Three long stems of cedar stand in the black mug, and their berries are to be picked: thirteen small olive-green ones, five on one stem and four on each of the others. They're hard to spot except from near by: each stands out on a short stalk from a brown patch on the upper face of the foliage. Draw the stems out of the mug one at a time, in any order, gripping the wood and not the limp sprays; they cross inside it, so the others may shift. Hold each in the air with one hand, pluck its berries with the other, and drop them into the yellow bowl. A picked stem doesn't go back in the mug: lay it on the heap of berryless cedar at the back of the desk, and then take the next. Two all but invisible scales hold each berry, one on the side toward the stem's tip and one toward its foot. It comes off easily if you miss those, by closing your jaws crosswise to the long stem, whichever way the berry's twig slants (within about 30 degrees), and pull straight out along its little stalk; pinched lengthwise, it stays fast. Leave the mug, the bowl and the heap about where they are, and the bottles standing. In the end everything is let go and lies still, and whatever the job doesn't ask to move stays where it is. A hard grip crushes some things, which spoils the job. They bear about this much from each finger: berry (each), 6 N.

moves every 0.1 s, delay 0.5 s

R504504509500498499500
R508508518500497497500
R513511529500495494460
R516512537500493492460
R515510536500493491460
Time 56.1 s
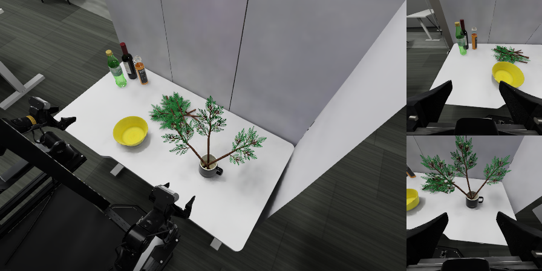C558 R478700316544549575588495452100 L349700404542556572586501449099

R513509538501492488470
R512508539501491486483
R510506535501492486495
R509505536500489484500
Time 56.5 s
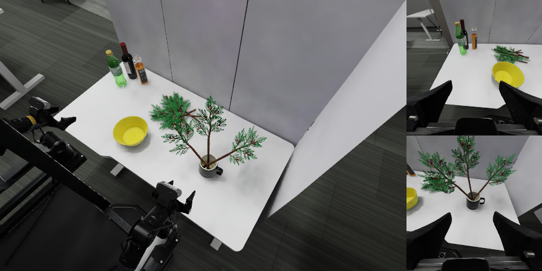C558 R480704322542549576589493455075 L349700404542556572586501449099

R508506539500487482500
R507508541500484482500
R506505537500485483500
R502502526501486489500
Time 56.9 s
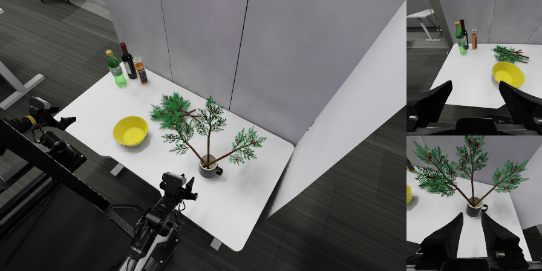C558 R484709334540546580592485463036 L349700404542556572586501449099

R501500516501490494500
R499504516500487497500
R501507518499485496500
R502505519500485497500
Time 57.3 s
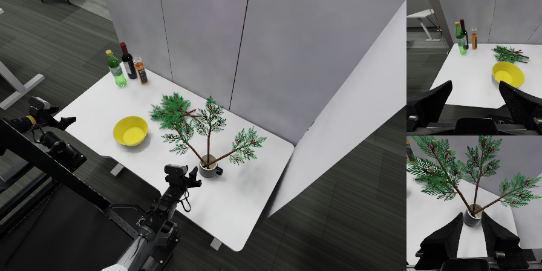C558 R487712345537541583591468475036 L349700404542556572586501449099

R501502518501483496500
R502500515502484496500
R502500512502484496500
R500499508501488497500
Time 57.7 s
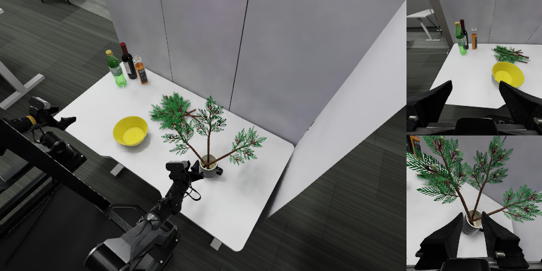C558 R489714351530538587591460486036 L349700404542556572586501449099

R499499507502486497500
R499499505502482497500
R497498504503478497500
R493498501504476496500
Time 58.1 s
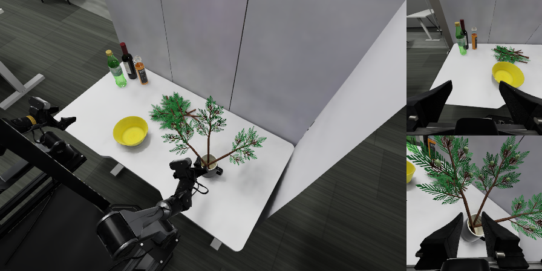C558 R489716356517538591591458501036 L349700404542556572586501449099

R491498499503479497500
R492498498503484497500
R495498499502490498500
R498499499502495499500
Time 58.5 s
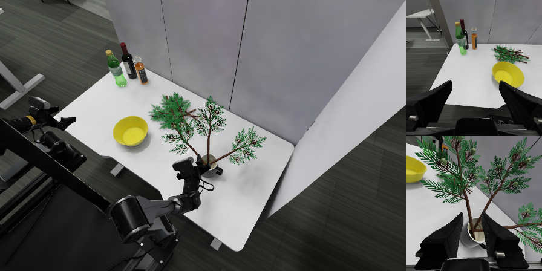C558 R490717358503537593589457514036 L349700404542556572586501449099

hold
hold
hold
hold
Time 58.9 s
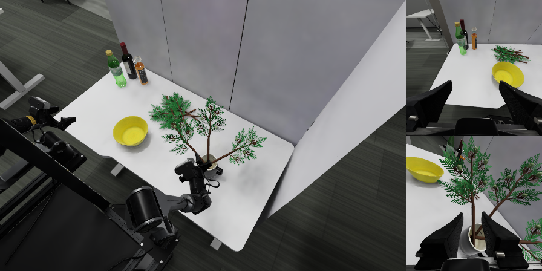C558 R487717358485535593583454531036 L349700404542556572586501449099

hold
hold
hold
hold
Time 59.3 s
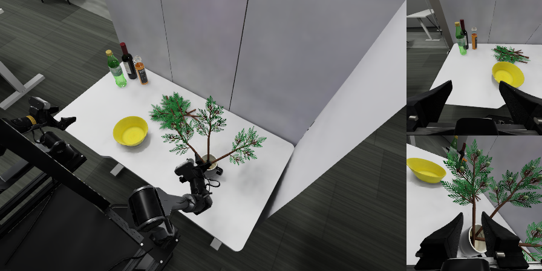C558 R487717358483534593582453532036 L349700404542556572586501449099

hold
R504505503
R507511505
R512520508499502499500
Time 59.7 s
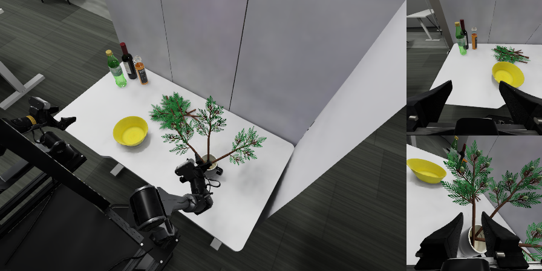C558 R487716358482533593582453533036 L349700404542556572586501449099

R517526512500503499500
R517528516500504499500
R516528519499504499500
R510521520499503498500
R506516520499502498500
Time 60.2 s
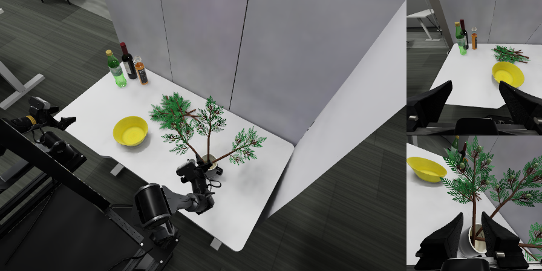C558 R488719358482534592582453534036 L349700404542556572586501449099

R502510516
R501507512
R501505506498502500464
R501504503498502500464
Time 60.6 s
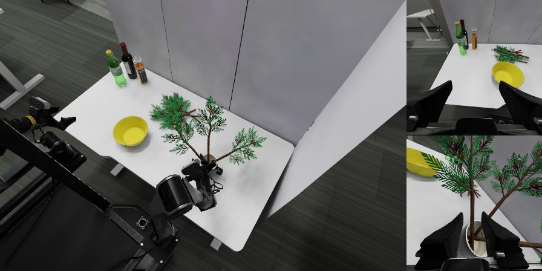C558 R492727363483533593583453531036 L349700404542556572586501449099

R502503501498502500479
R502503501498501500491
R502503500498501500492
R502503500498502500492
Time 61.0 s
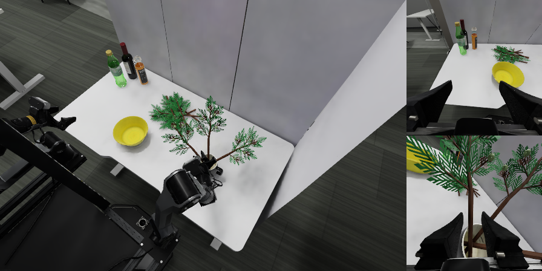C558 R493730368484533593582452531029 L349700404542556572586501449099

R500498501
R498493502
R493483505 L504500502496499499500
R488474507 L508501504492499498500
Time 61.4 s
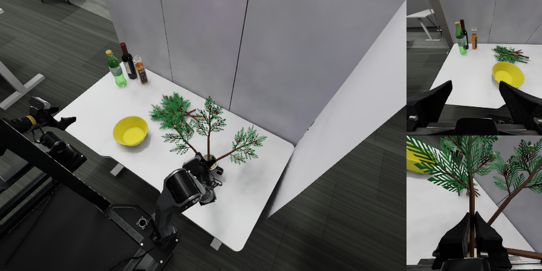C558 R493730368484533593582453531009 L349700404542556572586501449099

R482466510 L516501507486498496500
R479463512 L522498509483497495500
R484473509 L519495508487498495500
R486471509 L522495507487497494460
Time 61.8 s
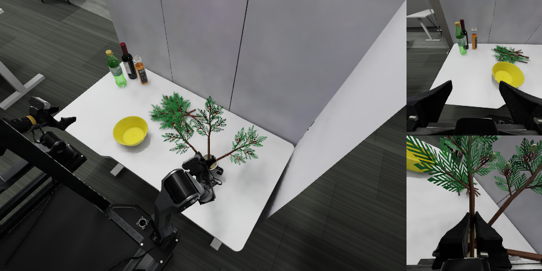C558 R492730369485535592582453531009 L349700404542556572586501449099

R485467509 L525496507486496493460
R486468509 L524495507487497494460
R480469509 L527495507487497494470
R474471509499499500492 L529496508486497495483
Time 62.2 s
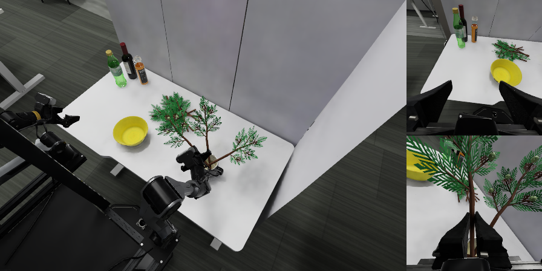C558 R487720372485536592582452532009 L352702406540566563588493452099

R474473508 L528496507487496495495
R470482509495500499492 L529496508487494496500
R465492511492501498492 L531497508486493496500
R468498509491502498492 L530497507487494496500
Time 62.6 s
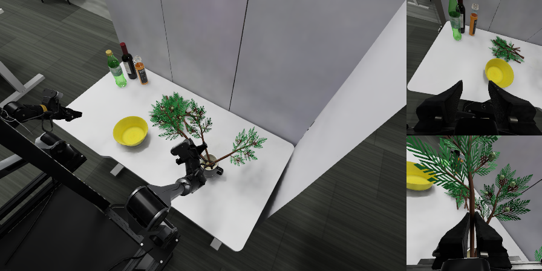C558 R483711376487535593583452530009 L358703407541574553589481458047

R474510510489505496492 L535498505485494495500
R478521511486507495492 L541499503483493494500
R485519509488506495492 L534499502486494495500
R492524510489509493492 L537499501486494495500
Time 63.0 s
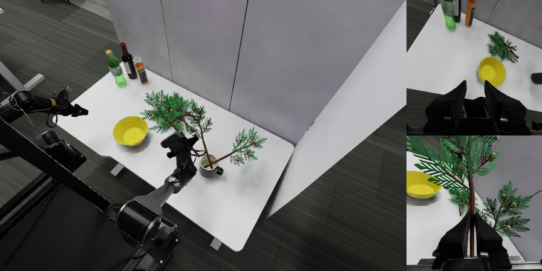C558 R473704379485539591582453533009 L366703409541581541589472465037

R495529512489509490492 L541500500484493495500
R497525510491508490492 L537499500487494496500
R499525509494509489492 L539500499486493496500
R500524510495509486492 L542501498485492496500
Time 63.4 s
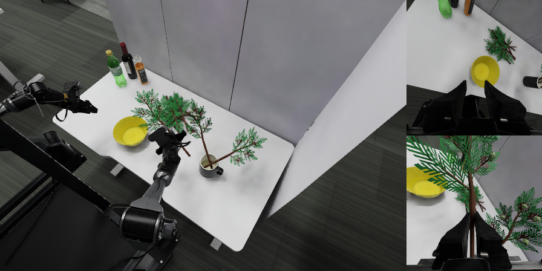C558 R463708382490551585581454537009 L376704410541586529591465477037

R500519510497508487492 L539500498486493496500
R501517507497509486492 L541501496486493496500
R501517503497510485492 L544502495485492496500
R501515502497509486492 L542502495486492497500
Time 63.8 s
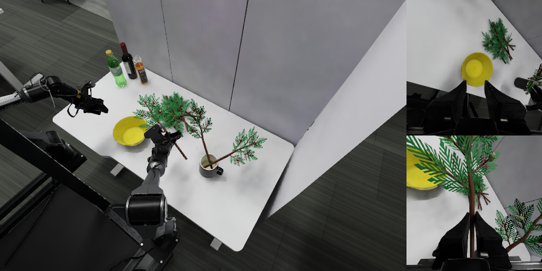C558 R460718385502563578580452536009 L387706410540590517592461489037

R501513496497509487492 L543502495485492497500
R502512491496510487492 L545502494485492497500
R501510490496509487492 L543502494486492497500
R502507489496507489492 L544502492485492497500
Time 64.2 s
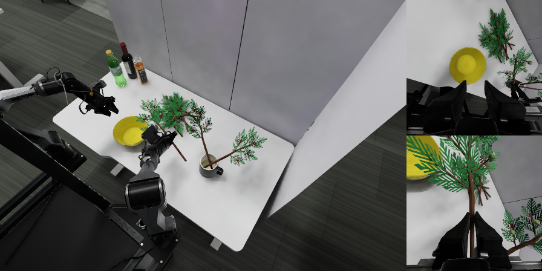C558 R459726387517566573574443534009 L398707409541591506591459502037

R503505489496506490492 L545503492484491497500
R503503491497505492492 L543502492485492497500
R503501495499503494492 L540503492486492498500
R502498498500502497492 L536502492487493498500
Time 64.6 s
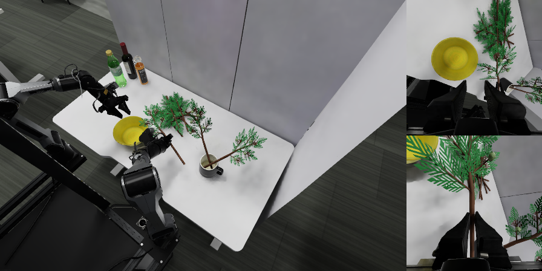C558 R459732386534566567569434531009 L412709408542591496590459517037

R502497500 L532501493489494498500
R502497501 L527500493490495499500
R502497501 L521500494492496499500
R502497501 L517500494493497499500
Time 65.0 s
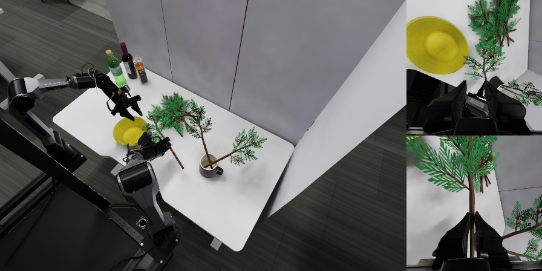C558 R459734382544566561564429531009 L425711406544589486587462531037

R501497501 L514500494494498499500
R501498501 L513499494495499499500
L512499494495499500500
L511499494495498500500
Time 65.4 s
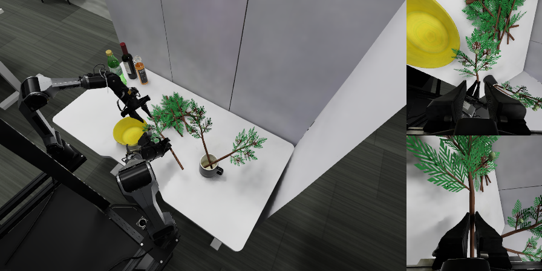C558 R459734381545566560563429531009 L434713405547586480584464541037

L511499494495498500500
L509499495496499499500
L506498495497500499500
L504498496
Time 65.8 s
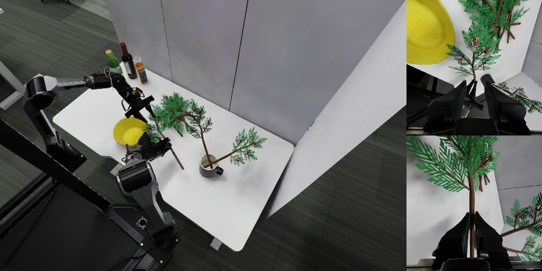C558 R459734382546565560563428530009 L438713405548585477582466545037

L503498496
L503498496
L502498496
L502498497
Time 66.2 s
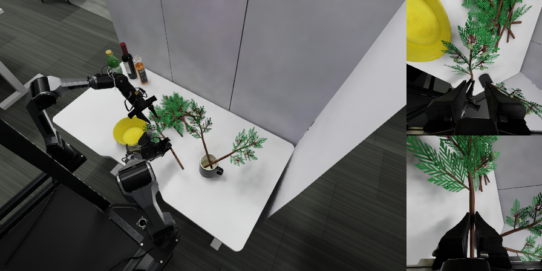C558 R459734382546565560563428530009 L441714404548584476581467548037

L501499498
hold
hold
hold
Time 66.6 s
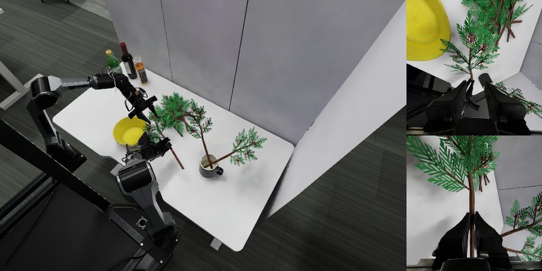C558 R459734382546565561563428530009 L442713404549584475581467548037

hold
L506504500
L513508501
L520516503
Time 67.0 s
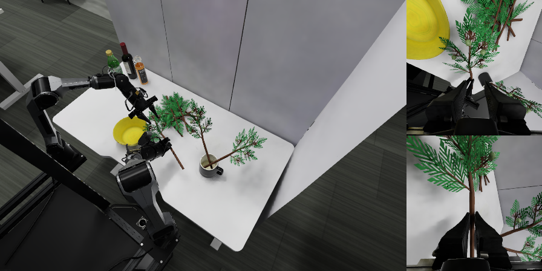C558 R459734382546565561563428530009 L442713404549583474581467549037

L523522504500499501500
L520528507
L517531509
L512526509
L510521509
L506512507502499498473
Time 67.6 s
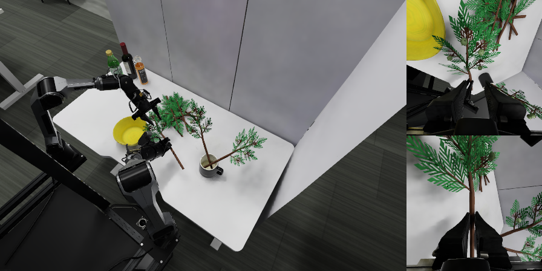C558 R459734382546565561563428530009 L446717403547584473582469548037

L503506506501499498473
L501502505501499498485
L500502505
L500502505
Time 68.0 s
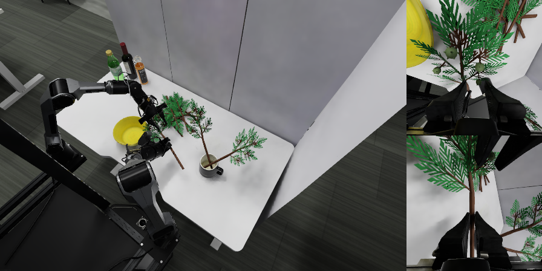C558 R459734382546565561563428530009 L450726404546584472582471549037

L499502505
L499502504
L497496502
L496490500
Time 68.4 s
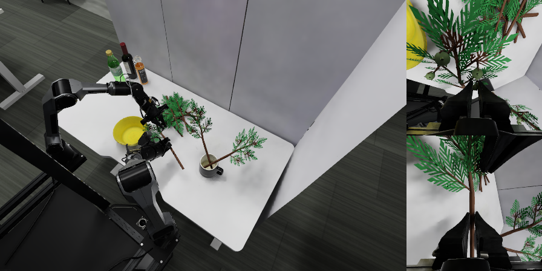C558 R459734382546565561563428530009 L451728404547584472582470549009

L492477497
L489465495
L490471495
L493483496
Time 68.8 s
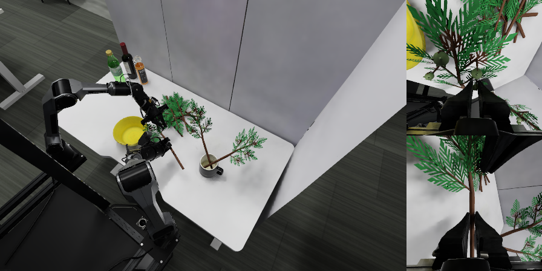C558 R459734382546565561563428530009 L452728405548583472582469549009

L497492498
L498494499
L498494499
L498494499
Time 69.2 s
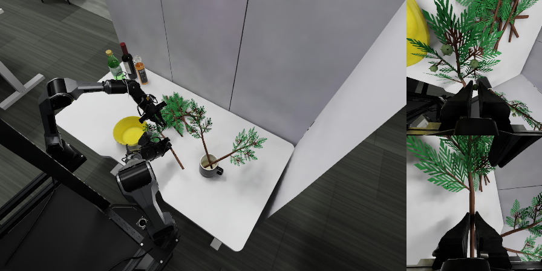C558 R459734382546565561563428530009 L450722405550583474580467549009

L499495499
L500496500
L500497500
hold
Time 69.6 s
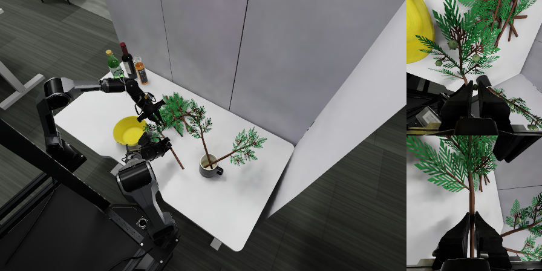C558 R459734382546565561563428530009 L449721404549583474581468550009

hold
hold
hold
L490503502
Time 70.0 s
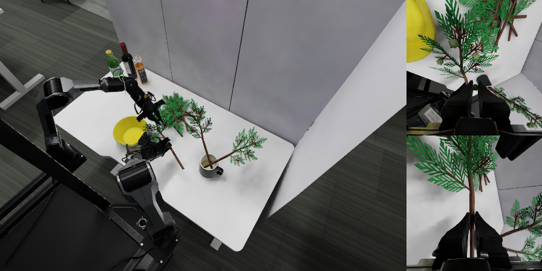C558 R459734382546565561563428530009 L449719404549583474581468549009

L481506504
L469511504
L462514506
L464514506
L465513507
L463513507
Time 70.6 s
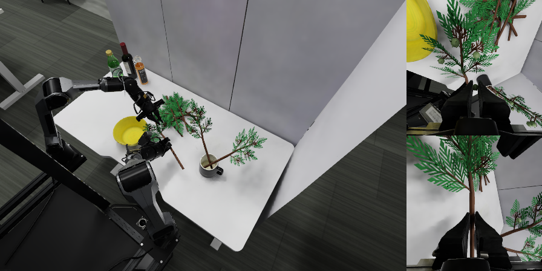C558 R459734382546565561563428530009 L448719404548583474581468549009

L463513508
L462514508
L461514508
L462514507501500499500
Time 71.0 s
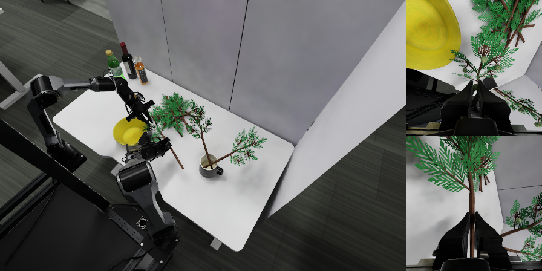C558 R459734382546565561563428530009 L435722405547584472582470549009

L463519507
L464523506
L471522505
L481529504
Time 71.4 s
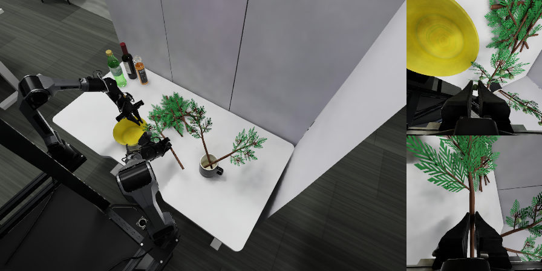C558 R459734382546565561563428530009 L422725408548583472582469549009

L488537503
L492535502
L495536501
L497534501
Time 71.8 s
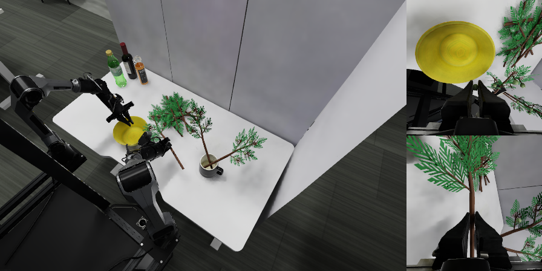C558 R459734382546565561563428530009 L409730410548583472582469548009

L498526499500499501527
L498517500500499501527
L498509500500499501515
L497507499
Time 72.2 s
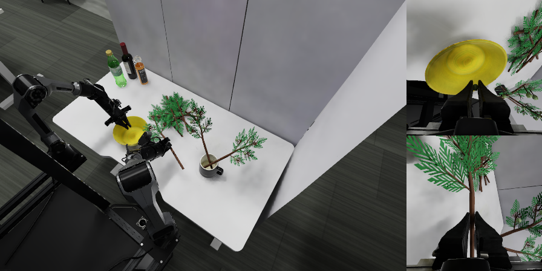C558 R459734382546565561563428530009 L405739411549583473582467548009

L497507498
L497507498
L498506499
L501493498
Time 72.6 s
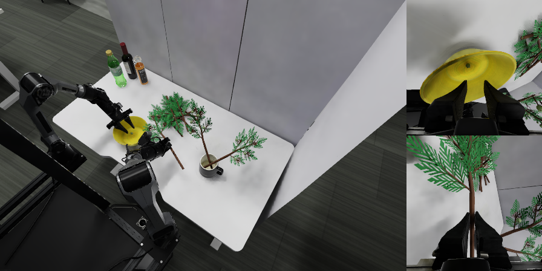C558 R459734382546565561563428530009 L405745411549583474581467548035

L503480498
L509462496
L514447494
L525446488
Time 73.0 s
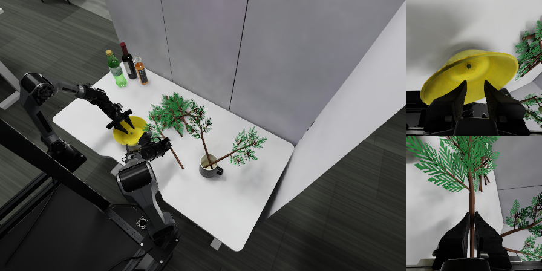C558 R459734382546565561563428530009 L405746411549583474581467548035

L533451484
L538465482
L539475482
L536482483
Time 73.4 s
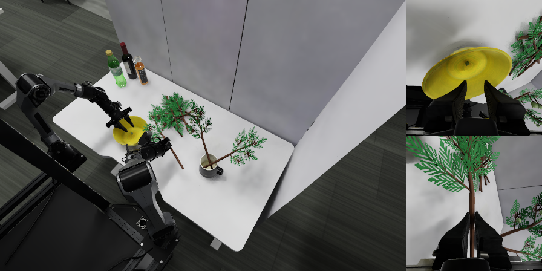C558 R459734382546565561563428530009 L406740411549583475580467550035

L535493486
L535501490
L528514497
L520523503
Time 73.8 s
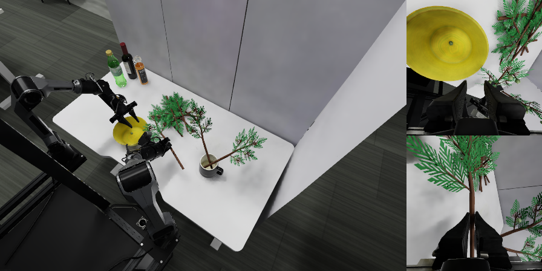C558 R459734382546565561563428530009 L417726407550583475581467549035

L514522507
L511517506
L508508503501500498474
L506501502501500498474
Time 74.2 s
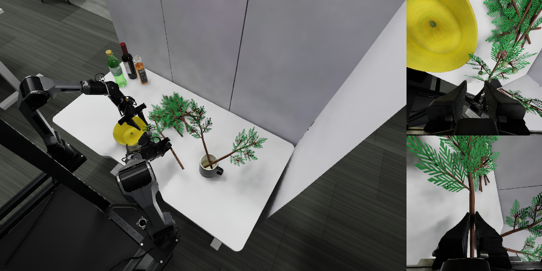C558 R459734382546565561563428530009 L428725402548583472582469548035

L504498501501500499486
L502498500
L502498499
L502498499
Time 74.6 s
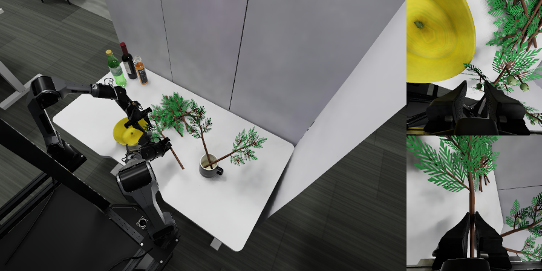C558 R459734382546565561563428530009 L432733404547584473582470549030

L500493498
L498488497
L494475495
L491463493
L492469493
L495481495
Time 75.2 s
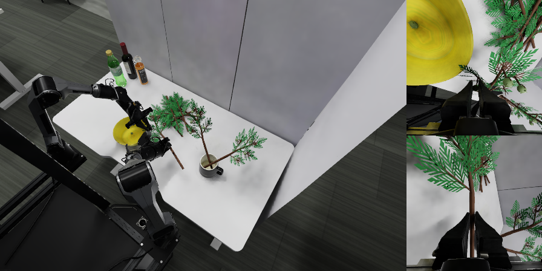C558 R459734382546565561562428531009 L433734404548584474581469549010

L497493498
L499496498
L499495498
L499496499
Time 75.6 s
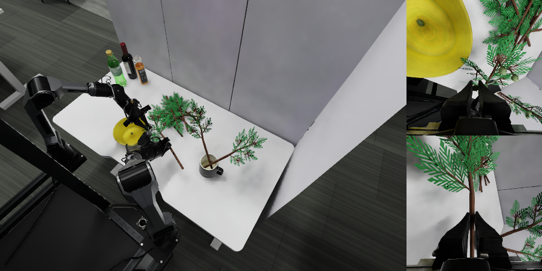C558 R459734382545565561563428530009 L432727403549584475581468549010

L500496500
hold
hold
hold
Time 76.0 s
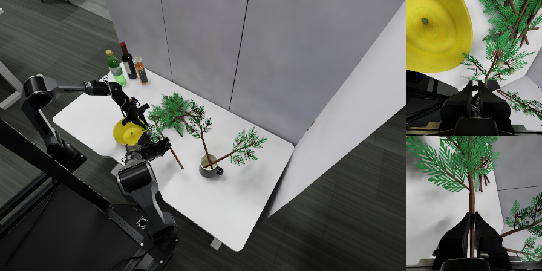C558 R459734382545565561563428530009 L431725403548584474581468549010

hold
hold
L490503506
L480505511
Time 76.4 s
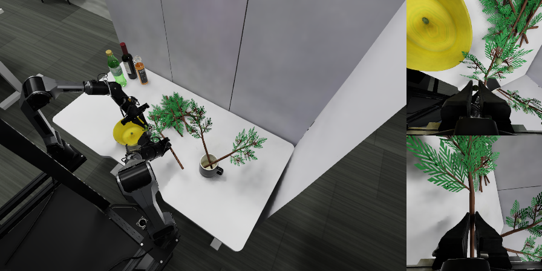C558 R459734382545565561563428530009 L431724403548584474581468549010

L468509517
L462512519
L460512520499501499500
L473509512
L474512511
L472517512
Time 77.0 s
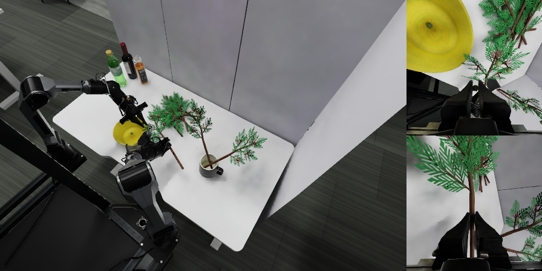C558 R459734382545565561563428530009 L428724405549584475581467548010

L470519512
L477528510
L485537505
L490540503
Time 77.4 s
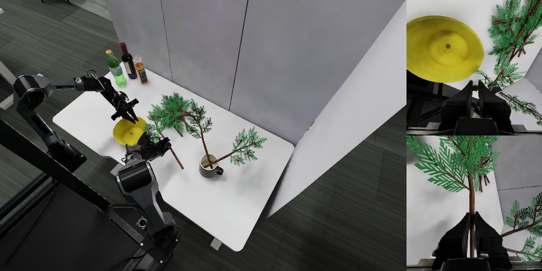C558 R459734382546565561563428530009 L417727411549584475581467548010

L494541503
L496541503
L498530502500498500518
L497518501500498500518
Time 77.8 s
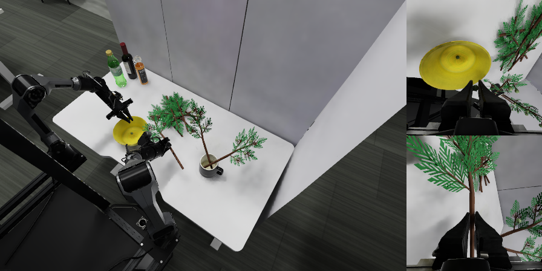C558 R459734382546565561563428530009 L408732415549583474581467548010

L497509501500498501509
L497507501
L497507501
L497507500
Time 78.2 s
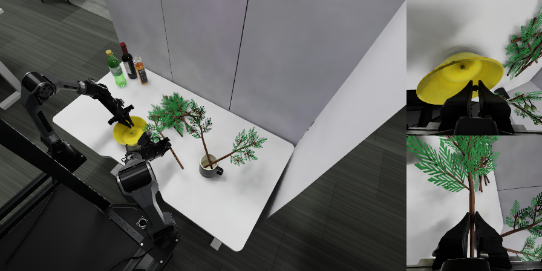C558 R459734382546565561563428530009 L407744415549583473582467547014

L497494500
L498481500
L501462500
L505446499
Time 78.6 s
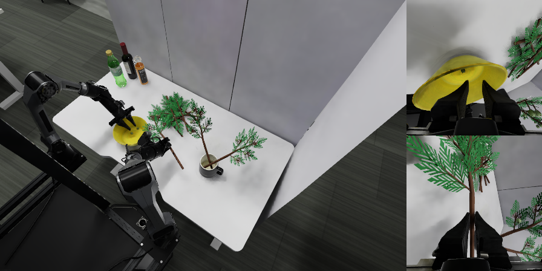C558 R459734382546565561563428530009 L407745415550582473581466547027

L518444498
L529448496
L537461494
L539469493
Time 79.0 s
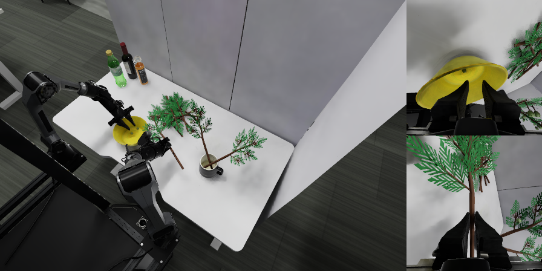C558 R459734382546565561563428530009 L406744416549583474581467549027

L540476494
L526486495
L526487495
L530485496
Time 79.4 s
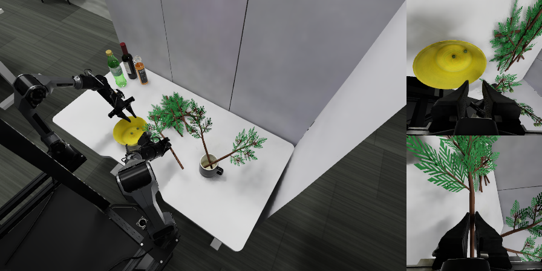C558 R459734382546565561562428530009 L413728417550583475580466549027

L536483496
L537488496
L536496497
L527511500
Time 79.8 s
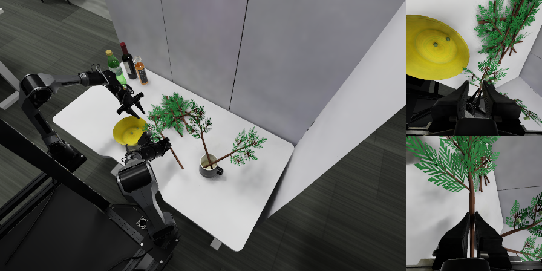C558 R459734382546565561562428530009 L425721416550583475580466550027

L518522503
L511524504
L509519505
L508508503501501498482
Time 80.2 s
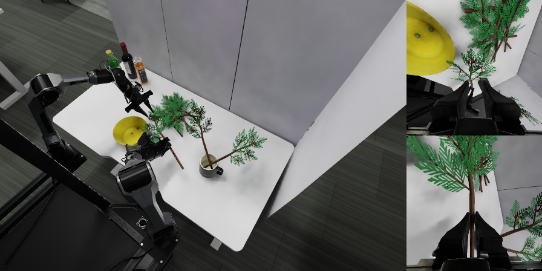C558 R459734382546565561562428530009 L437717416550583475580466549027

L506501501501501498482
L504498501501501498490
L503498500
L503498500
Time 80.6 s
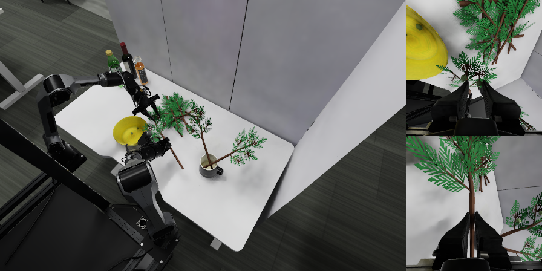C558 R459734382546565561562428530009 L441725416547584473582470549027

L503498500
L501492499
L499487498
L494475495
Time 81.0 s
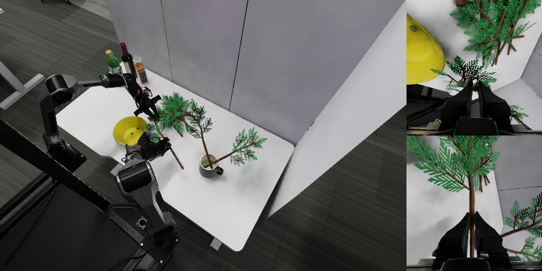C558 R459734382545565561562428531009 L442726416548584473582469549010

L491463493
L492468494
L494480495
L495492497
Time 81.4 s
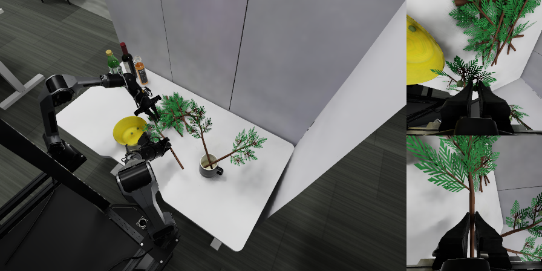C558 R459734382545565561562428530009 L443726416548583473582469549010

L496497498
L497497498
L497496497
L497497498
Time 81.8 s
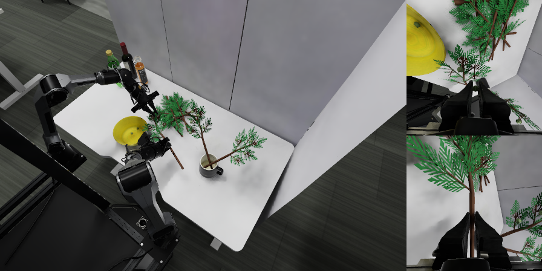C558 R459734382545565561562428530009 L442718416550583474581467549010

L498497499
hold
hold
hold
hold
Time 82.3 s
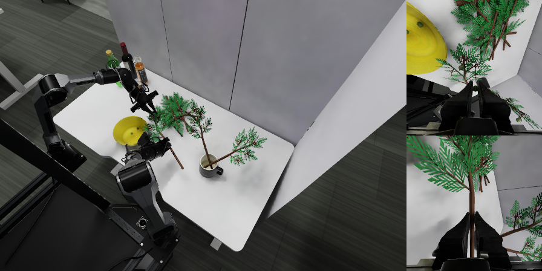C558 R459734382545565561562428530009 L441717415549583474581467549010

L490503497
L480506495
L468510493
L463513492
L463513495
L463515496
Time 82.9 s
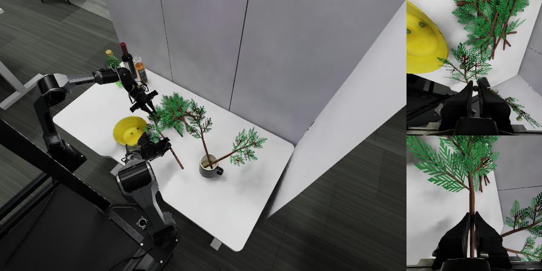C558 R459734382545565561562428530009 L440716415549583474581468548010

L463517495
L464518495
L468524496
L472530497
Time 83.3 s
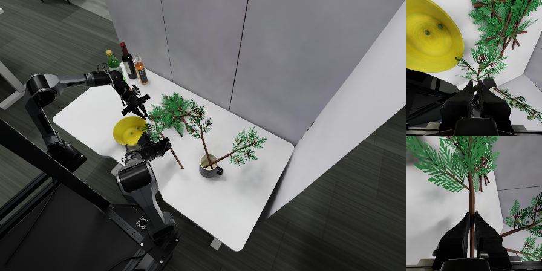C558 R459734382545565561562428530009 L430719410547584472583470547010

L475533498
L478536499
L480538499
L482539500
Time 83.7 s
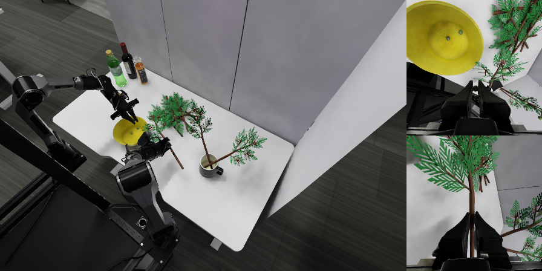C558 R459734382545565561562428530009 L417723407547583471583469547010

L483539500
L484537500
L489526500500498501526
L493516501500498501526
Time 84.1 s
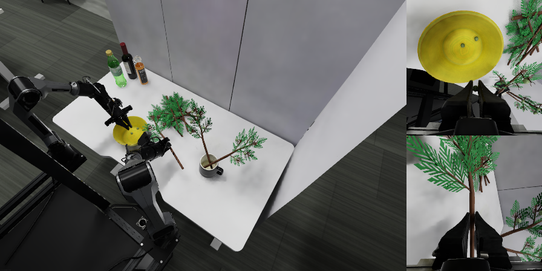C558 R459734382545565561562428530009 L408733405548583471582468547010

L496508502500498501515
L496507501
L496507501
L496507501
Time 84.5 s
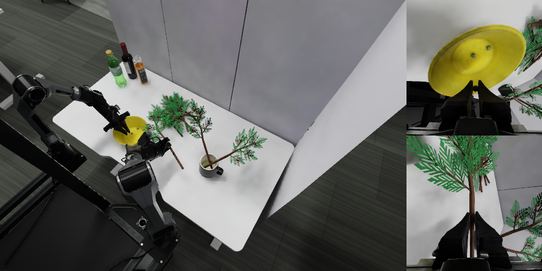C558 R459734382545565561562428530009 L404743405549582472582466547015

L497505501
L502493502
L508480503
L518461505
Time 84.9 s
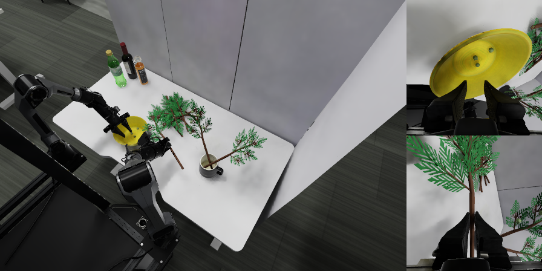C558 R459734382545565561562428530009 L403744405550582473582466547035

L526444507
L534441507
L539444508
L540457508
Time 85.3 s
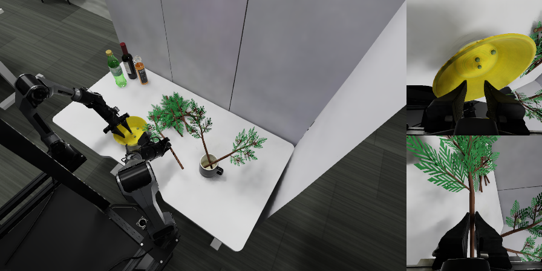C558 R459734382545565561562428530009 L403745405549583474581467549035

L539468508
L537477507
L524486503
L523492504
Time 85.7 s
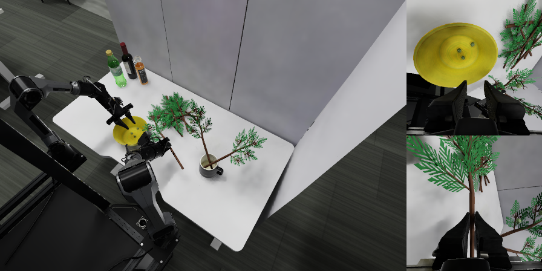C558 R459734382545565561562428530009 L412730410550583475580466549035

L527497506
L525509507
L518520506
L511523504
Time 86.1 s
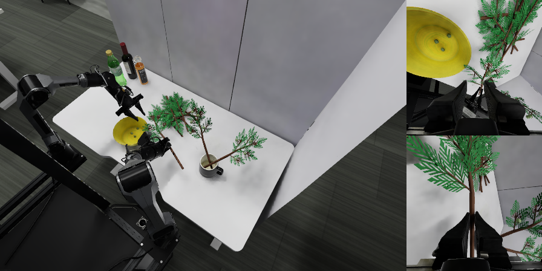C558 R459734382545565561562428530009 L425720414551582475580466549035

L510519504
L508508503501500498474
L506501501501500498474
L504498499501500499486
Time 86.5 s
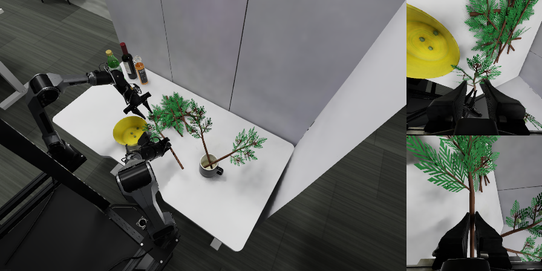C558 R459734382545565561562428530009 L432722416549583473581468550035

L502498498
L502498498
L502498498
L500492497
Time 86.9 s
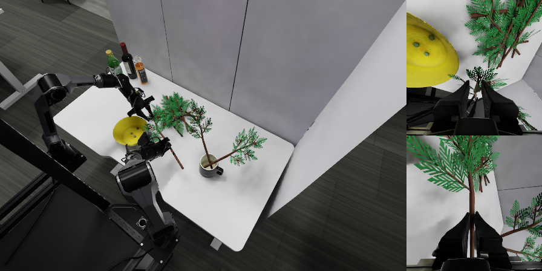C558 R459734382545565561562428530009 L434728417548583473581469550017

L498487497
L493475495
L490463493
L491470494
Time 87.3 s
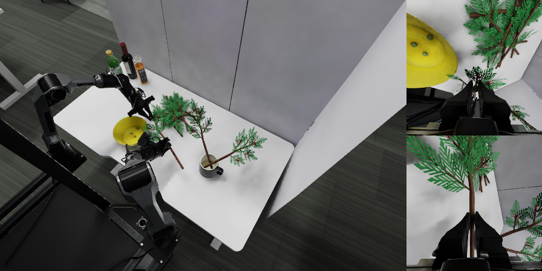C558 R459734382545565561562428530009 L435728417549583473581469550010

L495481496
L497491498
L498495499
L498495499
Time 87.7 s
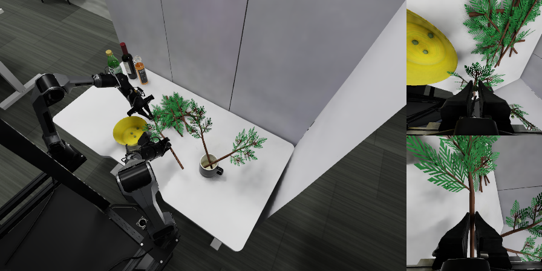C558 R459734382545565561562428530009 L434725416549583474580468550010

L499495499
L499495500
L500496500
L500498500
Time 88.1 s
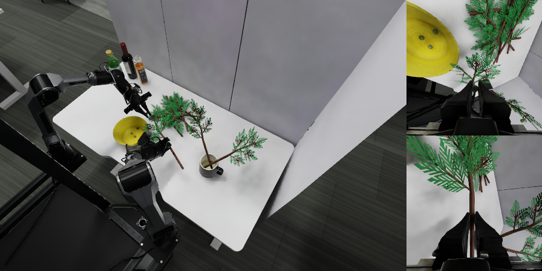C558 R459734382545565561562428530009 L433720416549583474580468550010

hold
hold
hold
L490505496
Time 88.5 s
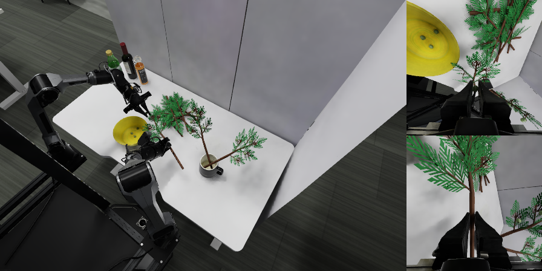C558 R459734382545565561562428530009 L433719415549583474581468550010

L480509491
R499499507 L469515487
R498499513499501501492 L465518486
R497499519498502501492 L464519488
R498501513497501501492 L476513494
R498502520496501502492 L478517494
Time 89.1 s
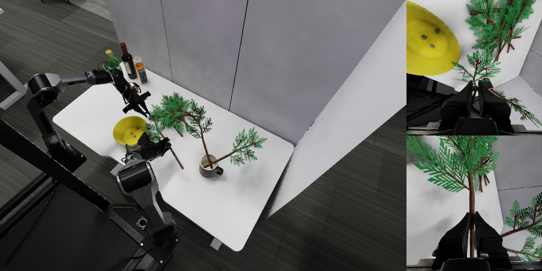C558 R459734382545565561562428530009 L431719414548583473581468549010

R498502529495502503492 L476522493
R496502536495503504492 L472527491
R495504539494502505492 L477534493
R496506541494502505492 L483539496501499498500
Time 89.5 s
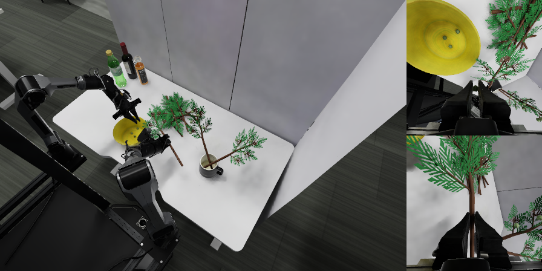C558 R458733386546565561563428529009 L419723408547584472582470548010

R497506541494501505492 L486541498
R499507541494501506492 L489539500
R501508541494501506492 L491534500
R502508540494501505492 L493530501
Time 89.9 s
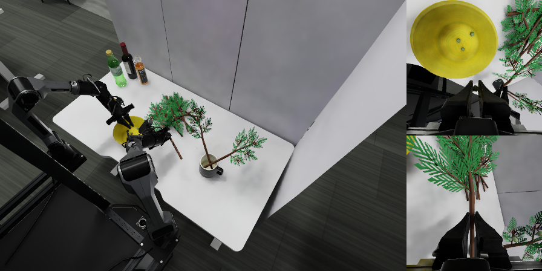C558 R458732396546568556566431529009 L411729404548583471582469548010

R503510540494501506492 L494521501500499501526
R504511540495501506492 L495514501500499502526
R504511536496500506492 L496509501500498502514
R504520530496500505492 L495499501
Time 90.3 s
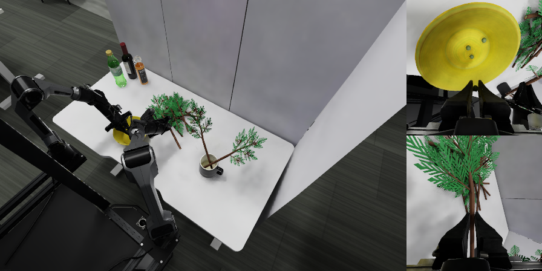C558 R457734410544574552571437530009 L407740403550582472582467547010

R504527526497499505492 L494491501
R501530517498499503492 L491478503
R500528509 L488469504
R498518504 L490473504
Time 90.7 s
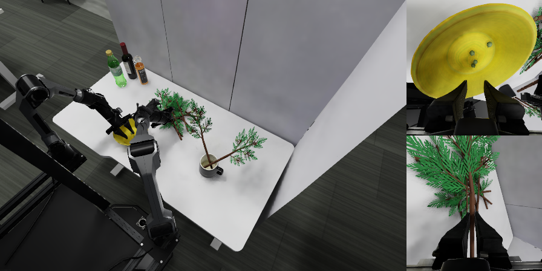C558 R459737424541579546575442532009 L407744403550582473582466547035

R496507505 L488477504
R496500506502498502492 L488481503
R497500505502498501492 L488482504
R497499505502498501492 L490485503
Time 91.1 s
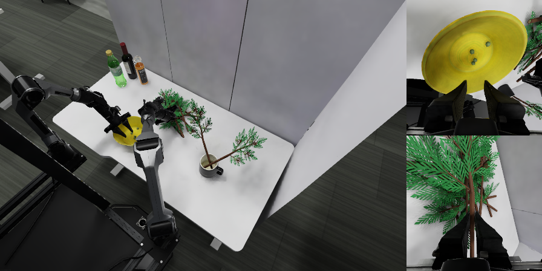C558 R461746430538582542578447533009 L405740403550583474581466548035

R497499505502498501492 L492488503
R498500504 L493490503
R499500503 L494492503
L494493502
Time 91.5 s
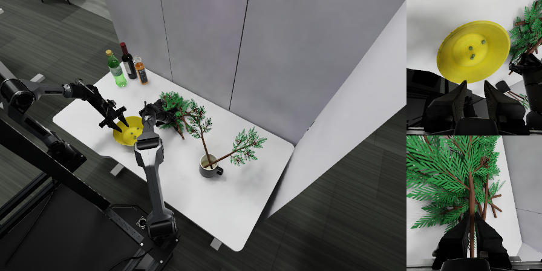C558 R461749430538583541578447533009 L402731405550583474581466548035

L494493502
L494493502
L495495502
L497497502
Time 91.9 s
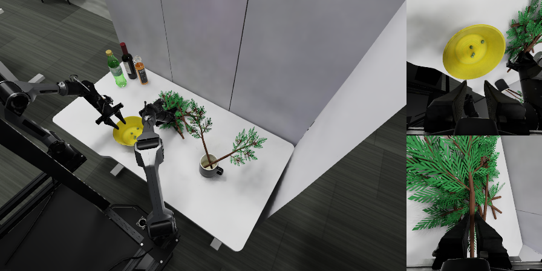C558 R460749431537582543578447533009 L400727406550583474581467548035

L498499502
L499500501
L499501501
L499501501
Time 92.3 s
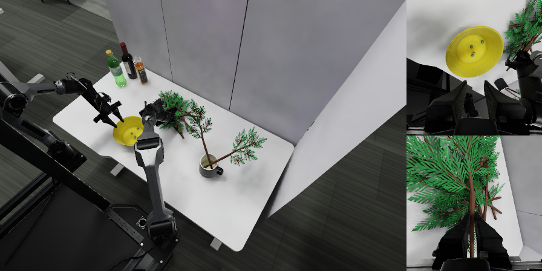C558 R460749431537582543578448533009 L399724406549583473581467548035

L499501501
hold
hold
hold
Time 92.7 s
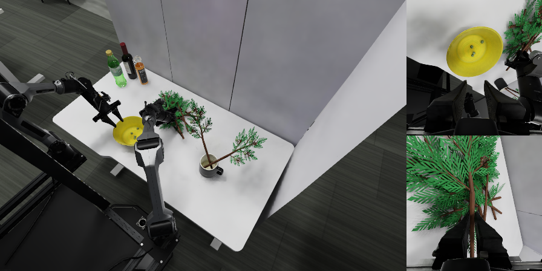C558 R460749431537582543578448533009 L398724406549583473581467548035

hold
R500500500500500500514
R500500500500500500514
R500500500500500500510
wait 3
R498493498
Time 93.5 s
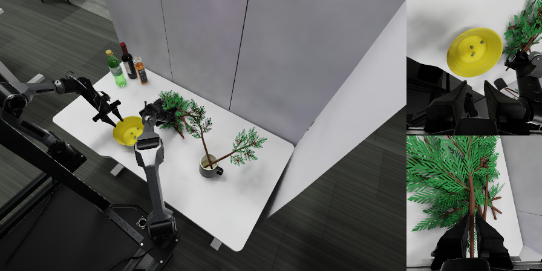C558 R460749431537582543578448533016 L398724407550583474581467548035

R496486496
R493471492
R492457488
R488454483502500505500
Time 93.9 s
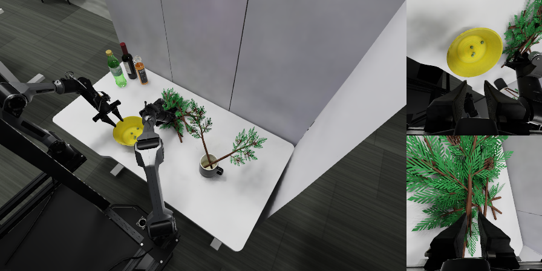C558 R460749431537582543578448533022 L398724407550583474581467548035

R483457479504500509500
R481469474507500515514
R479479471509500519514
R480484467511501523507
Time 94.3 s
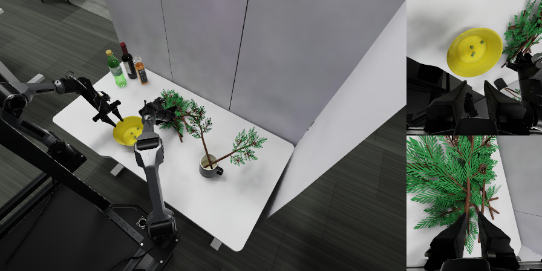C558 R460745431537582544578447533022 L398724407550583474581467548035

R484485464512502524500
R490483461512504524500
R496482460512506524500
R498487473508505517500
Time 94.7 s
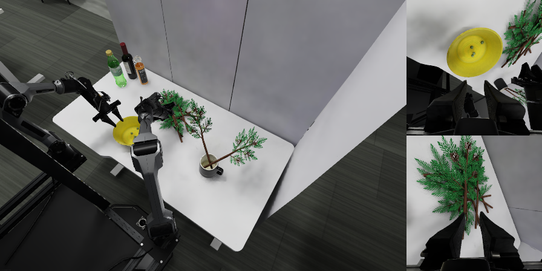C558 R457731425529583548583453531031 L398724407550583474581467548035

R502487473509506516500
R505487468510507517500
R505490473508506514500
R509489473510508514500
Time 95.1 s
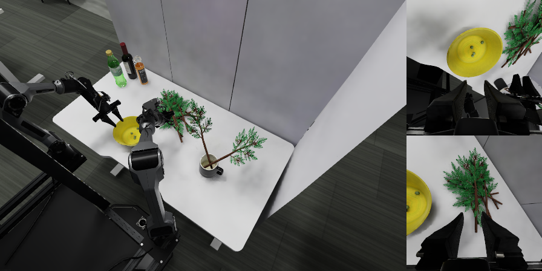C558 R452726413510581558592470525035 L398724407550583474581467548035

R513488470511510514500
R511490476509508511500
R515490476510510512500
R520489474512513512500
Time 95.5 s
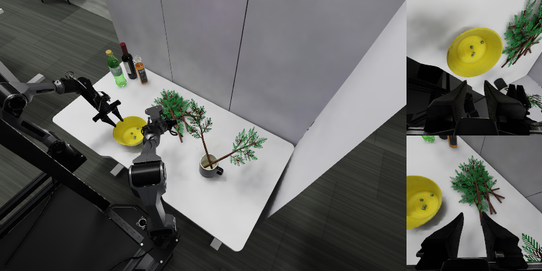C558 R453722403501576565597485517035 L398724407549583474581467548035

R516492479510511510500
R520492480510513509500
R525492478511516509500
R520494482509513506500
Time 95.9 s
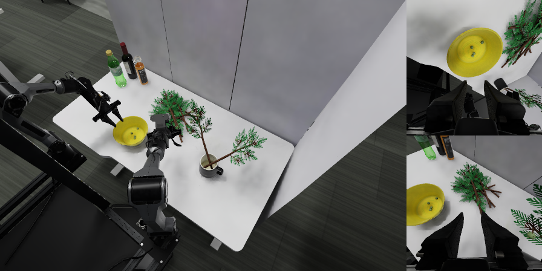C558 R457719395498569573600496507035 L398724407549583474581467548035

R524495482509515505500
R530495480510517504500
R525496483508513503500
R528496482508515503500
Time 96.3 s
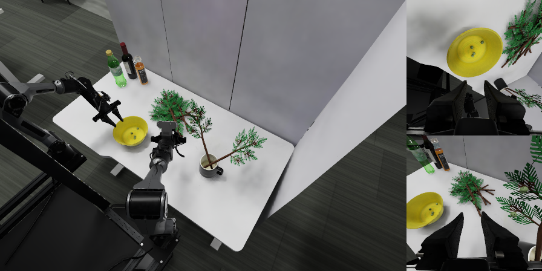C558 R463716388501560580600506494035 L398724407549583474581467548035

R531497481508517504500
R526498484507515503500
R529499483507516503500
R533499480507518502500
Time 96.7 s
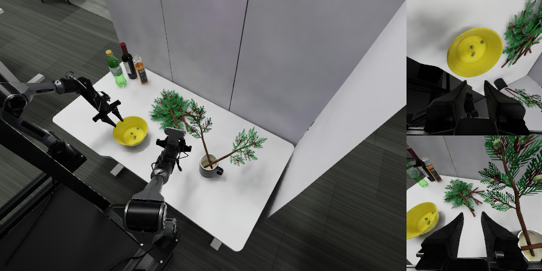C558 R471715382511552585597514479035 L398724407549583474581467548035

R526500483505515502500
R529500481505517502500
R533501479505519501500
R526501483504515501500
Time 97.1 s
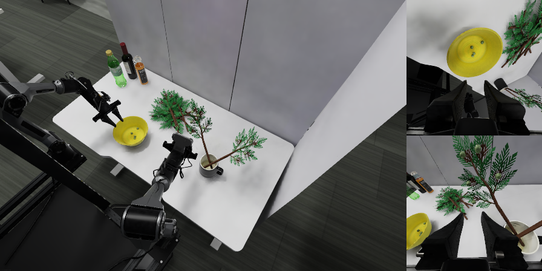C558 R480714377524546586592519465035 L398724407549583474581467548035

R528502481504517501500
R532504478504520501500
R537506475504523501500
R535508475503523501500
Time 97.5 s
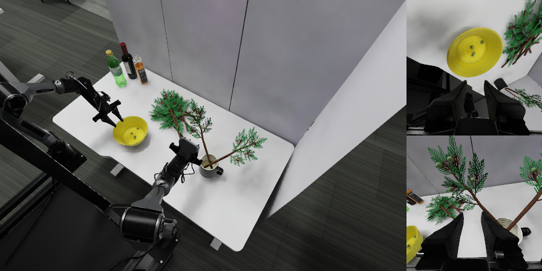C558 R489713372538541583584523450035 L398724407549583474581467548035

R526507480502518500500
R521507482502515500500
R518507484501513500500
R516508485501512501500
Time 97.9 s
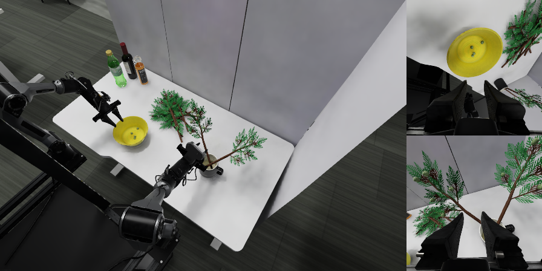C558 R499713367553537576572528436035 L398724407549583474581467548035

R514507487501511501500
R512506489500510501500
R510506490500508501500
R509505491501508500500
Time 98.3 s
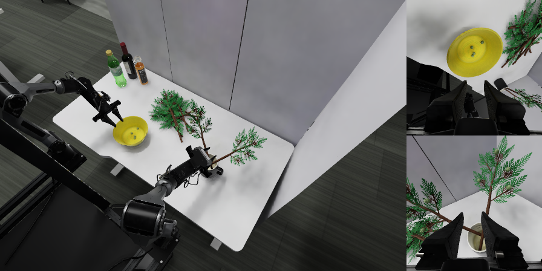C558 R508713362567534566558530425035 L398724407549583474581467548035

R509503492501507500500
R509503493501507500500
R506502494501506500500
R504502496501504500500
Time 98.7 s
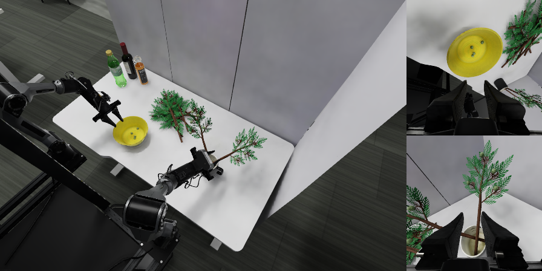C558 R512715358574534558550531419035 L398724407549583474581467548035

R502501498
R501501499
hold
hold
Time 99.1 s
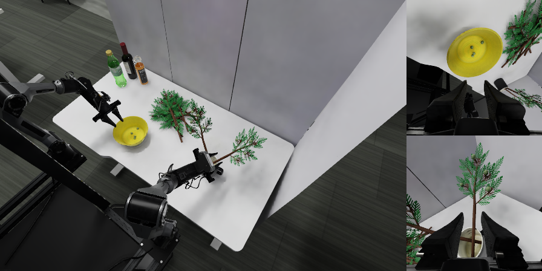C558 R514715356578533554545531416035 L398724407549583474581467548035

R500508502
R499514504
R497523509500500501500
R495527512
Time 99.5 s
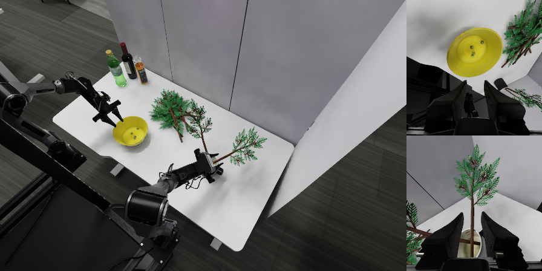C558 R515715356579532552543532415035 L398724407549583474581467548035

R495522510
R498517510
R501514510
R502514511
R502509509
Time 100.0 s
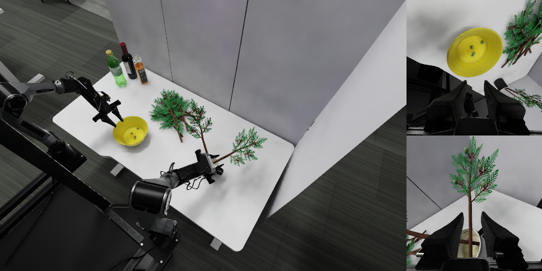C558 R516721357580533550540532414035 L398724407549583474581467548035

R504505508500498500500
R505503506
R506503507
R506505506
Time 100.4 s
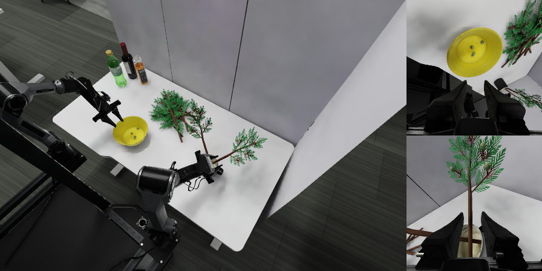C558 R515728359580534550540532414035 L398724407549583474581467548035

R504504505
R504503505
R504503505
R503503504499499500465
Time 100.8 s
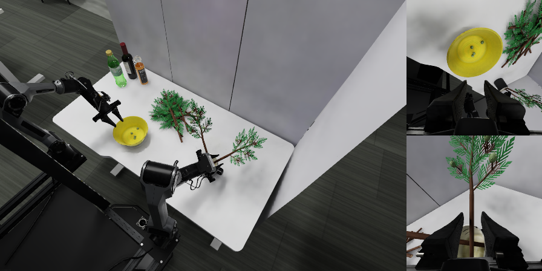C558 R517729362579533551541532415035 L398724407549583474581467548035

R500503502499499501465
R499502501499499501480
R499502501499499501491
R499502501499499501491
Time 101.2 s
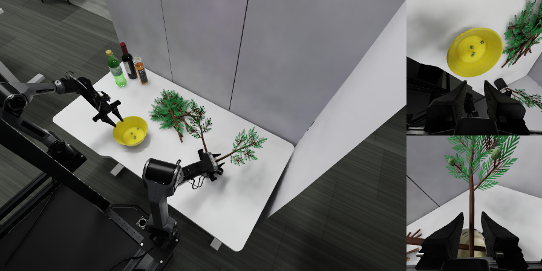C558 R519730363579533551541532415035 L398724407549583474581467548035

R499502501499499501491
hold
hold
hold
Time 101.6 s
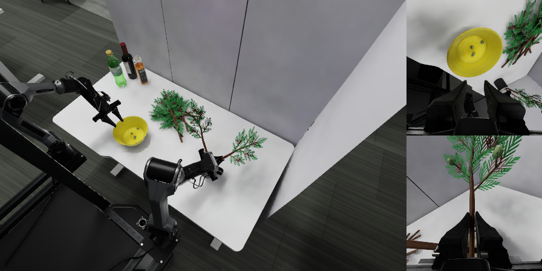C558 R519731364579533551541532415010 L398724407549583474581467548035

hold
R500497501
R502492501500499500491
R507483501
R513474501
R520464502
R524460502
R518471502
R516470501
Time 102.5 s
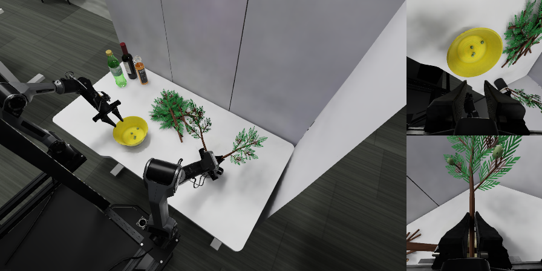C558 R520730364578535551542531415010 L398724407549583474581467548035

R517466501
R516467501
R511463503501498498491
R505461506501495498491
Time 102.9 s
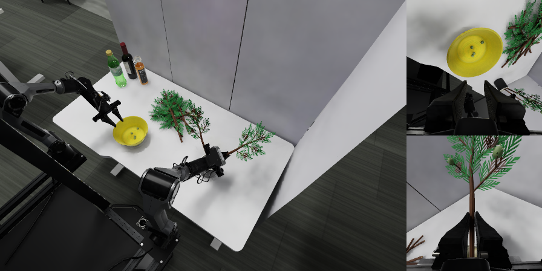C558 R526721365578536552541532415010 L398724407549583474581467548035

R502468505501496498491
R491470509501493498491
R482472513501489498491
R480474513502489498491
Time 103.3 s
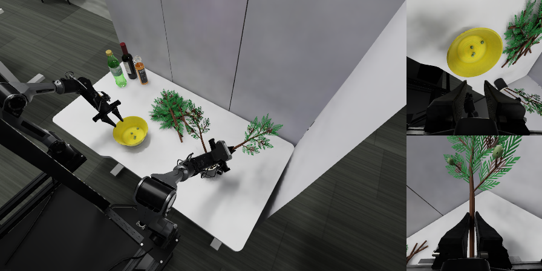C558 R530712366577535553544531416010 L398724407549583474581467548035

R474475516502487497491
R469475518501484495491
R471477517500485495491
R468478517499484494491
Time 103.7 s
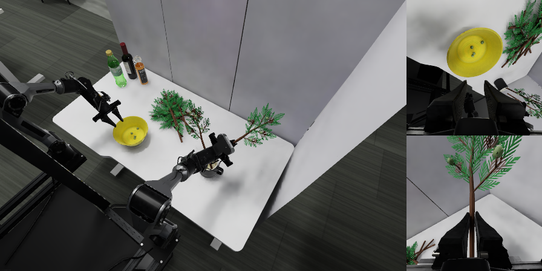C558 R530703369573535559551531419010 L398724407549583474581467548035

R464478518499483494491
R468481515499485495491
R466484514498484495491
R463485514498483495491
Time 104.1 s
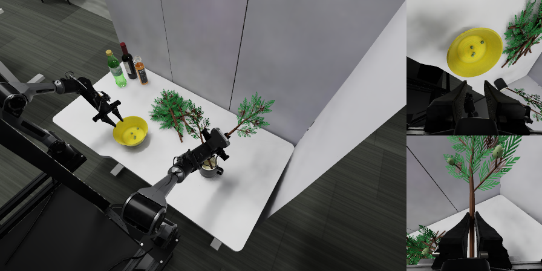C558 R522697374564533570563530428010 L398724407549583474581467548035

R468487512498486495491
R465490512498485495491
R462492512497484495491
R468493509498487496491
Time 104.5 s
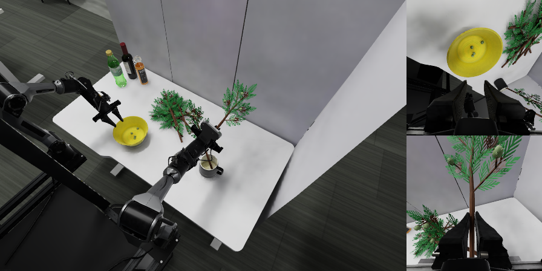C558 R511692379551533579576525440010 L398724407549583474581467548035

R466496509497486496491
R463499508496485496491
R469499507497488496491
R468503506495487496491
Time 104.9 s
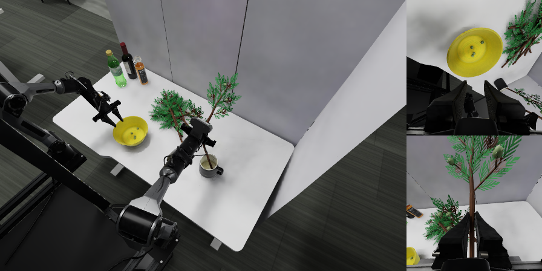C558 R500691383538536586587519454010 L398724407549583474581467548035

R465507506494485495491
R470506505495488496491
R469512504494487496491
R468517503492487496491
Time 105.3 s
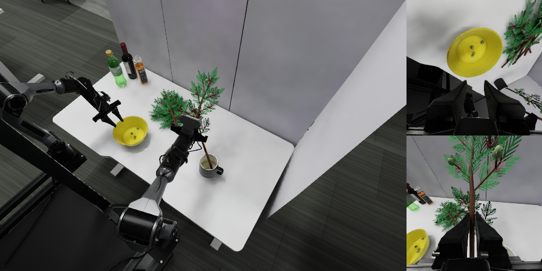C558 R488692386524540588594513468010 L398724407549583474581467548035

R472516503493488496491
R472520501492488496491
R471524500491488496491
R474522500491489497491
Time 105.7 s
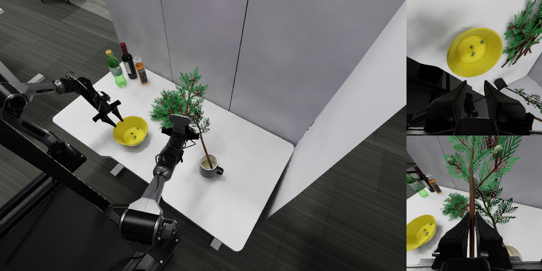C558 R478695386512546588598507482010 L398724407549583474581467548035

R475527497490489497491 L506498499502501500500
R475531494489489497491 L513495498503502501500
R477528495490490498491 L516494498504502501500
R478532491489491498491 L525490499507502501500
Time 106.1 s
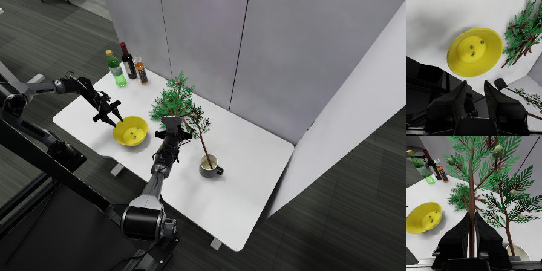C558 R469701386502555584600502496010 L398724407549583474581467548035

R478536488488491497491 L533488498509503501500
R480536487488491497491 L535487498510503501500
R481537485487492498491 L538487497511503501500
R483538483487492498491 L540487495512503501500
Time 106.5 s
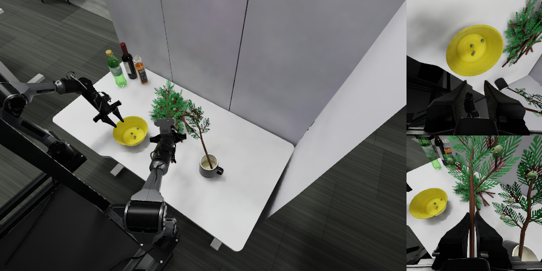C558 R461710385494564576600499509010 L399723405548583473582468547035

R484536483487493498491 L539487495511502501500
R487531485489494498491 L541487494512502500500
R490526487491495498491 L543487493512502500500
R492521489493497499491 L541488492512502499500
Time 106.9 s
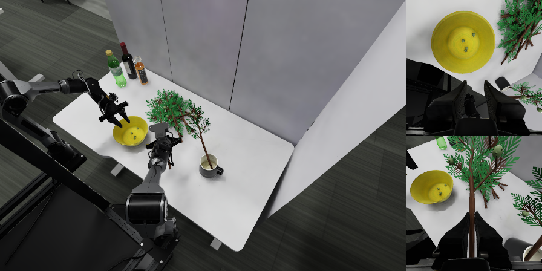C558 R455720381489574566598497520010 L408720403544586476585467541035

R494514492496498500491 L538489492511502499500
R496508495 L534490493510502498500
R497504498 L530491494509501498500
R497503499 L526491495508501498500
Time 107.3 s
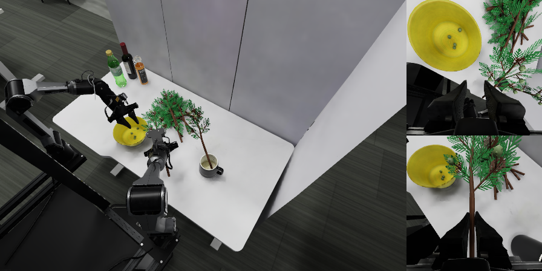C558 R451731376486583554596497529010 L420717400540590484588467533035

R497503499 L522492496506501498500
R497503499 L518493497505501498500
R497502499 L514494497504501498500
L512494496504501498500
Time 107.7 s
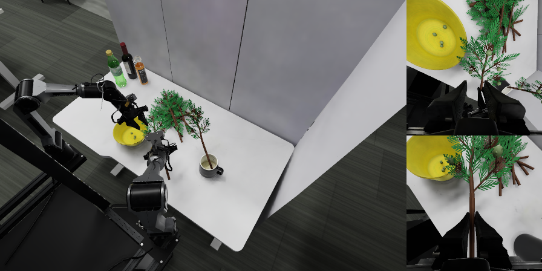C558 R450734374485585550595497532010 L431716397538592492590465526035

L512494496504501498500
R500499502 L512494496504501498500
R501499502 L512494496503501499500
L509494497
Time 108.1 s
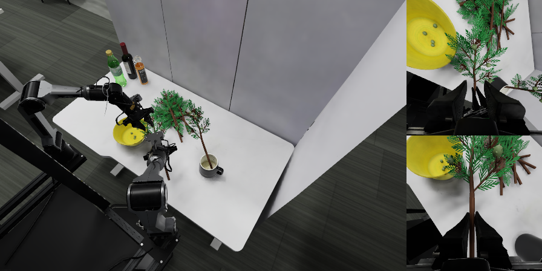C558 R449735373485586549595498532010 L437715396538592497590463524035

L506495498
L504495499
L503495499
L504495499
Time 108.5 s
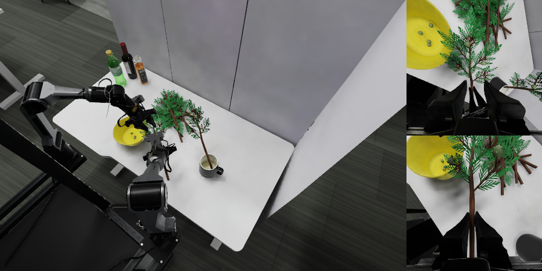C558 R449735373485586549595498532010 L440714395538592500590463522035

L504495499
L503496499
L501498499
hold
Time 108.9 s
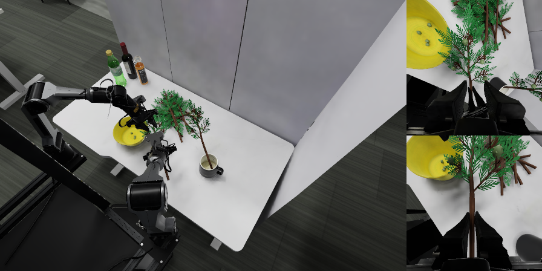C558 R449735373485586550595498532010 L441714394538593500590463522035

hold
hold
L506496499
L511494497
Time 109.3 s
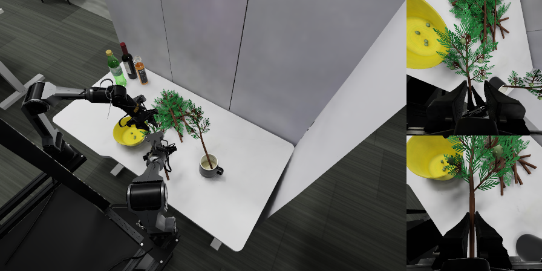C558 R449735373485586550595498532010 L441713394539592501590462521035

L516497497501500499500
L518502497
L517515501
L515525505
L511527506
L510523507
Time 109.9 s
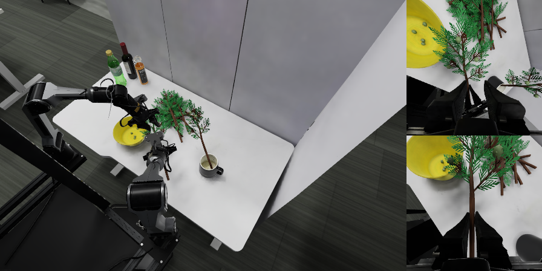C558 R449735373485586550595498532010 L444712394540592501590461521035

L506514505500500499474
L503508503500500499474
L501505503500500499486
L500504503
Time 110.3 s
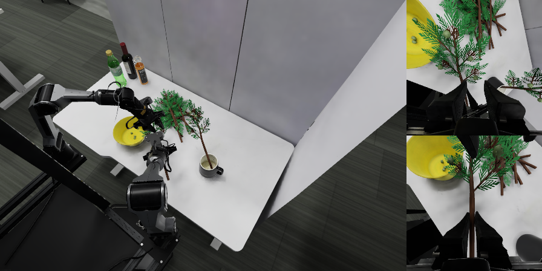C558 R449735373485586550595498532010 L449716393539592501590462521035

L499504503
L499504503
L497497501
L495491499
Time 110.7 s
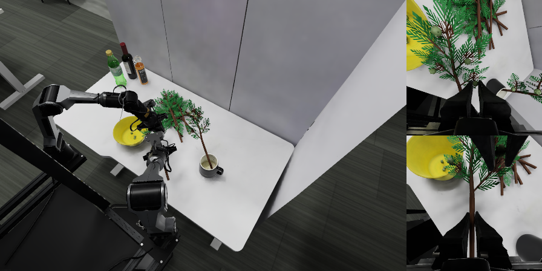C558 R449735373485586550595498532010 L451720394539592502590461520010

L490479496
L486467493
L488472494
L493481496
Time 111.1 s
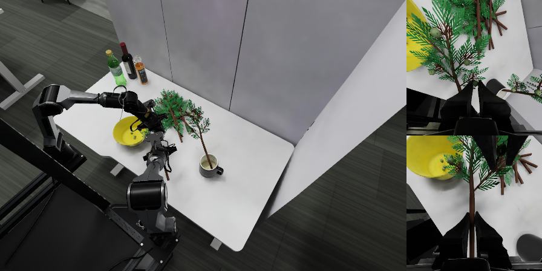C558 R449736373485586549595499532010 L451721394540592502590460520010

L497490497
L499494497
L499494497
L499494497
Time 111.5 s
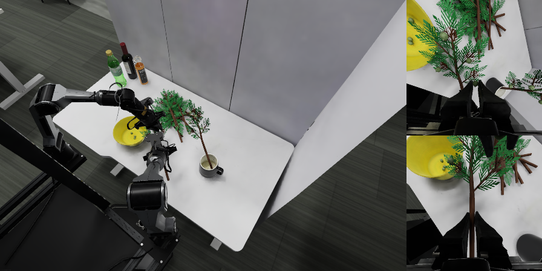C558 R449736373485586549595499532010 L449716394540592502590460520010

L499495497
L500496498
L500498500
hold
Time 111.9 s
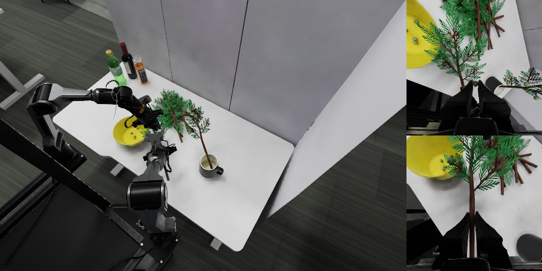C558 R449736373485586549595499532010 L448713394540592502590461521010

hold
hold
L490504504
L480507508
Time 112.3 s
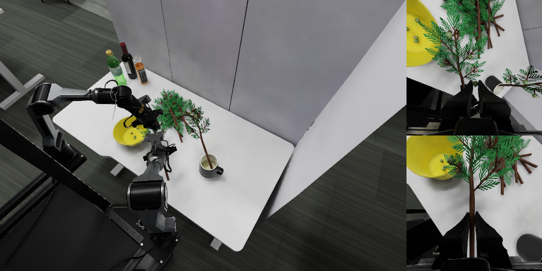C558 R449735373485586549595499532009 L447712393540592501590461521010

L470512512
L466516516500500500500
L466517515
L465517515
L464516514
L463516515499501499500
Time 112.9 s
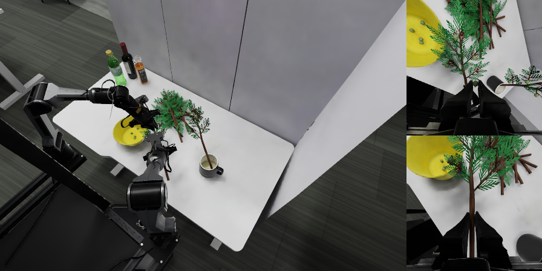C558 R449735373485586549595498532009 L443713393539592502590461520010

L464518515
L465520515
L467521513
L472528511
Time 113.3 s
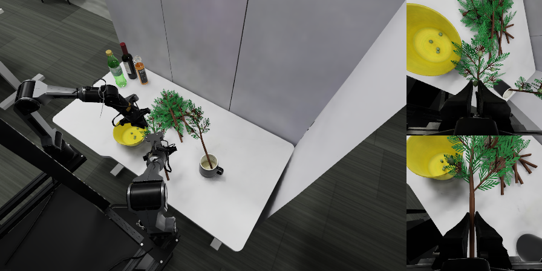C558 R449735373485586549595498532009 L431717398538592502590462520010

L477534510
L482535508
L486538507
L488542507
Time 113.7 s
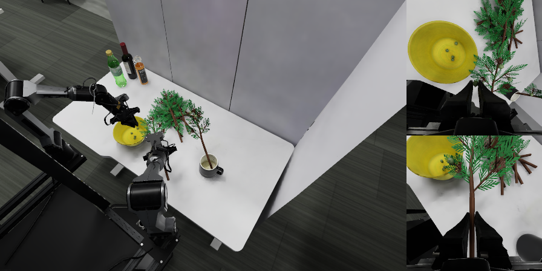C558 R449735373485586549595498532009 L418722403538592501591463520010

L489544506
L490542506
L491539506
L493527505500498501526
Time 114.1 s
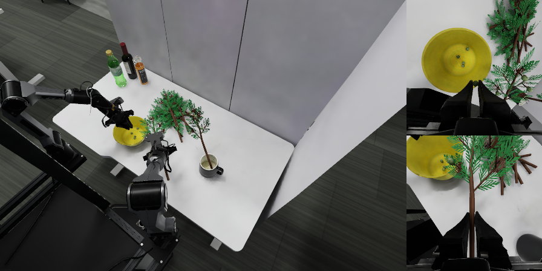C558 R449735373485586549595498532009 L410731405539592500590462519010

L495516504500498501526
L496509502500498501514
L495507502
L495507502
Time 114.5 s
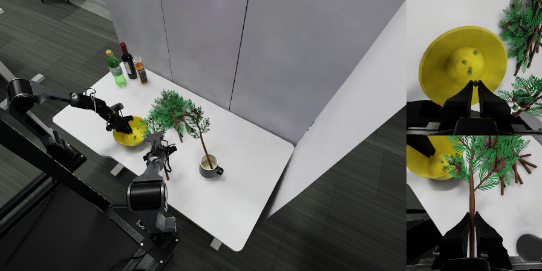C558 R449735373485586549595498532009 L407743406540592499590461519010

L495507502
L496506501
L499493499
L503480498
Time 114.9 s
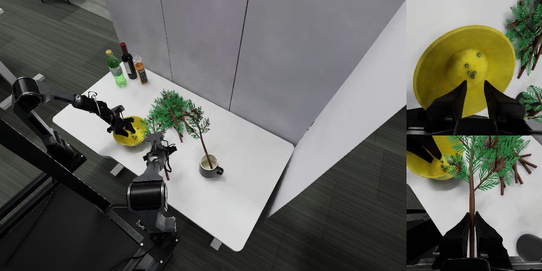C558 R449735373485586549595498532009 L406747407541591499590460519035

L508462494
L514447491
L523446483
L530450478
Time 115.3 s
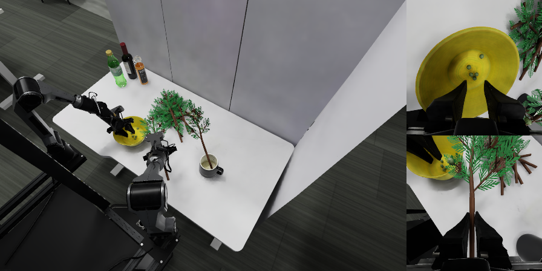C558 R449735373485586549595498532009 L405748407540592499590461520035

L533462475
L534470476
L531478478
L530489481
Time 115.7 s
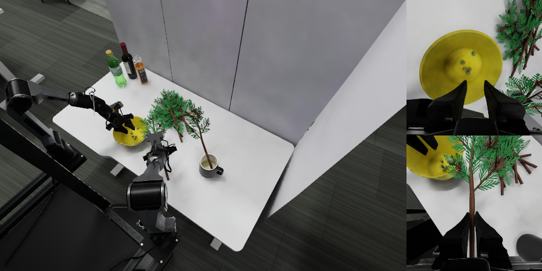C558 R449735373485586549595498532009 L408737406540592500589460521035

L530496484
L524510493
L518521500
L513522504
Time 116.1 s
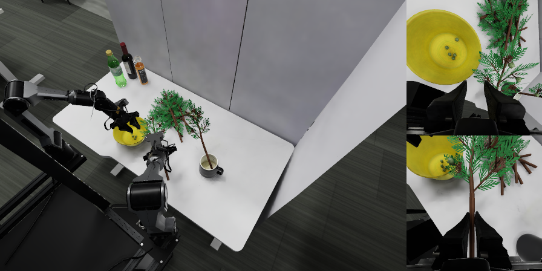C558 R449735373485586549595498532009 L420725399541591500589460521035

L512517505
L508508504501500499474
L505502502501500499474
L503499501501500499486
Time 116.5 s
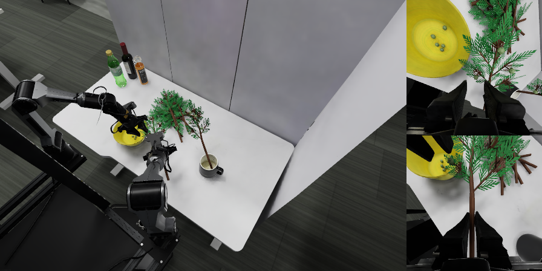C558 R449735373485586549595498532009 L428727395539592500590462521035

L502498501
L502498501
L502498501
L500493500
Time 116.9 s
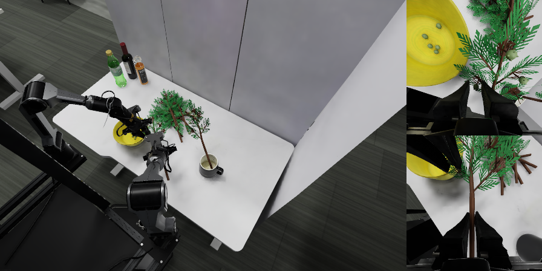C558 R449735373485586549595498532009 L431733396538593500590463521017

L497487499
L493475496
L488464493
L490471493
L493482495
L497492497
L498495498
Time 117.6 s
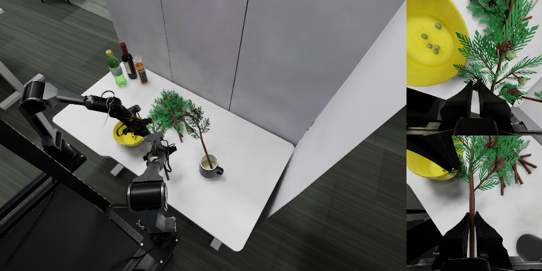C558 R449735373485586549595498532009 L431732396539592501590462521010

L498495498
L498495498
L499496498
L500497499
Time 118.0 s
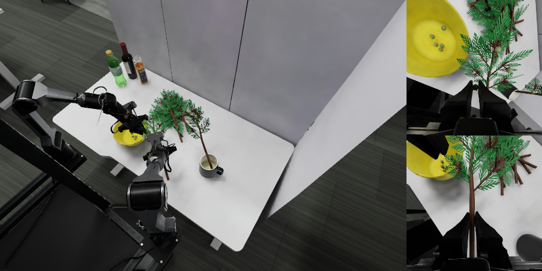C558 R449735373485586549595498532009 L429724395539592501590461522010

hold
hold
hold
hold
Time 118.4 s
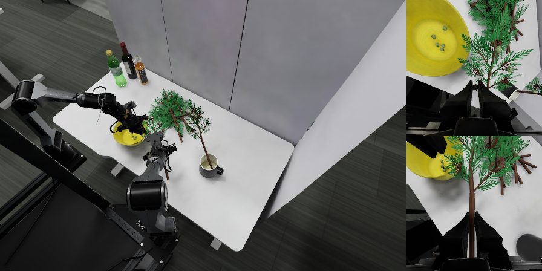C558 R449735373485586549595498532009 L428724394539592501590462521010

L491503508
L483506516
L473510524
L469513529
L469513530
L479509521
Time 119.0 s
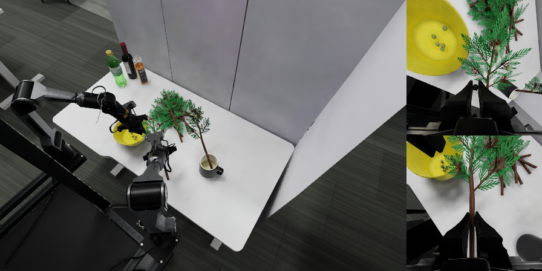C558 R449735373485586549595498532009 L428723394539592501590462521010

L480513520
L479518521
L477521522
L483530518
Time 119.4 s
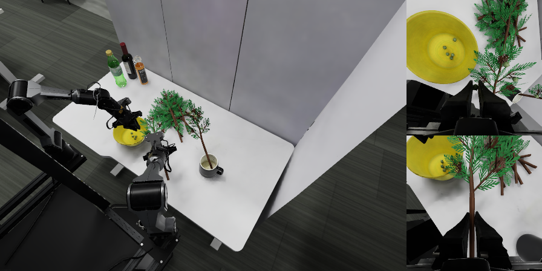C558 R449735373485586549595498532009 L420725401538593501591463520010

L490537511
L494541508
L496543505
L497542504
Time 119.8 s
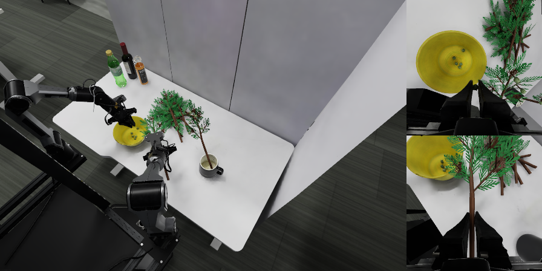C558 R449735373485586549595498532009 L412729408538593500591463520010

L498530504500498499526
L497517503500498499526
L497508503500498500514
L496506503
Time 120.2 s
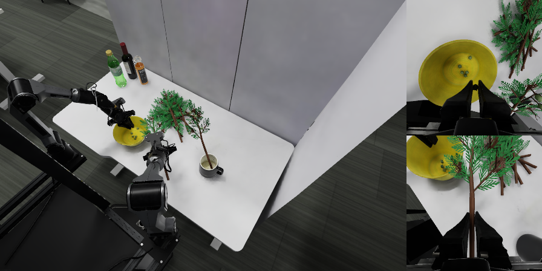C558 R449735373485586549595498532009 L409739411539592499590462519010

L496506502
L496507502
L496506502
L497494501
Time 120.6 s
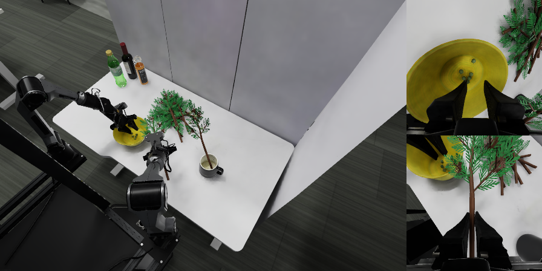C558 R449735373485586549595498532009 L409746411541591499590460519035

L498482500
L499463500
L501448499
L506442498
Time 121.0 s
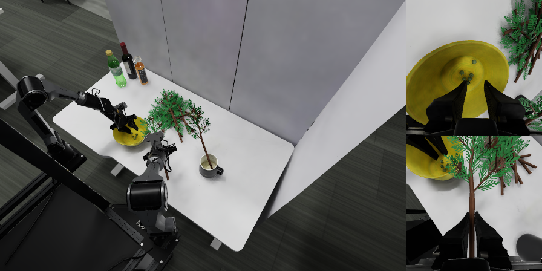C558 R449735373485586549595498532009 L409747412541591499590460520035

L510442496
L523451492
L535459487
L540469485
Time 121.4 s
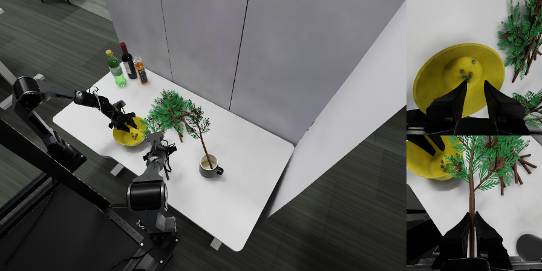C558 R449735373485586549595498532009 L408742412541591500589460521035

L539478485
L535483486
L535484486
L537484487
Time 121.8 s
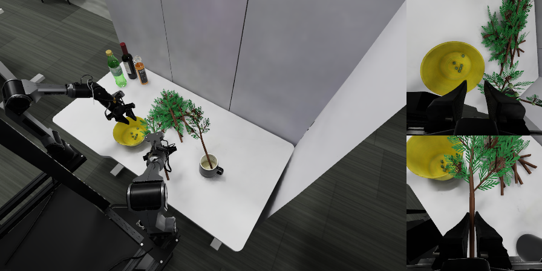C558 R449735373485586549595498532009 L414725412541591500589460521035

L533486489
L531492491
L530498492
L525511497
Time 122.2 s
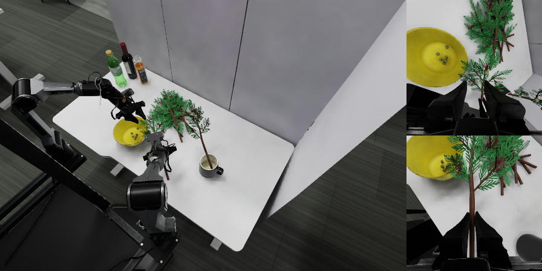C558 R449735373485586549595498532009 L427718408541591500589460521035

L518522501
L512522504
L511517505
L507508504501501499474
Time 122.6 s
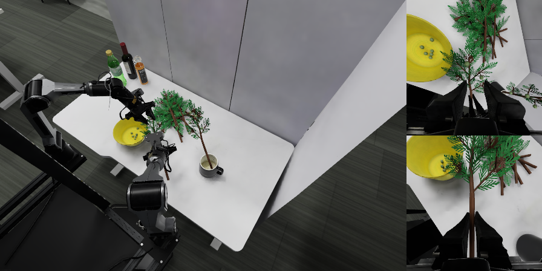C558 R449735373485586549595498532009 L439715405540591500589461522035

L504502502502501499474
L502499501501501499486
L502498500
L501498501
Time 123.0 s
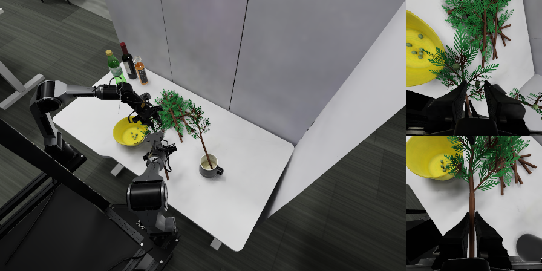C558 R449735373485586549595498532009 L444722404538592499590463522035

hold
L499493499
L496488498
L491476495
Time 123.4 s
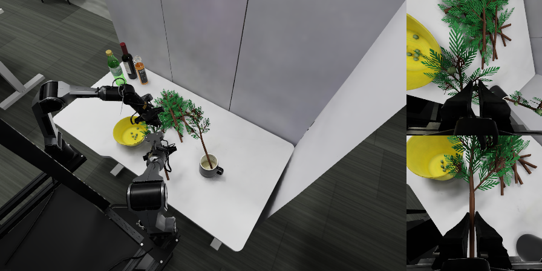C558 R449735373485586549595498532009 L446724405539592500590462521010

L487464493
L488470494
L493481496
L497491498
L498495498
L499494498
L499494498
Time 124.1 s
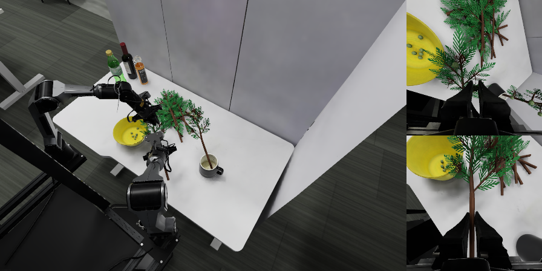C558 R449735373485586550595498532009 L444718404540592500590461521010

L499495499
L499496499
L500498500
hold
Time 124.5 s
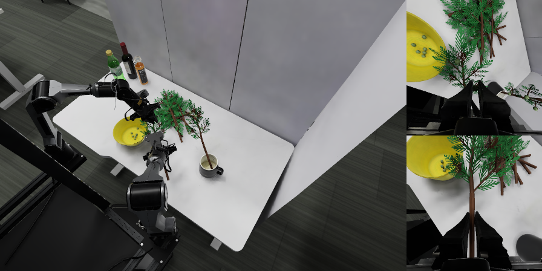C558 R449735373485586550595498532009 L443716404540592500590461521010

hold
hold
hold
L490503501
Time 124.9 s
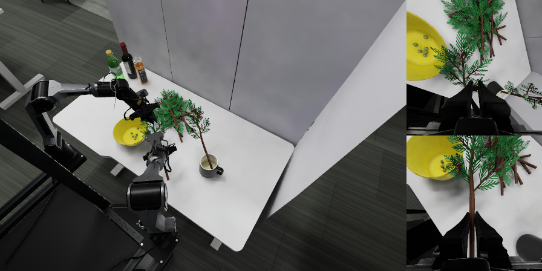C558 R449735373485586550595498532009 L442715403539592500590462521010

L481505503
L468509506
L463512509
L466511509
L465511508
L463511508
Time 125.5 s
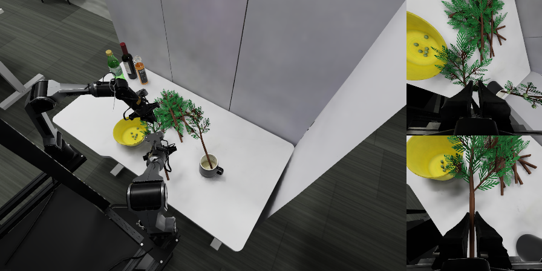C558 R449735373485586550595498532009 L441714403539592500590462521010

L463512508
L464516508501499499500
L465521508
L473519506
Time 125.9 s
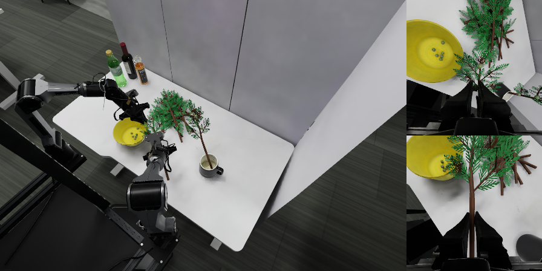C558 R449735373485586550595498532009 L429717405538593500591463520010

L482527505
L489535504
L493534504
L496539503
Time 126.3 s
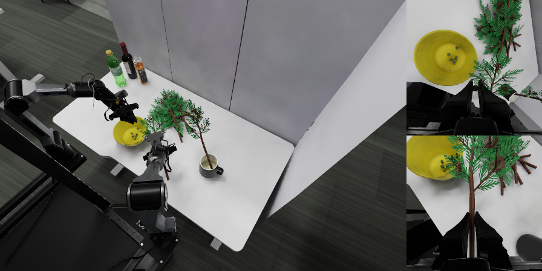C558 R449735373485586550595498532009 L416720407538592500591463520010

L498543503
L499542503
L499538503
L499535503
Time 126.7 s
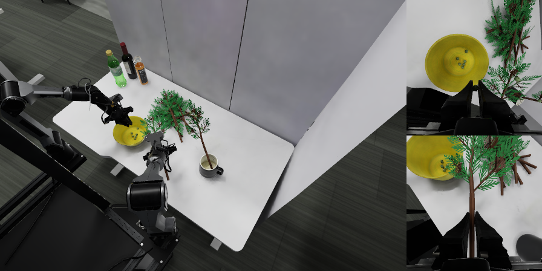C558 R449735373485586550595498532009 L410728408539592500590462520010

L498525503500499500526
L497515503500499500526
L496508503500498500515
L496507503
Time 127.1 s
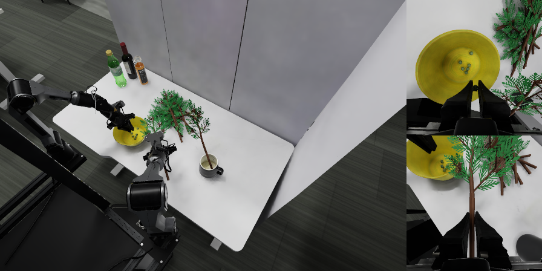C558 R449735373485586550595498532009 L409740407539592500590461520010

L495507502
L495506502
L496505502
L498491501
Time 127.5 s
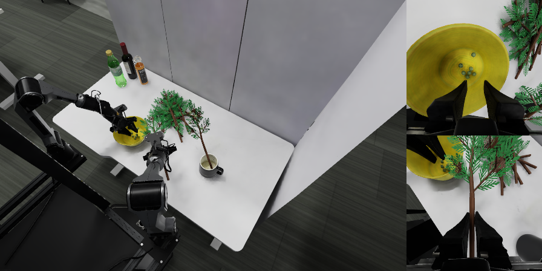C558 R449735373485586550595498532009 L410746407541591499590460519035

L499477500
L500456500
L502439499
L513435500
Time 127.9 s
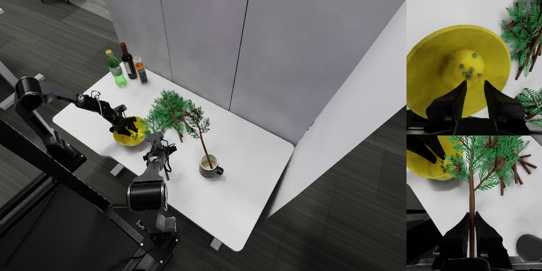C558 R449735373485586550595498532009 L409747408540591500590460520036

L521438501
L536447502
L547454503
L547472503
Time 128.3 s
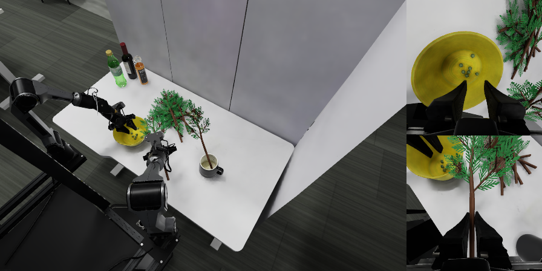C558 R449735373485586550595498532009 L409739409541591501589460521036

L542487504
L528508504
L519521505
L511522505
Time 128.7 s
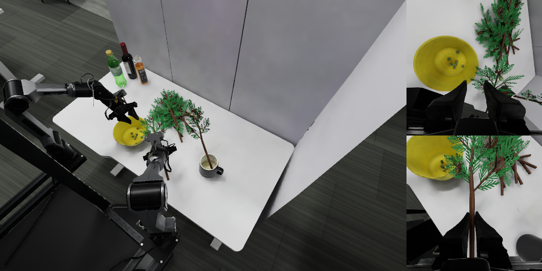C558 R449735373485586550595498532009 L418720410541591501589459521036

L511517505
L507508503502501499474
L504502501502501499474
L502499500501501500485
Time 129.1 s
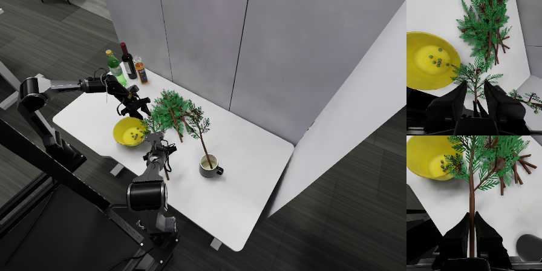C558 R449735373485586550595498532009 L431718412540592500589461522036

hold
hold
hold
hold
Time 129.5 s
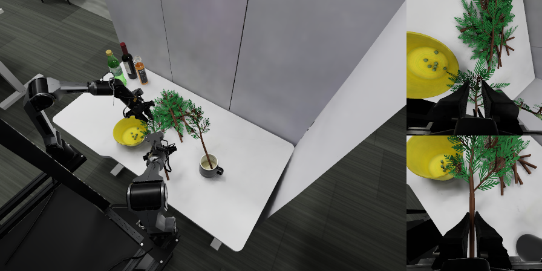C558 R449735373485586550595498532009 L434724413539592500590462522018

L499493498
L497488497
L492476494
L487465492
L490469494
L494481497
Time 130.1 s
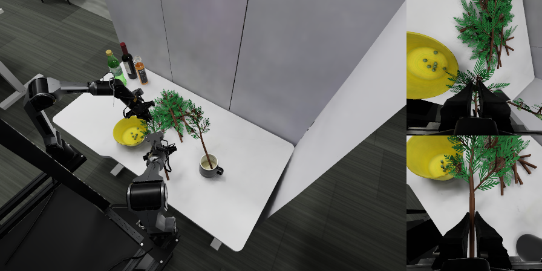C558 R449735373485586550595498532009 L434724413539592500590462522010

L497492499
L497495500
L498495500
L498495500
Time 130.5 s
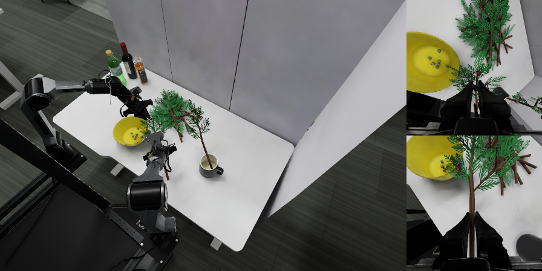C558 R449735373485586550595498532009 L432718412539592500590462521010

L498496500
L499497500
L500498500
hold
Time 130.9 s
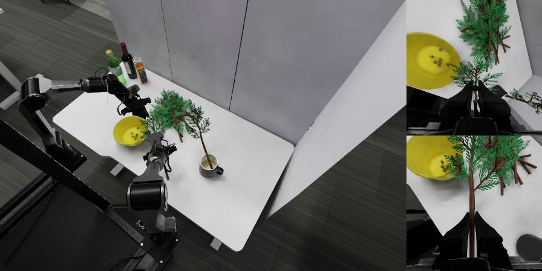C558 R449735373485586550595498532009 L431716411539592500590462521010

hold
hold
L490505502
L479511503
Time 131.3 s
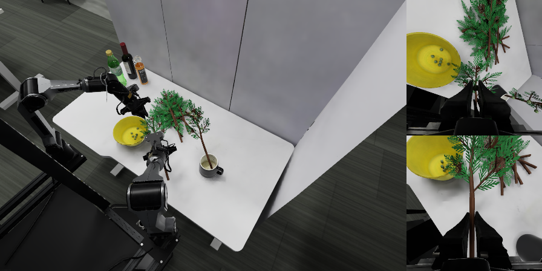C558 R449735373485586550595498532009 L431715411539592500590462521010

R498499507499502501491 L469519504
R497499515499504502491 L466525506
R496498520498505503491 L466526506
R495498528497506504491 L470530506
R493498535496507505491 L473534506
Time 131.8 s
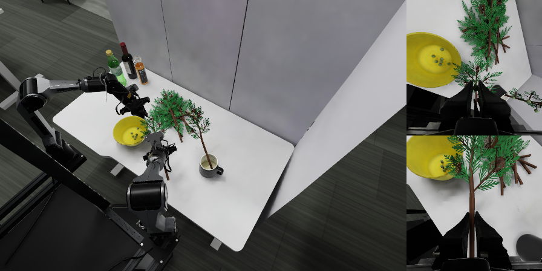C558 R449735373485586550595498532009 L429715411539592500590462521010

R493497539496509505491 L476537505
R495498527497506503491 L484526504
R495499528497507503491 L486527504
R495499532497508504491 L485531505
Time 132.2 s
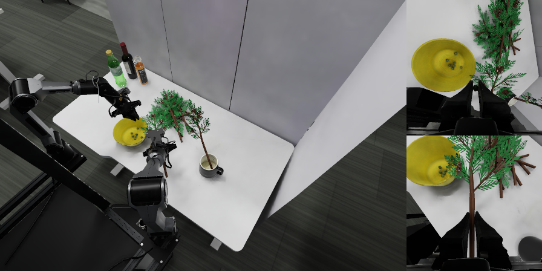C558 R448735378485586550596502527009 L418722412537593500591463521010

R494498540496510505491 L481539505
R496498528497507504491 L486530504
R497499529497507504491 L489526503
R498500533497508504491 L490523504
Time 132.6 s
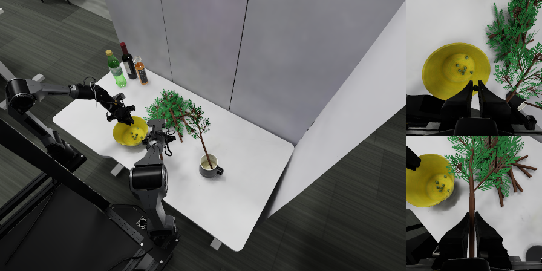C558 R447734390485586548598508517009 L410732413538593499591463520010

R499499541496511505491 L487525504
R502499543496513505491 L490520503500499500526
R504499543496514505491 L493513502500499500526
R506500541496514505491 L496508501500499500515
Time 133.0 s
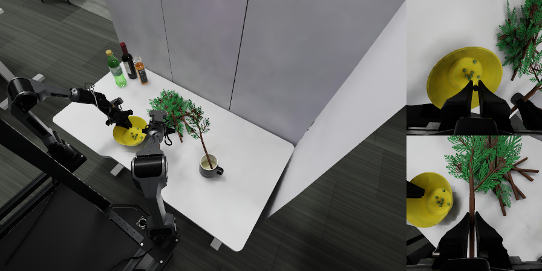C558 R445733401485587547599514506009 L405740413540592499590461520010

R508504540497514505491 L495499501
R512508540497515505491 L494492500
R512508530497512504491 L494491499
R511517520498509502491 L493480496
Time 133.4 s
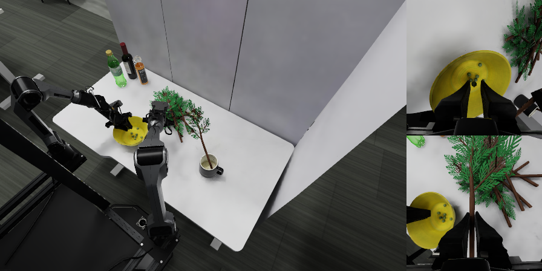C558 R444733414485588546598520494009 L403745414541591499590460519027

R509525513498506501491 L493471493
R507523509499504500491 L494473493
R506519508 L492476492
R506512507 L492480490
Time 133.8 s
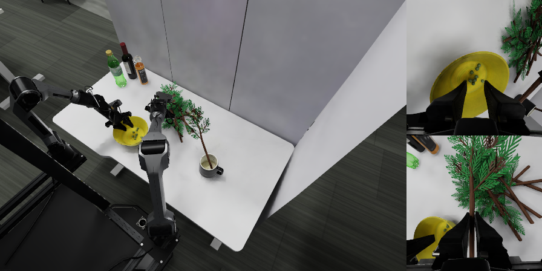C558 R445735428486588545594527478009 L403744414542591500589459519035

R505508506503500499491 L493481490
R505508505 L494484491
R505508503 L496487493
R504506502 L496490494
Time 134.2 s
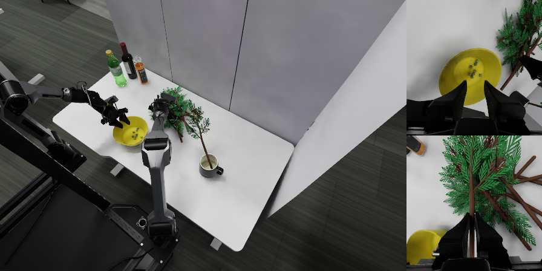C558 R446744431487590542591527470009 L401735413541591501589460521035

R503504501 L497492495
R503502501 L497493495
R503501501 L498493496
R503501502 L498493496
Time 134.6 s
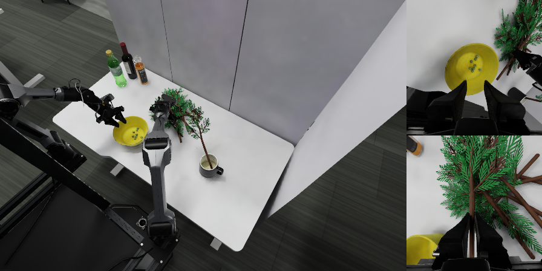C558 R447746433487589544591528470009 L399729410541591500589460521035

R503500502 L498494496
R503500502 L498496497
R502500501 L499499498
hold
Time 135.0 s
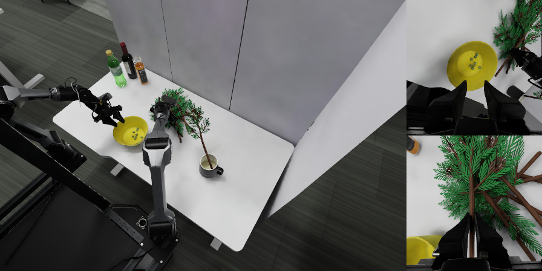C558 R447748432487589544591528470009 L398726408541591500589460521035

hold
hold
hold
R501500500500500500514
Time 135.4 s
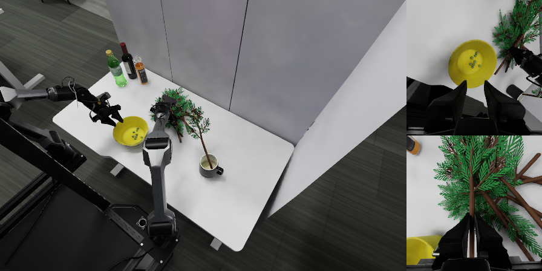C558 R447748433488589544592527471009 L397724408541591500589460521035

R501500500500500500513
R501500500500501500510
hold
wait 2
R499493497
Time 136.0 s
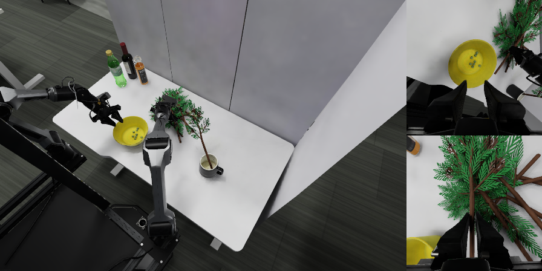C558 R447748433488589545592527471016 L397724407541591500589460521035

R500486495
R501470491
R501455489
R498447478503497496500
R494446469505495493500
R494456462507494490514
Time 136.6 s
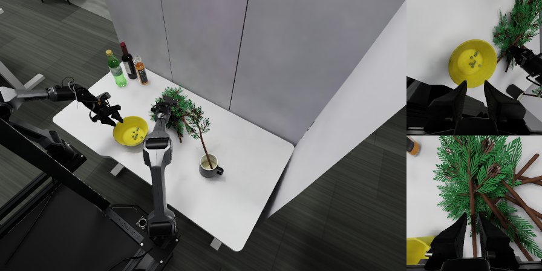C558 R448748433488589544591527470021 L397724407541591500589460521035

R492465462509493490514
R493471463510493490508
R496480476508495493500
R502482476509495493500
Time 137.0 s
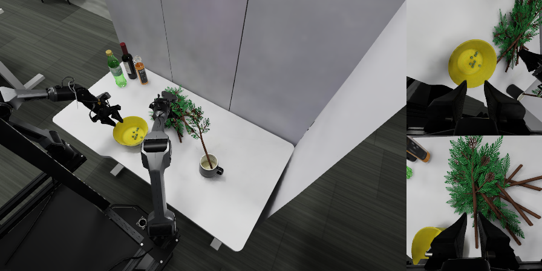C558 R449735428489588546592527471021 L397724407541591500589460521035

R507482472510495493500
R509480465512494492500
R506482475510495494500
R509484476511495494500
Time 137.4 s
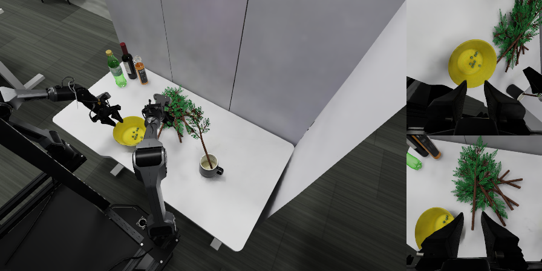C558 R447724416495585552596518480035 L397724407541591500589460521035

R514486473511495493500
R519487467513494492500
R515488477510496494500
R518490478511496494500
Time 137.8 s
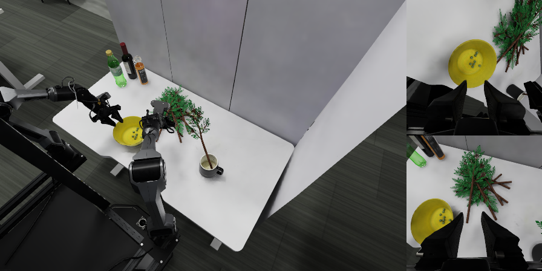C558 R450720406498580560598513486035 L397724407541591500589460521035

R522492476511496493500
R527493470513495491500
R520494479510497493500
R520495480511496492500
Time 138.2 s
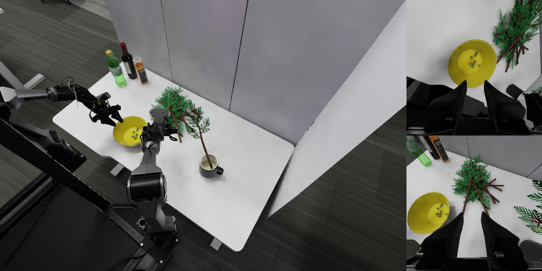C558 R454717396500573568600506494035 L397724407541591500589460521035

R524496479512496491500
R528498475513496489500
R531499476513496487500
R534499478514497487500
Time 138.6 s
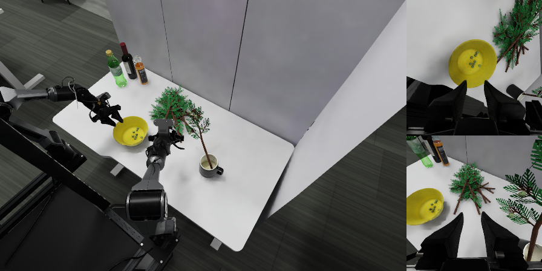C558 R462715387502565576600499498035 L397724407541591500589460521035

R531498481513497488500
R530498484512496487500
R528498487510496488500
R525498489509496489500
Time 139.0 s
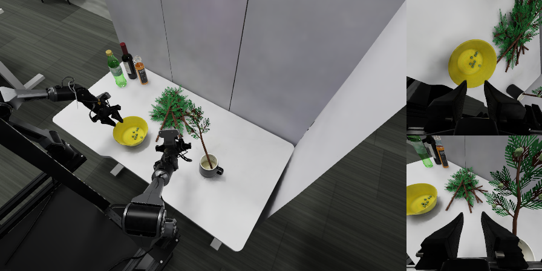C558 R470716379504556583599490502035 L397724407541591500589460521035

R520501491507496491500
R514502494505497493500
R511502496504498495500
R510502497503498496500
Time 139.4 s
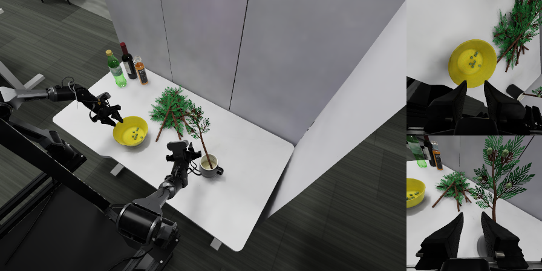C558 R482716372509543590598478501035 L397724407541591500589460521035

R510502497502499497500
R508502497502498497500
R507502498502499498500
R507502498502499498500
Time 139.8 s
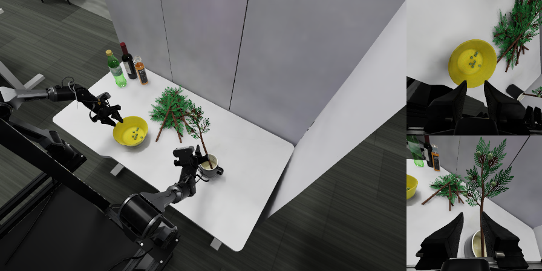C558 R489716369510535593595469501035 L397724407541591500589460521035

R508502498502499498500
R505502498
R502502499
hold
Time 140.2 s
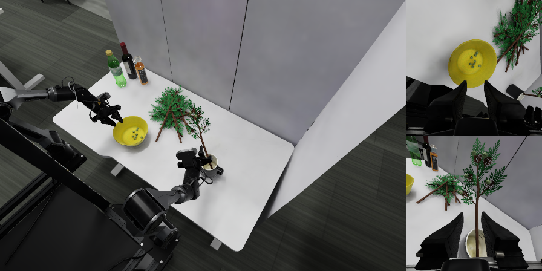C558 R492716368511532594594466501035 L397724407541591500589460521035

hold
hold
hold
hold
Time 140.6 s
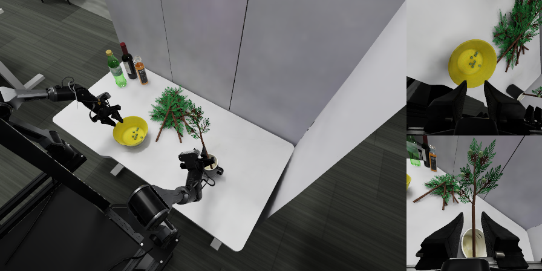C558 R494716368511530595594465500035 L397724407541591500589460521035

hold
hold
hold
R504507502
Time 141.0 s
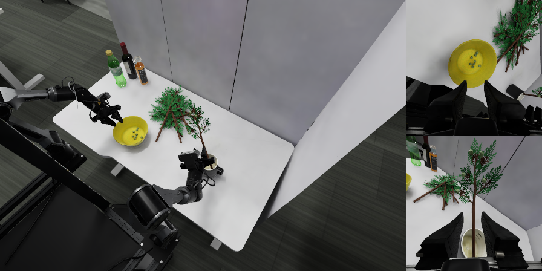C558 R494717368511530595593464501035 L397724407541591500589460521035

R508515504500499499500
R513525508
R518529512501499498500
R518523519
R516516523502501498500
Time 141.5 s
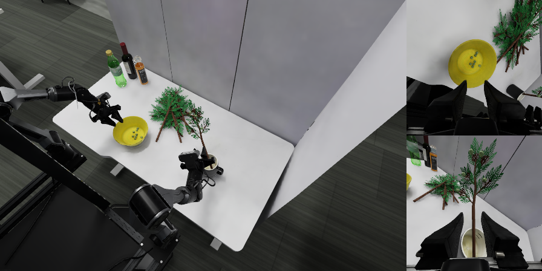C558 R494717368510530595593464501035 L397724407541591500589460521035

R511507521502501498500
R507502517
R504499511502501499464
R503498507502501499464
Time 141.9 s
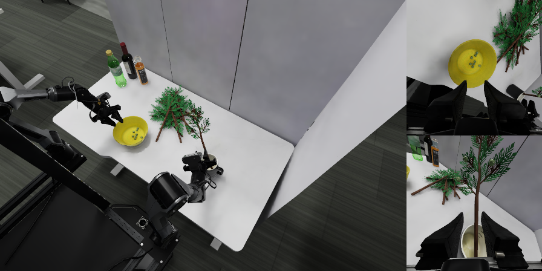C558 R497727370507532595593465505035 L397724407541591500589460521035

R502497504501501499479
R501497503501501500491
R501497503501501500492
R501497503501500500492
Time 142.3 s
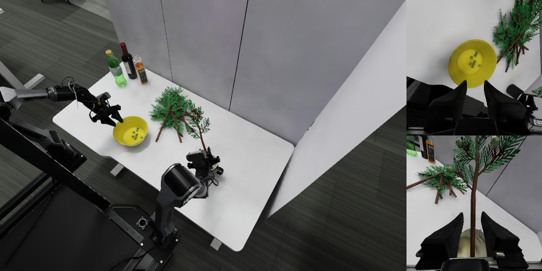C558 R500731375508531595593464504028 L397724407541591500589460521035

R500494504
R499490506
R496482509
R494475512
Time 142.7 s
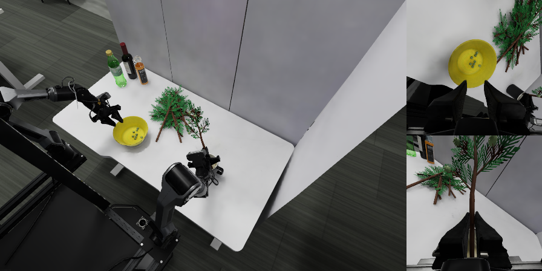C558 R501731376509530595593463503009 L397724407541591500589460521035

R493469516
R492466519
R492464520
R492463519
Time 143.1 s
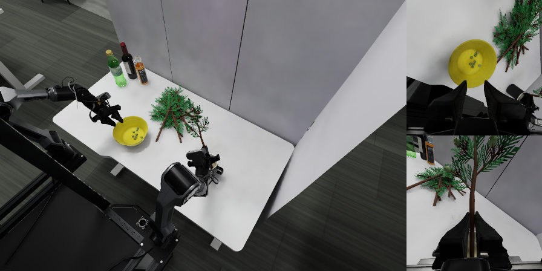C558 R500729377508529595593463503009 L397724407541591500589460521035

R495472513499503501492
R492472511497503500492
R487470511494503500492
R491477508495503500492
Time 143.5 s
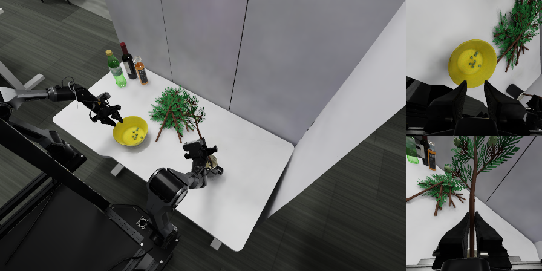C558 R497719383507529595592462505009 L397724407541591500589460521035

R483485503491503499492
R474494500486503497492
R465501496480503497492
R464506493478504498492
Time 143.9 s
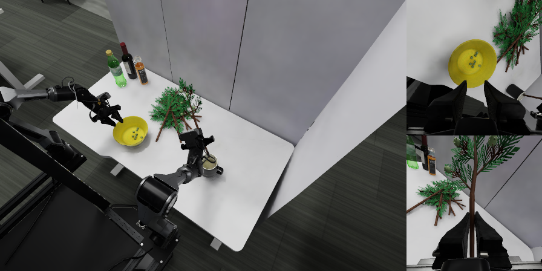C558 R493710389508531595592461505009 L397724407541591500589460521035

R466513488477504500492
R468518486476503501492
R470520485476502502492
R470521484476500503492
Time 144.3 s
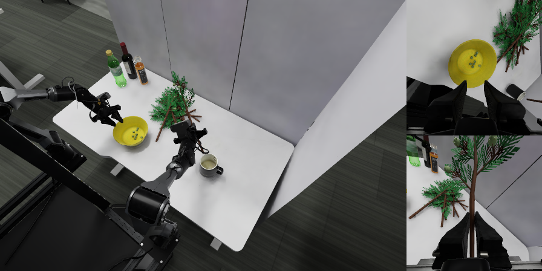C558 R485705391510541591591460508009 L397724407541591500589460521035

R470524484475499503492 L510496496497499498500
R470526484475498503492 L520493491495499496500
R473522484477498502492 L531488486492498494500
R477519485480498502492 L538485483490497492500
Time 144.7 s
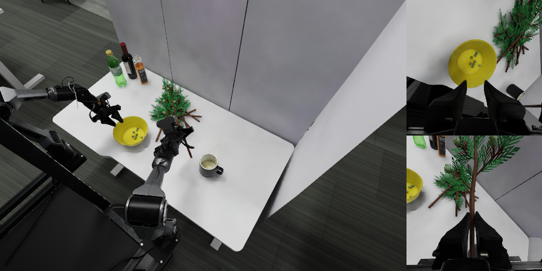C558 R473709388512562578591462517009 L397724407541591500589460521035

R481515487482498502492 L539484483489496492500
R483512488484498502492 L537484483489496492500
R484509488485499502492 L534485484490497492500
R486507489487499501492 L530486486491497493500
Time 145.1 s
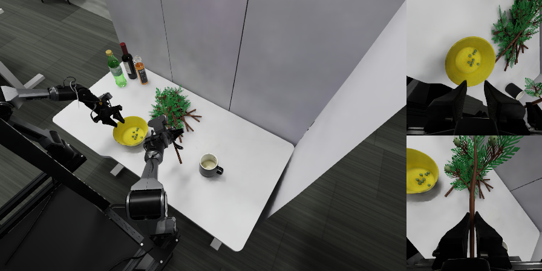C558 R462716384508580560592471527009 L401723406542591498589460522035

R489506490489499501492 L525488489493498494500
R493505492491499501492 L521489492495498495500
R494504492493499500492 L517491494496498496500
R495503493494499500492 L515491496497498496500
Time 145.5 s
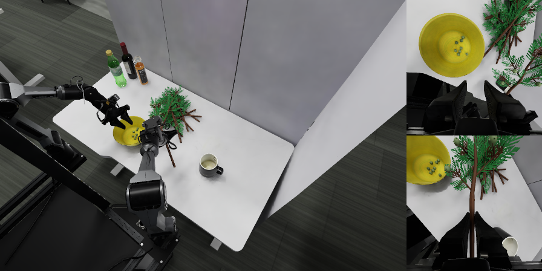C558 R455720381504589544592479534009 L412719400549587489585456529035

R496502494494500500492 L514492497497498496500
R497502495495500500492 L513492498498498496500
R497501495495500500492 L512493498498498496500
R497501494495500500492 L512493498498498496500
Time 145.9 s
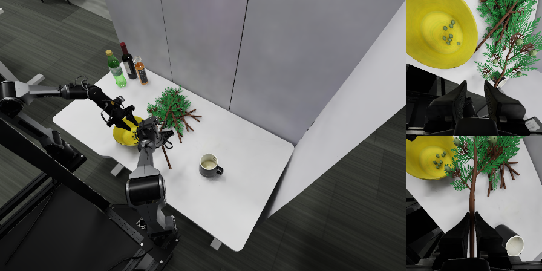C558 R451722379502594535591484537009 L419717396553583484583455534035

R498501494495500500492 L512493499498498497500
R499501495496500500492 L509493500499498497500
R500501496 L507494501499498497500
R501501497 L505495501
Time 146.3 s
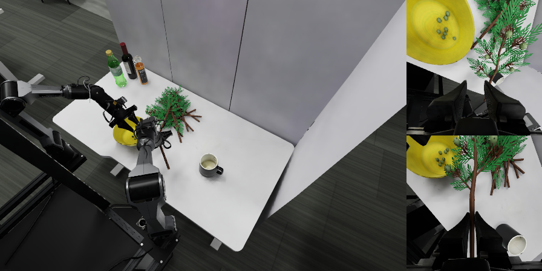C558 R449723378501595531591486538009 L423716395554582482581454536035

R501500497 L504496502
R501500497 L504496502
R501500497 L503496502
R501500498 L503497502
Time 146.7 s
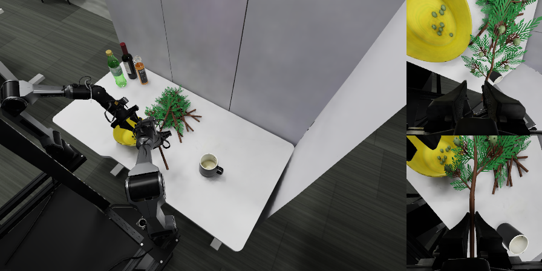C558 R448723377501596529591488539009 L425715394556581480580454537035

L502498502
L501498501
hold
hold
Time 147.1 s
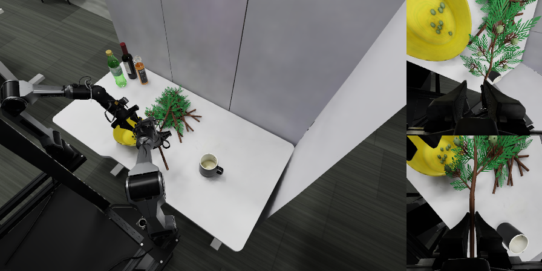C558 R449723377501596527591488539009 L425715394556580480580453539035

L500505499
L500512497
L501522494501501500500
L502531491
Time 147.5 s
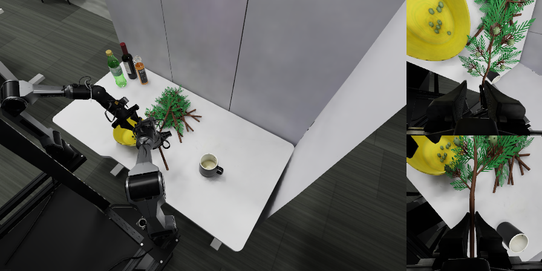C558 R449723376501596527591488539009 L426714394557580481579453539035

L507536493
L512536495
L512530497
L510525497
L504516497499501502474
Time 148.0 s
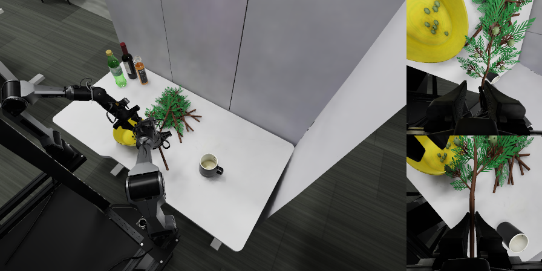C558 R449723376501596527591488539009 L427717394559579482578450538035

L500510497500501502474
L499505497500501501486
L499503497
L498503497
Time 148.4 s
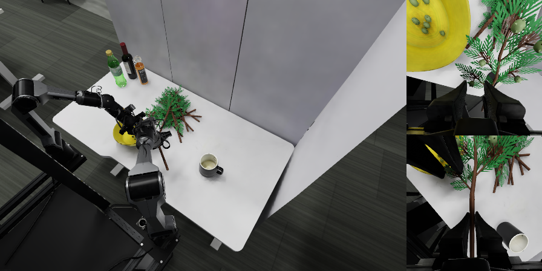C558 R449723376501596527591488539009 L431726393559579482578451538035

L498503497
L498503497
L495498497
L491493498
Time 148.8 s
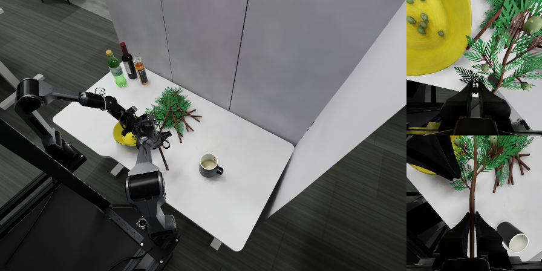C558 R449723376501596527591488539009 L432729393558579482579451538010

L484482498
L478471498
L481477498
L487489498
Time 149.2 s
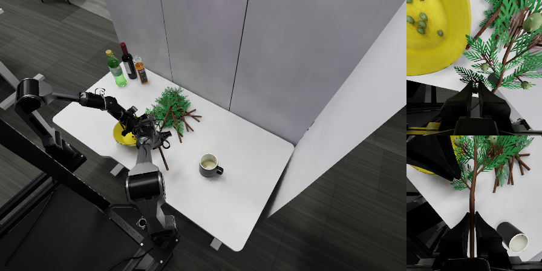C558 R449723376501596527591488539009 L432729393558579481579451537010

L492498499
L494500500
L495500500
L495500500
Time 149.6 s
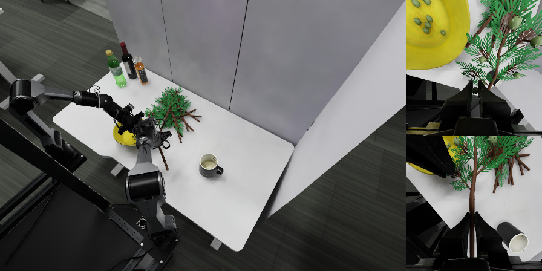C558 R449723376501596527591488539009 L429723392559579482578450537010

L496499500
L497499499
hold
hold
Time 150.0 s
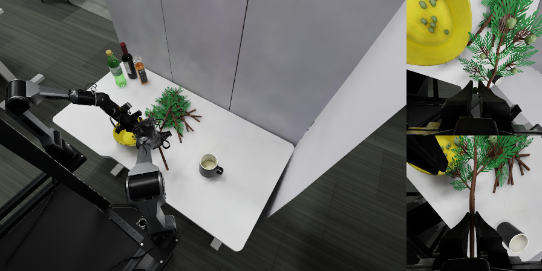C558 R449723376501596527591488539009 L428721392559579482579450537010

hold
hold
L493505505
L487509510
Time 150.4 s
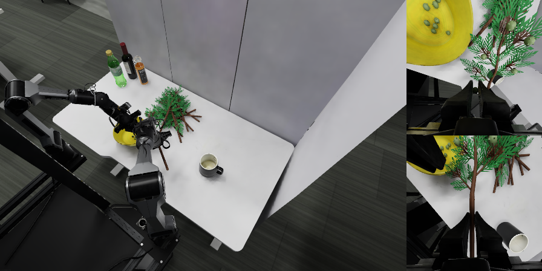C558 R449723376501596527591488539009 L427721392558579482579451537010

L478515515499500500500
L474518518
L477516516
L477517516
L476519517
L477519516
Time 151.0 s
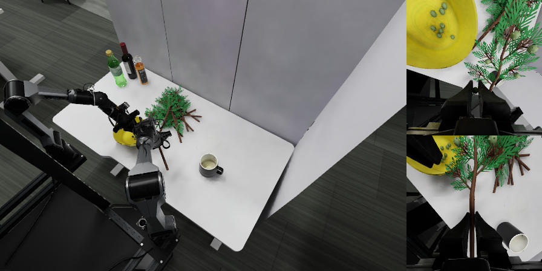C558 R449723376501596527591488539009 L423723394557580482579452538010

L477522517
L476526517
L479524514
L483521512
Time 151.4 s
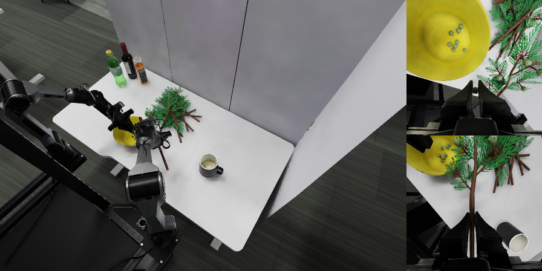C558 R449723376501596527591488539009 L414729400557580481579453539010

L485519510
L491513506499500499526
L496508502499500499526
L500503499499500500514
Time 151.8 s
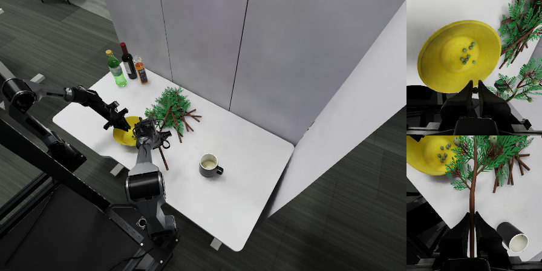C558 R449723376501596527591488539009 L406736407558580482579452539010

L501502499
L501502498
L501502499
L501502499
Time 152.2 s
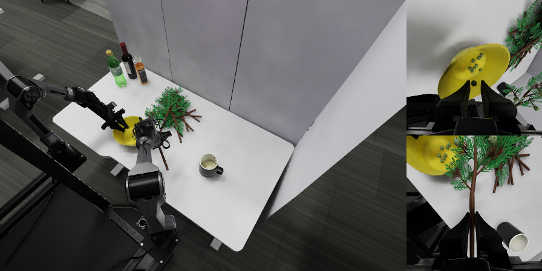C558 R449723376501596527591488539009 L401741410558579482579452538028

L507494498
L514485498
L525471497
L534459497
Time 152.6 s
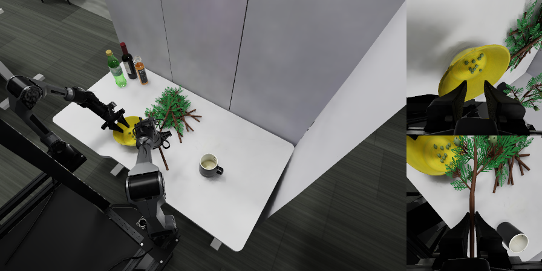C558 R449723376501596527591488539009 L401742410558579482579452538035

L539452496
L542450495
L544451494
L545452494
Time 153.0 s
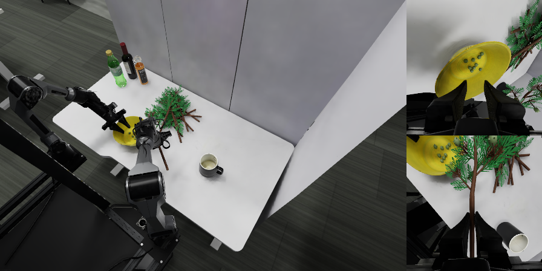C558 R449723376501596527591488539009 L403740409557580480579453540035

L546456494
L547461494
L543474495
L539485496
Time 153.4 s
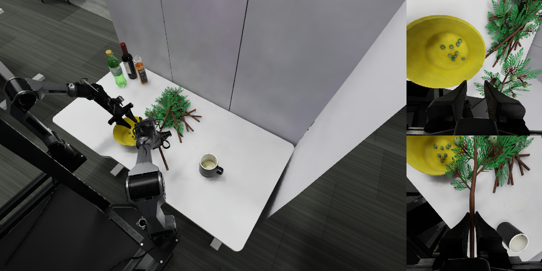C558 R449723376501596527591488539009 L416727408557579480579453539035

L531503498
L526516500
L520519502
L518515504502499497500
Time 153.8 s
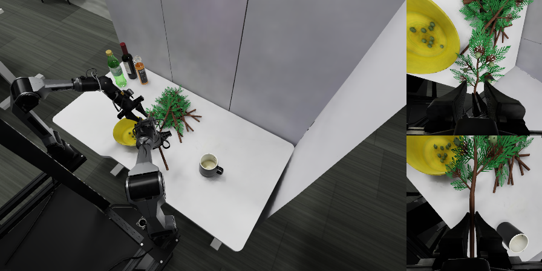C558 R449723376501596527591488539009 L431713406558579481579452539035

L515504505503499496474
L511497504503499496474
L508495503502500497486
L505497502
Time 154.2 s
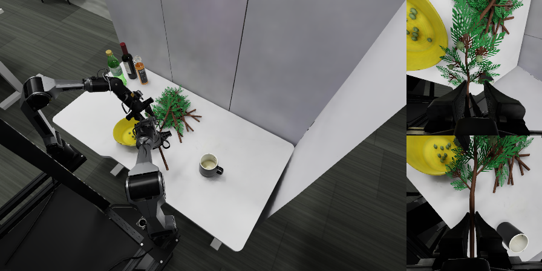C558 R449723376501596527591488539009 L440716404555581479581456540035

L504497501
L504497501
L500492501
L497487501
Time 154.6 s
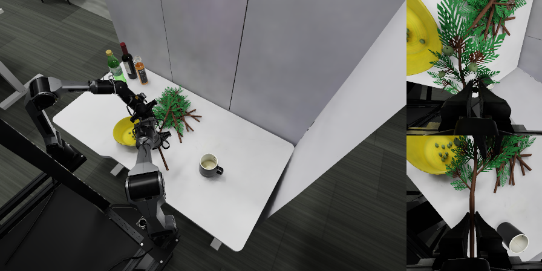C558 R448723376501597526591488540009 L443719405556580480580455540010

L489477500
L481466500
L484471501
L489483502
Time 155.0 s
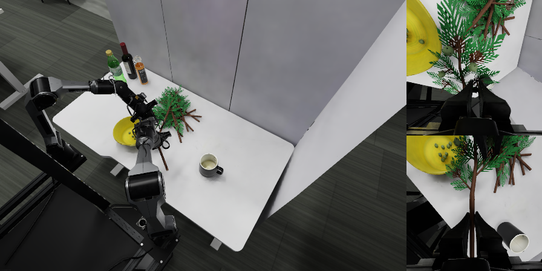C558 R448723376501597526591488540009 L443719405556580480580454540010

L495492503
L497495503
L497495503
L497495503
L498496502
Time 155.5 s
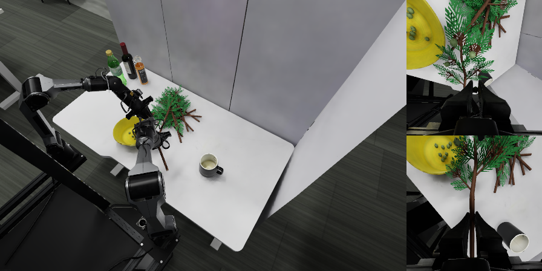C558 R448723376501597526591488540009 L440712404557580479580453538010

L499497501
L500498500
hold
hold
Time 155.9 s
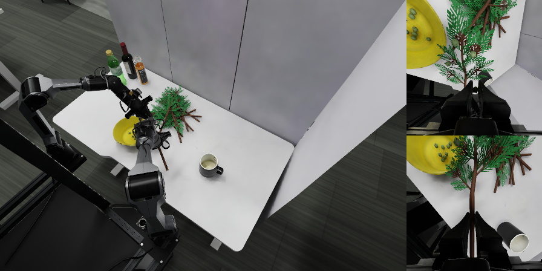C558 R448723376501597526591488540009 L439711404557580479580453538010

hold
hold
L491504500
L483509500
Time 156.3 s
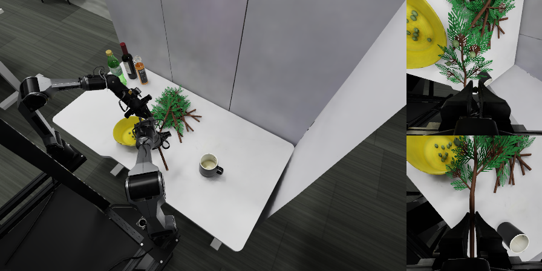C558 R448723376501596526591488540009 L439711404557580480579453539010

L471516500
L465522499
L469520500501500498500
L469520500
L468521501
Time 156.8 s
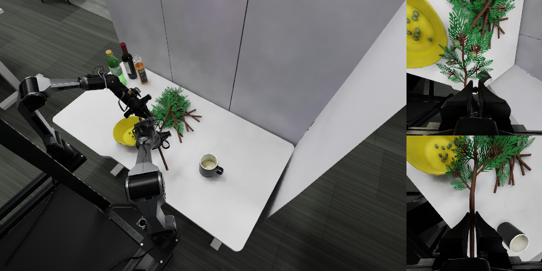C558 R448723376501596526591488540009 L437710404557580480580453539010

L468521501
L470526501
L473532500
L479529500
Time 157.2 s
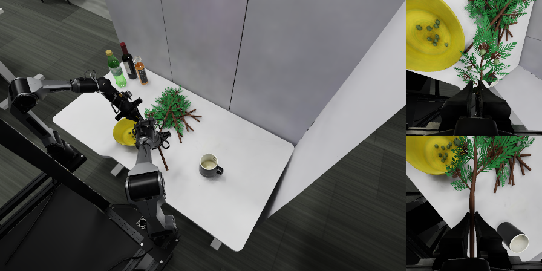C558 R448723376501596526591488540009 L426716404556580479580454538010

L487533501
L493538502
L496538502
L497537501
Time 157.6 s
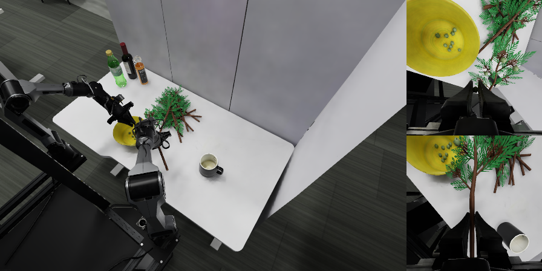C558 R448723376501596526591488540009 L415722403557579479580453538010

L497534501
L497525500500499501526
L497516500500499501526
L497510500500499501514
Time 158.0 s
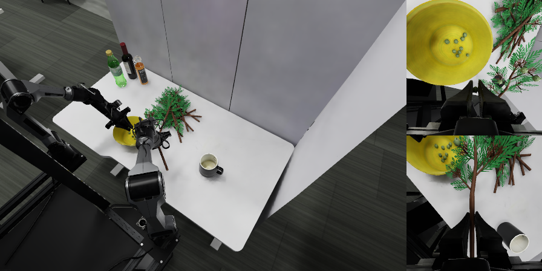C558 R448723376501596526591488540009 L411732403559578479579451537010

L496508500
L496508499
L495508499499498502500
L496497499
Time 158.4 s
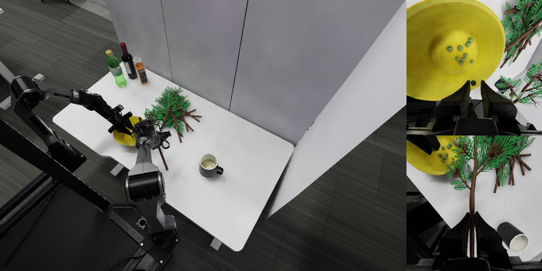C558 R448723376501596526591488540009 L411740404559578480578450537028

L498484499
L504467500
L510453500
L523449501
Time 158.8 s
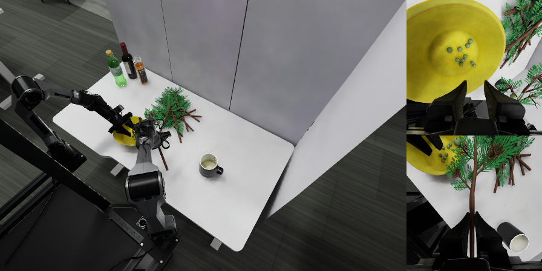C558 R448723376501596526591488540009 L411740404559578481578450537035

L531451499
L534466498
L534479498
L529502498
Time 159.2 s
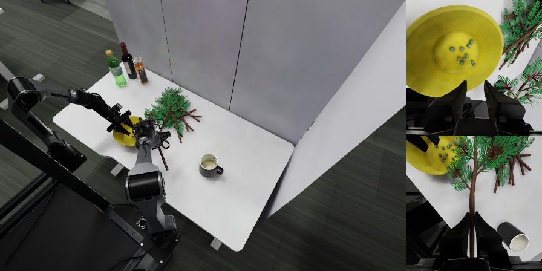C558 R448723376501596526591488540009 L411736405559579483578451540035

L524517498
L519520499
L517515501
L513505502502501498474
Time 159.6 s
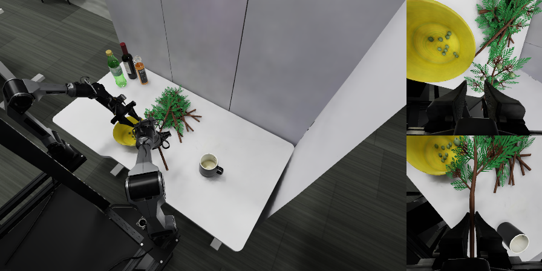C558 R448723376501596526591488540009 L421722406560578483577450540035

L509499502502501498474
L507496501502501498486
L503498499
L503498499
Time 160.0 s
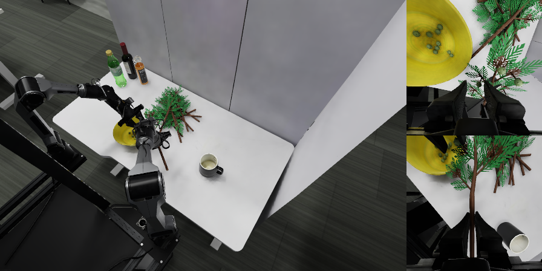C558 R448723376501596526591488540009 L427728405557580480579454540035

L503498499
L500494499
L495489499
L487478499
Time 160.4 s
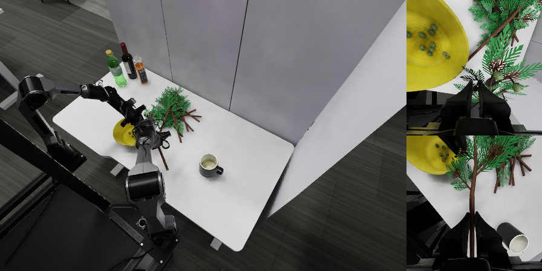C558 R448723376501596526591488540009 L429729406558579481578452539010

L480468500
L483474498
L489485499
L494495499
L496497500
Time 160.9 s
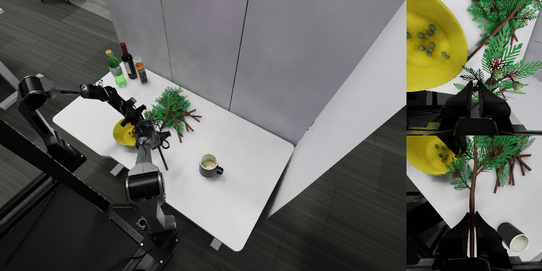C558 R448723376501596527591488540009 L429728406558579481579451538010

L497496500
L497496500
L497497500
L498498500
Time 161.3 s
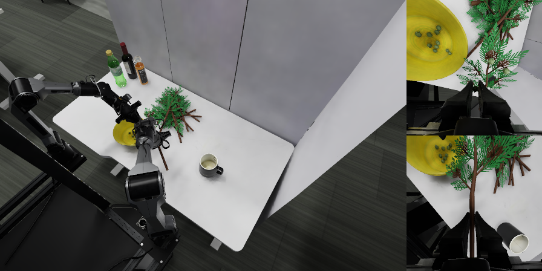C558 R448723376501596527591488540009 L425721405559579482578450537010

hold
hold
hold
hold
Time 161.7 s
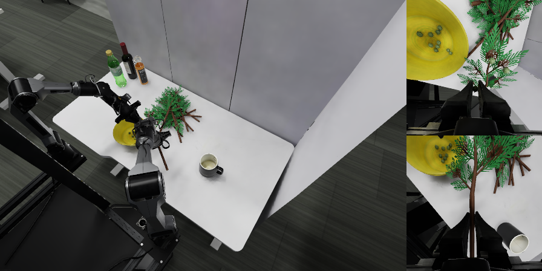C558 R448723376501596527591488540009 L425721405558579481579451538010

L492505506
L484510512499500501500
L475517517
L472522518
L474522516
L480529512
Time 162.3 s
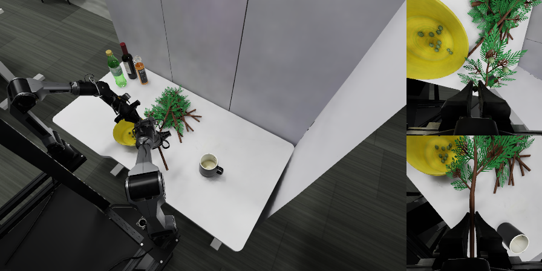C558 R448723376501596527591488540009 L424720405559579481578451538010

L485537509
L490537506
L495536504
L498535504
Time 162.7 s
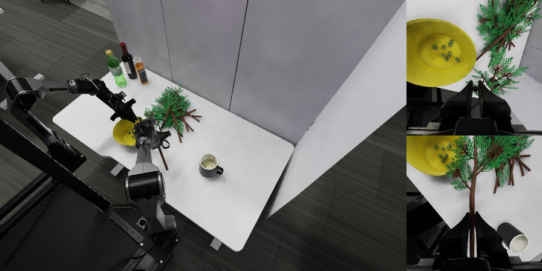C558 R448723376501596527591488540009 L416725412558580482578452539010

L500526503500499500516
L500516503500498501516
L499507501500498501509
L499505501
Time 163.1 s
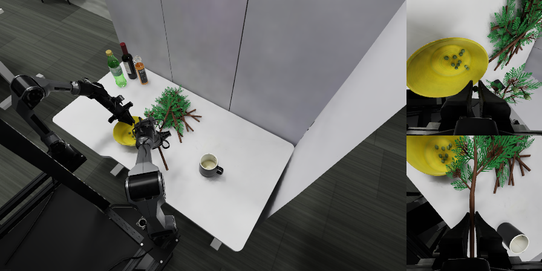C558 R448723376501596527591488540009 L411734413558579478579452538010

L499505501
L499505501
L499494500
L500482500
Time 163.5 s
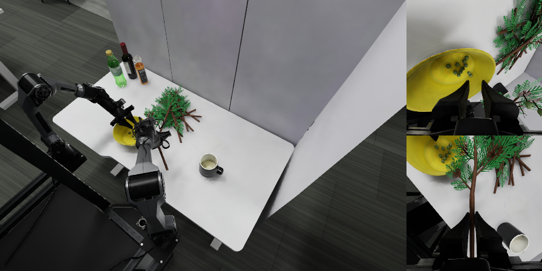C558 R448723376501596527591488540009 L411741414558579479579452538025

L501464500
L504448500
L514441501
L522442500
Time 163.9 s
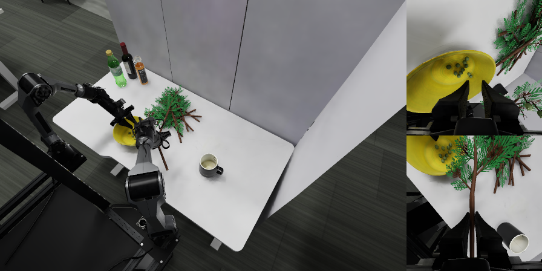C558 R448723376501596527591488540009 L411741415558579480579452539025

L533448500
L539453501
L539468501
L536483501
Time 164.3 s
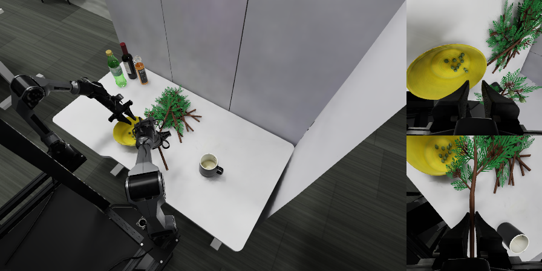C558 R448723376501596527591488540009 L412731416558579482578452541025

L529505499
L524518499
L518521499
L516517502
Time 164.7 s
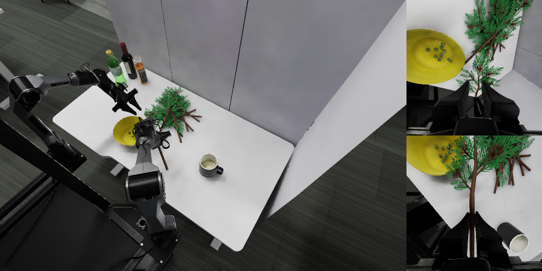C558 R448723376501596527591488540009 L423714418559579482577451540025

L512507503502501498484
L508500502502501498484
L506497501502501498491
L505497501
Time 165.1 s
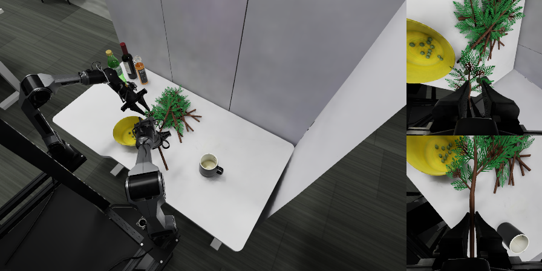C558 R448723376501596527591488540009 L432716417556580479579455540025

L504497501
L504497501
L504497501
L500493500
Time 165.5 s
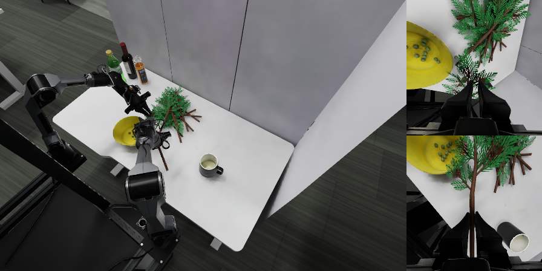C558 R448723376501597526591489540009 L434720417556580479579455540009

L495489500
L486479500
L479469499
L481474499
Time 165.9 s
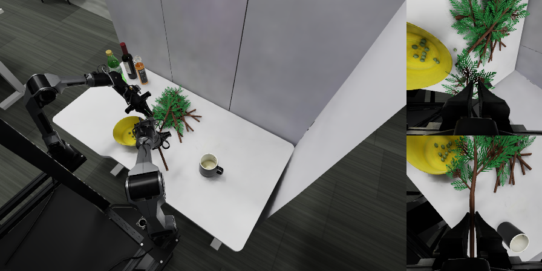C558 R448723376501597526591489540009 L435720417557580480579454540009

L487485500
L492495500
L494498499
L494498500
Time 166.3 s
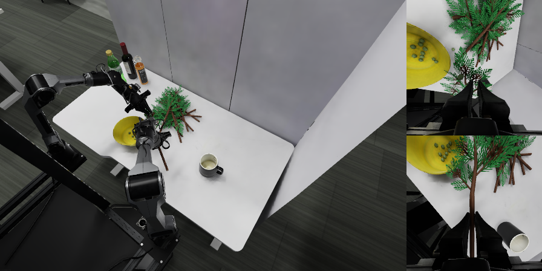C558 R448723376501597526591489540009 L434716417558579481579452539009

L494498500
L495498500
L497499500
hold
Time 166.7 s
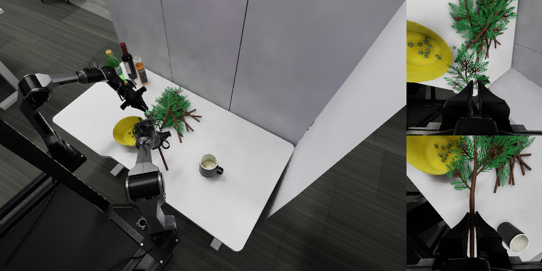C558 R448723376501596526591488540009 L432712417559579481578451539009

hold
hold
L492504501500500500527
L485508503500500500527
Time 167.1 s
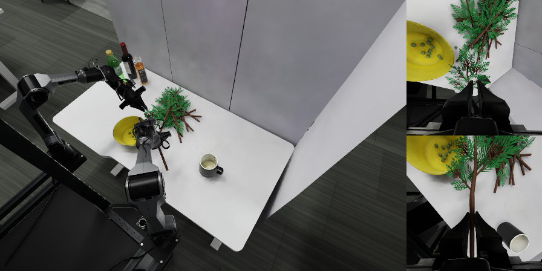C558 R448723376501596526591488540009 L431711417558579480579452539009

L482516504500500500515
L484522504
L498527502
L511529502
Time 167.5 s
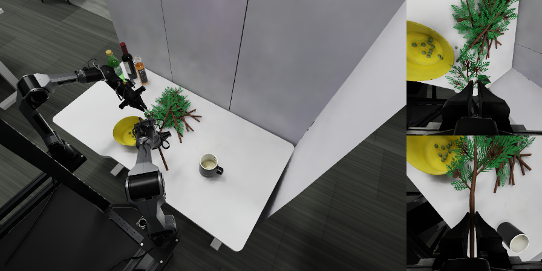C558 R448723376501596526591488540009 L430711418558579481579452539014

L517526503
L516524501
L510517499500500500474
L506511499500500500474
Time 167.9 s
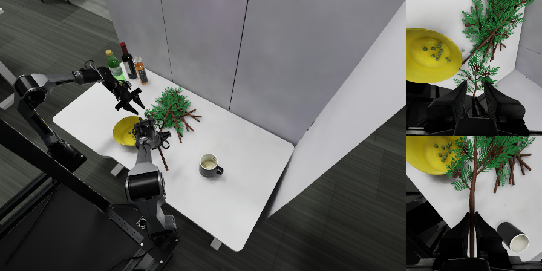C558 R448723376501596526591488540009 L424715418556580479580454539035

L504507499500500500486
L503506499
L503506499
L502505499
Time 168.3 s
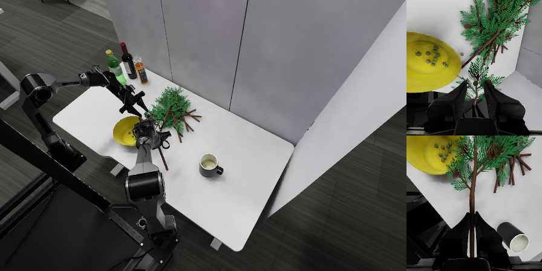C558 R448723376501596526591488540009 L427722419557580480579453539029

L498500499
L493494499
L486482499
L479471499
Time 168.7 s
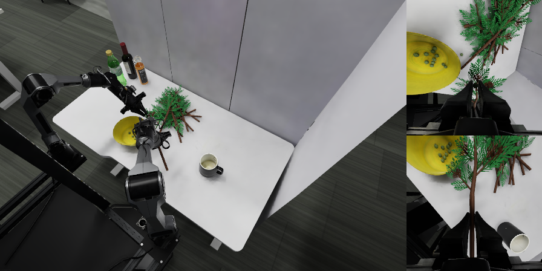C558 R448723376501596526591489539009 L428723419557579480579453539010

L482474499
L487484499
L493493500
L495495500
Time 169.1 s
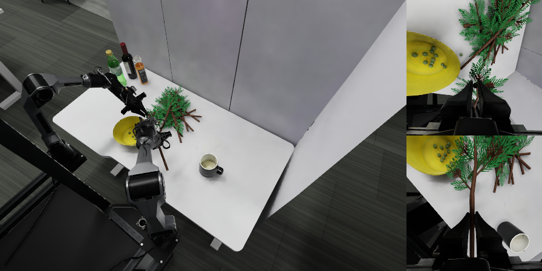C558 R449723376501596526591489539009 L428723419558579480579452539010

L496495500
L496495500
L497495500
L498496501
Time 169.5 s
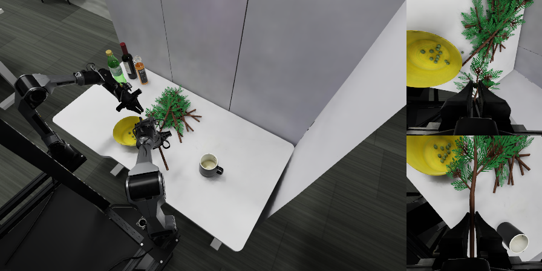C558 R449723376501596527591488539009 L425717419558579481579452539010

L499497501
L501498501
L501498501
hold
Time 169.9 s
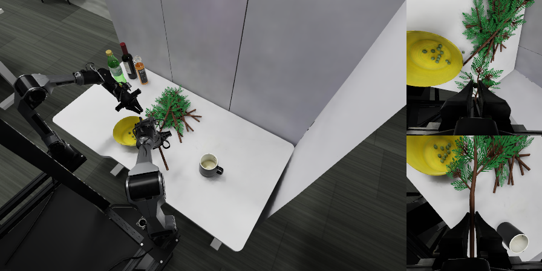C558 R449723376501596527591488539009 L424717419557579480579453539010

hold
hold
hold
L494506496
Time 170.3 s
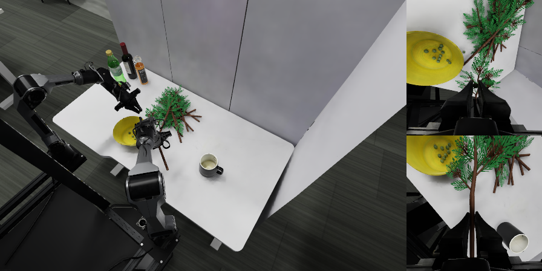C558 R449723376501596527591488539009 L423716419557579480579453539010

L487513492
R500501508500500501492 L479522486
R501500518500500502492 L474529483
R502500521500501503492 L477526486
R503501530500502504492 L480528488502499498500
R505503536499502505492 L481530490502499498500
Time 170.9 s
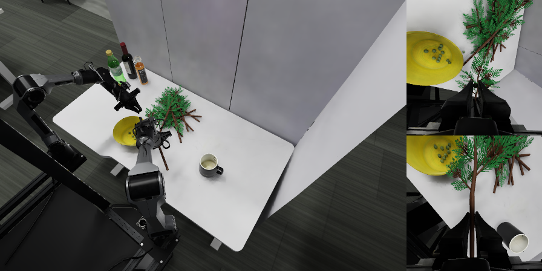C558 R448723376501596527591488539009 L422716418557580480579453539010

R506503542499502506492 L480533490
R507504543499502506492 L481534491
R507504543499502507492 L483535491
R508504543499502507492 L484535492
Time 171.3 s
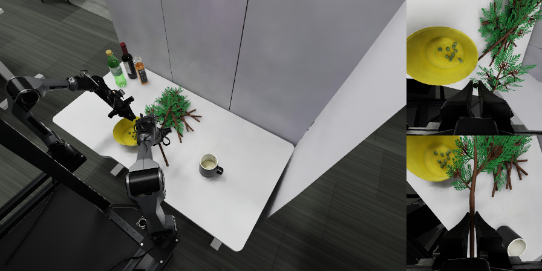C558 R448722381499596528591489539009 L414724412556580478580454538010

R506504529499502505492 L488528495
R506504529500502506492 L490523496
R507505533500501506492 L491521496
R508505540501501508492 L490523495
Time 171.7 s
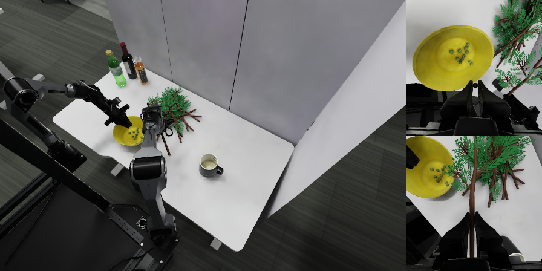C558 R450723395495596529593494537009 L408733408558579479579452538010

R507505529500501506492 L491519496
R507506529500501506492 L493513497500499502526
R508507533501501507492 L495509499500499502526
R509507539503501509492 L495508499499499502515
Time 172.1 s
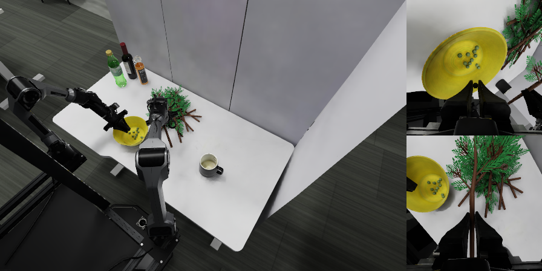C558 R451724407490595529594499535009 L405740407559578480578450537010

R508507528502501507492 L495508498
R508512526502501507492 L496498498
R509517529502501507492 L497486498
R507517527503501507492 L498482499
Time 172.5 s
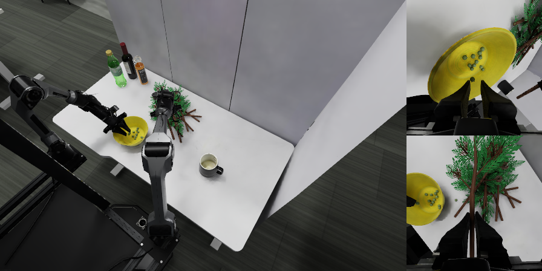C558 R453726419484594531594504534009 L403743406559578481578450537027

R507527517501501506492 L496471502500499500534
R505533509501500504492 L494463504500499499534
R503531508502500503492 L493463504499499499520
R503528506 L484470511499497500500
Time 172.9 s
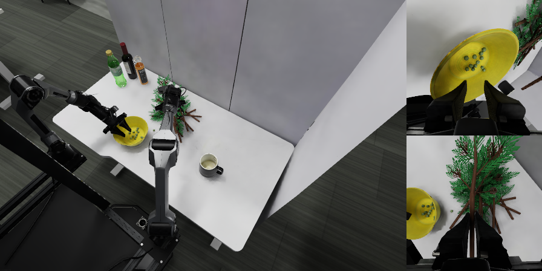C558 R456729430478591535594510533009 L403743406559579481578451538035

R503525504 L476476517499495501500
R503521503 L473480520500494501500
R503514503 L471484521500494500500
R503508502 L473487519500495500500
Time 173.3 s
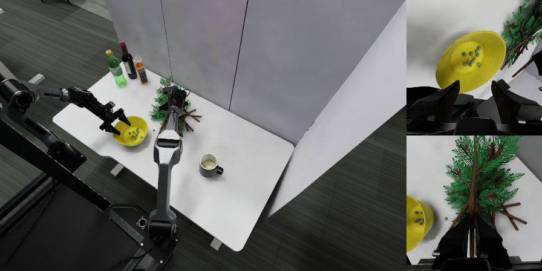C558 R457737435474590536594514532009 L401735407559579483578451540067

R503504502 L475489518500496500500
R503503502 L480490515500497500500
R503502502 L484492511
R503502502 L488493509501499500500
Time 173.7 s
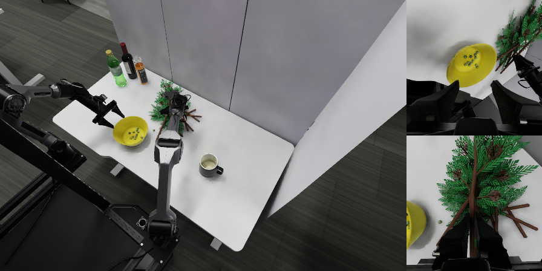C558 R457745435473589536593515533009 L394728413560579486575451545069

R503502501 L490493507
R502502501 L491494506501500500500
R501502500 L492494505
L493494505501500499500
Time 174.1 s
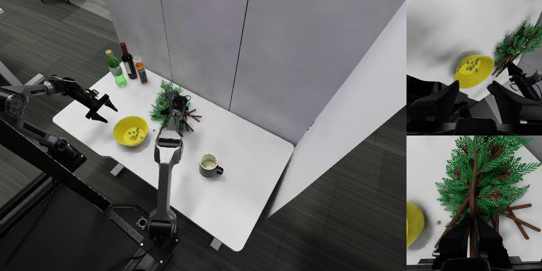C558 R457746435473589537593515533009 L386725419561579490571452552069

L493494505
L493495505501500500500
L496495503
L498496501
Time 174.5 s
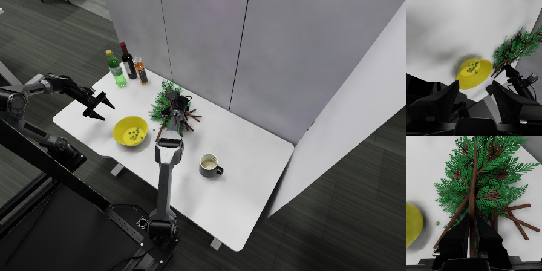C558 R458746436473589537593515532009 L383724421561579491569452554069

L499497500
L499497500
L500497500
L500497499
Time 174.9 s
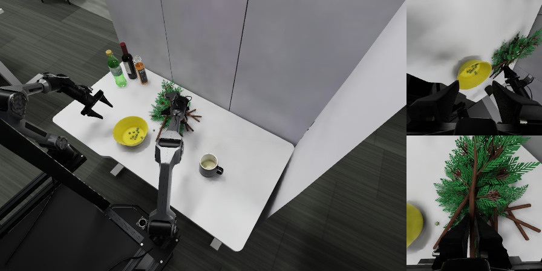C558 R458746436473589537593515532009 L381723423562578493568451555069

hold
hold
hold
hold
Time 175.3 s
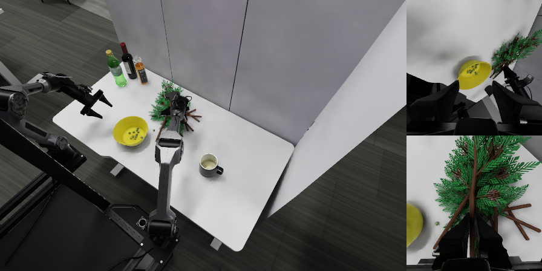C558 R458746436473589537593515532009 L380723423561579493569452554069

hold
R500499500500500500514 L504501501501503501500
R500499500500500500514 L508501502503507501500
R501492498500500500510 L514503503505513503460
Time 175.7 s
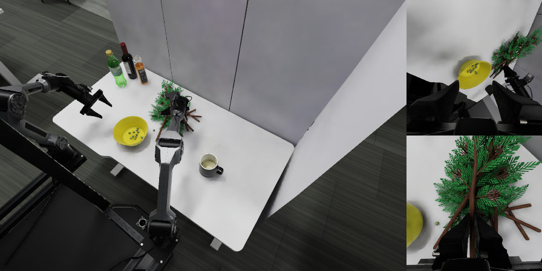C558 R458746436473589537593515532009 L380722423561579492569451553069

R503485496 L518505503507518504460
R505472493 L520506504509520505466
R508460491 L521507505510520505486
R507465491 L516506505508514504495
R515468487498502498500 L515506505507514504500
R523470482498504497500 L516506505508515504500
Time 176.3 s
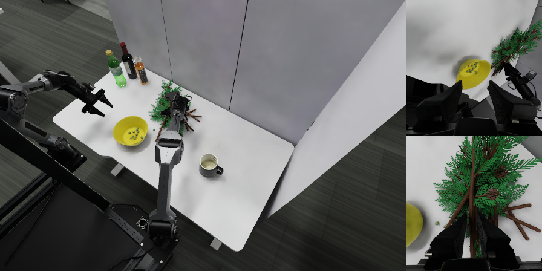C558 R458746436473589537593515532022 L383722424559580490574451546045

R525476482497504496500 L515506504507514503500
R530484477497505495540 L515506504507513503500
R533492472496506495540 L515506504507513503500
R536496468496507494533 L516505504508514503500
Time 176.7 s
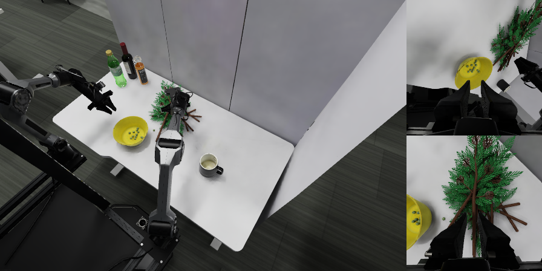C558 R459736434472588538593516533022 L389723424553583484584451525021

R529496479498505495513 L512505504506510502500
R528496479499505495500 L512505504506510502500
R528496474499505494500 L514505504507511502500
R530497468498505494500 L516505504508513502500
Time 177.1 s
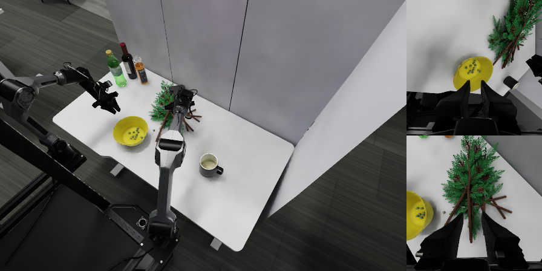C558 R467729429476590538595513529046 L394723424547586481588453509021

R525496476499504494500 L513505504506510502500
R525497474499504494500 L513506504506510502500
R524499470499504494500 L515506504507512502500
R525500464498504494500 L517506503508514502500
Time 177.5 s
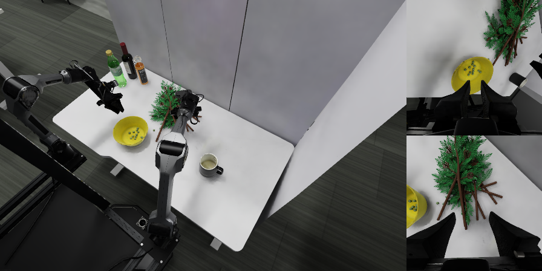C558 R475728420482592536597511522068 L398724424543588480589456495021

R521498474499502495500 L513505503506510501500
R519498476499502495500 L516506502507513502500
R518499475499502495500 L520507503509516503500
R513500480499501496500 L526508502511520504500
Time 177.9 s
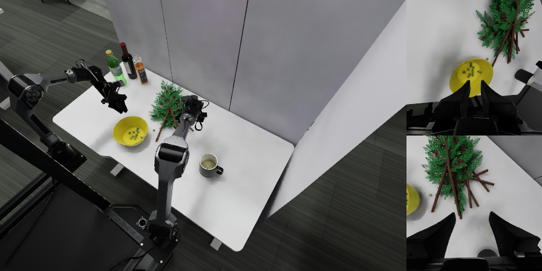C558 R483728411488593534598507517068 L402724425538590480589458481021

R509499489499501497500 L527508502512522504500
R505498497 L527509501512522504500
R503497499 L526510501511522505500
R503497499 L527512501511522505500
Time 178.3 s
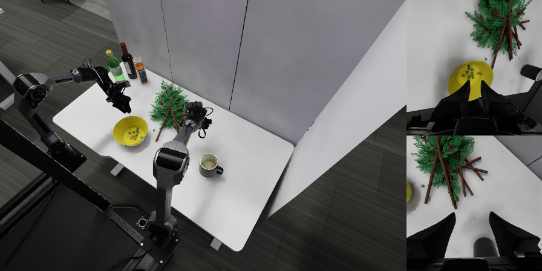C558 R489728402492594533599504513068 L406725425533592481586462467021

R503497499 L527513501511523505500
R502498499 L526514500511523505500
R501498500 L526514499511523506500
L526516498511523506500
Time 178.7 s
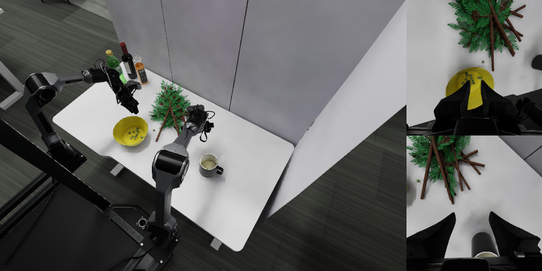C558 R491728398494594532599502512068 L415727426526596486577471443021

L527517498511523506500
L525521496509521506500
L522525494508520507500
L515529490504515508500
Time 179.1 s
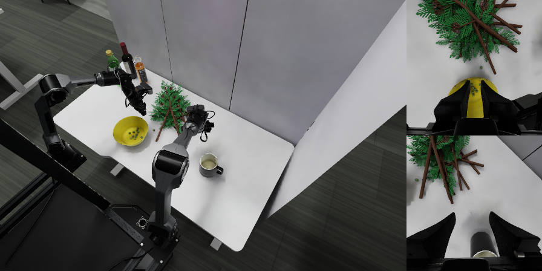C558 R491728398495595532599501512068 L424730427518598493562483423021

L510530489501511509500
L505526490499508508500
L502523492499505507500
L500519494499504505500
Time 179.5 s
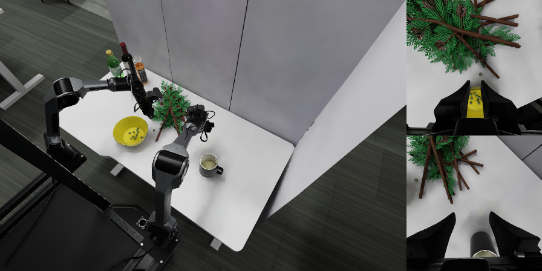C558 R491728398496595532599500512068 L433735426511599500542495409021

L499517496499503504500
L499514497499502504500
L500512497500502503500
L499512497500502503500
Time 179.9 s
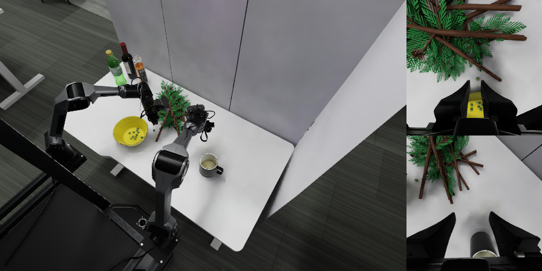C558 R491728398496595532599500512068 L437744423503600500532499405021

L499512497
L499512497499501503500
L499511498
L500508498
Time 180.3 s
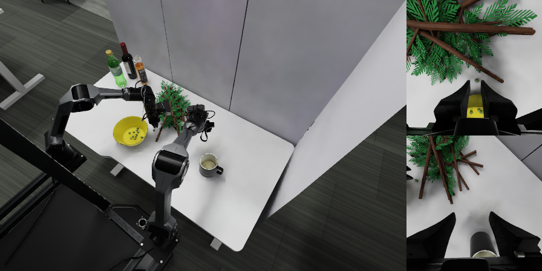C558 R492728398496594532599500512068 L436748422498600498530499405021

L500505498
L501503498
L500503498
L500503498
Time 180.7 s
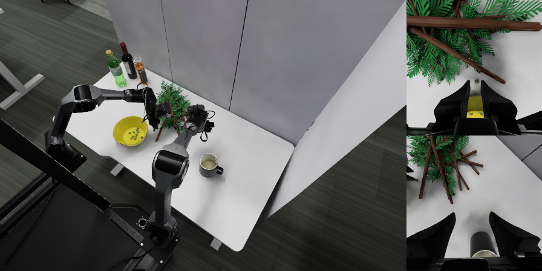C558 R491728398496595532599500512068 L436751422496600498529499404021

L500503499
L500503499
hold
hold
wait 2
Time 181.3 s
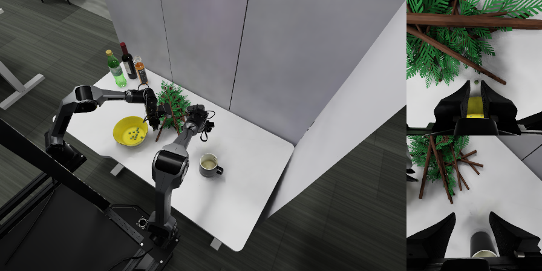C558 R491728398496595532599500512068 L436752421495600498529499404021

L500503500
L499506499500500501500
L498508499500500502500
L497510498500500503500
L497509499
L499508499500500502500
L499509500499499502500
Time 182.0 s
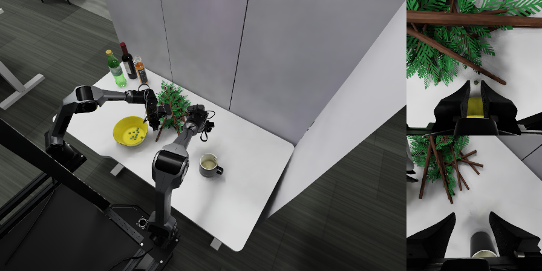C558 R491728398496595532599500512068 L435752421494600498529499404021

L500509500499499502500
L500507500
L500504501
L499503500
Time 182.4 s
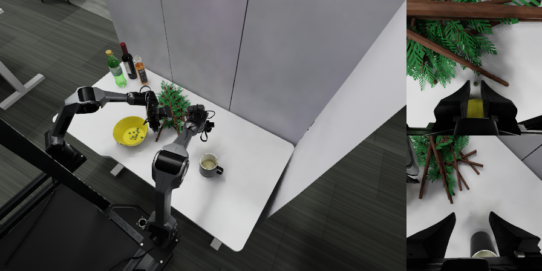C558 R491728398496595532599500512068 L435755421492600498528500404021

L499504500
L498505500
L497506499
L495507499
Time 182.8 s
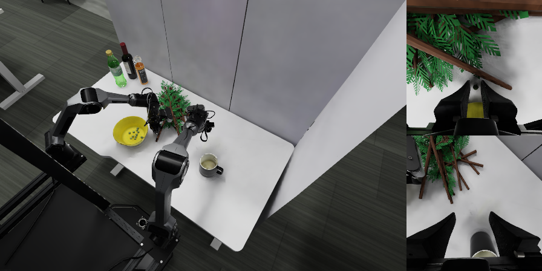C558 R491728398496595532599500512068 L434758420490599497528500404021

L495508499
L494509499
L500500500500500500500
hold
hold
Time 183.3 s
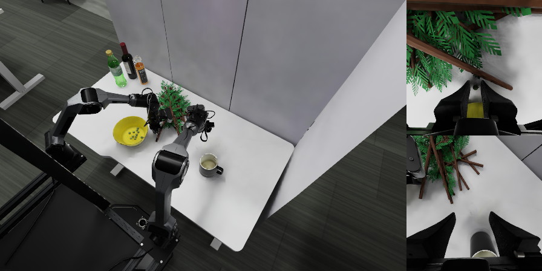C558 R491728398496595532599500512068 L434758420489599497528500404021

hold
L501501500500500500488
L500501500500500500488
L500501500500500500494
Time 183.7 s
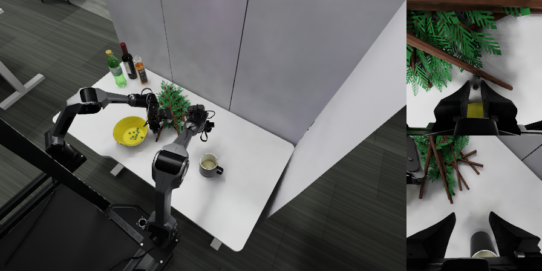C558 R491728398496595532599500512068 L434758420490599497527500404021

hold
hold
hold
L500496500
L501491500
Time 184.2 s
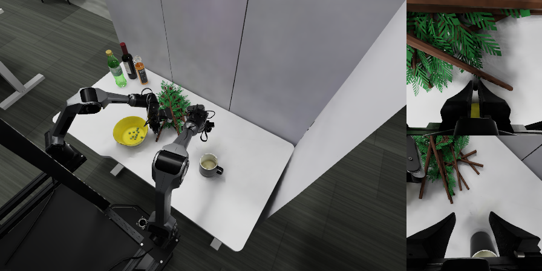C558 R491728398496595532599500512068 L434758420490600497527500404009

L502481501501499497500
L502471501501499494500
L503459501502499490500
L503452501503499487500
L501453501503499485500
L500457501504499484500
L500472500503500489500
L501485501501499493500
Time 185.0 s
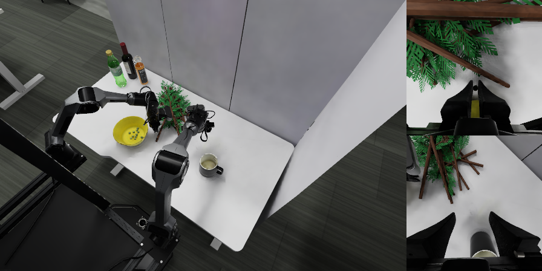C558 R491728398496595532599500512068 L435754421493600499527500404009

L501493501500499497500
L500496501
L500496501
L500496501
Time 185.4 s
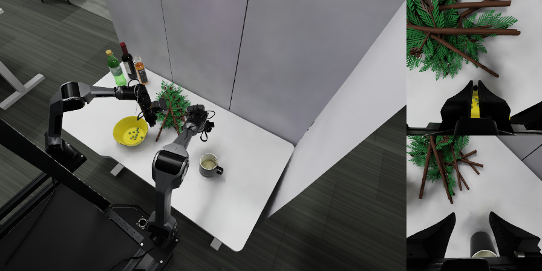C558 R491728398496595532599500512068 L435740420507600502527501404009

L500496501
L500497501
hold
hold
hold
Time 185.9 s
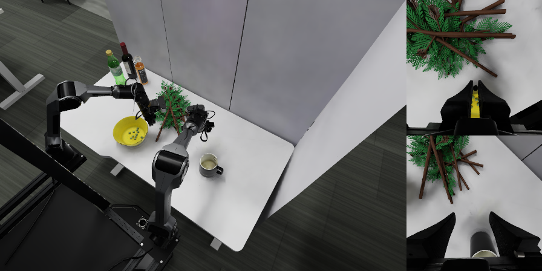C558 R491728398496595532599500512068 L435738420509600503527501404009

hold
L489500497
L479500494500501499500
L468499490
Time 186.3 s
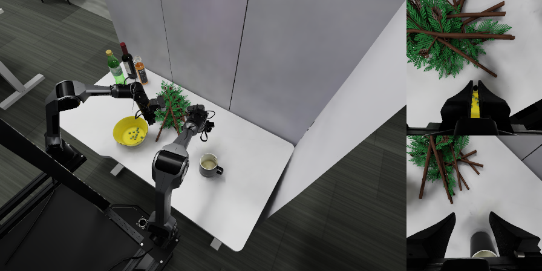C558 R491728398496595532599500512068 L435738420510599503528500404009

L462499489501500498500
L462499489501500497500
L463505490
L464511490
L470512492
L475520493500500500500
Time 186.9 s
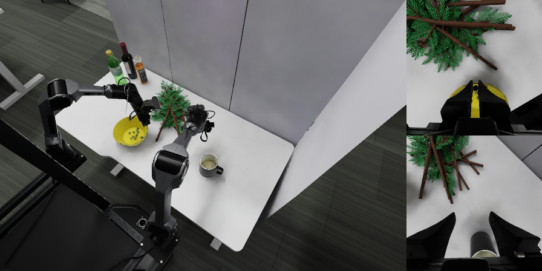C558 R491728398496595532599500512068 L427737418511599503527500404009

L477527494500500501500
L482526495
L485524496499500501500
L488523497
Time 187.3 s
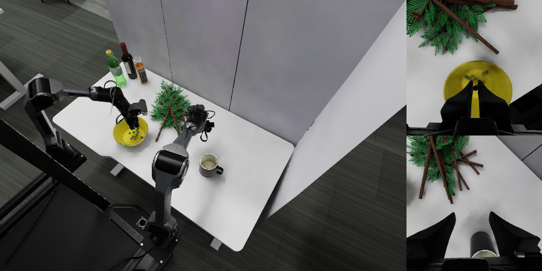C558 R491728398496595532599500512068 L414739414513599503527500404009

L492517498500500501527
L495511498500500502527
L498506499500500502515
L499504500
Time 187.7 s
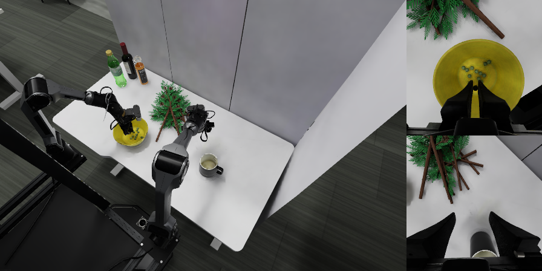C558 R491728398496595532599500512068 L407746412512599503527500404009

L498504500
L498504500
L499503500
L498491500500500498500
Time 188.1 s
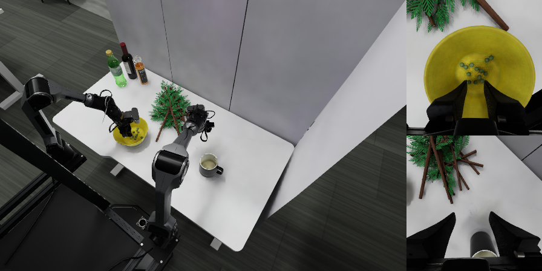C558 R491728398496595532599500512068 L404750411513599503528499404035

L497479499501499495500
L491461497502498493534
L484449493502496492534
L472447488500494497520
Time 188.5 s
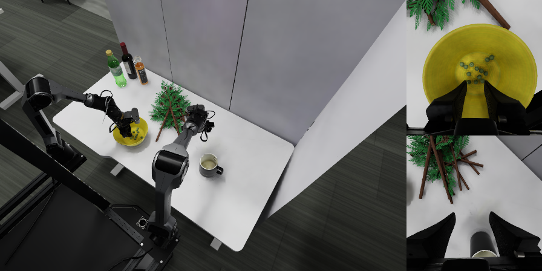C558 R491728398496595532599500512068 L404750411512599503528499404035

L462451484498493502500
L462462484496493505500
L465471486497495507500
L478483491498497505500
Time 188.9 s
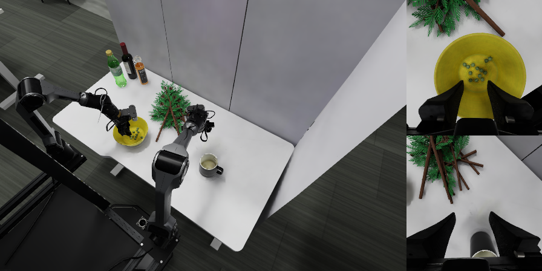C558 R491728398496595532599500512068 L404743412519598506529501404057

L489490496499498503500
L497494499
L499495500
L500495500
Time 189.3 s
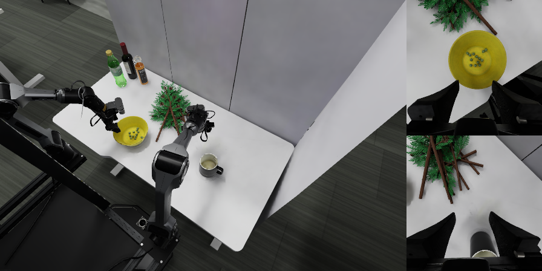C558 R491728398496595532599500512068 L394727407518598506535499406069

L500495500
L500496500
L499497500
hold
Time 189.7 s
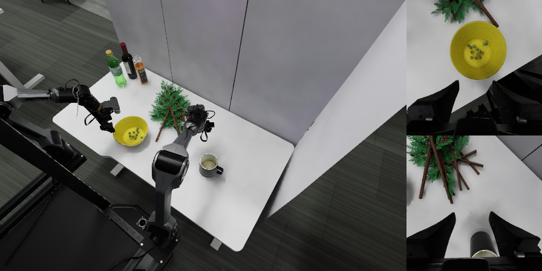C558 R491728398496595532599500512068 L390725406514599505538499407069

hold
hold
hold
hold
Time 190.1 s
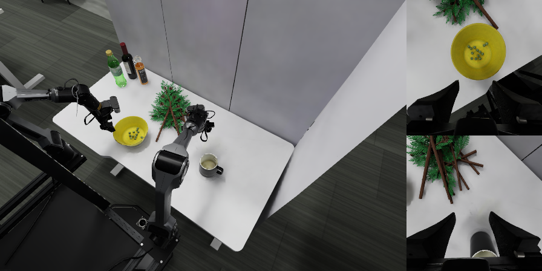C558 R491728398496595532599500512068 L390724406515599506538500407069

hold
hold
hold
hold
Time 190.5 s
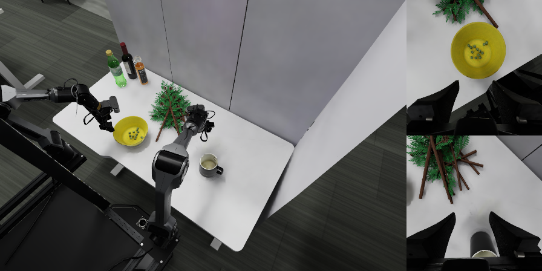C558 R491728398496595532599500512068 L390724406514599505538499407069

hold
hold
hold
hold
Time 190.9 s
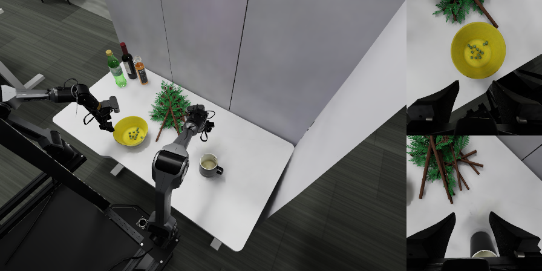C558 R491728398496595532599500512068 L390724406514599505538499407069

hold
hold
hold
hold
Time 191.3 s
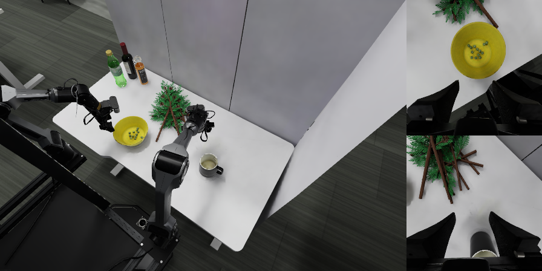C558 R491728398496595532599500512068 L390724406514599505538499407069

done
